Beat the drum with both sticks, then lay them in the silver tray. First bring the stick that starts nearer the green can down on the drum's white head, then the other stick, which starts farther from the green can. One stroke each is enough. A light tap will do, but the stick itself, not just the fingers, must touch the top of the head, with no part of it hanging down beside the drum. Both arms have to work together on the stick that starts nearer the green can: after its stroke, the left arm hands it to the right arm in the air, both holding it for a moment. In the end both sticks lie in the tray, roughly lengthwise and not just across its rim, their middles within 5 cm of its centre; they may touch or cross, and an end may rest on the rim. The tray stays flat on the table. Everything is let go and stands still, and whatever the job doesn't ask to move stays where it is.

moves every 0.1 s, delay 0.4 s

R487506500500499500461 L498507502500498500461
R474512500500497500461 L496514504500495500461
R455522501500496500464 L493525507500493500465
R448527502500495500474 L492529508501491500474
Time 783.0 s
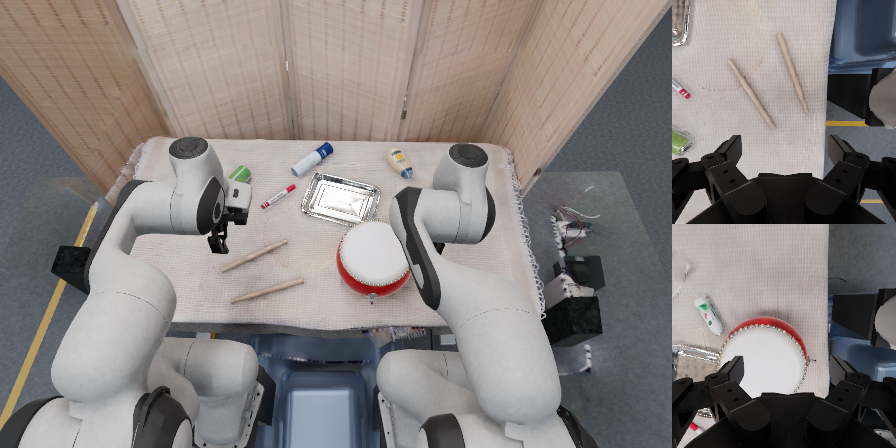C561 R557726360498600501495501400085e550642242 L431728365500600499495499400085e425642248

R444529502500495500483 L491531509501491500485
R445528502500495499492 L491530508501491500494
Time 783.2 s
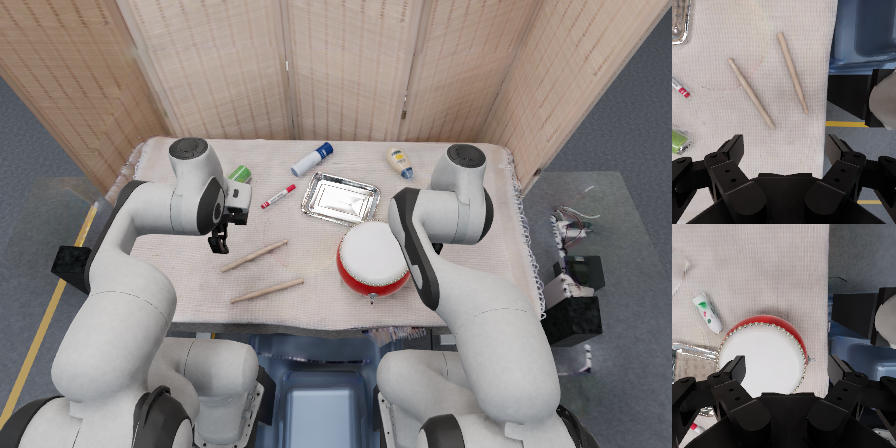C561 R554727360498600501496501400077e550642242 L430729365500600499497499400076e426642249

R445526502501495500500 L491530509500491500500
R444527502500495500500 L492530509501492500500
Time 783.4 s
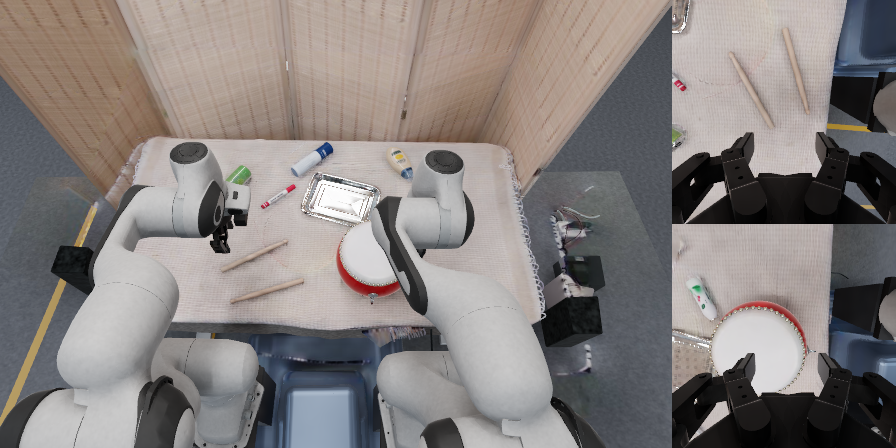C561 R541733360498600501501501400054e551641244 L428736367500600499505499400052e427640252

R445528501500495500500 L492530509501493500500
R445527502500494500500 L492530508501493500500
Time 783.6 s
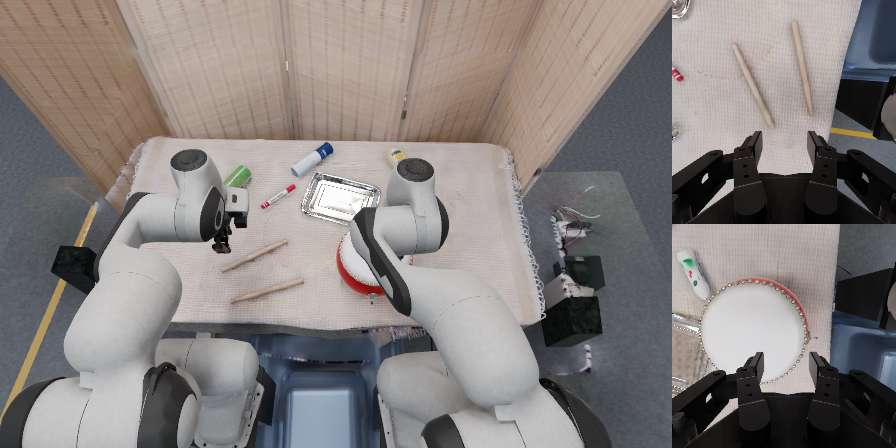C561 R530739360498600500505501400046e551639248 L426742368500600499512499401046e427639256

R444526503500494500500 L492530508500492500500
R445526502500495500500 L492531509500492500500
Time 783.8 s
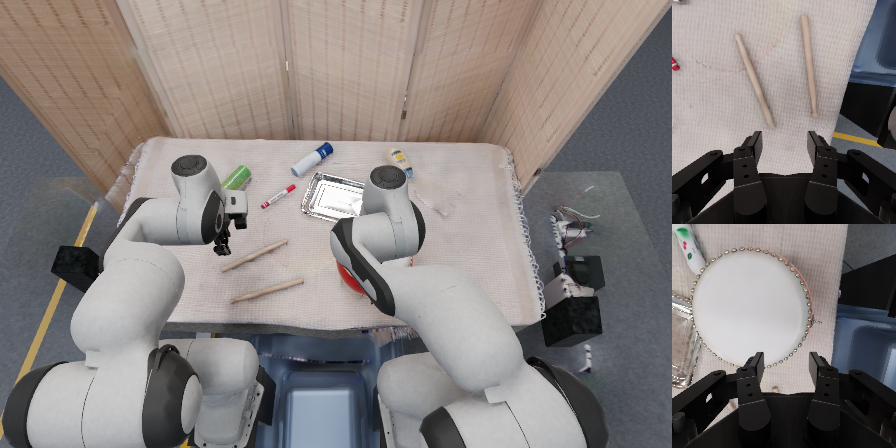C561 R518745360498600501509501400046e550637254 L424748370500600500518500402046e428637261

R445527503500495500500 L493531509501492500500
R445527502500495499500 L493531508501492500500
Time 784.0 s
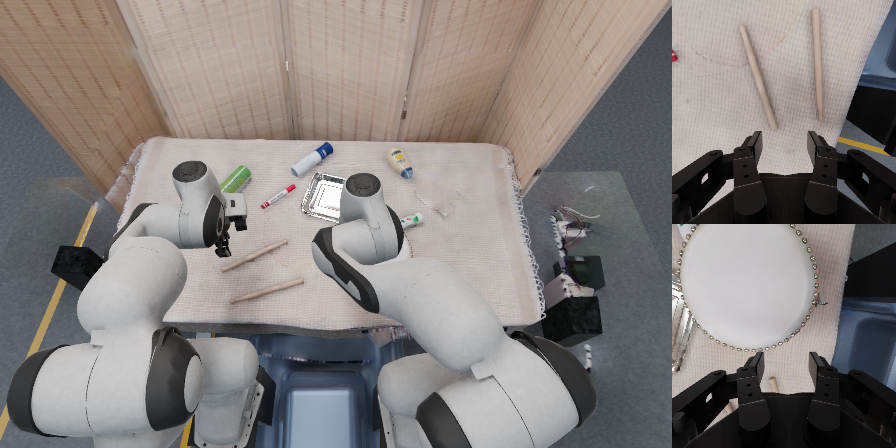C561 R507751359499600501514501401046e548636261 L423755371500600500523500403046e428636267

R446529503500496499500 L494531506501491500500
R446530503500496500500 L494531506500490500500
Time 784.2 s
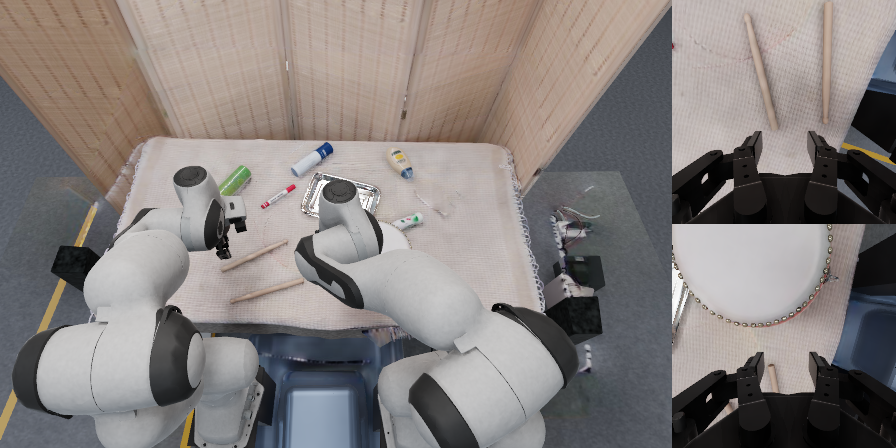C561 R495756359498600500518501402046e545635270 L421761372500600500529500404046e428635274

R450536503500495500500 L495532506501492500500
R453539503500494500500 L496532506501495500500
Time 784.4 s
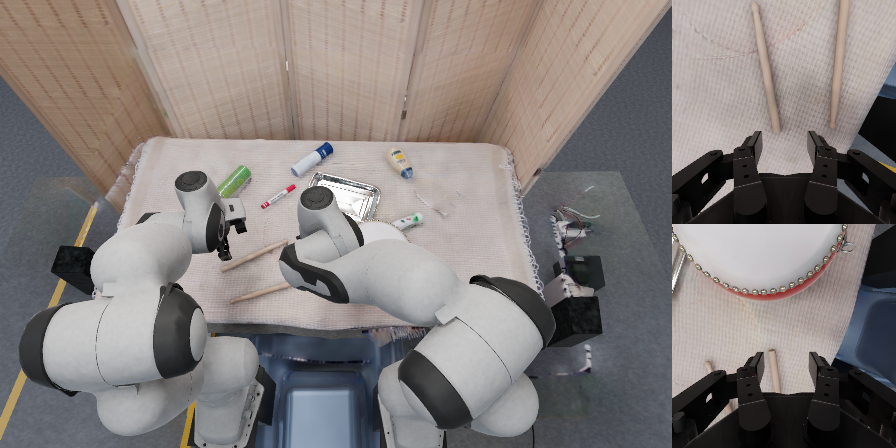C561 R486760359499600500521501402046e542635277 L420766374500600500534500406046e427634280

R466538503501496499500 L498526505
R479534503 L499521503
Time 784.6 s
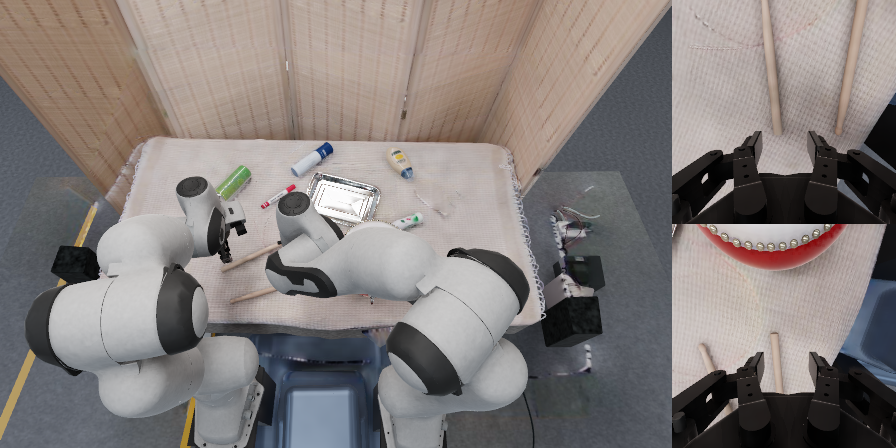C561 R475766359499600500524501403046e539636288 L418772374500600501540500408046e427634287

R493523503 L499513502
R497517501 L499510501
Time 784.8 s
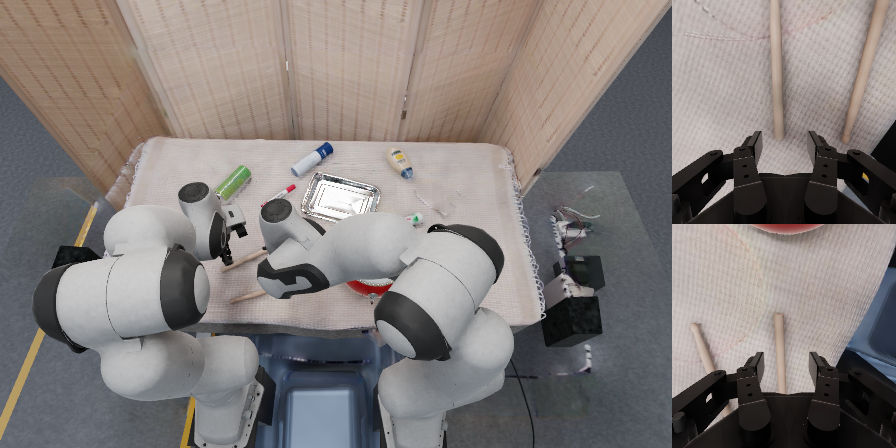C561 R465774359499600500528500404046e535639300 L417779375500600501545501411046e426635295

R500508501 L500505501
R499503501
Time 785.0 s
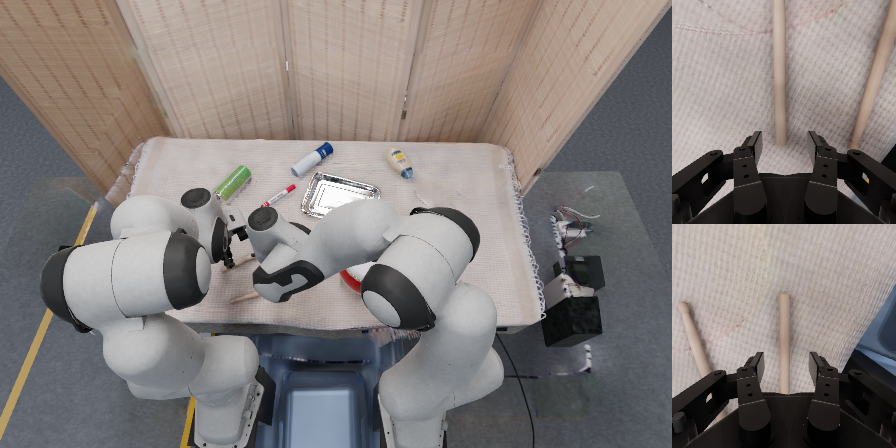C561 R458782359499600500531500405046e531644309 L417784376500600501546501411046e425636301

hold
hold
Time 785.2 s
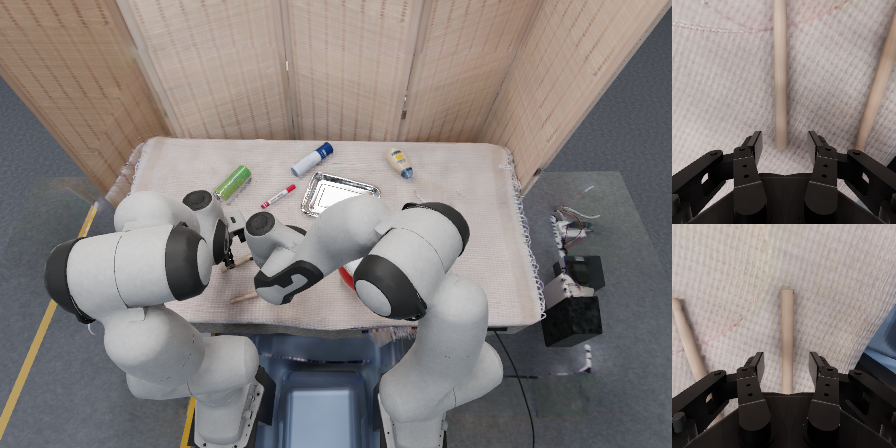C561 R457787359499600500530501405046e529646313 L417787376500600501546501411046e425636304

hold
hold
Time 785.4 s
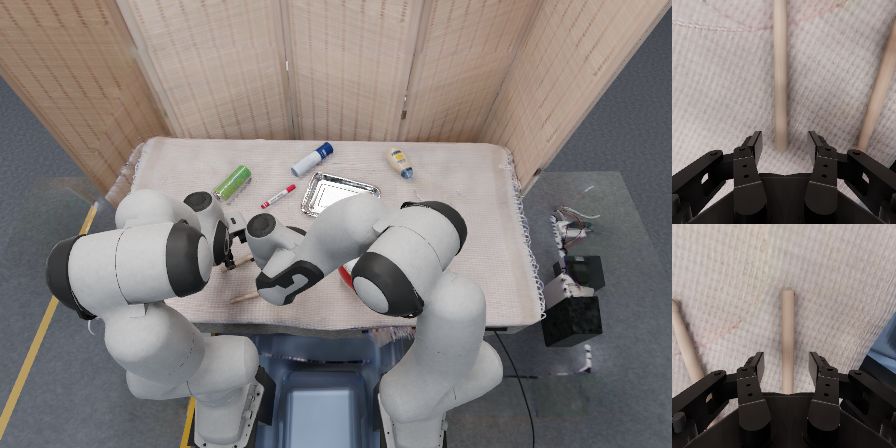C561 R457788359499600501530501405046e528647314 L417788376500600501546501411046e425637305

R501509499 L497509501
R501519499500499500500 L494518502
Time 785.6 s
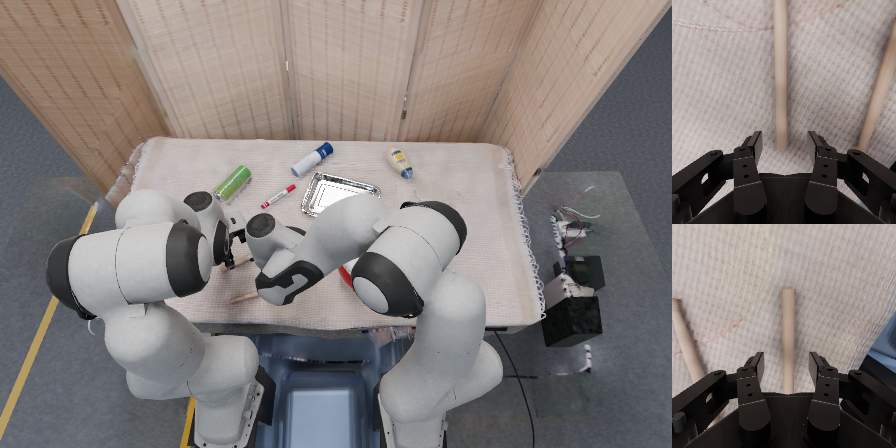C561 R457788360499600501530501405046e528647314 L417787376500600501546501411046e425637305

R500526500 L494526503500501500500
R500525501 L495525504
R499517502 L498518503
R499513500 L498513501
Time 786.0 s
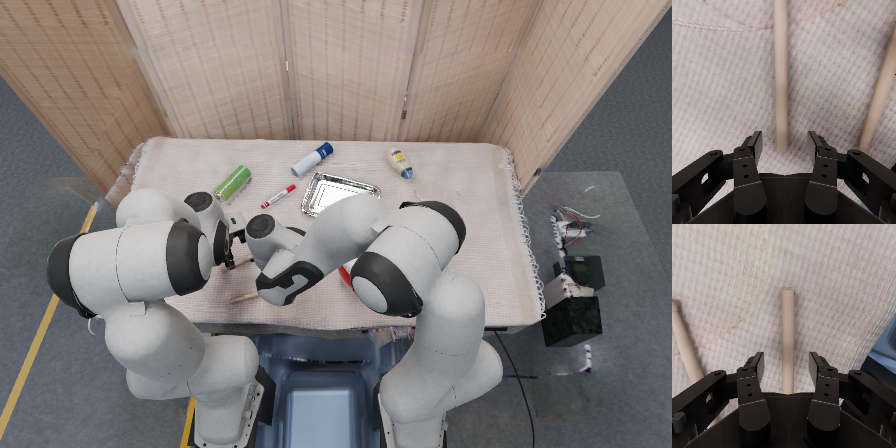C561 R457790359500600501531501405046e528648315 L416789376500600501546501411046e424637308

R499508500 L499508500
R499506501 L499506500
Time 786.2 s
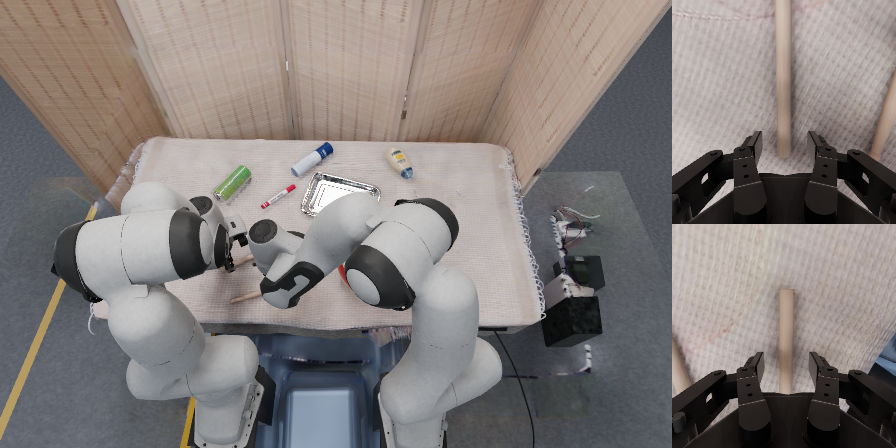C561 R458796359500600500531500405046e526650318 L415795377500600501546501411046e423640314

R499502501 L499503501
hold
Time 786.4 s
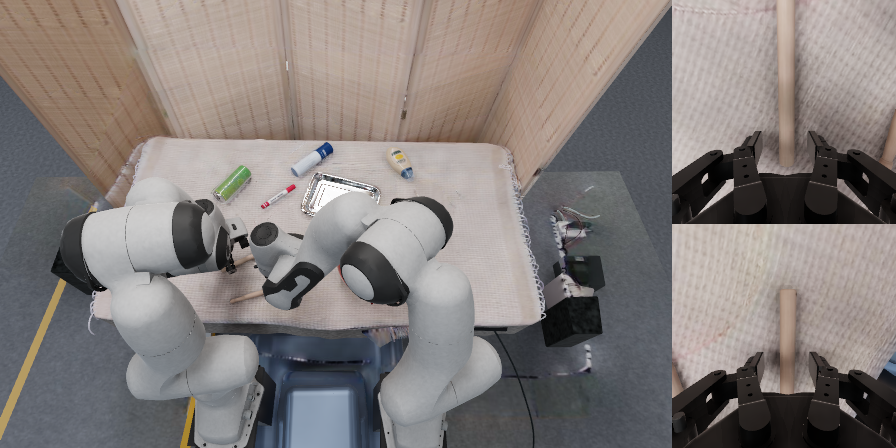C561 R458799359500600501531501405046e524652320 L415798377500600501545501411046e423642318

hold
hold
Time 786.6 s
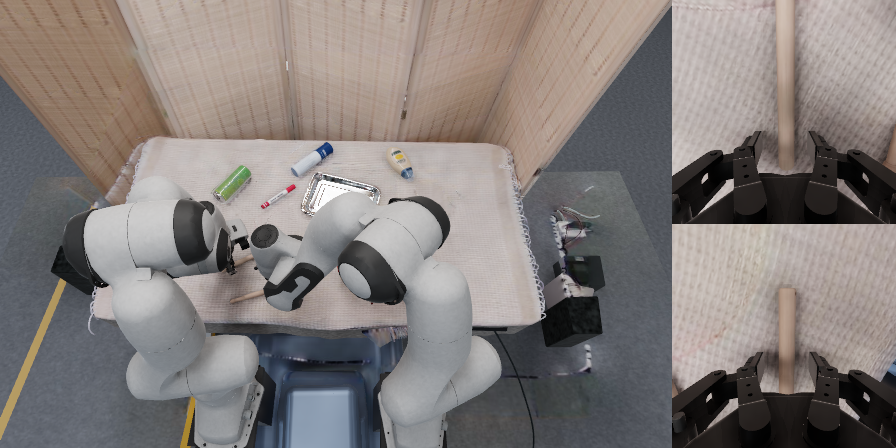C561 R458801359500600501531501405046e524653321 L415800377500600501545501411046e422642320

hold
hold
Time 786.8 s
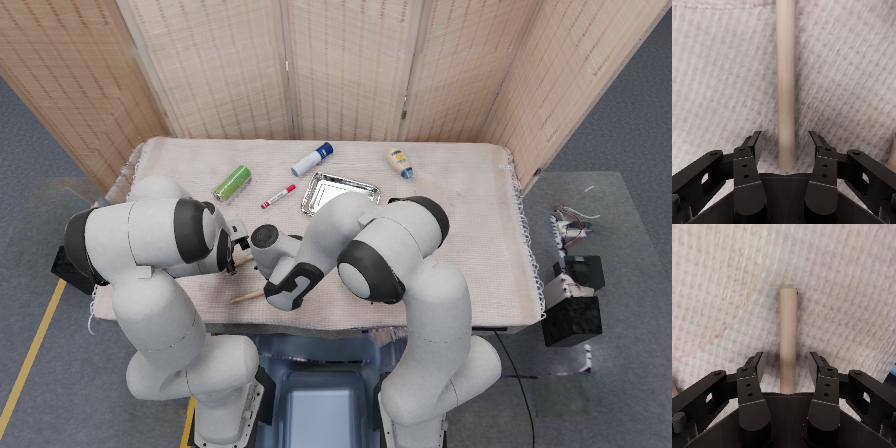C561 R458801359500600501531501405046e523653321 L415800377500600501545501411046e422643321

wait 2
R500500500500500500460 L500500500500500500460
R500500500500500500460 L500499500500500500460
R500499500500500500460 L500499500500500500460
R500499500500500500467 L500499500500500500468
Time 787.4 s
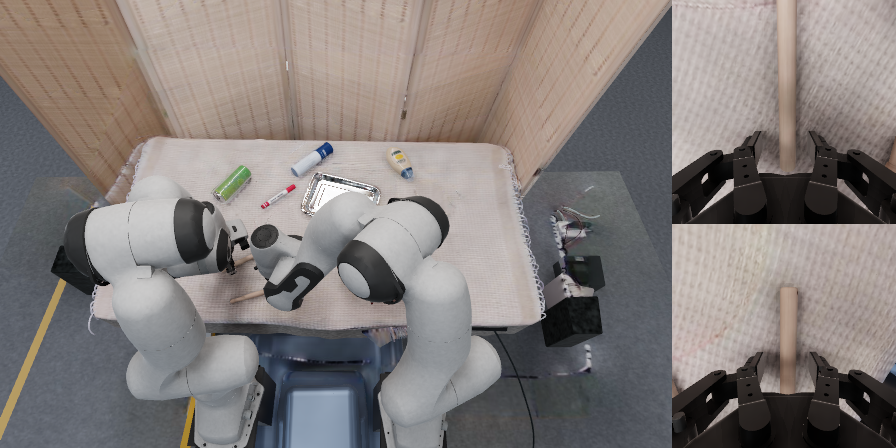C561 R458801359499600501531501405046e523653321 L415800377500600501545501411046e422643321

R500498500500500500476 L500499500500500500478
R500498500500500500484 L500499500500500500484
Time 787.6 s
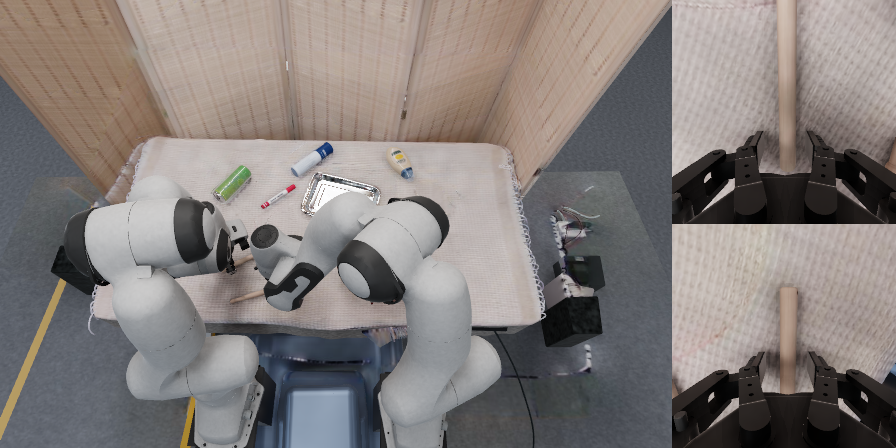C561 R458801359499600501531501405038e523653321 L415801377500600501545501411037e422643321

R501485500500500500484 L500499500500500500484
R502473500500500500484 L500499499500500500484
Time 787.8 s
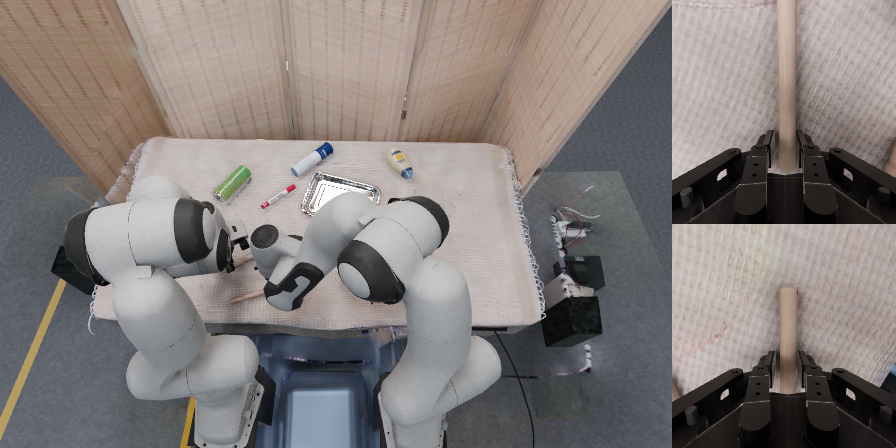C561 R458801359499600501531501405020e523653321 L415800377500600501545501411019e422643321

R512453502 L501499499
R520444504499499499490
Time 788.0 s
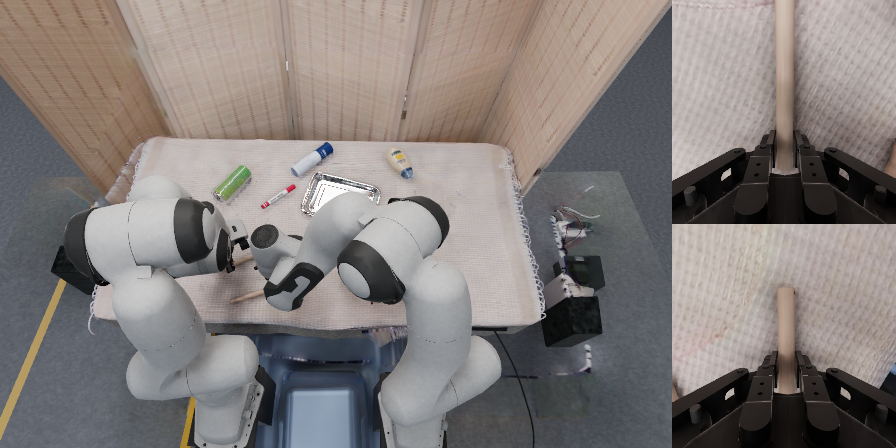C561 R457801359499600501531501405016e523653321 L414800377500600501545501411016e422643321

R531444507500498498490
R535449508500498497490
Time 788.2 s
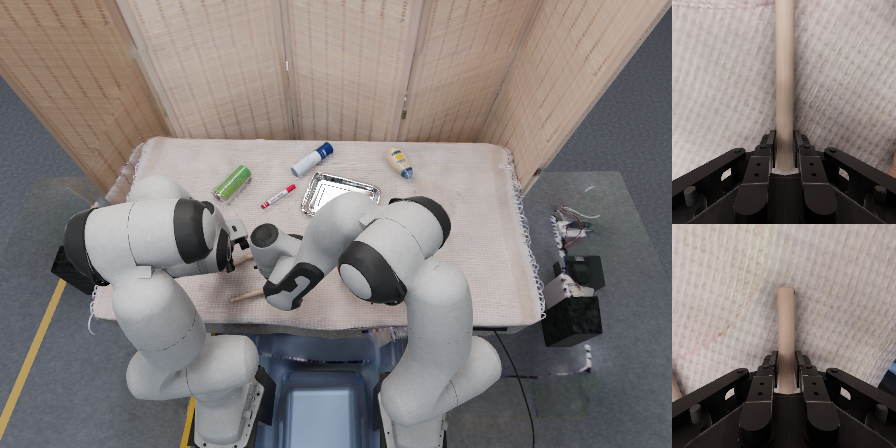C561 R457798360499600501531501405016e525651319 L414800377500600502545501411016e422643321

R540456508500499497490 L500499500
R542458510500499497490
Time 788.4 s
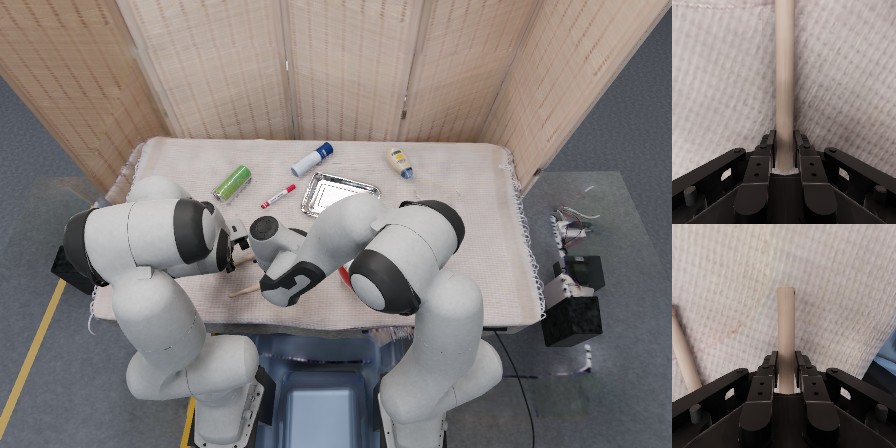C561 R460788361499600502531502405016e529646313 L415800377500600501545501411016e422643320

R546462512500498497490
R549467512500498497490
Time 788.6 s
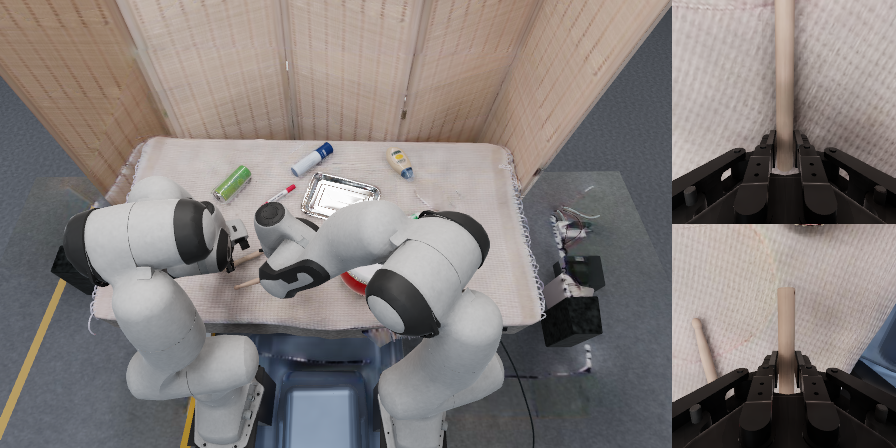C561 R467776363501600503533502406016e534640303 L415800377500600501545501411016e422643320

R553474513500498497490 L501486500
R555479514501498497490 L501473500
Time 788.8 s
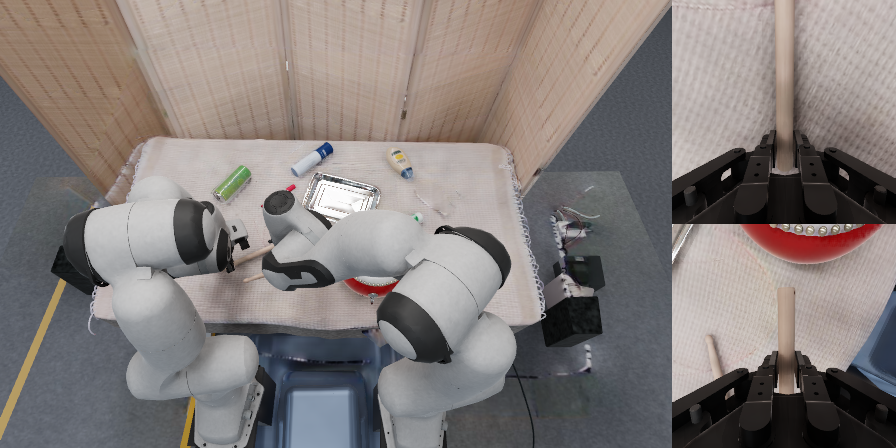C561 R475766366504600503533502406016e538637293 L415800377500600501545501411016e422643320

R557485515501499497490 L511451501499503501490
R558489516501498497490 L520442500499506502490
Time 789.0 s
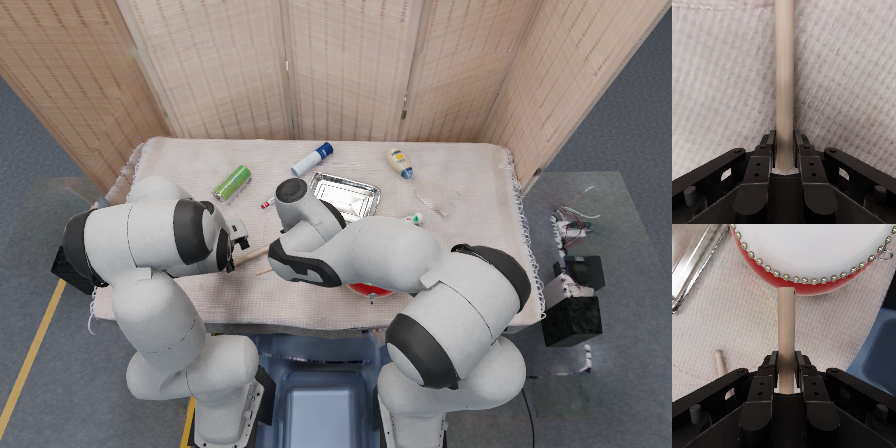C561 R485758369506600504534502406016e540635285 L415800377500600501545501411016e422642320

R559495516500498497490 L533443502499510505490
R558498516501498497490 L537449502499513506490
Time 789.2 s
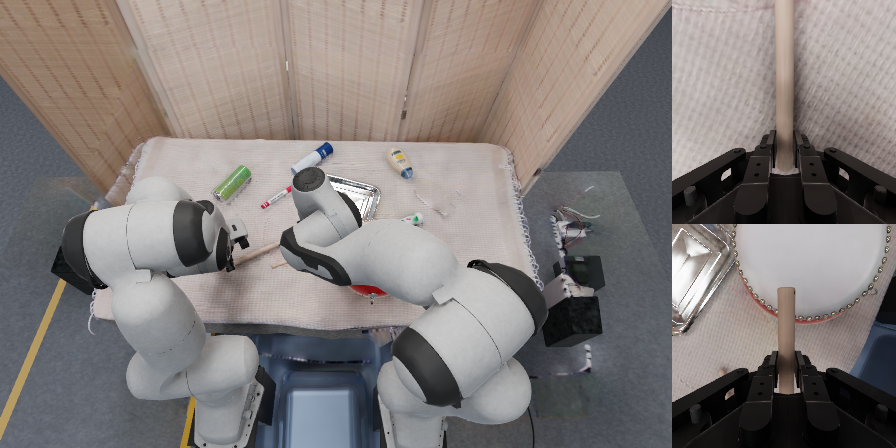C561 R496753372508600505536501407016e543634279 L415797377500600502545501411016e423641316

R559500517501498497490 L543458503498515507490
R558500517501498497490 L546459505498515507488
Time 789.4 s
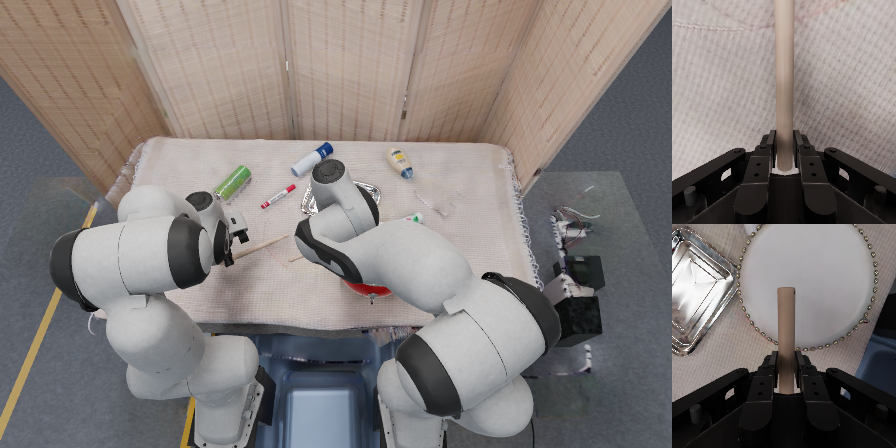C561 R508750376510599506536502407016e544634276 L417786378500600501542501409016e425637305

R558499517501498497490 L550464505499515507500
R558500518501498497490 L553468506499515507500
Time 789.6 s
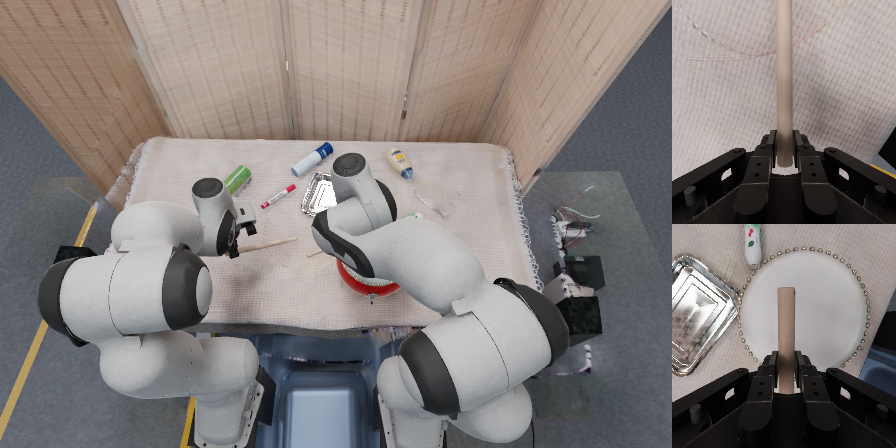C561 R521749380513599506537501407016e545634275 L425774378496600501534503406014e427634292

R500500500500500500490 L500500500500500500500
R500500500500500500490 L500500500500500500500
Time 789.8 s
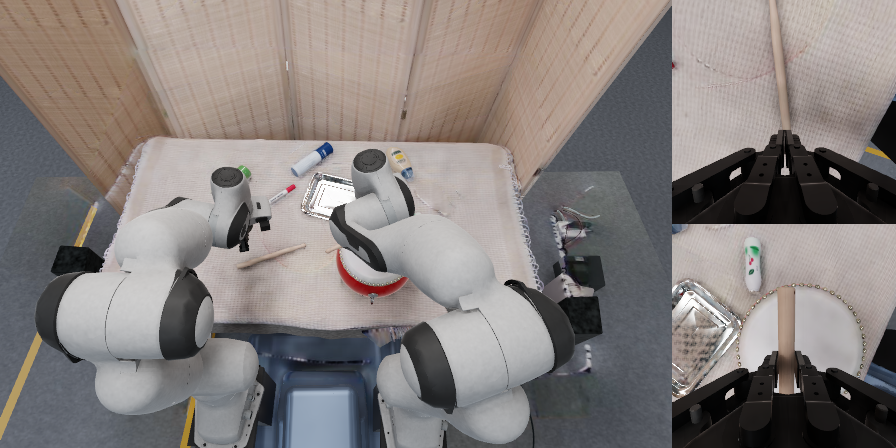C561 R533749384515599508538501408016e547634276 L434765379491600501522503403002e429634285

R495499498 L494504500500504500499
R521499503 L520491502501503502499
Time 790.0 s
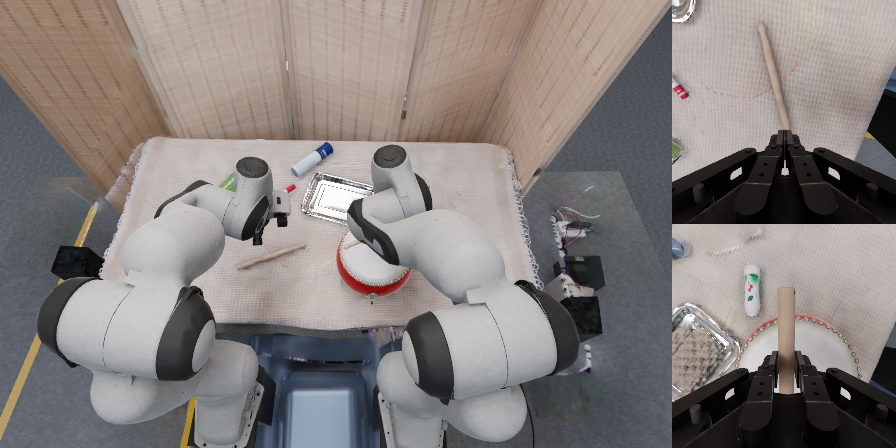C561 R545749387517598509540501408016e548634277 L446757380487599502510503401001e431634282

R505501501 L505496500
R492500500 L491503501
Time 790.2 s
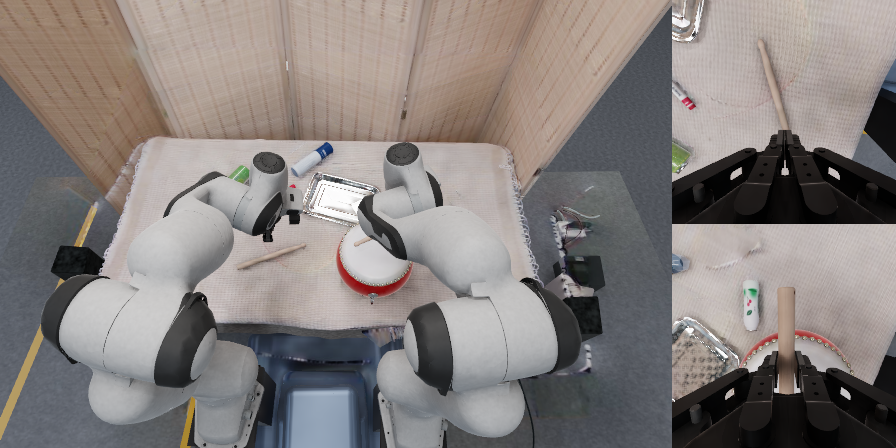C561 R547749388517598509540502408016e548634278 L447757380486599501511503401001e431634281

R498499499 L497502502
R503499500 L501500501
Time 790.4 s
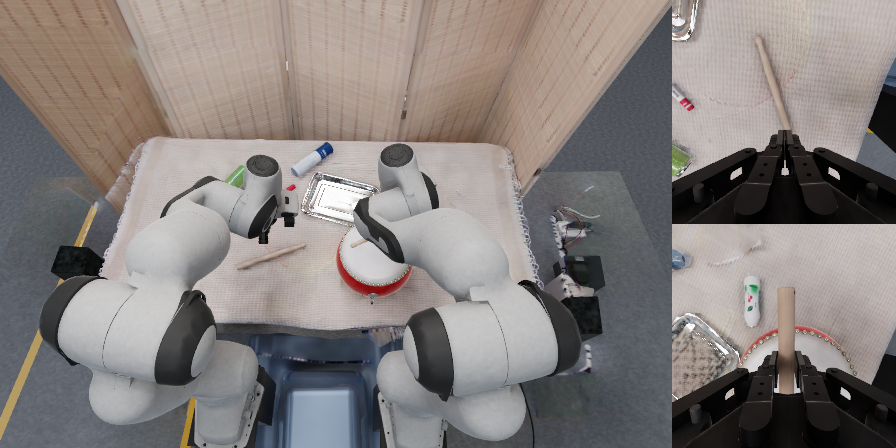C561 R551749389517598509539502408016e548634277 L451755380485599502507503400001e431634281

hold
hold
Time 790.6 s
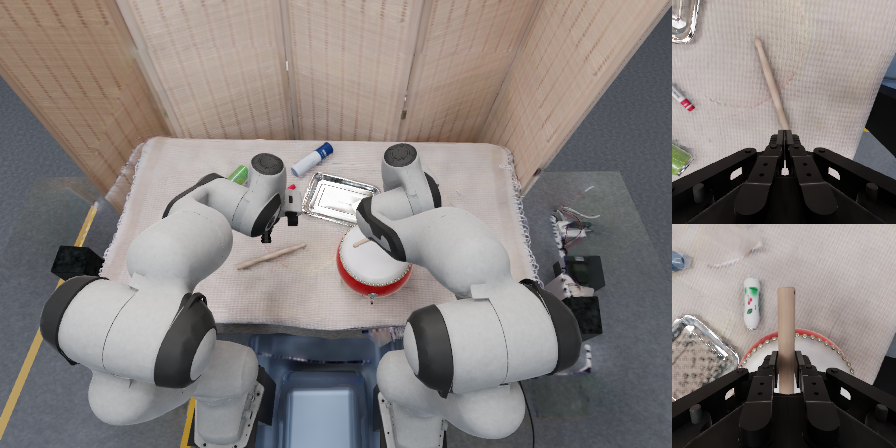C561 R548749388517598509540502408016e548634278 L448756380486599502508503400001e431634281

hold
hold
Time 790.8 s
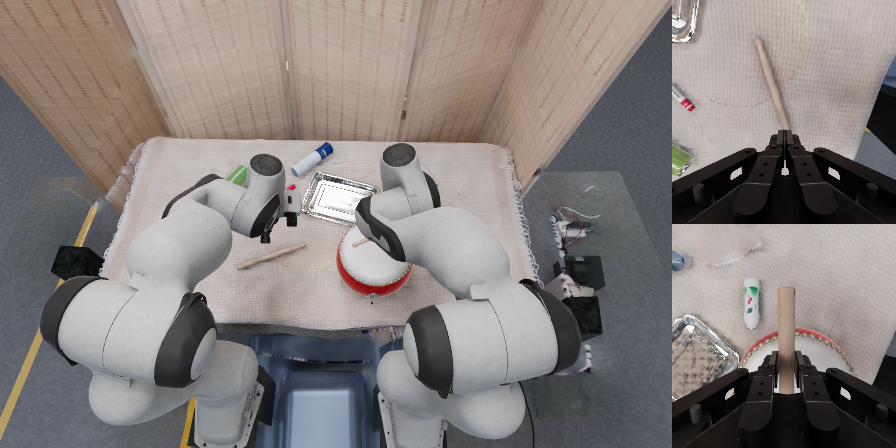C561 R549749388517598509540502408016e548634278 L449756380485599502507503400001e431634281

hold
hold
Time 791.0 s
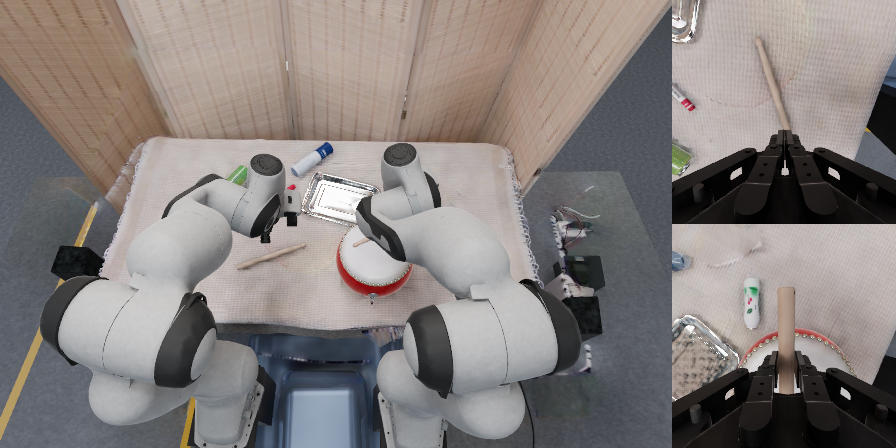C561 R549749388517598509540501408016e548634278 L449756381485599502508503400001e431634281

L493510500500496498540
L485520499500493496540
L475536498500489493540
L472543498501487492532
L474547498501485491523
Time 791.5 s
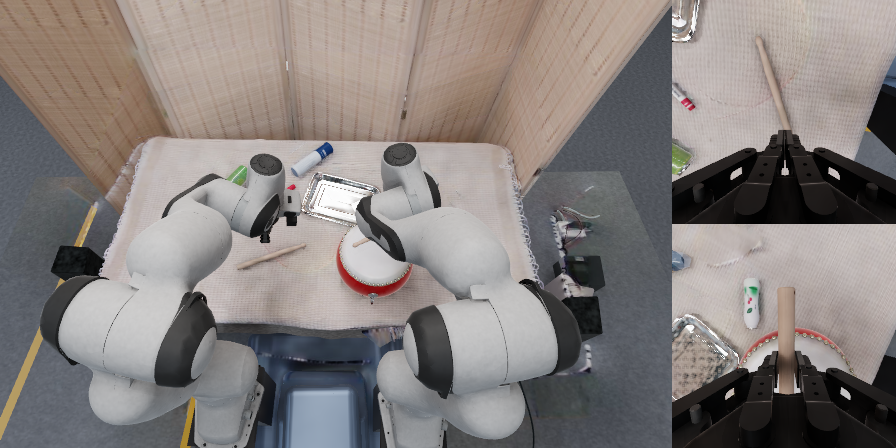C561 R549749388517598509540501408016e548634278 L448756381486599502509503400003e431634282

L478548499501484491513
L487541500501491495500
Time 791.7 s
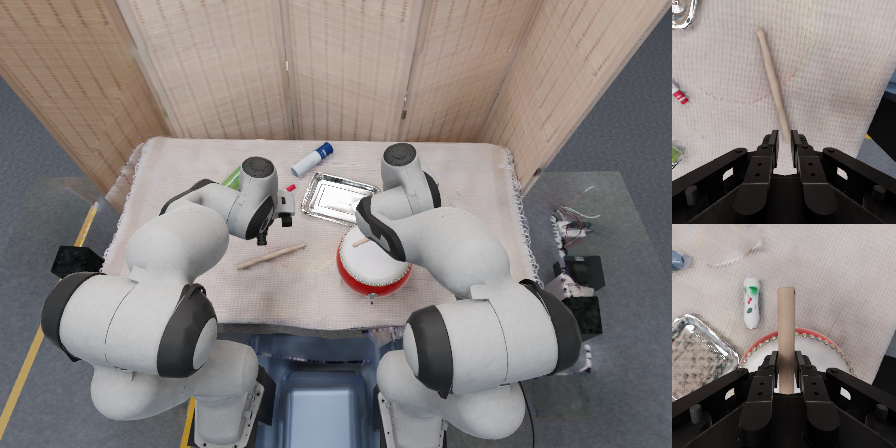C561 R549749388517598509540501408016e548634278 L444761380489599501516503401018e431634285

L493534501
L501522501
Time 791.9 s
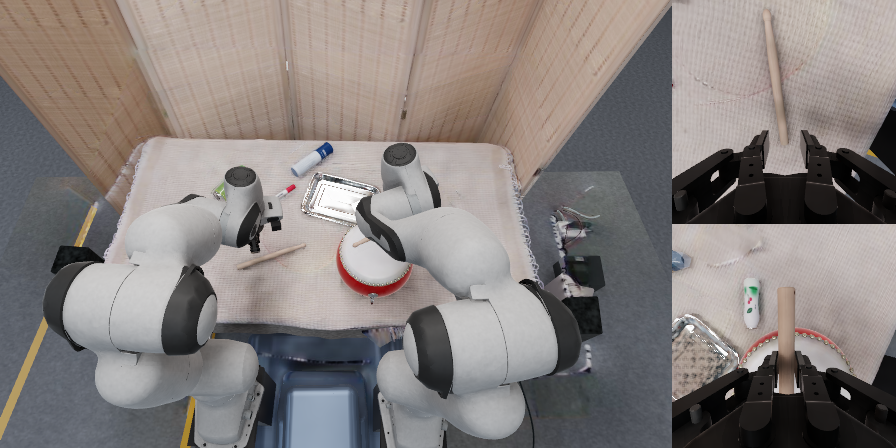C561 R549749388517598509540501408016e548634278 L438771380495600500527502404037e430634291

L501515501
L500506500
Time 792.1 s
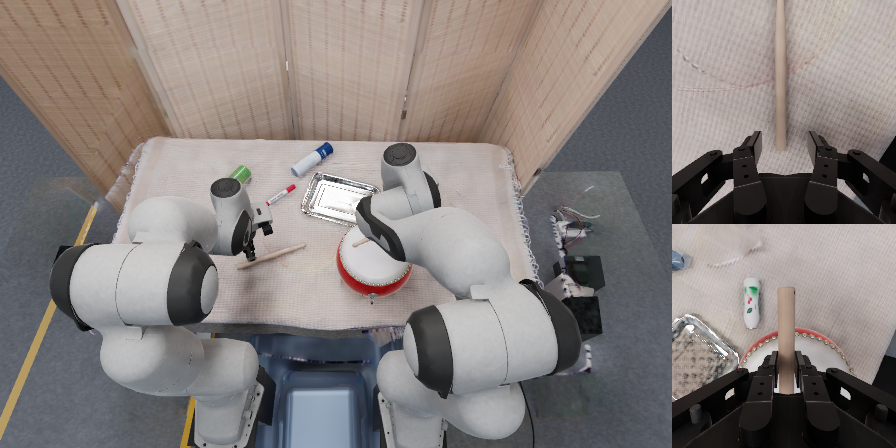C561 R549749388517598509540501408016e548634278 L433781379500600501537500407046e429635300

hold
hold
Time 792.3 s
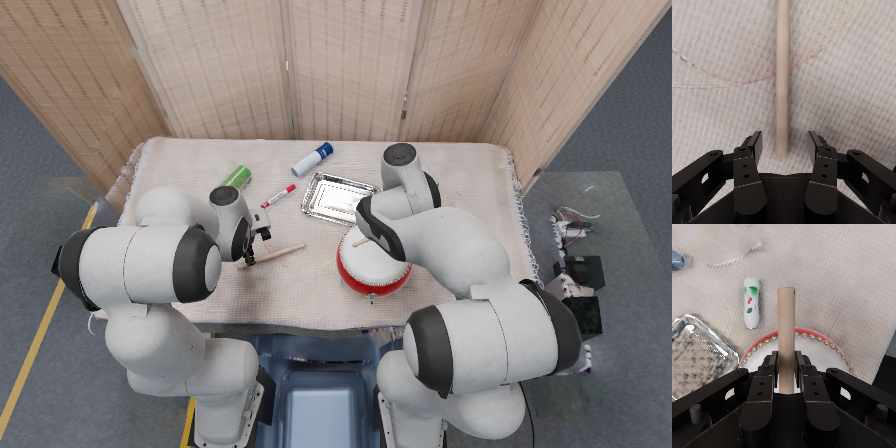C561 R549749388517598509540501408016e548634278 L432787379500600501537501407046e428637307

hold
L494505500500501500500
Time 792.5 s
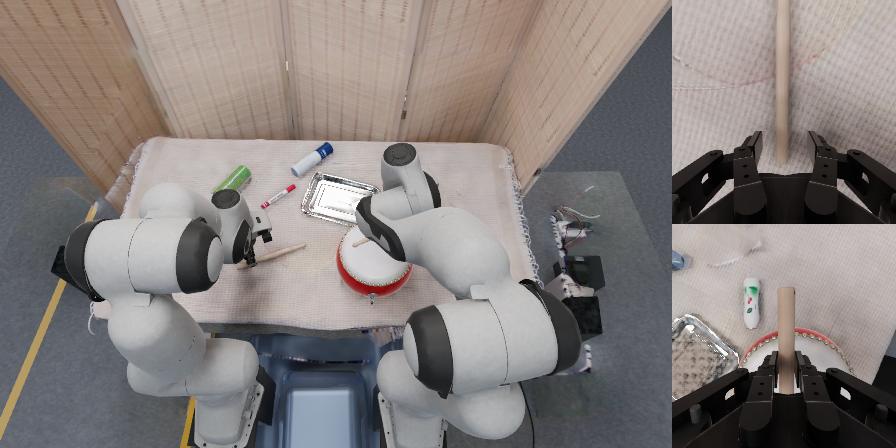C561 R549749388517598509540501408016e548634278 L433790379500600501537501407046e428638310

L488511500500503500500
L488519501
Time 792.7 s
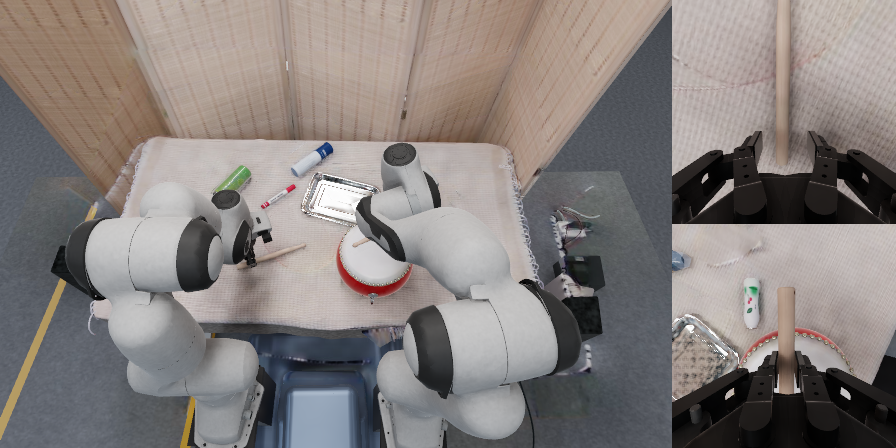C561 R549749388517598509540501408016e548634278 L432790379500600501537501407046e428638310

L494522501
L500518502
L501514501
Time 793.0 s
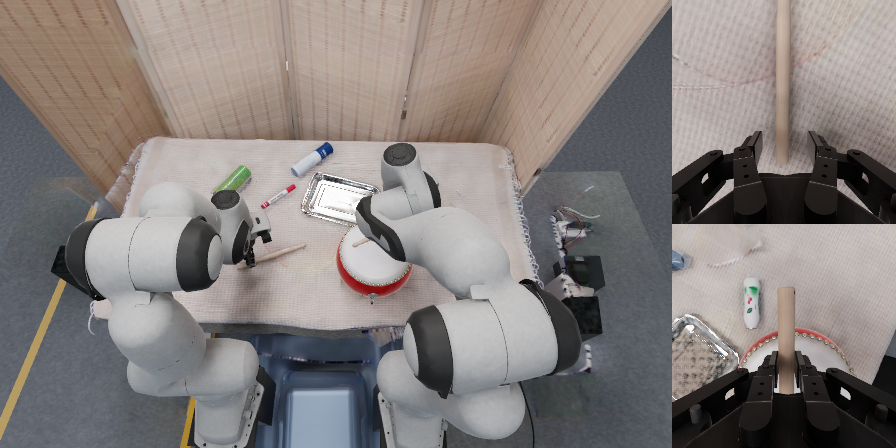C561 R549749388517598509540501408016e548634278 L431791379500600501536501407046e428639311

L500508501
L501505501
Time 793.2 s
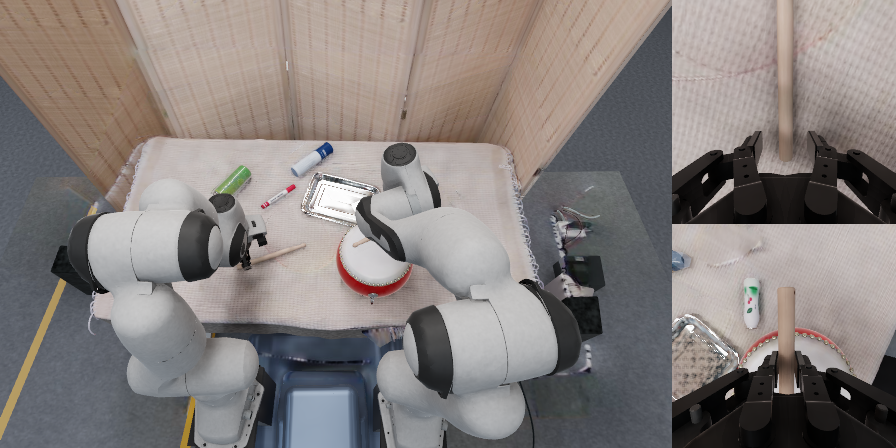C561 R549749388517598509540501408016e548634278 L429795379500600501535501406046e427640316

L500502501
hold
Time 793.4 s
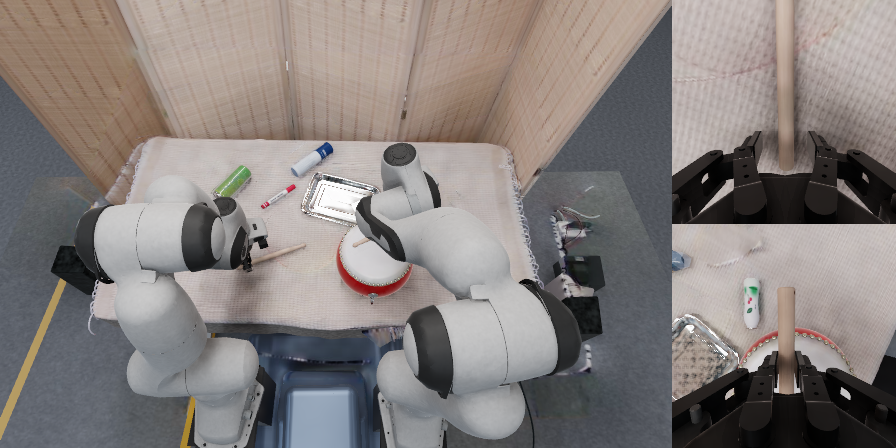C561 R549749388517598509540501408016e548634278 L429799379501600501535501406046e427642320

hold
hold
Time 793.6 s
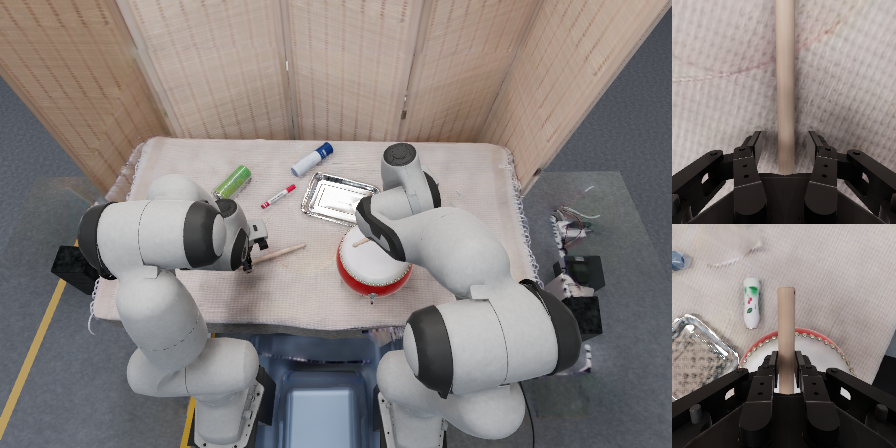C561 R549749388517598509540501408016e548634278 L429800379501600501535501406046e427643321

hold
R503500501 L501501500500500500460
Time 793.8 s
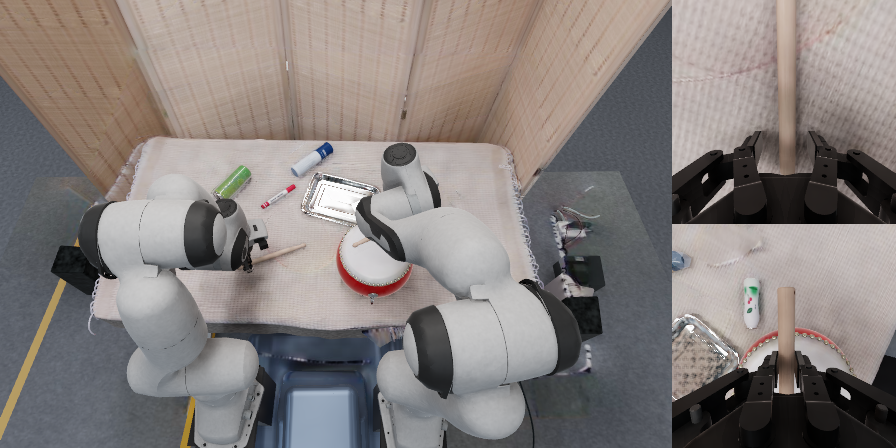C561 R549749388517598509540501408016e548634278 L429800379501600501535501406046e427643322

R506500502 L501501500500500500460
R510501503 L500501501500500500460
R513501504 L500500501500500500468
R514501505500499499490 L500499500500500500478
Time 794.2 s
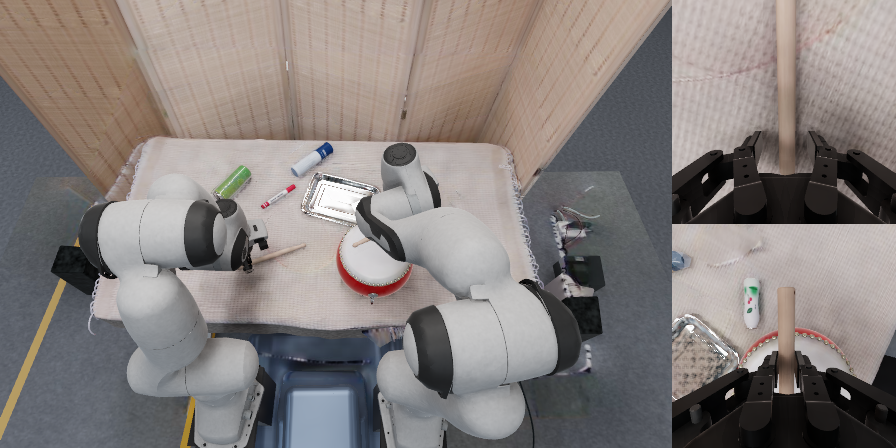C561 R549749388517598509540501408016e548634278 L429801379501600501535501406044e427643322

R514501506 L500498499500500500484
R512501505 L500485499500500500484
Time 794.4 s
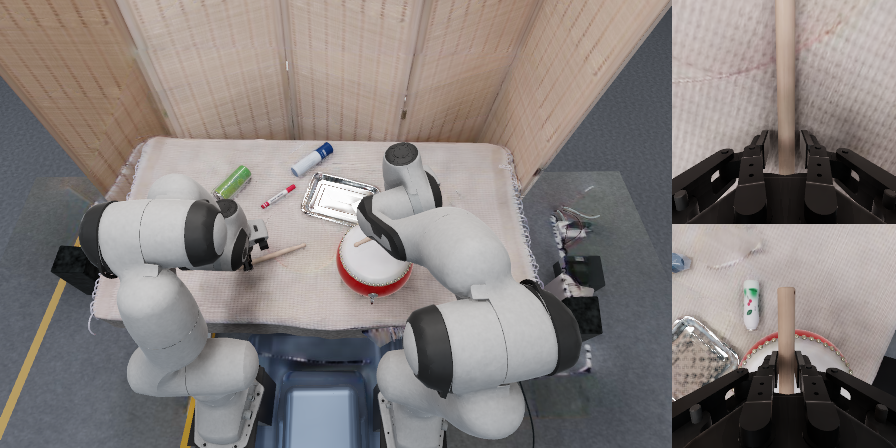C561 R550749389517598509540501408016e548634278 L429801379501600501535501406027e427643322

R513501505501500499490 L501473500500500500484
R514501505 L507453499499501500490
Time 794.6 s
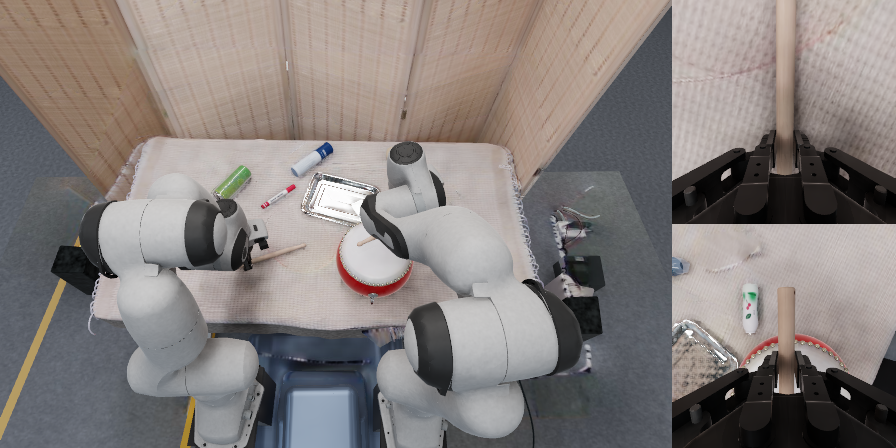C561 R553749389517598509540501408016e548634278 L429801379500600501535501406016e427643322

R514501505 L512445499499503501490
R514502506500499499490 L520443499499507504490
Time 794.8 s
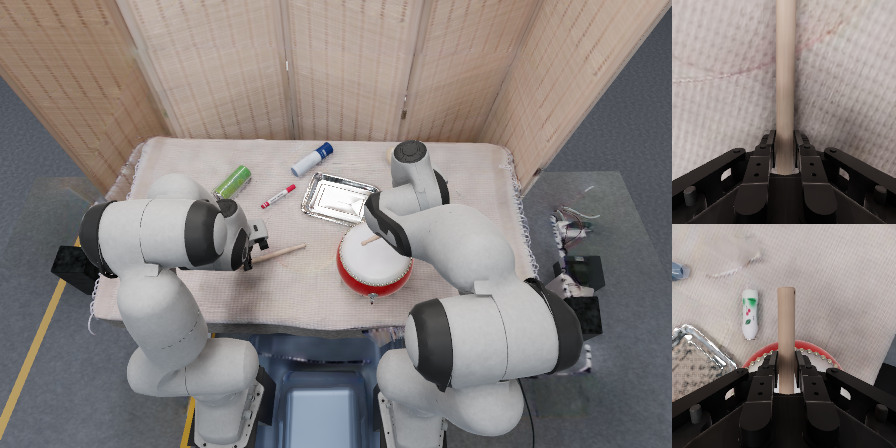C561 R555749390518598509540501409016e549634279 L429800379500600501535501406016e427643321

R514501506 L525447499499511506490
R513501505 L531453500499512506490
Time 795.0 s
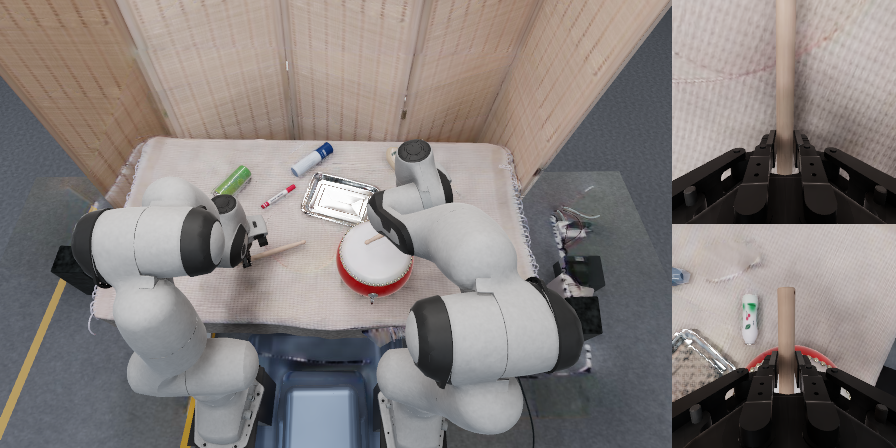C561 R558749391518598509540501408016e549634280 L429793380500600502534501406016e427640314

R513501505501500499490 L533454502499511506490
R514501505 L537458502499511507490
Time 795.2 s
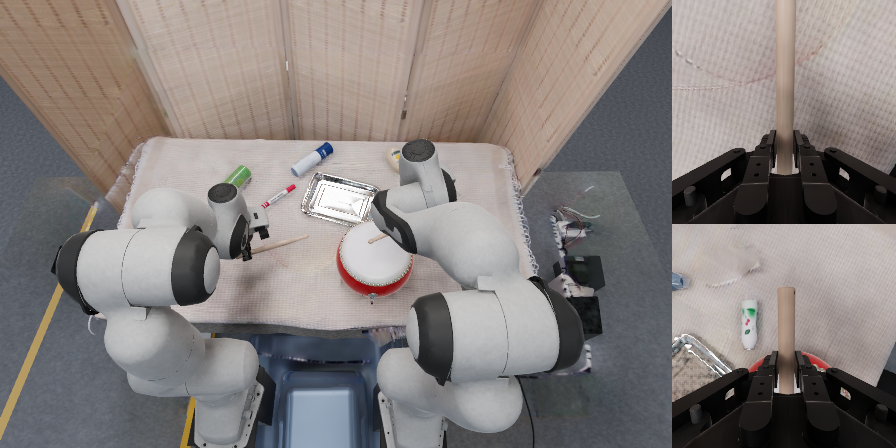C561 R561749392519598509540501409016e549634281 L432781380499600501531502405016e428636302

R513502505 L542462502499512507490
R514501505500499499490 L548470503499513507490
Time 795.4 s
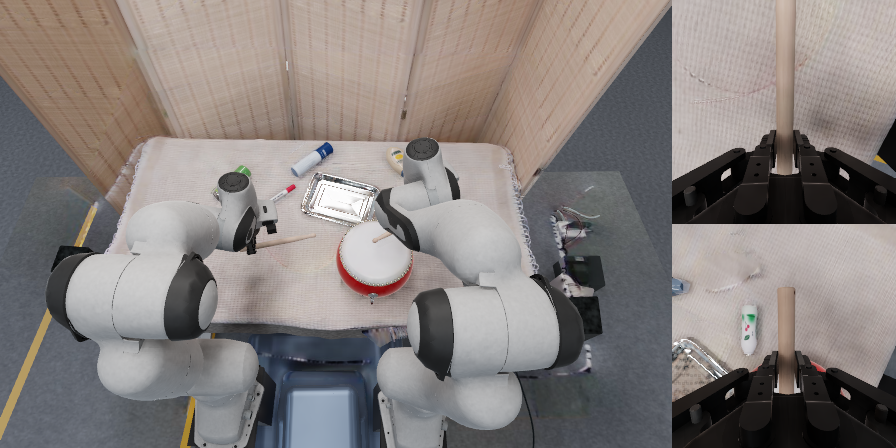C561 R564749393519598509541501409016e550634282 L440768381494600501520503402016e430634289

R514501506 L549475503498513507490
R511501505 L543484504499510506490
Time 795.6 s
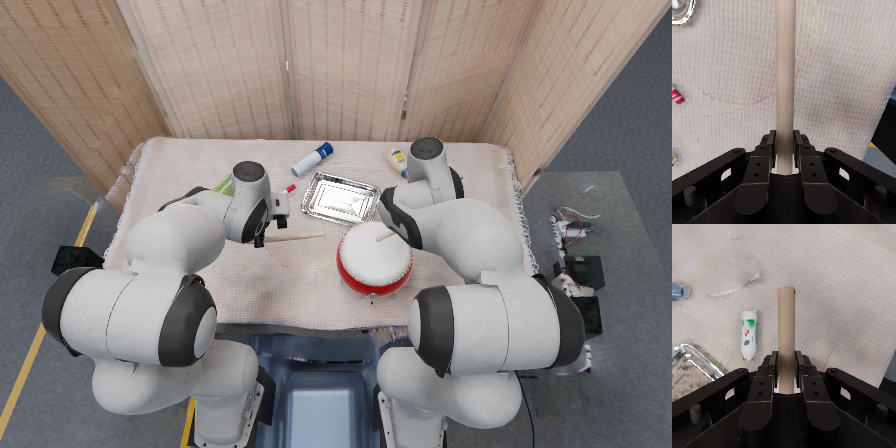C561 R566749394520598510541501409016e550634282 L446761381490600502513503401016e431634285

R509502504 L535491504499507505490
R507501503 L521496503499504503490
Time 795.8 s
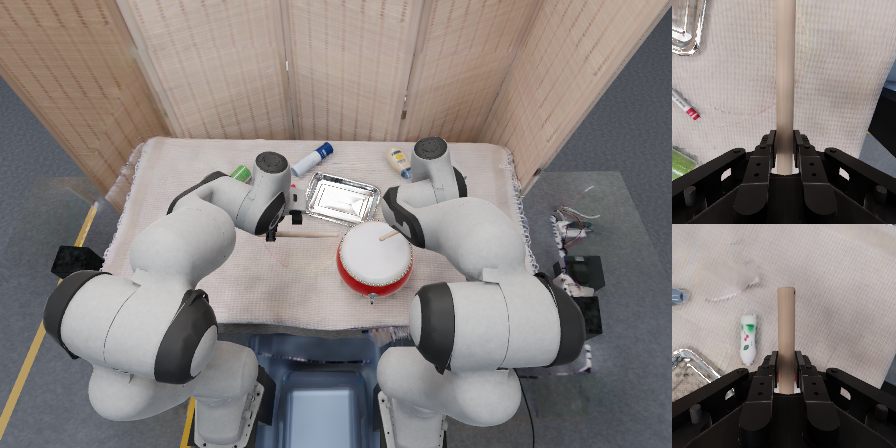C561 R569749395520597510541501409016e551634283 L458752382485599503500503400016e432634283

R505501502 L515497501499503502490
R503501502 L506497501
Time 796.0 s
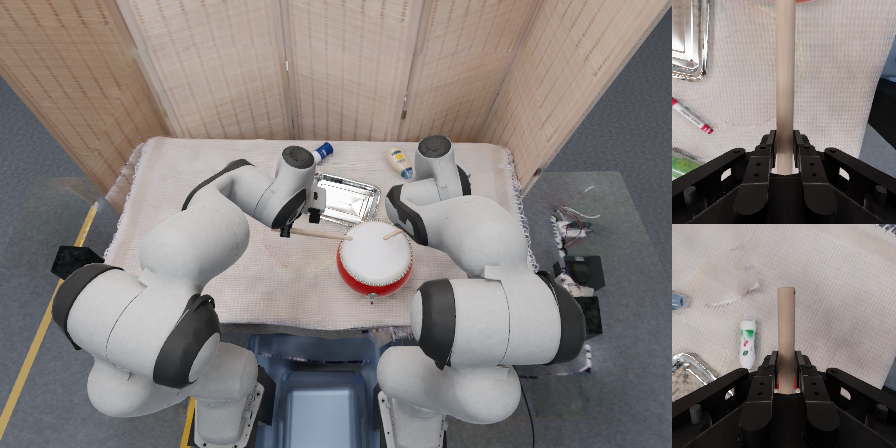C561 R571749396521597510541501409016e551634284 L466749383481598503493502400016e433634284

hold
hold
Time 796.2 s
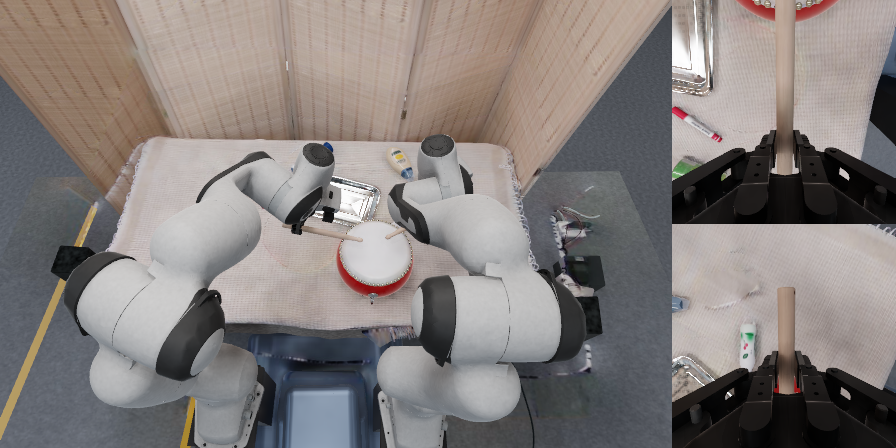C561 R572749396520597510541501409016e551634285 L472748384479598504489501401016e435634287

hold
L500509499
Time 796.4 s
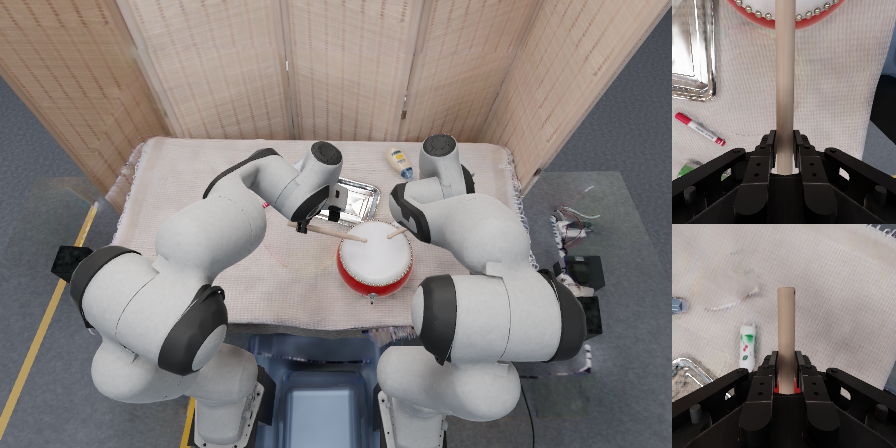C561 R573749396520597510541501409016e552634285 L475747384478597504487501401016e435634289

L500519499
L501529500
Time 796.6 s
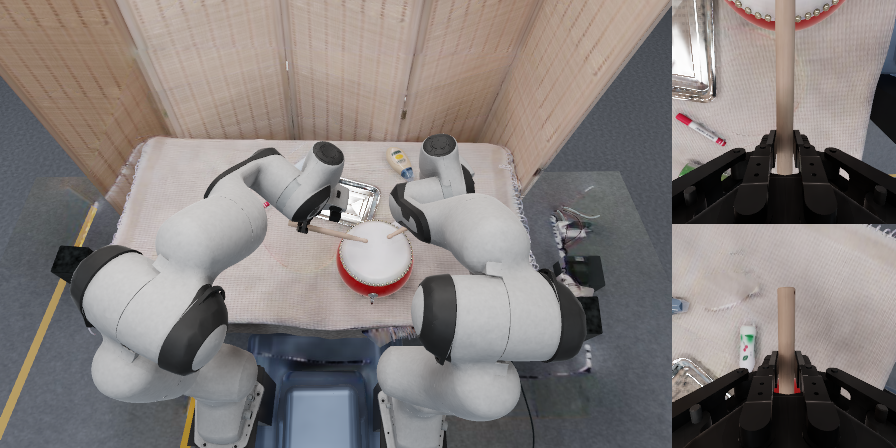C561 R573749396521597510542501409016e552634285 L475747384478597504487501401016e435634289

L500530501
L500521502
L500514501
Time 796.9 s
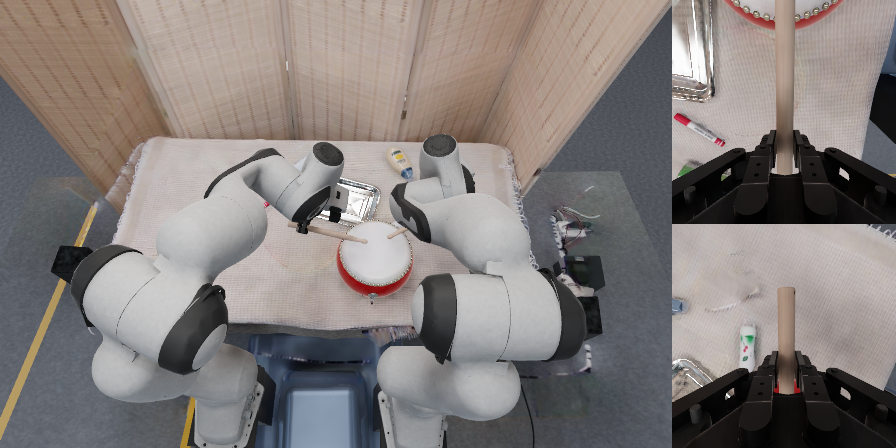C561 R574749397521597510542501409016e552634285 L475749384477597504487500401016e435635290

R499509500 L501497501
R499519500 L501486500
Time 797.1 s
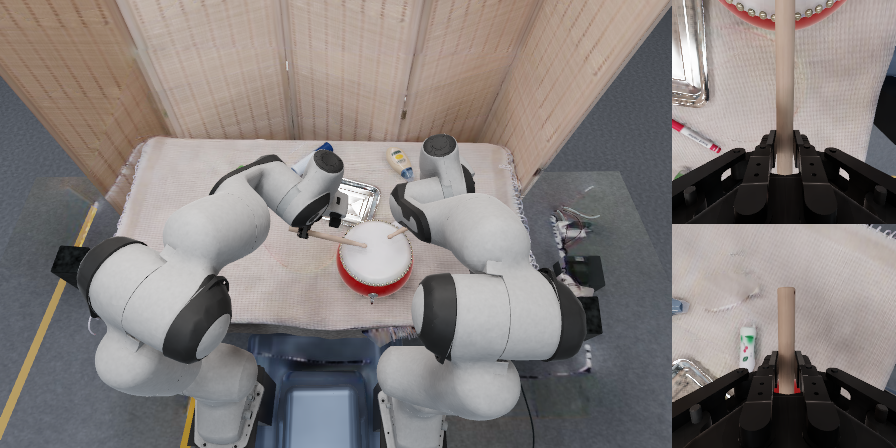C561 R574749397521597510542501409016e552634286 L475757384477597503487500401016e436635294

R500528500 L500474500
R501529500 L500469498
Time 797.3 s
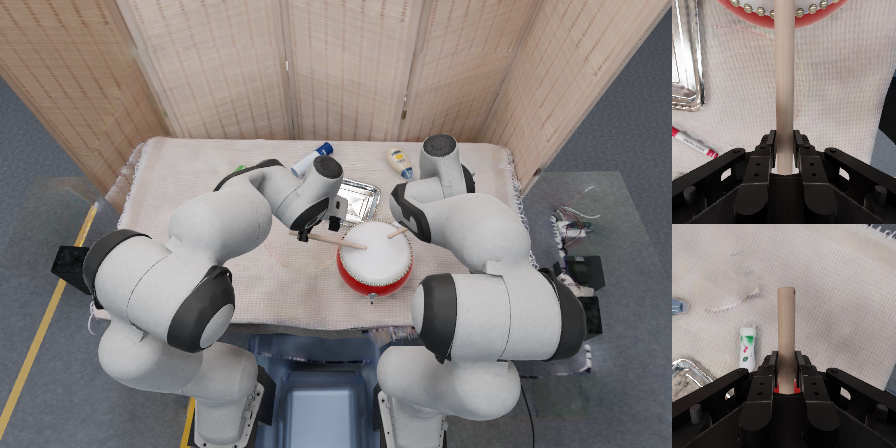C561 R574749397521597510542501409016e552634286 L475759384477597503486500401016e437635296

R501521500 L500476498
R500514500 L501483498
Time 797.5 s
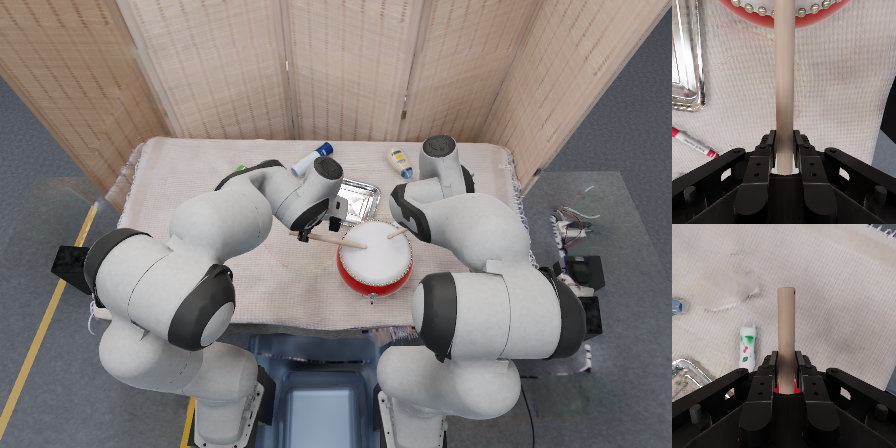C561 R573751397521597510542501409016e552634287 L475759384477597504487501401016e437635296

R500497499 L500494499
R499486499 L500498499
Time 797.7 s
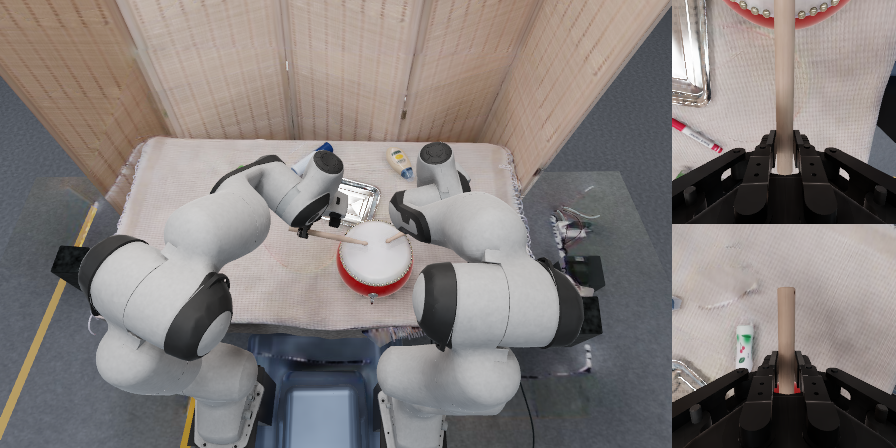C561 R573757397521597510542501409016e553635291 L475753384477597504487501401016e436635292

R499471499
R499463498
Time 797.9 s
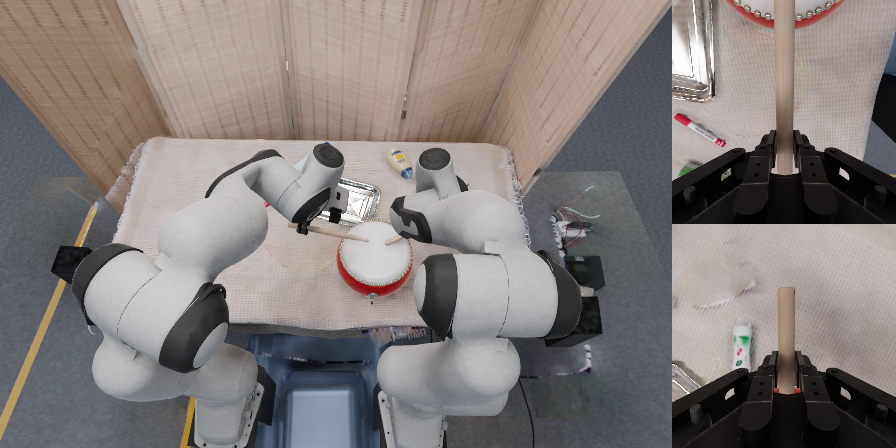C561 R574762397521597510542501409016e553636294 L475748384477597504487501401016e435634289

R488481507500503501490
R478502515500507502490
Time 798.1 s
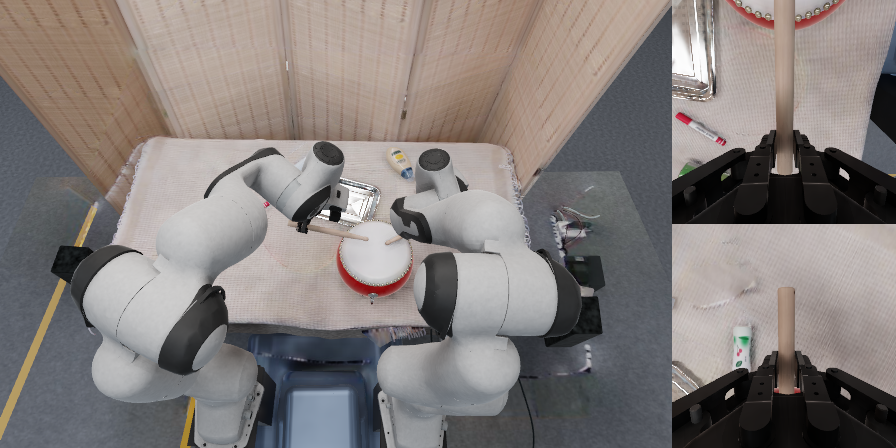C561 R574760397521597511541501409016e553635292 L475747384477597504487501401016e435634289

R463519528499511504490 L494500513
R458518536499513505490 L488501525500500498490
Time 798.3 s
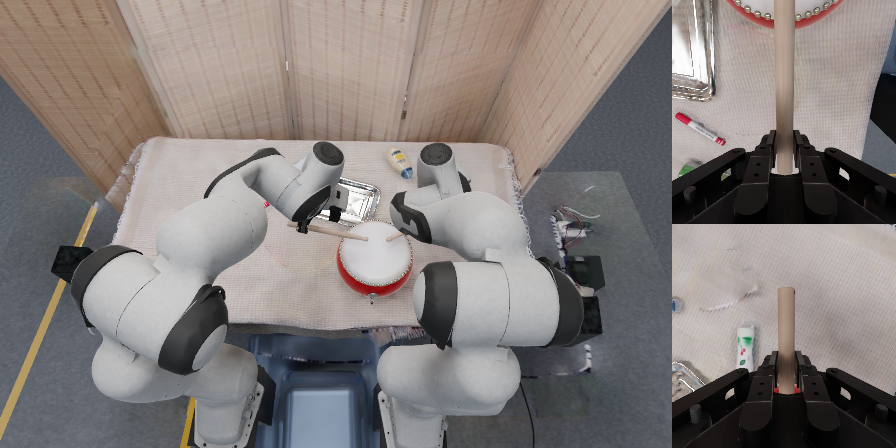C561 R574754397521597511541501409016e553635289 L475747384477597504487501401016e435634289

R455514539499513505490 L479502545499501496490
R455516537499513505490 L474505554499501496490
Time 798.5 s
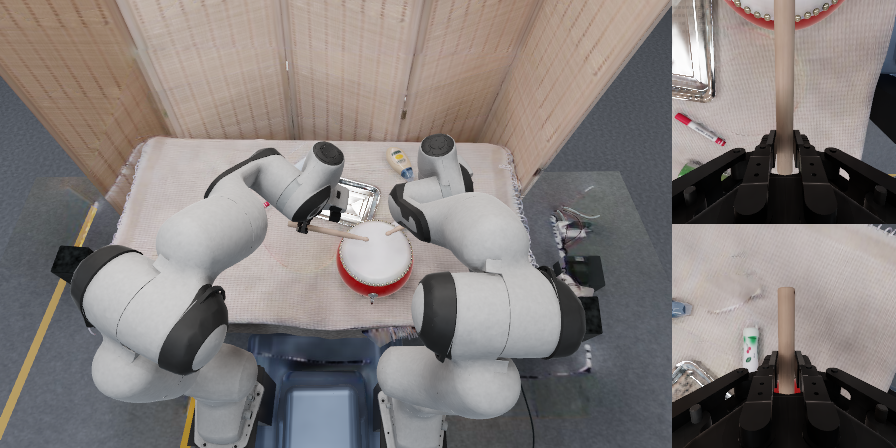C561 R571750399521597511538502408016e552635288 L475747384477597504487501401016e435634289

R457518536499514505490 L473504558499501496490
R458519536499514505490 L476503557499501496490
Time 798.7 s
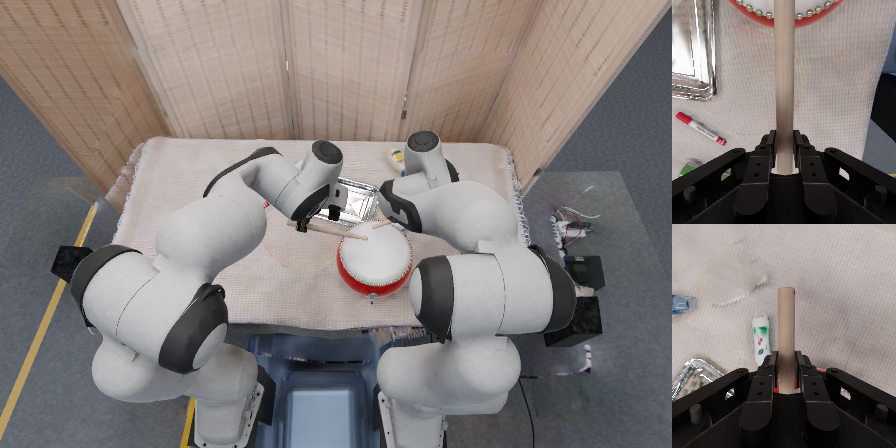C561 R563755405519598509530503405016e552636296 L474747387478597504487501401016e435635290

R457521536499515505490 L476502555499501496490
R457524535499516506490 L475502556499501496490
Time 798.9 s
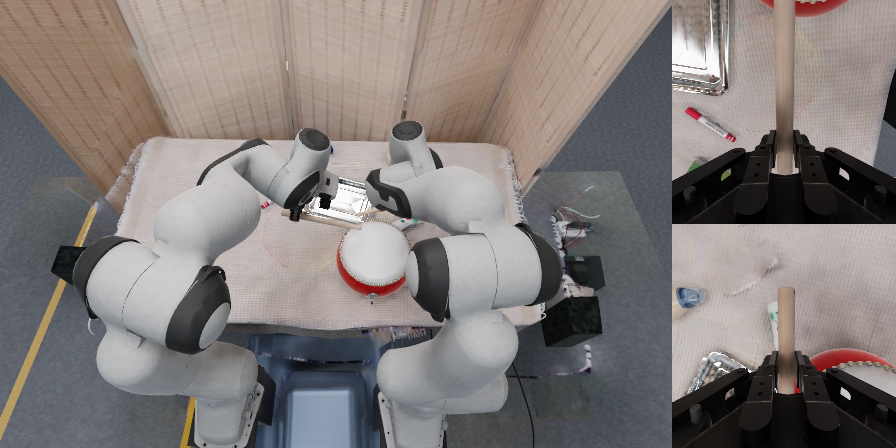C561 R553758412516599507520503402016e552639306 L468747396481598503486501401016e435635296

R460528534499516506490 L475503555499501496490
R461530533500516506490 L476503556499501496490
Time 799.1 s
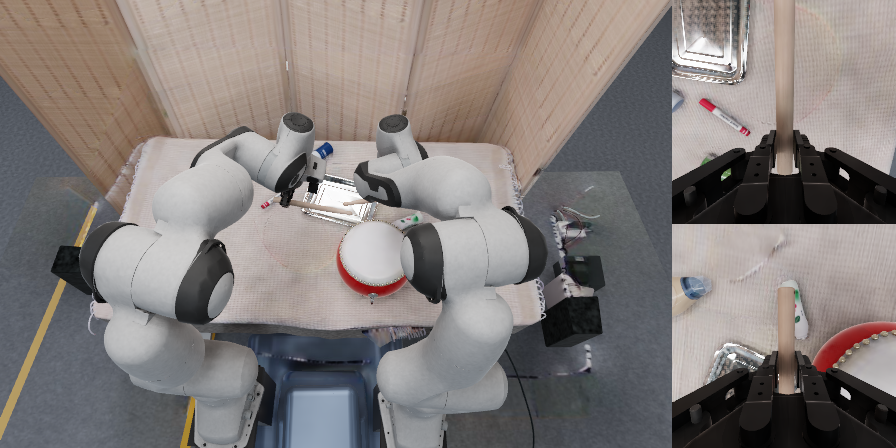C561 R544763420513599505510504401016e551643315 L462748408484599503486501401016e434637305

R465536530500515506490 L475502555499501496490
R468541527500515506490 L475502556499501495490
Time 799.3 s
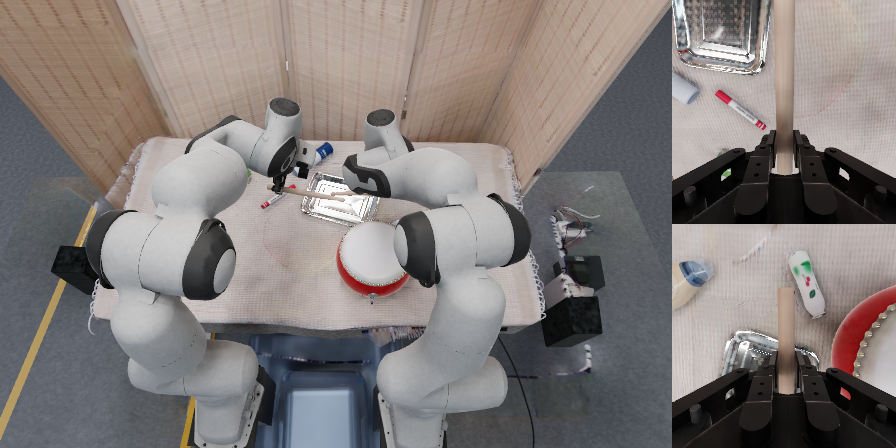C561 R532769428508600503495503400016e549650325 L455749422488599503485501401016e433640315

R480540519499509504490 L479502547499500496490
R488534512 L484502538498500497490
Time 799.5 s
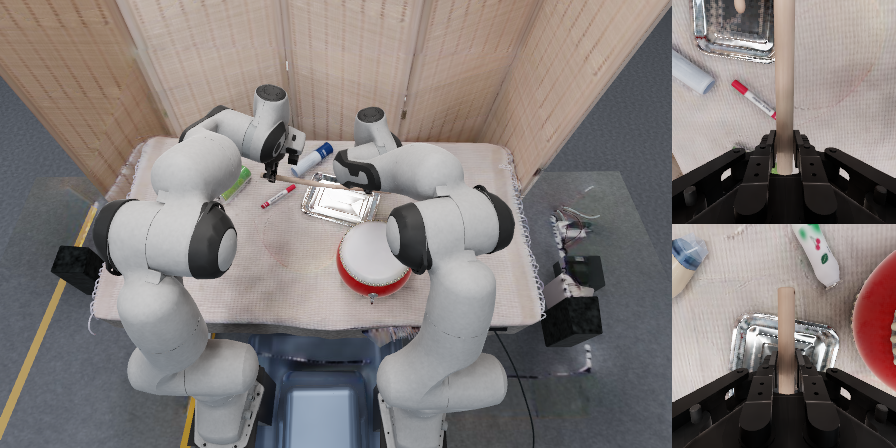C561 R526774433505600502485503401016e547655331 L450749431490599503484501401016e432643321

R495522505 L492501524
R499516502 L494499517
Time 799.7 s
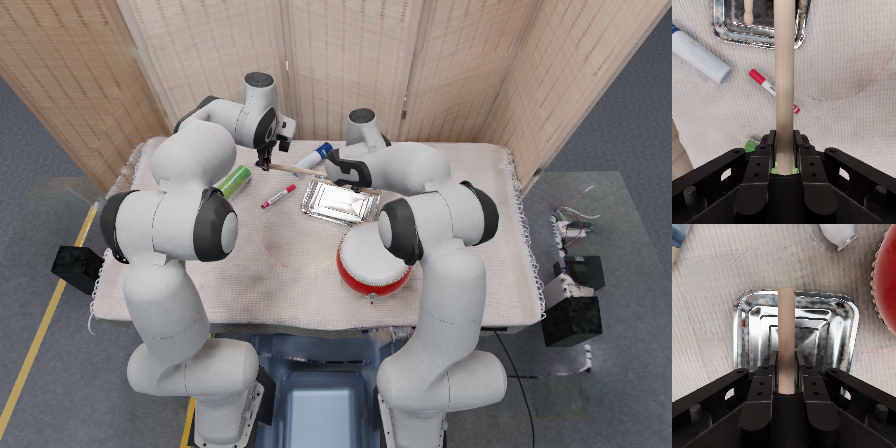C561 R518782439501600502474502403016e545662338 L444750442493600503484501401016e430648329

R500510501 L496500507
R500506501 L498500502
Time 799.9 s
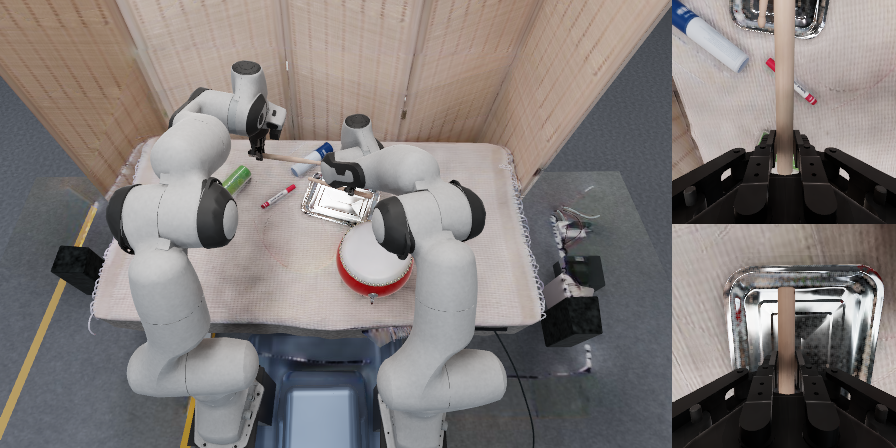C561 R515792442499600501469500405016e543669344 L439751451496600502484501401016e428653336

hold
hold
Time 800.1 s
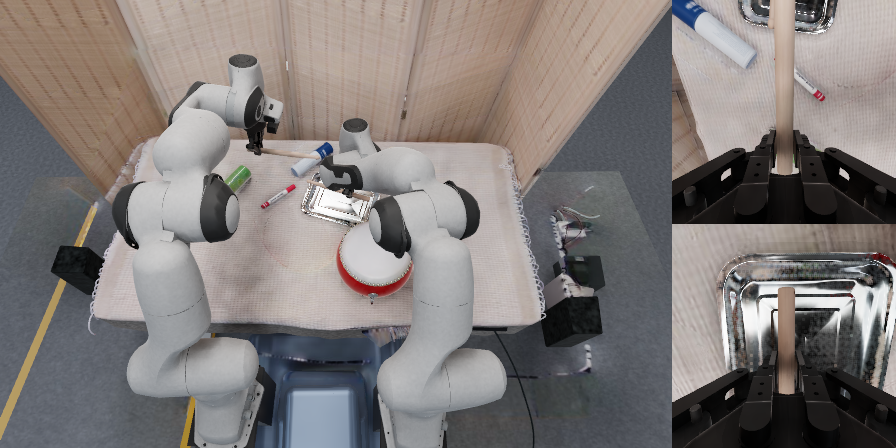C561 R514796443499600501469500405016e542672346 L438751456496600501484501401016e428656340

hold
hold
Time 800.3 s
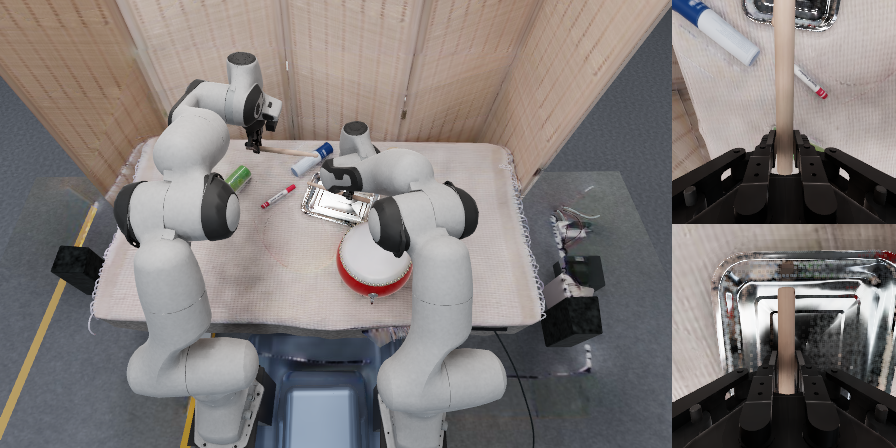C561 R514799443499600501469500405016e542674347 L437751457496600501484500401016e427657341

hold
hold
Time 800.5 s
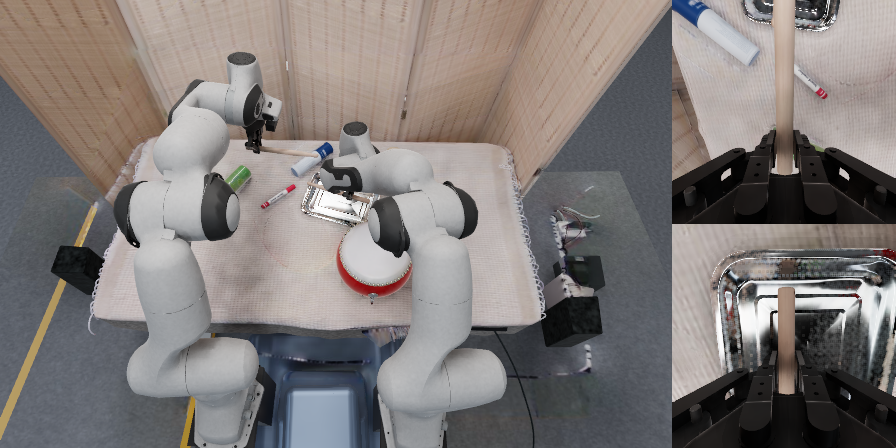C561 R514799443499600501469500405016e542674347 L437751457496600501484500401016e427657341

hold
R500499500500500500522
R500500500500500500522
R499492500500500500522
R499484500500500500514
R491468501501499504505
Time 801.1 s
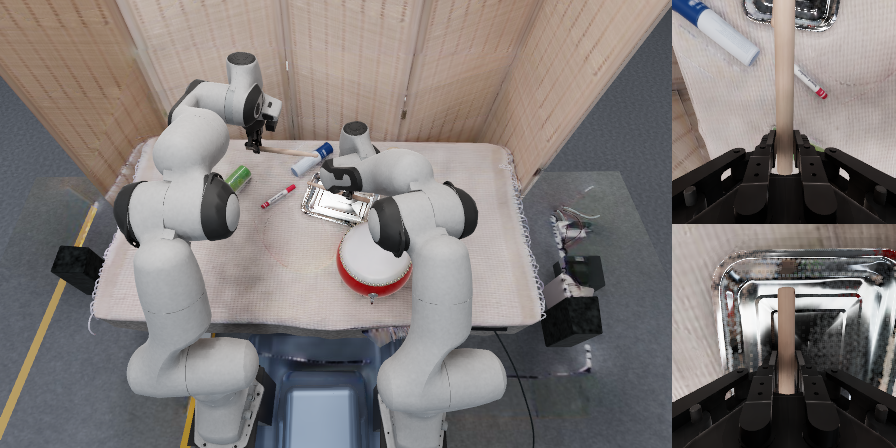C561 R514798443499600501469501405016e542674347 L437751457497600501484500401016e427657341

R484460501502497509500
R476454503503496512500
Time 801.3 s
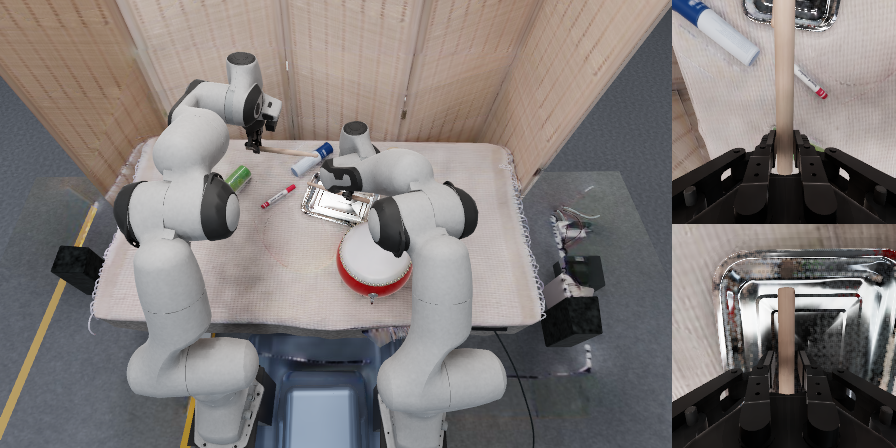C561 R514798443499600501469501405029e542673346 L437751457497600501484500401016e427657341

R474454504503496513500
R467455506502495513500
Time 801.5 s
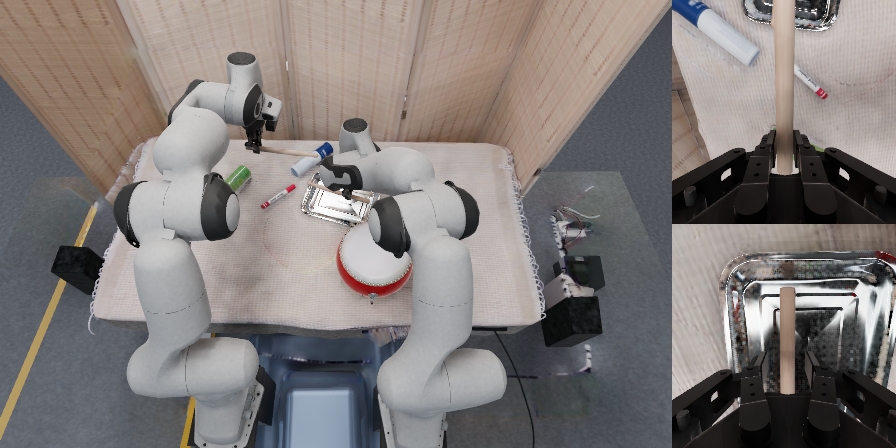C561 R512792444498600502470501405038e543670344 L437751457497600501484500401016e427657341

R465456506502495512500
R463459508503496513500
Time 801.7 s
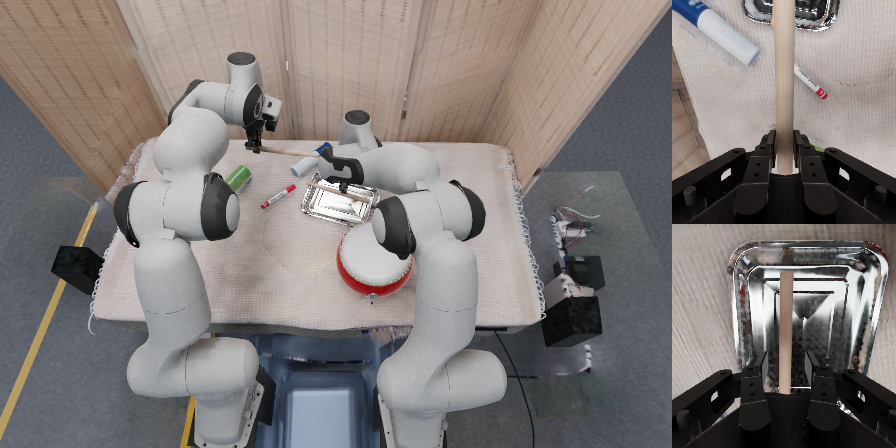C561 R509784444491600504472501404038e544667342 L437751457497600501484500401016e427657341

R460461508503496514500
R456469508503495513500
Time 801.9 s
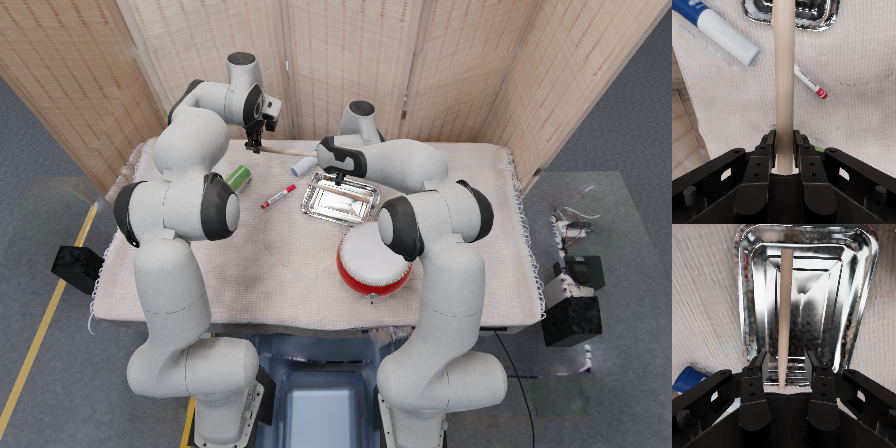C561 R503774445482598505475501403038e546664340 L437751457497600501484500401016e427657341

R452474511503496512500
R455488510501498507500
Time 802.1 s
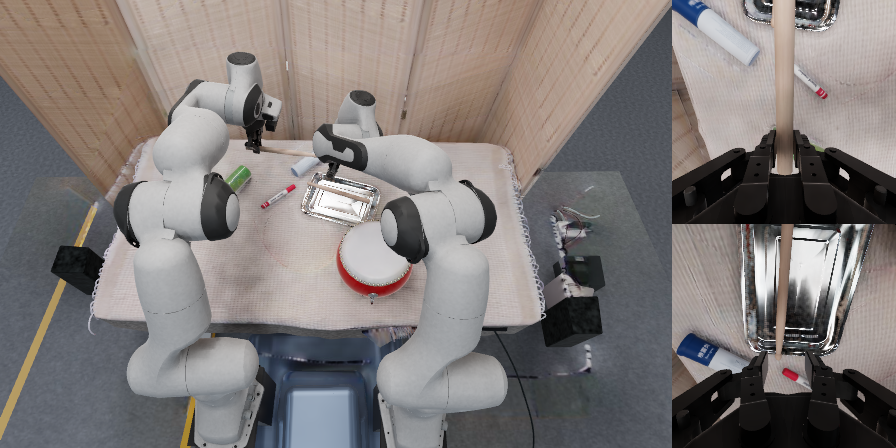C561 R495765447473596506478500403038e546662339 L437751457497600501484500401016e427657341

R463498509
R476503506
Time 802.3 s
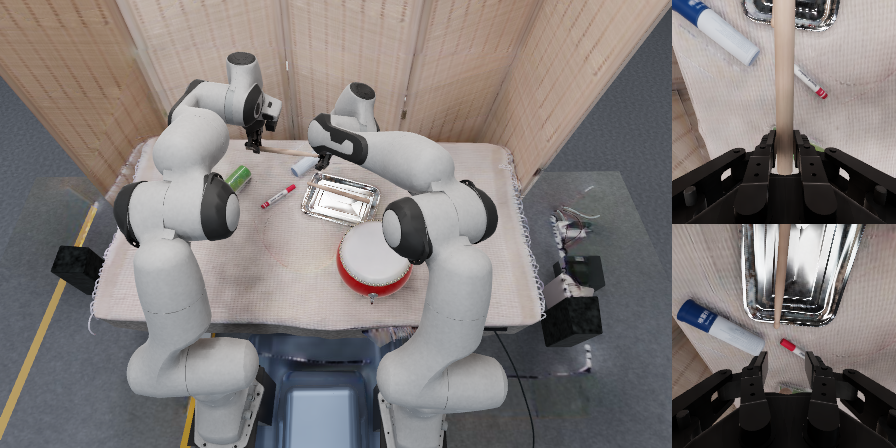C561 R486757448464593508481501402038e547662338 L437751457497600501484500401016e427657341

R485502505
R497501503
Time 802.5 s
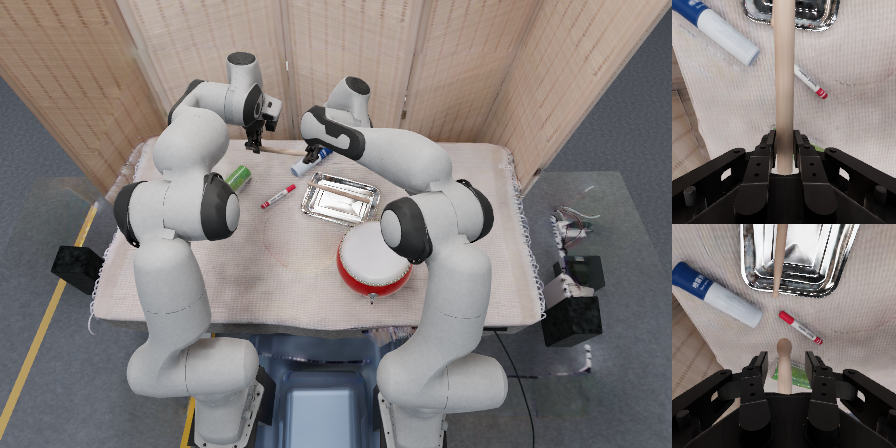C561 R476752450456590508483501401038e545663339 L437751457497600501484500401016e427657341

R500501502
hold
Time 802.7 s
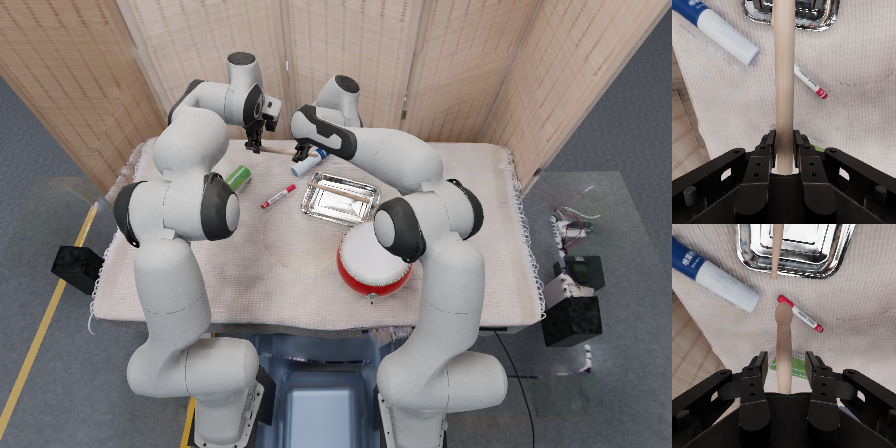C561 R467752451455589508483500401038e542667342 L437751457497600501484500401016e427657341

hold
hold
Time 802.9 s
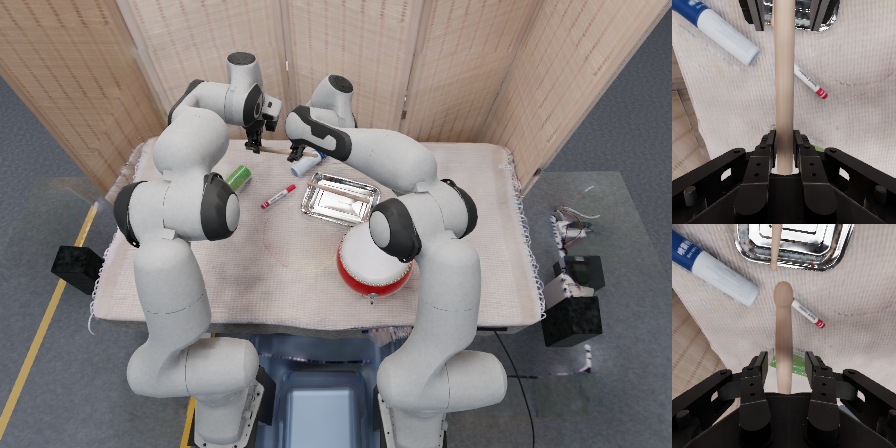C561 R466752452456589508483500401038e541667342 L437751457497600501484500401016e427657341

hold
hold
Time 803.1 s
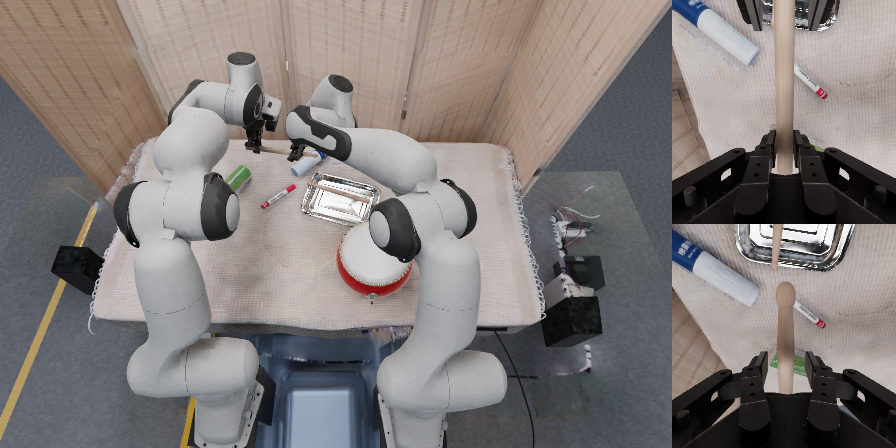C561 R466753452456589508483500401038e541668342 L437751457497600501484500401016e427657341

hold
R500500500500500500462
R500500500500500500462
R500500500500500500465
R500500500500500500475
R500500500500500500484
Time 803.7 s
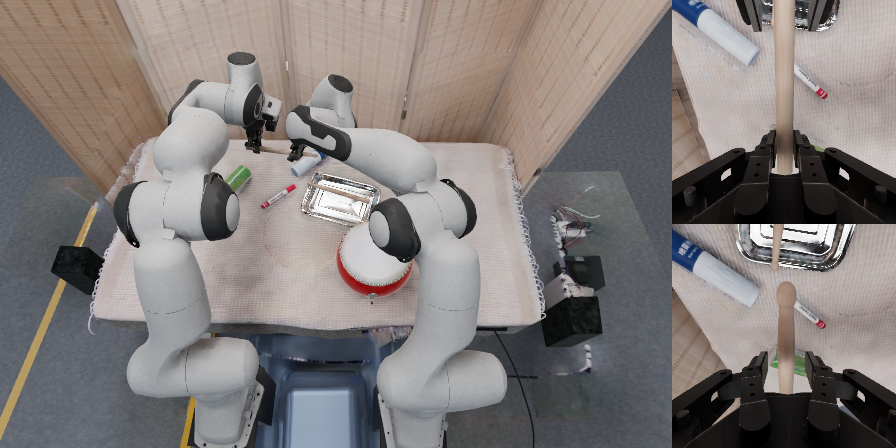C561 R466753452456589508483500401037e541668343 L437751457497600501484500401016e427657341

R500500500500500500484
R500500500500500500484
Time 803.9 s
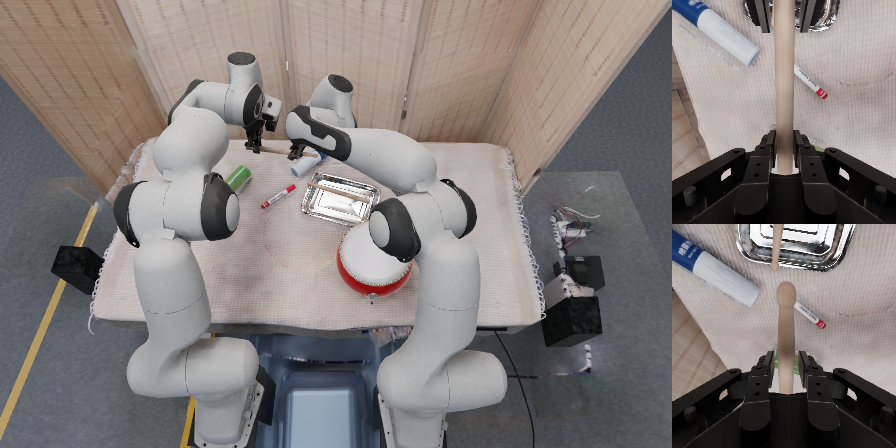C561 R466753452456589508483500401021e541668343 L437751457497600501484500401016e427657341

hold
hold
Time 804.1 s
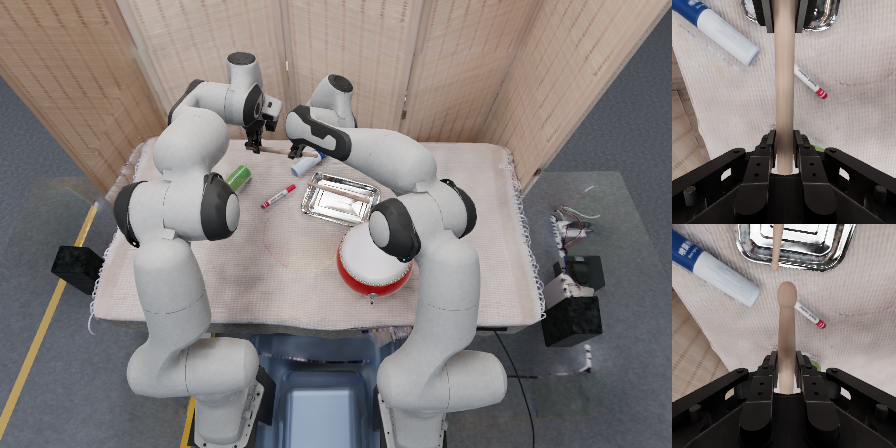C561 R466753452456589508483500401016e541668343 L437751457496600501484500401016e427657341

hold
L500500500500500499528
L500500500500500499528
R507503497 L495492501500500499528
R514506494500501500490 L489483502500501500519
R528513488501502501490 L477474503500500500509
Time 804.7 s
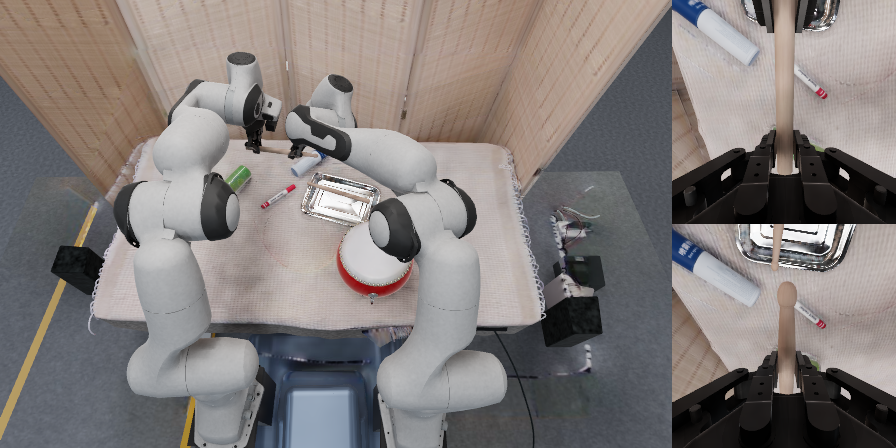C561 R466753452456589508483500401016e541668343 L437751457497600501484500401017e427657341

R535516484501502502490 L468471504
R542521479501503503490 L469479504
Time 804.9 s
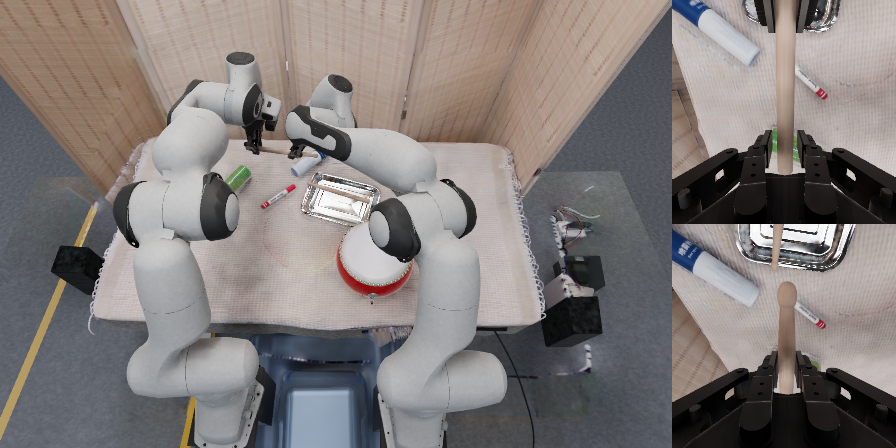C561 R466753452456589508483500401016e541668342 L437750457497600501484501401031e427657341

R544523479501503503490 L475486504
R544527479501504502490 L486494503
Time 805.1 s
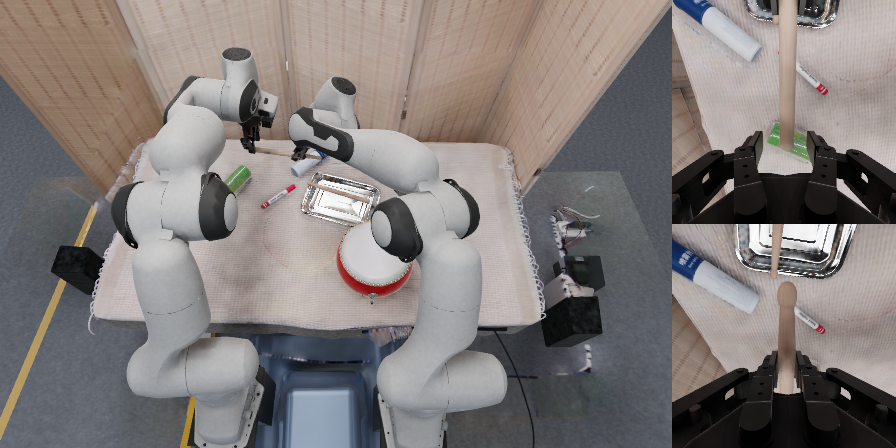C561 R470755451456590508482500402016e543666341 L434746458497600502484501401045e426657341

R542529480501504502490 L490496502
R537532481502504503490 L495499500
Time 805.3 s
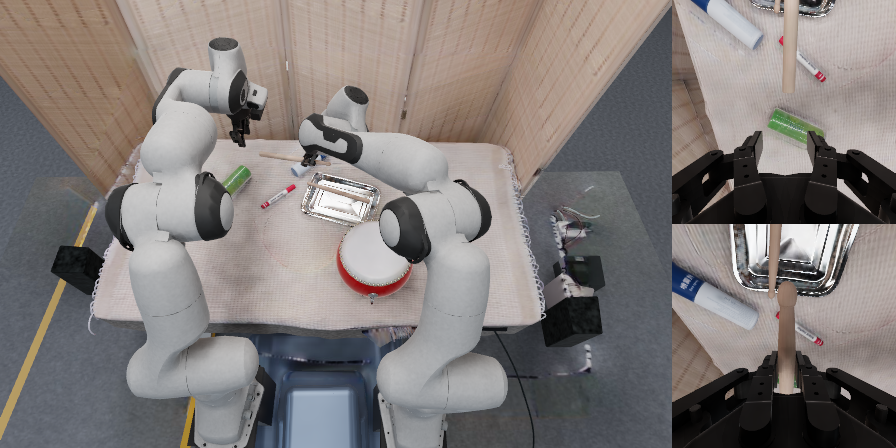C561 R478759448455589509480500402016e547663339 L426740459497600502484501401045e424656340

R535535482501504503490
R530542485501504503490
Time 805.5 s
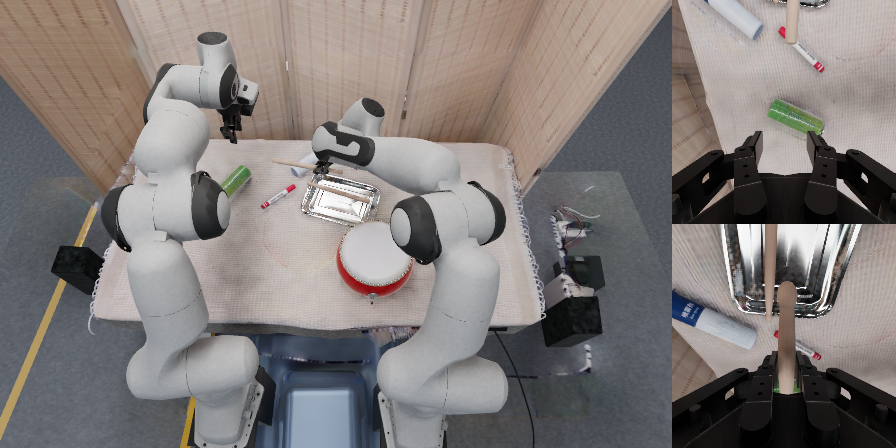C561 R488765444454588511477500403016e551660337 L422738460497600502484501401045e423656340

R524547490501504502490
R513543494
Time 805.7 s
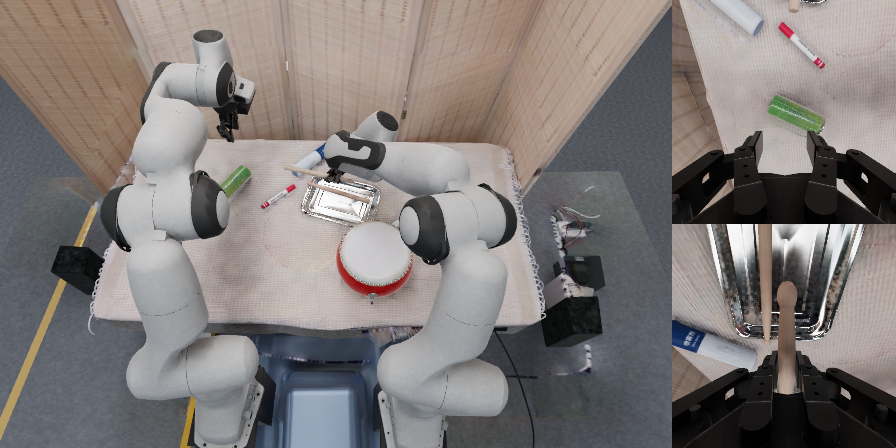C561 R497771440454588513474500403016e555659336 L420737460497600502484501401045e423657340

R506534496
R501520500
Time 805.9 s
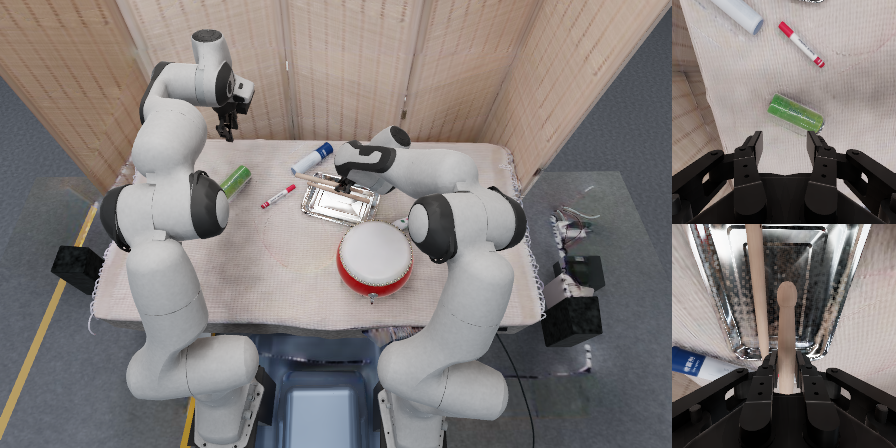C561 R506782436452587514471500404016e560661337 L420737460497600502484501401045e422657340

R501516501
R501511501
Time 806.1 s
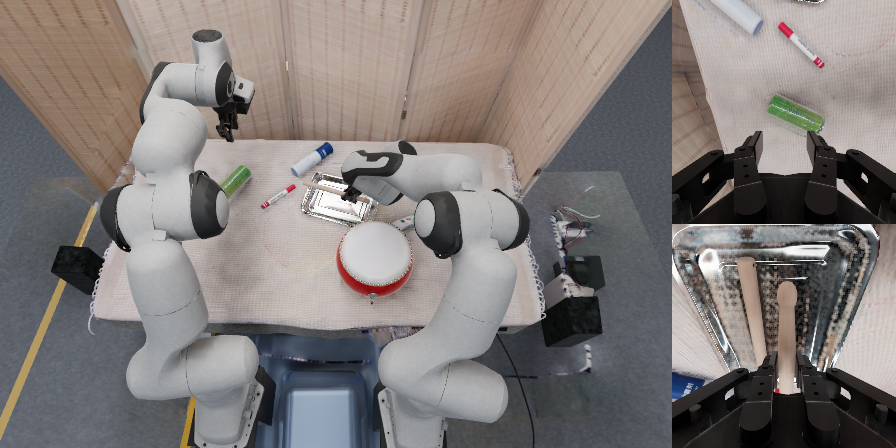C561 R510793434452586516468500405016e563665340 L420737460497600501484501401045e422657340

R500507501
R500502501
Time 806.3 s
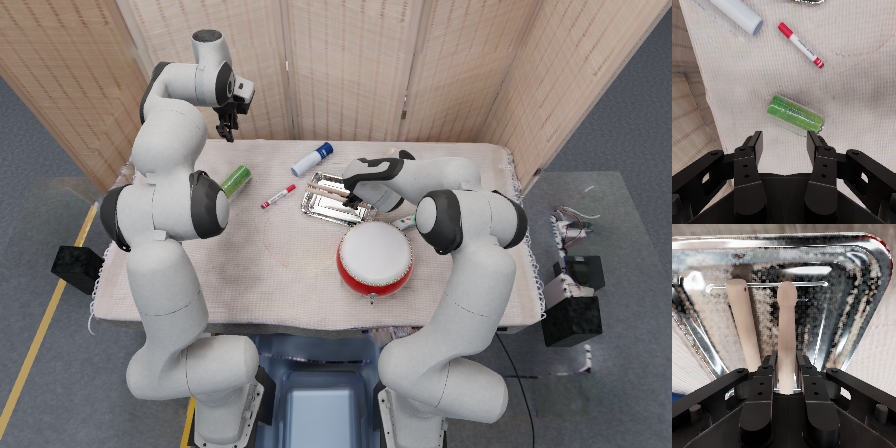C561 R510796434452586516469500405016e564667342 L420737460497600501484501401045e422657340

hold
hold
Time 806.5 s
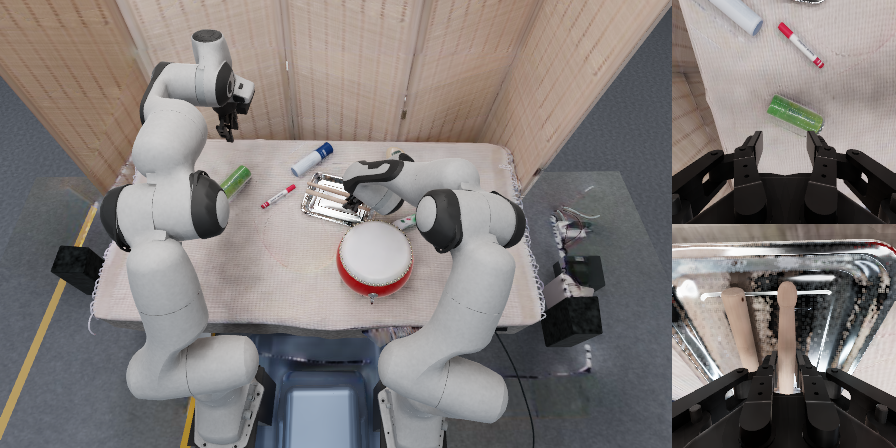C561 R510799434452586516469500405016e564669343 L420737460497600501484501401045e422657340

hold
R500501500501500500515
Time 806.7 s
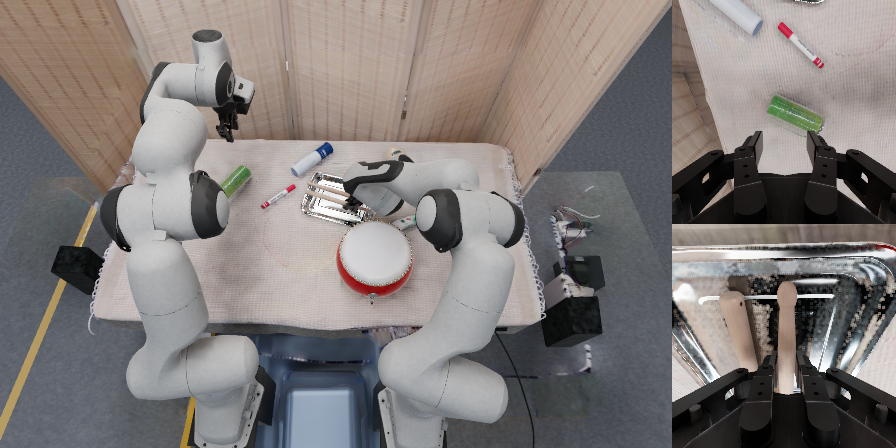C561 R510800434452586516469500405016e564670344 L420737460497600501484501401045e422657340

R500500500500500500515
R500487500500500501515
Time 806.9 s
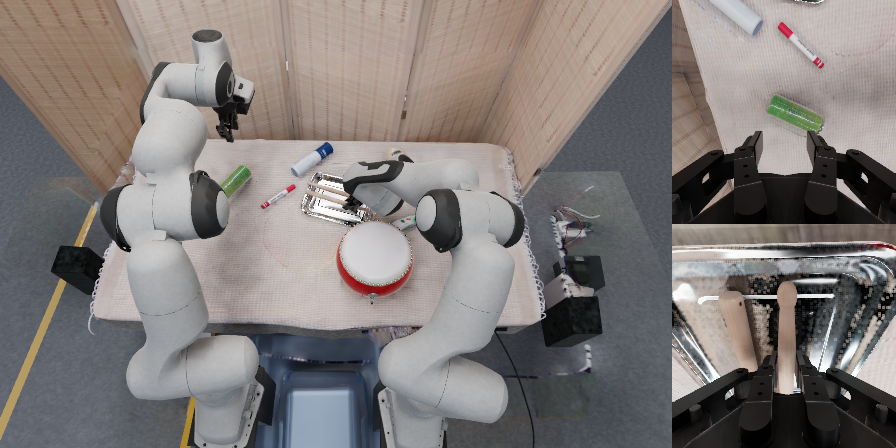C561 R510800434452586516469500405016e564670344 L420737460497600501484501401045e422657340

R500474499500500501507
R500452499
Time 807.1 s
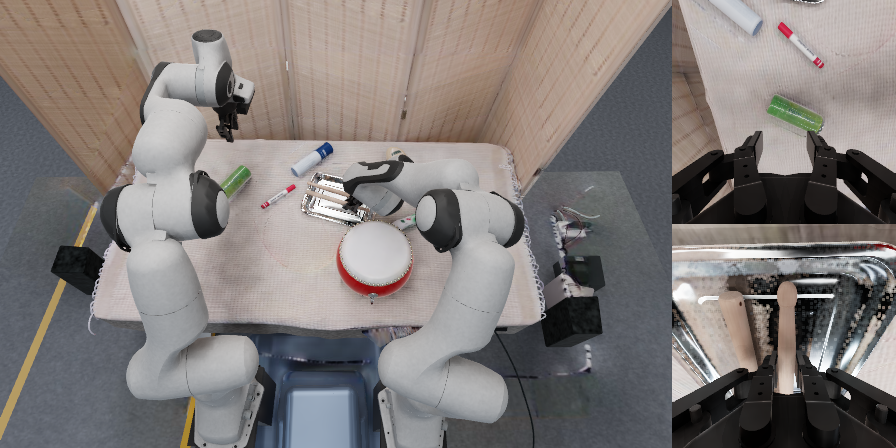C561 R510800434452586516469500405016e564670344 L420737460497600501484501401045e422657340

R500441497
R499450497
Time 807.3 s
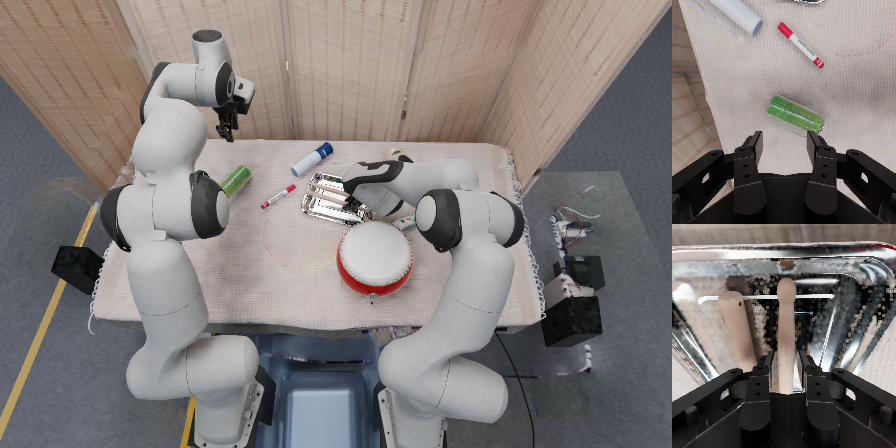C561 R510800434452586516469501405027e564670344 L420737460497600501484501401045e422657340

R500465497
R501488497
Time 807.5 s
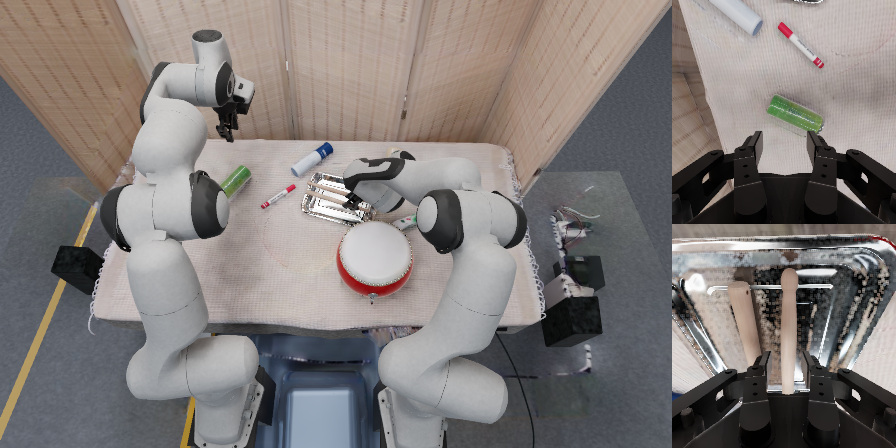C561 R511791435451586517469501405031e563664339 L420737460497600501484501401045e422657340

R501497498
R500500498
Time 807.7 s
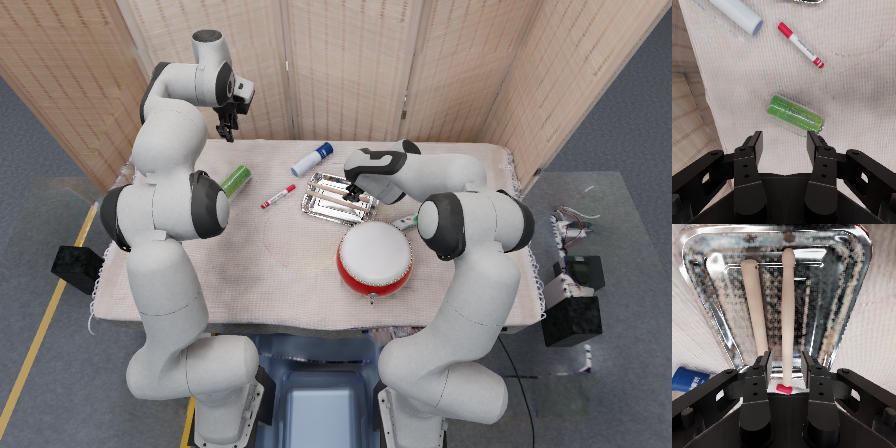C561 R510781435451586517469501405031e562660336 L420737460497600501484501401045e422657340

hold
R499498499
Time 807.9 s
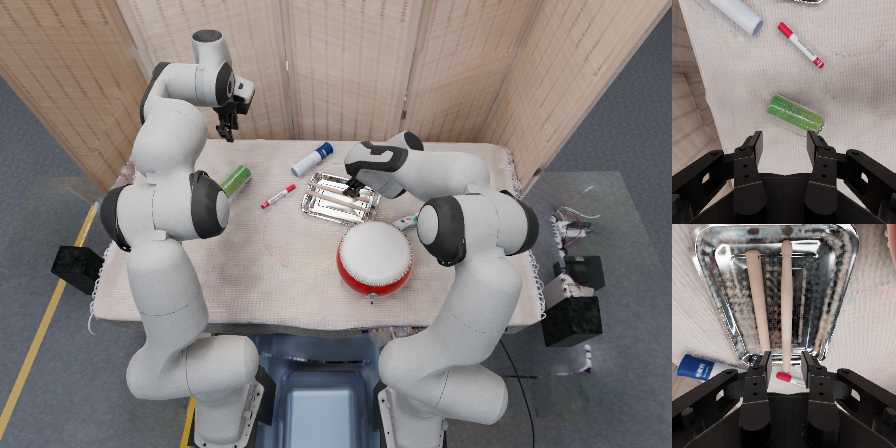C561 R510776435451586517469501405031e562656332 L420737460497600501484501401045e422657340

R499498499
hold
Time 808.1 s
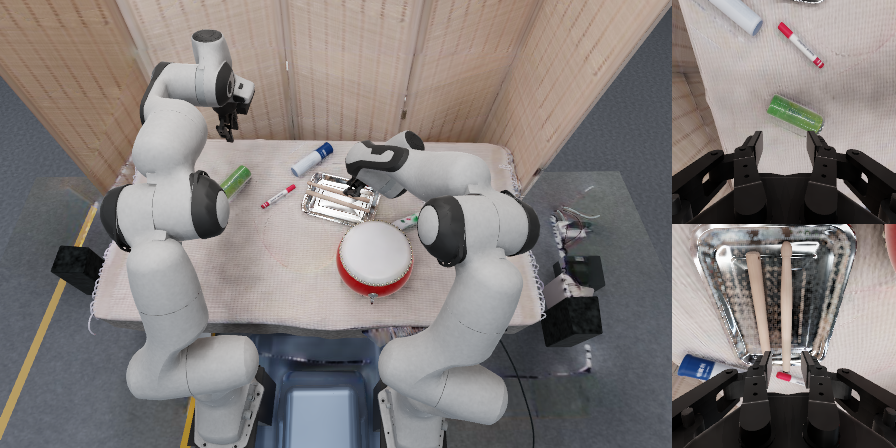C561 R511776434451586517469500405031e562656332 L420737460497600501484501401045e422657340

hold
hold
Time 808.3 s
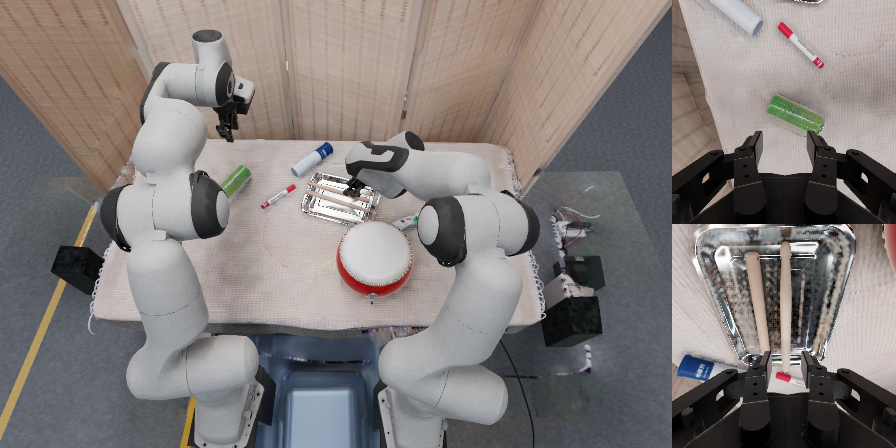C561 R510776434451586516469500405031e562656332 L420737460497600501484501401045e422657340

hold
hold
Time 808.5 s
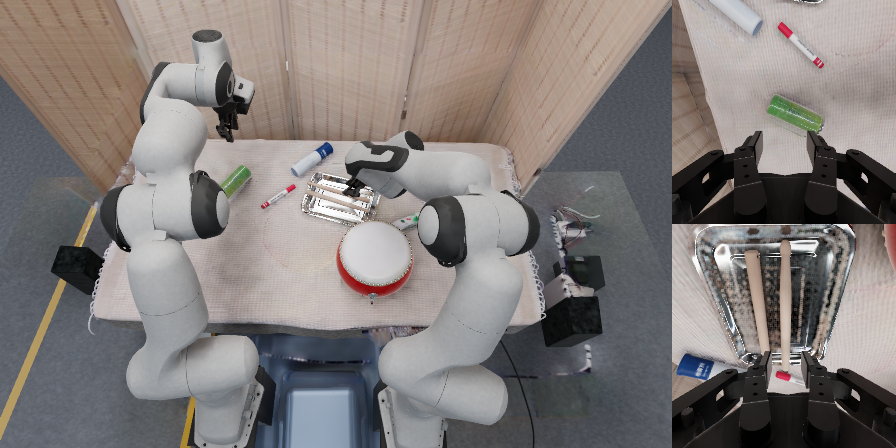C561 R510776434451586517469500405031e562656332 L420737460497600501484501401045e423657340

hold
hold
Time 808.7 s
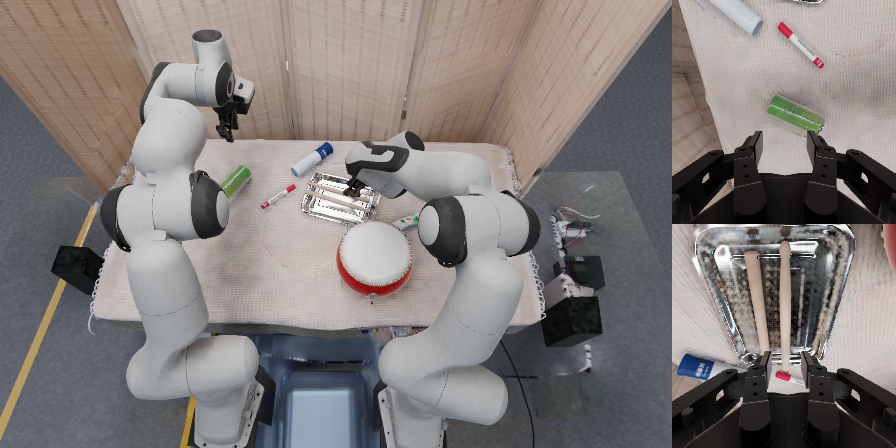C561 R510776434451586516469500405031e562656332 L420737460497600501484501401045e423657340

hold
hold
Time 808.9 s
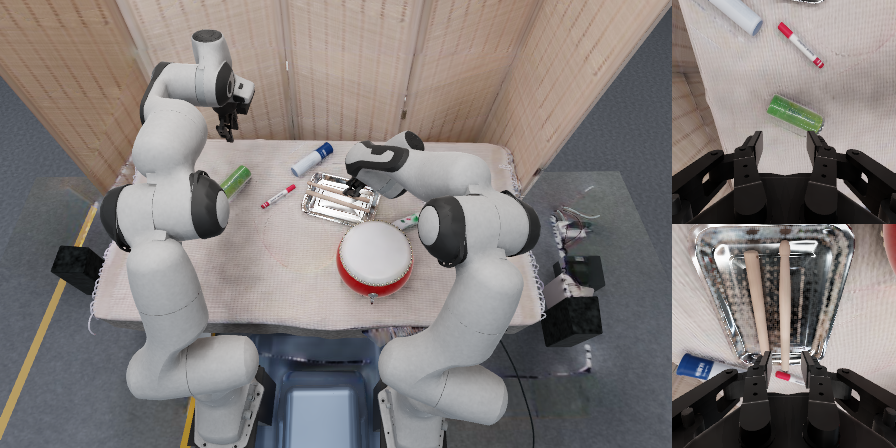C561 R510775434451586517469500405031e562656332 L420737460497600501484501401045e423657340

hold
hold
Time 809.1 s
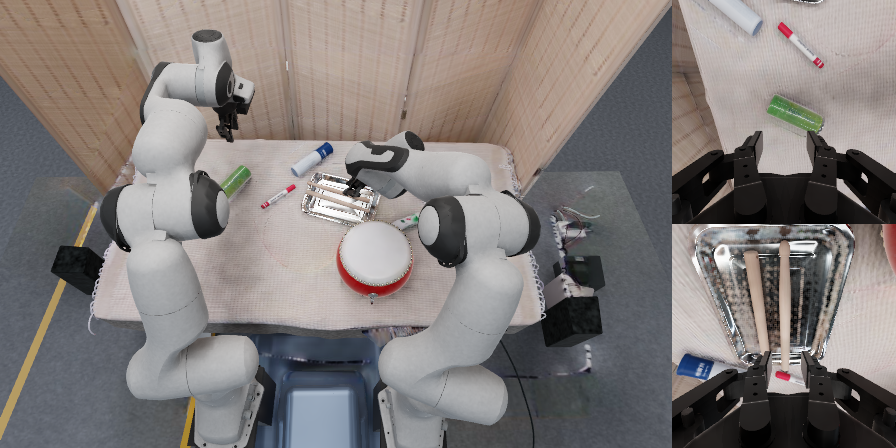C561 R510775434451586517469500405031e562656332 L420737460497600501484501401045e423657340

hold
hold
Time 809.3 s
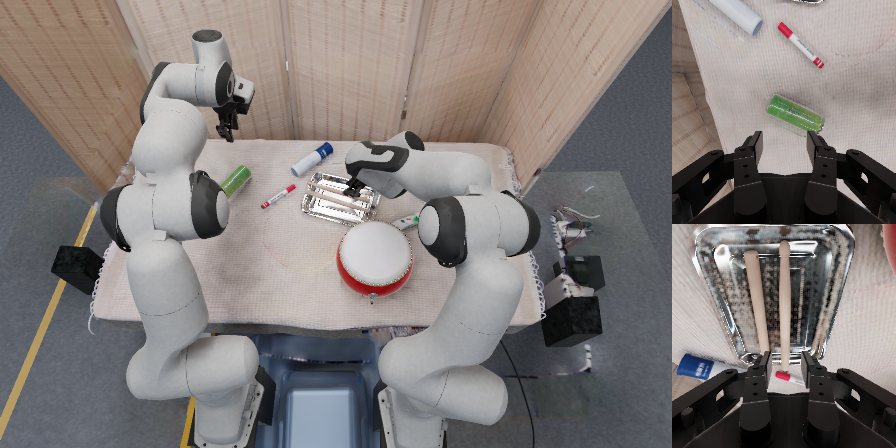C561 R510775434451586517469500405031e562656332 L420737460497600501484501401045e423657340

hold
hold
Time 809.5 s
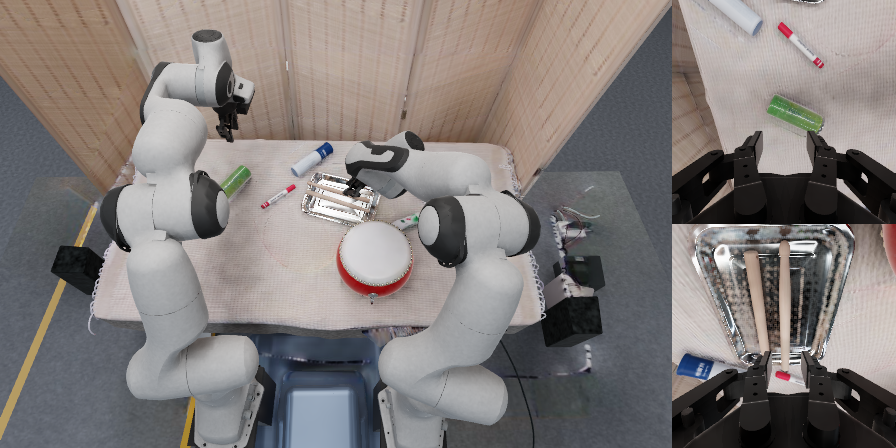C561 R510775434451586517469500405031e562656332 L420737460497600501484501401045e423657340

hold
hold
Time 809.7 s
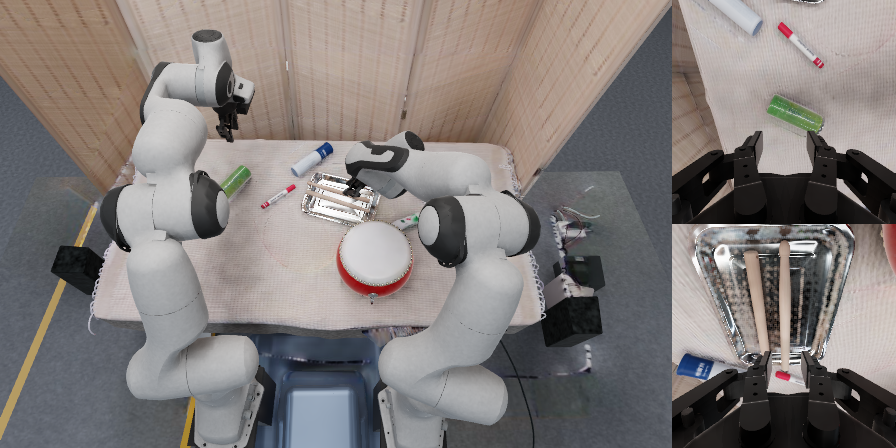C561 R510775434451586517469500405031e562656332 L420737460497600501484501401045e423657340

done
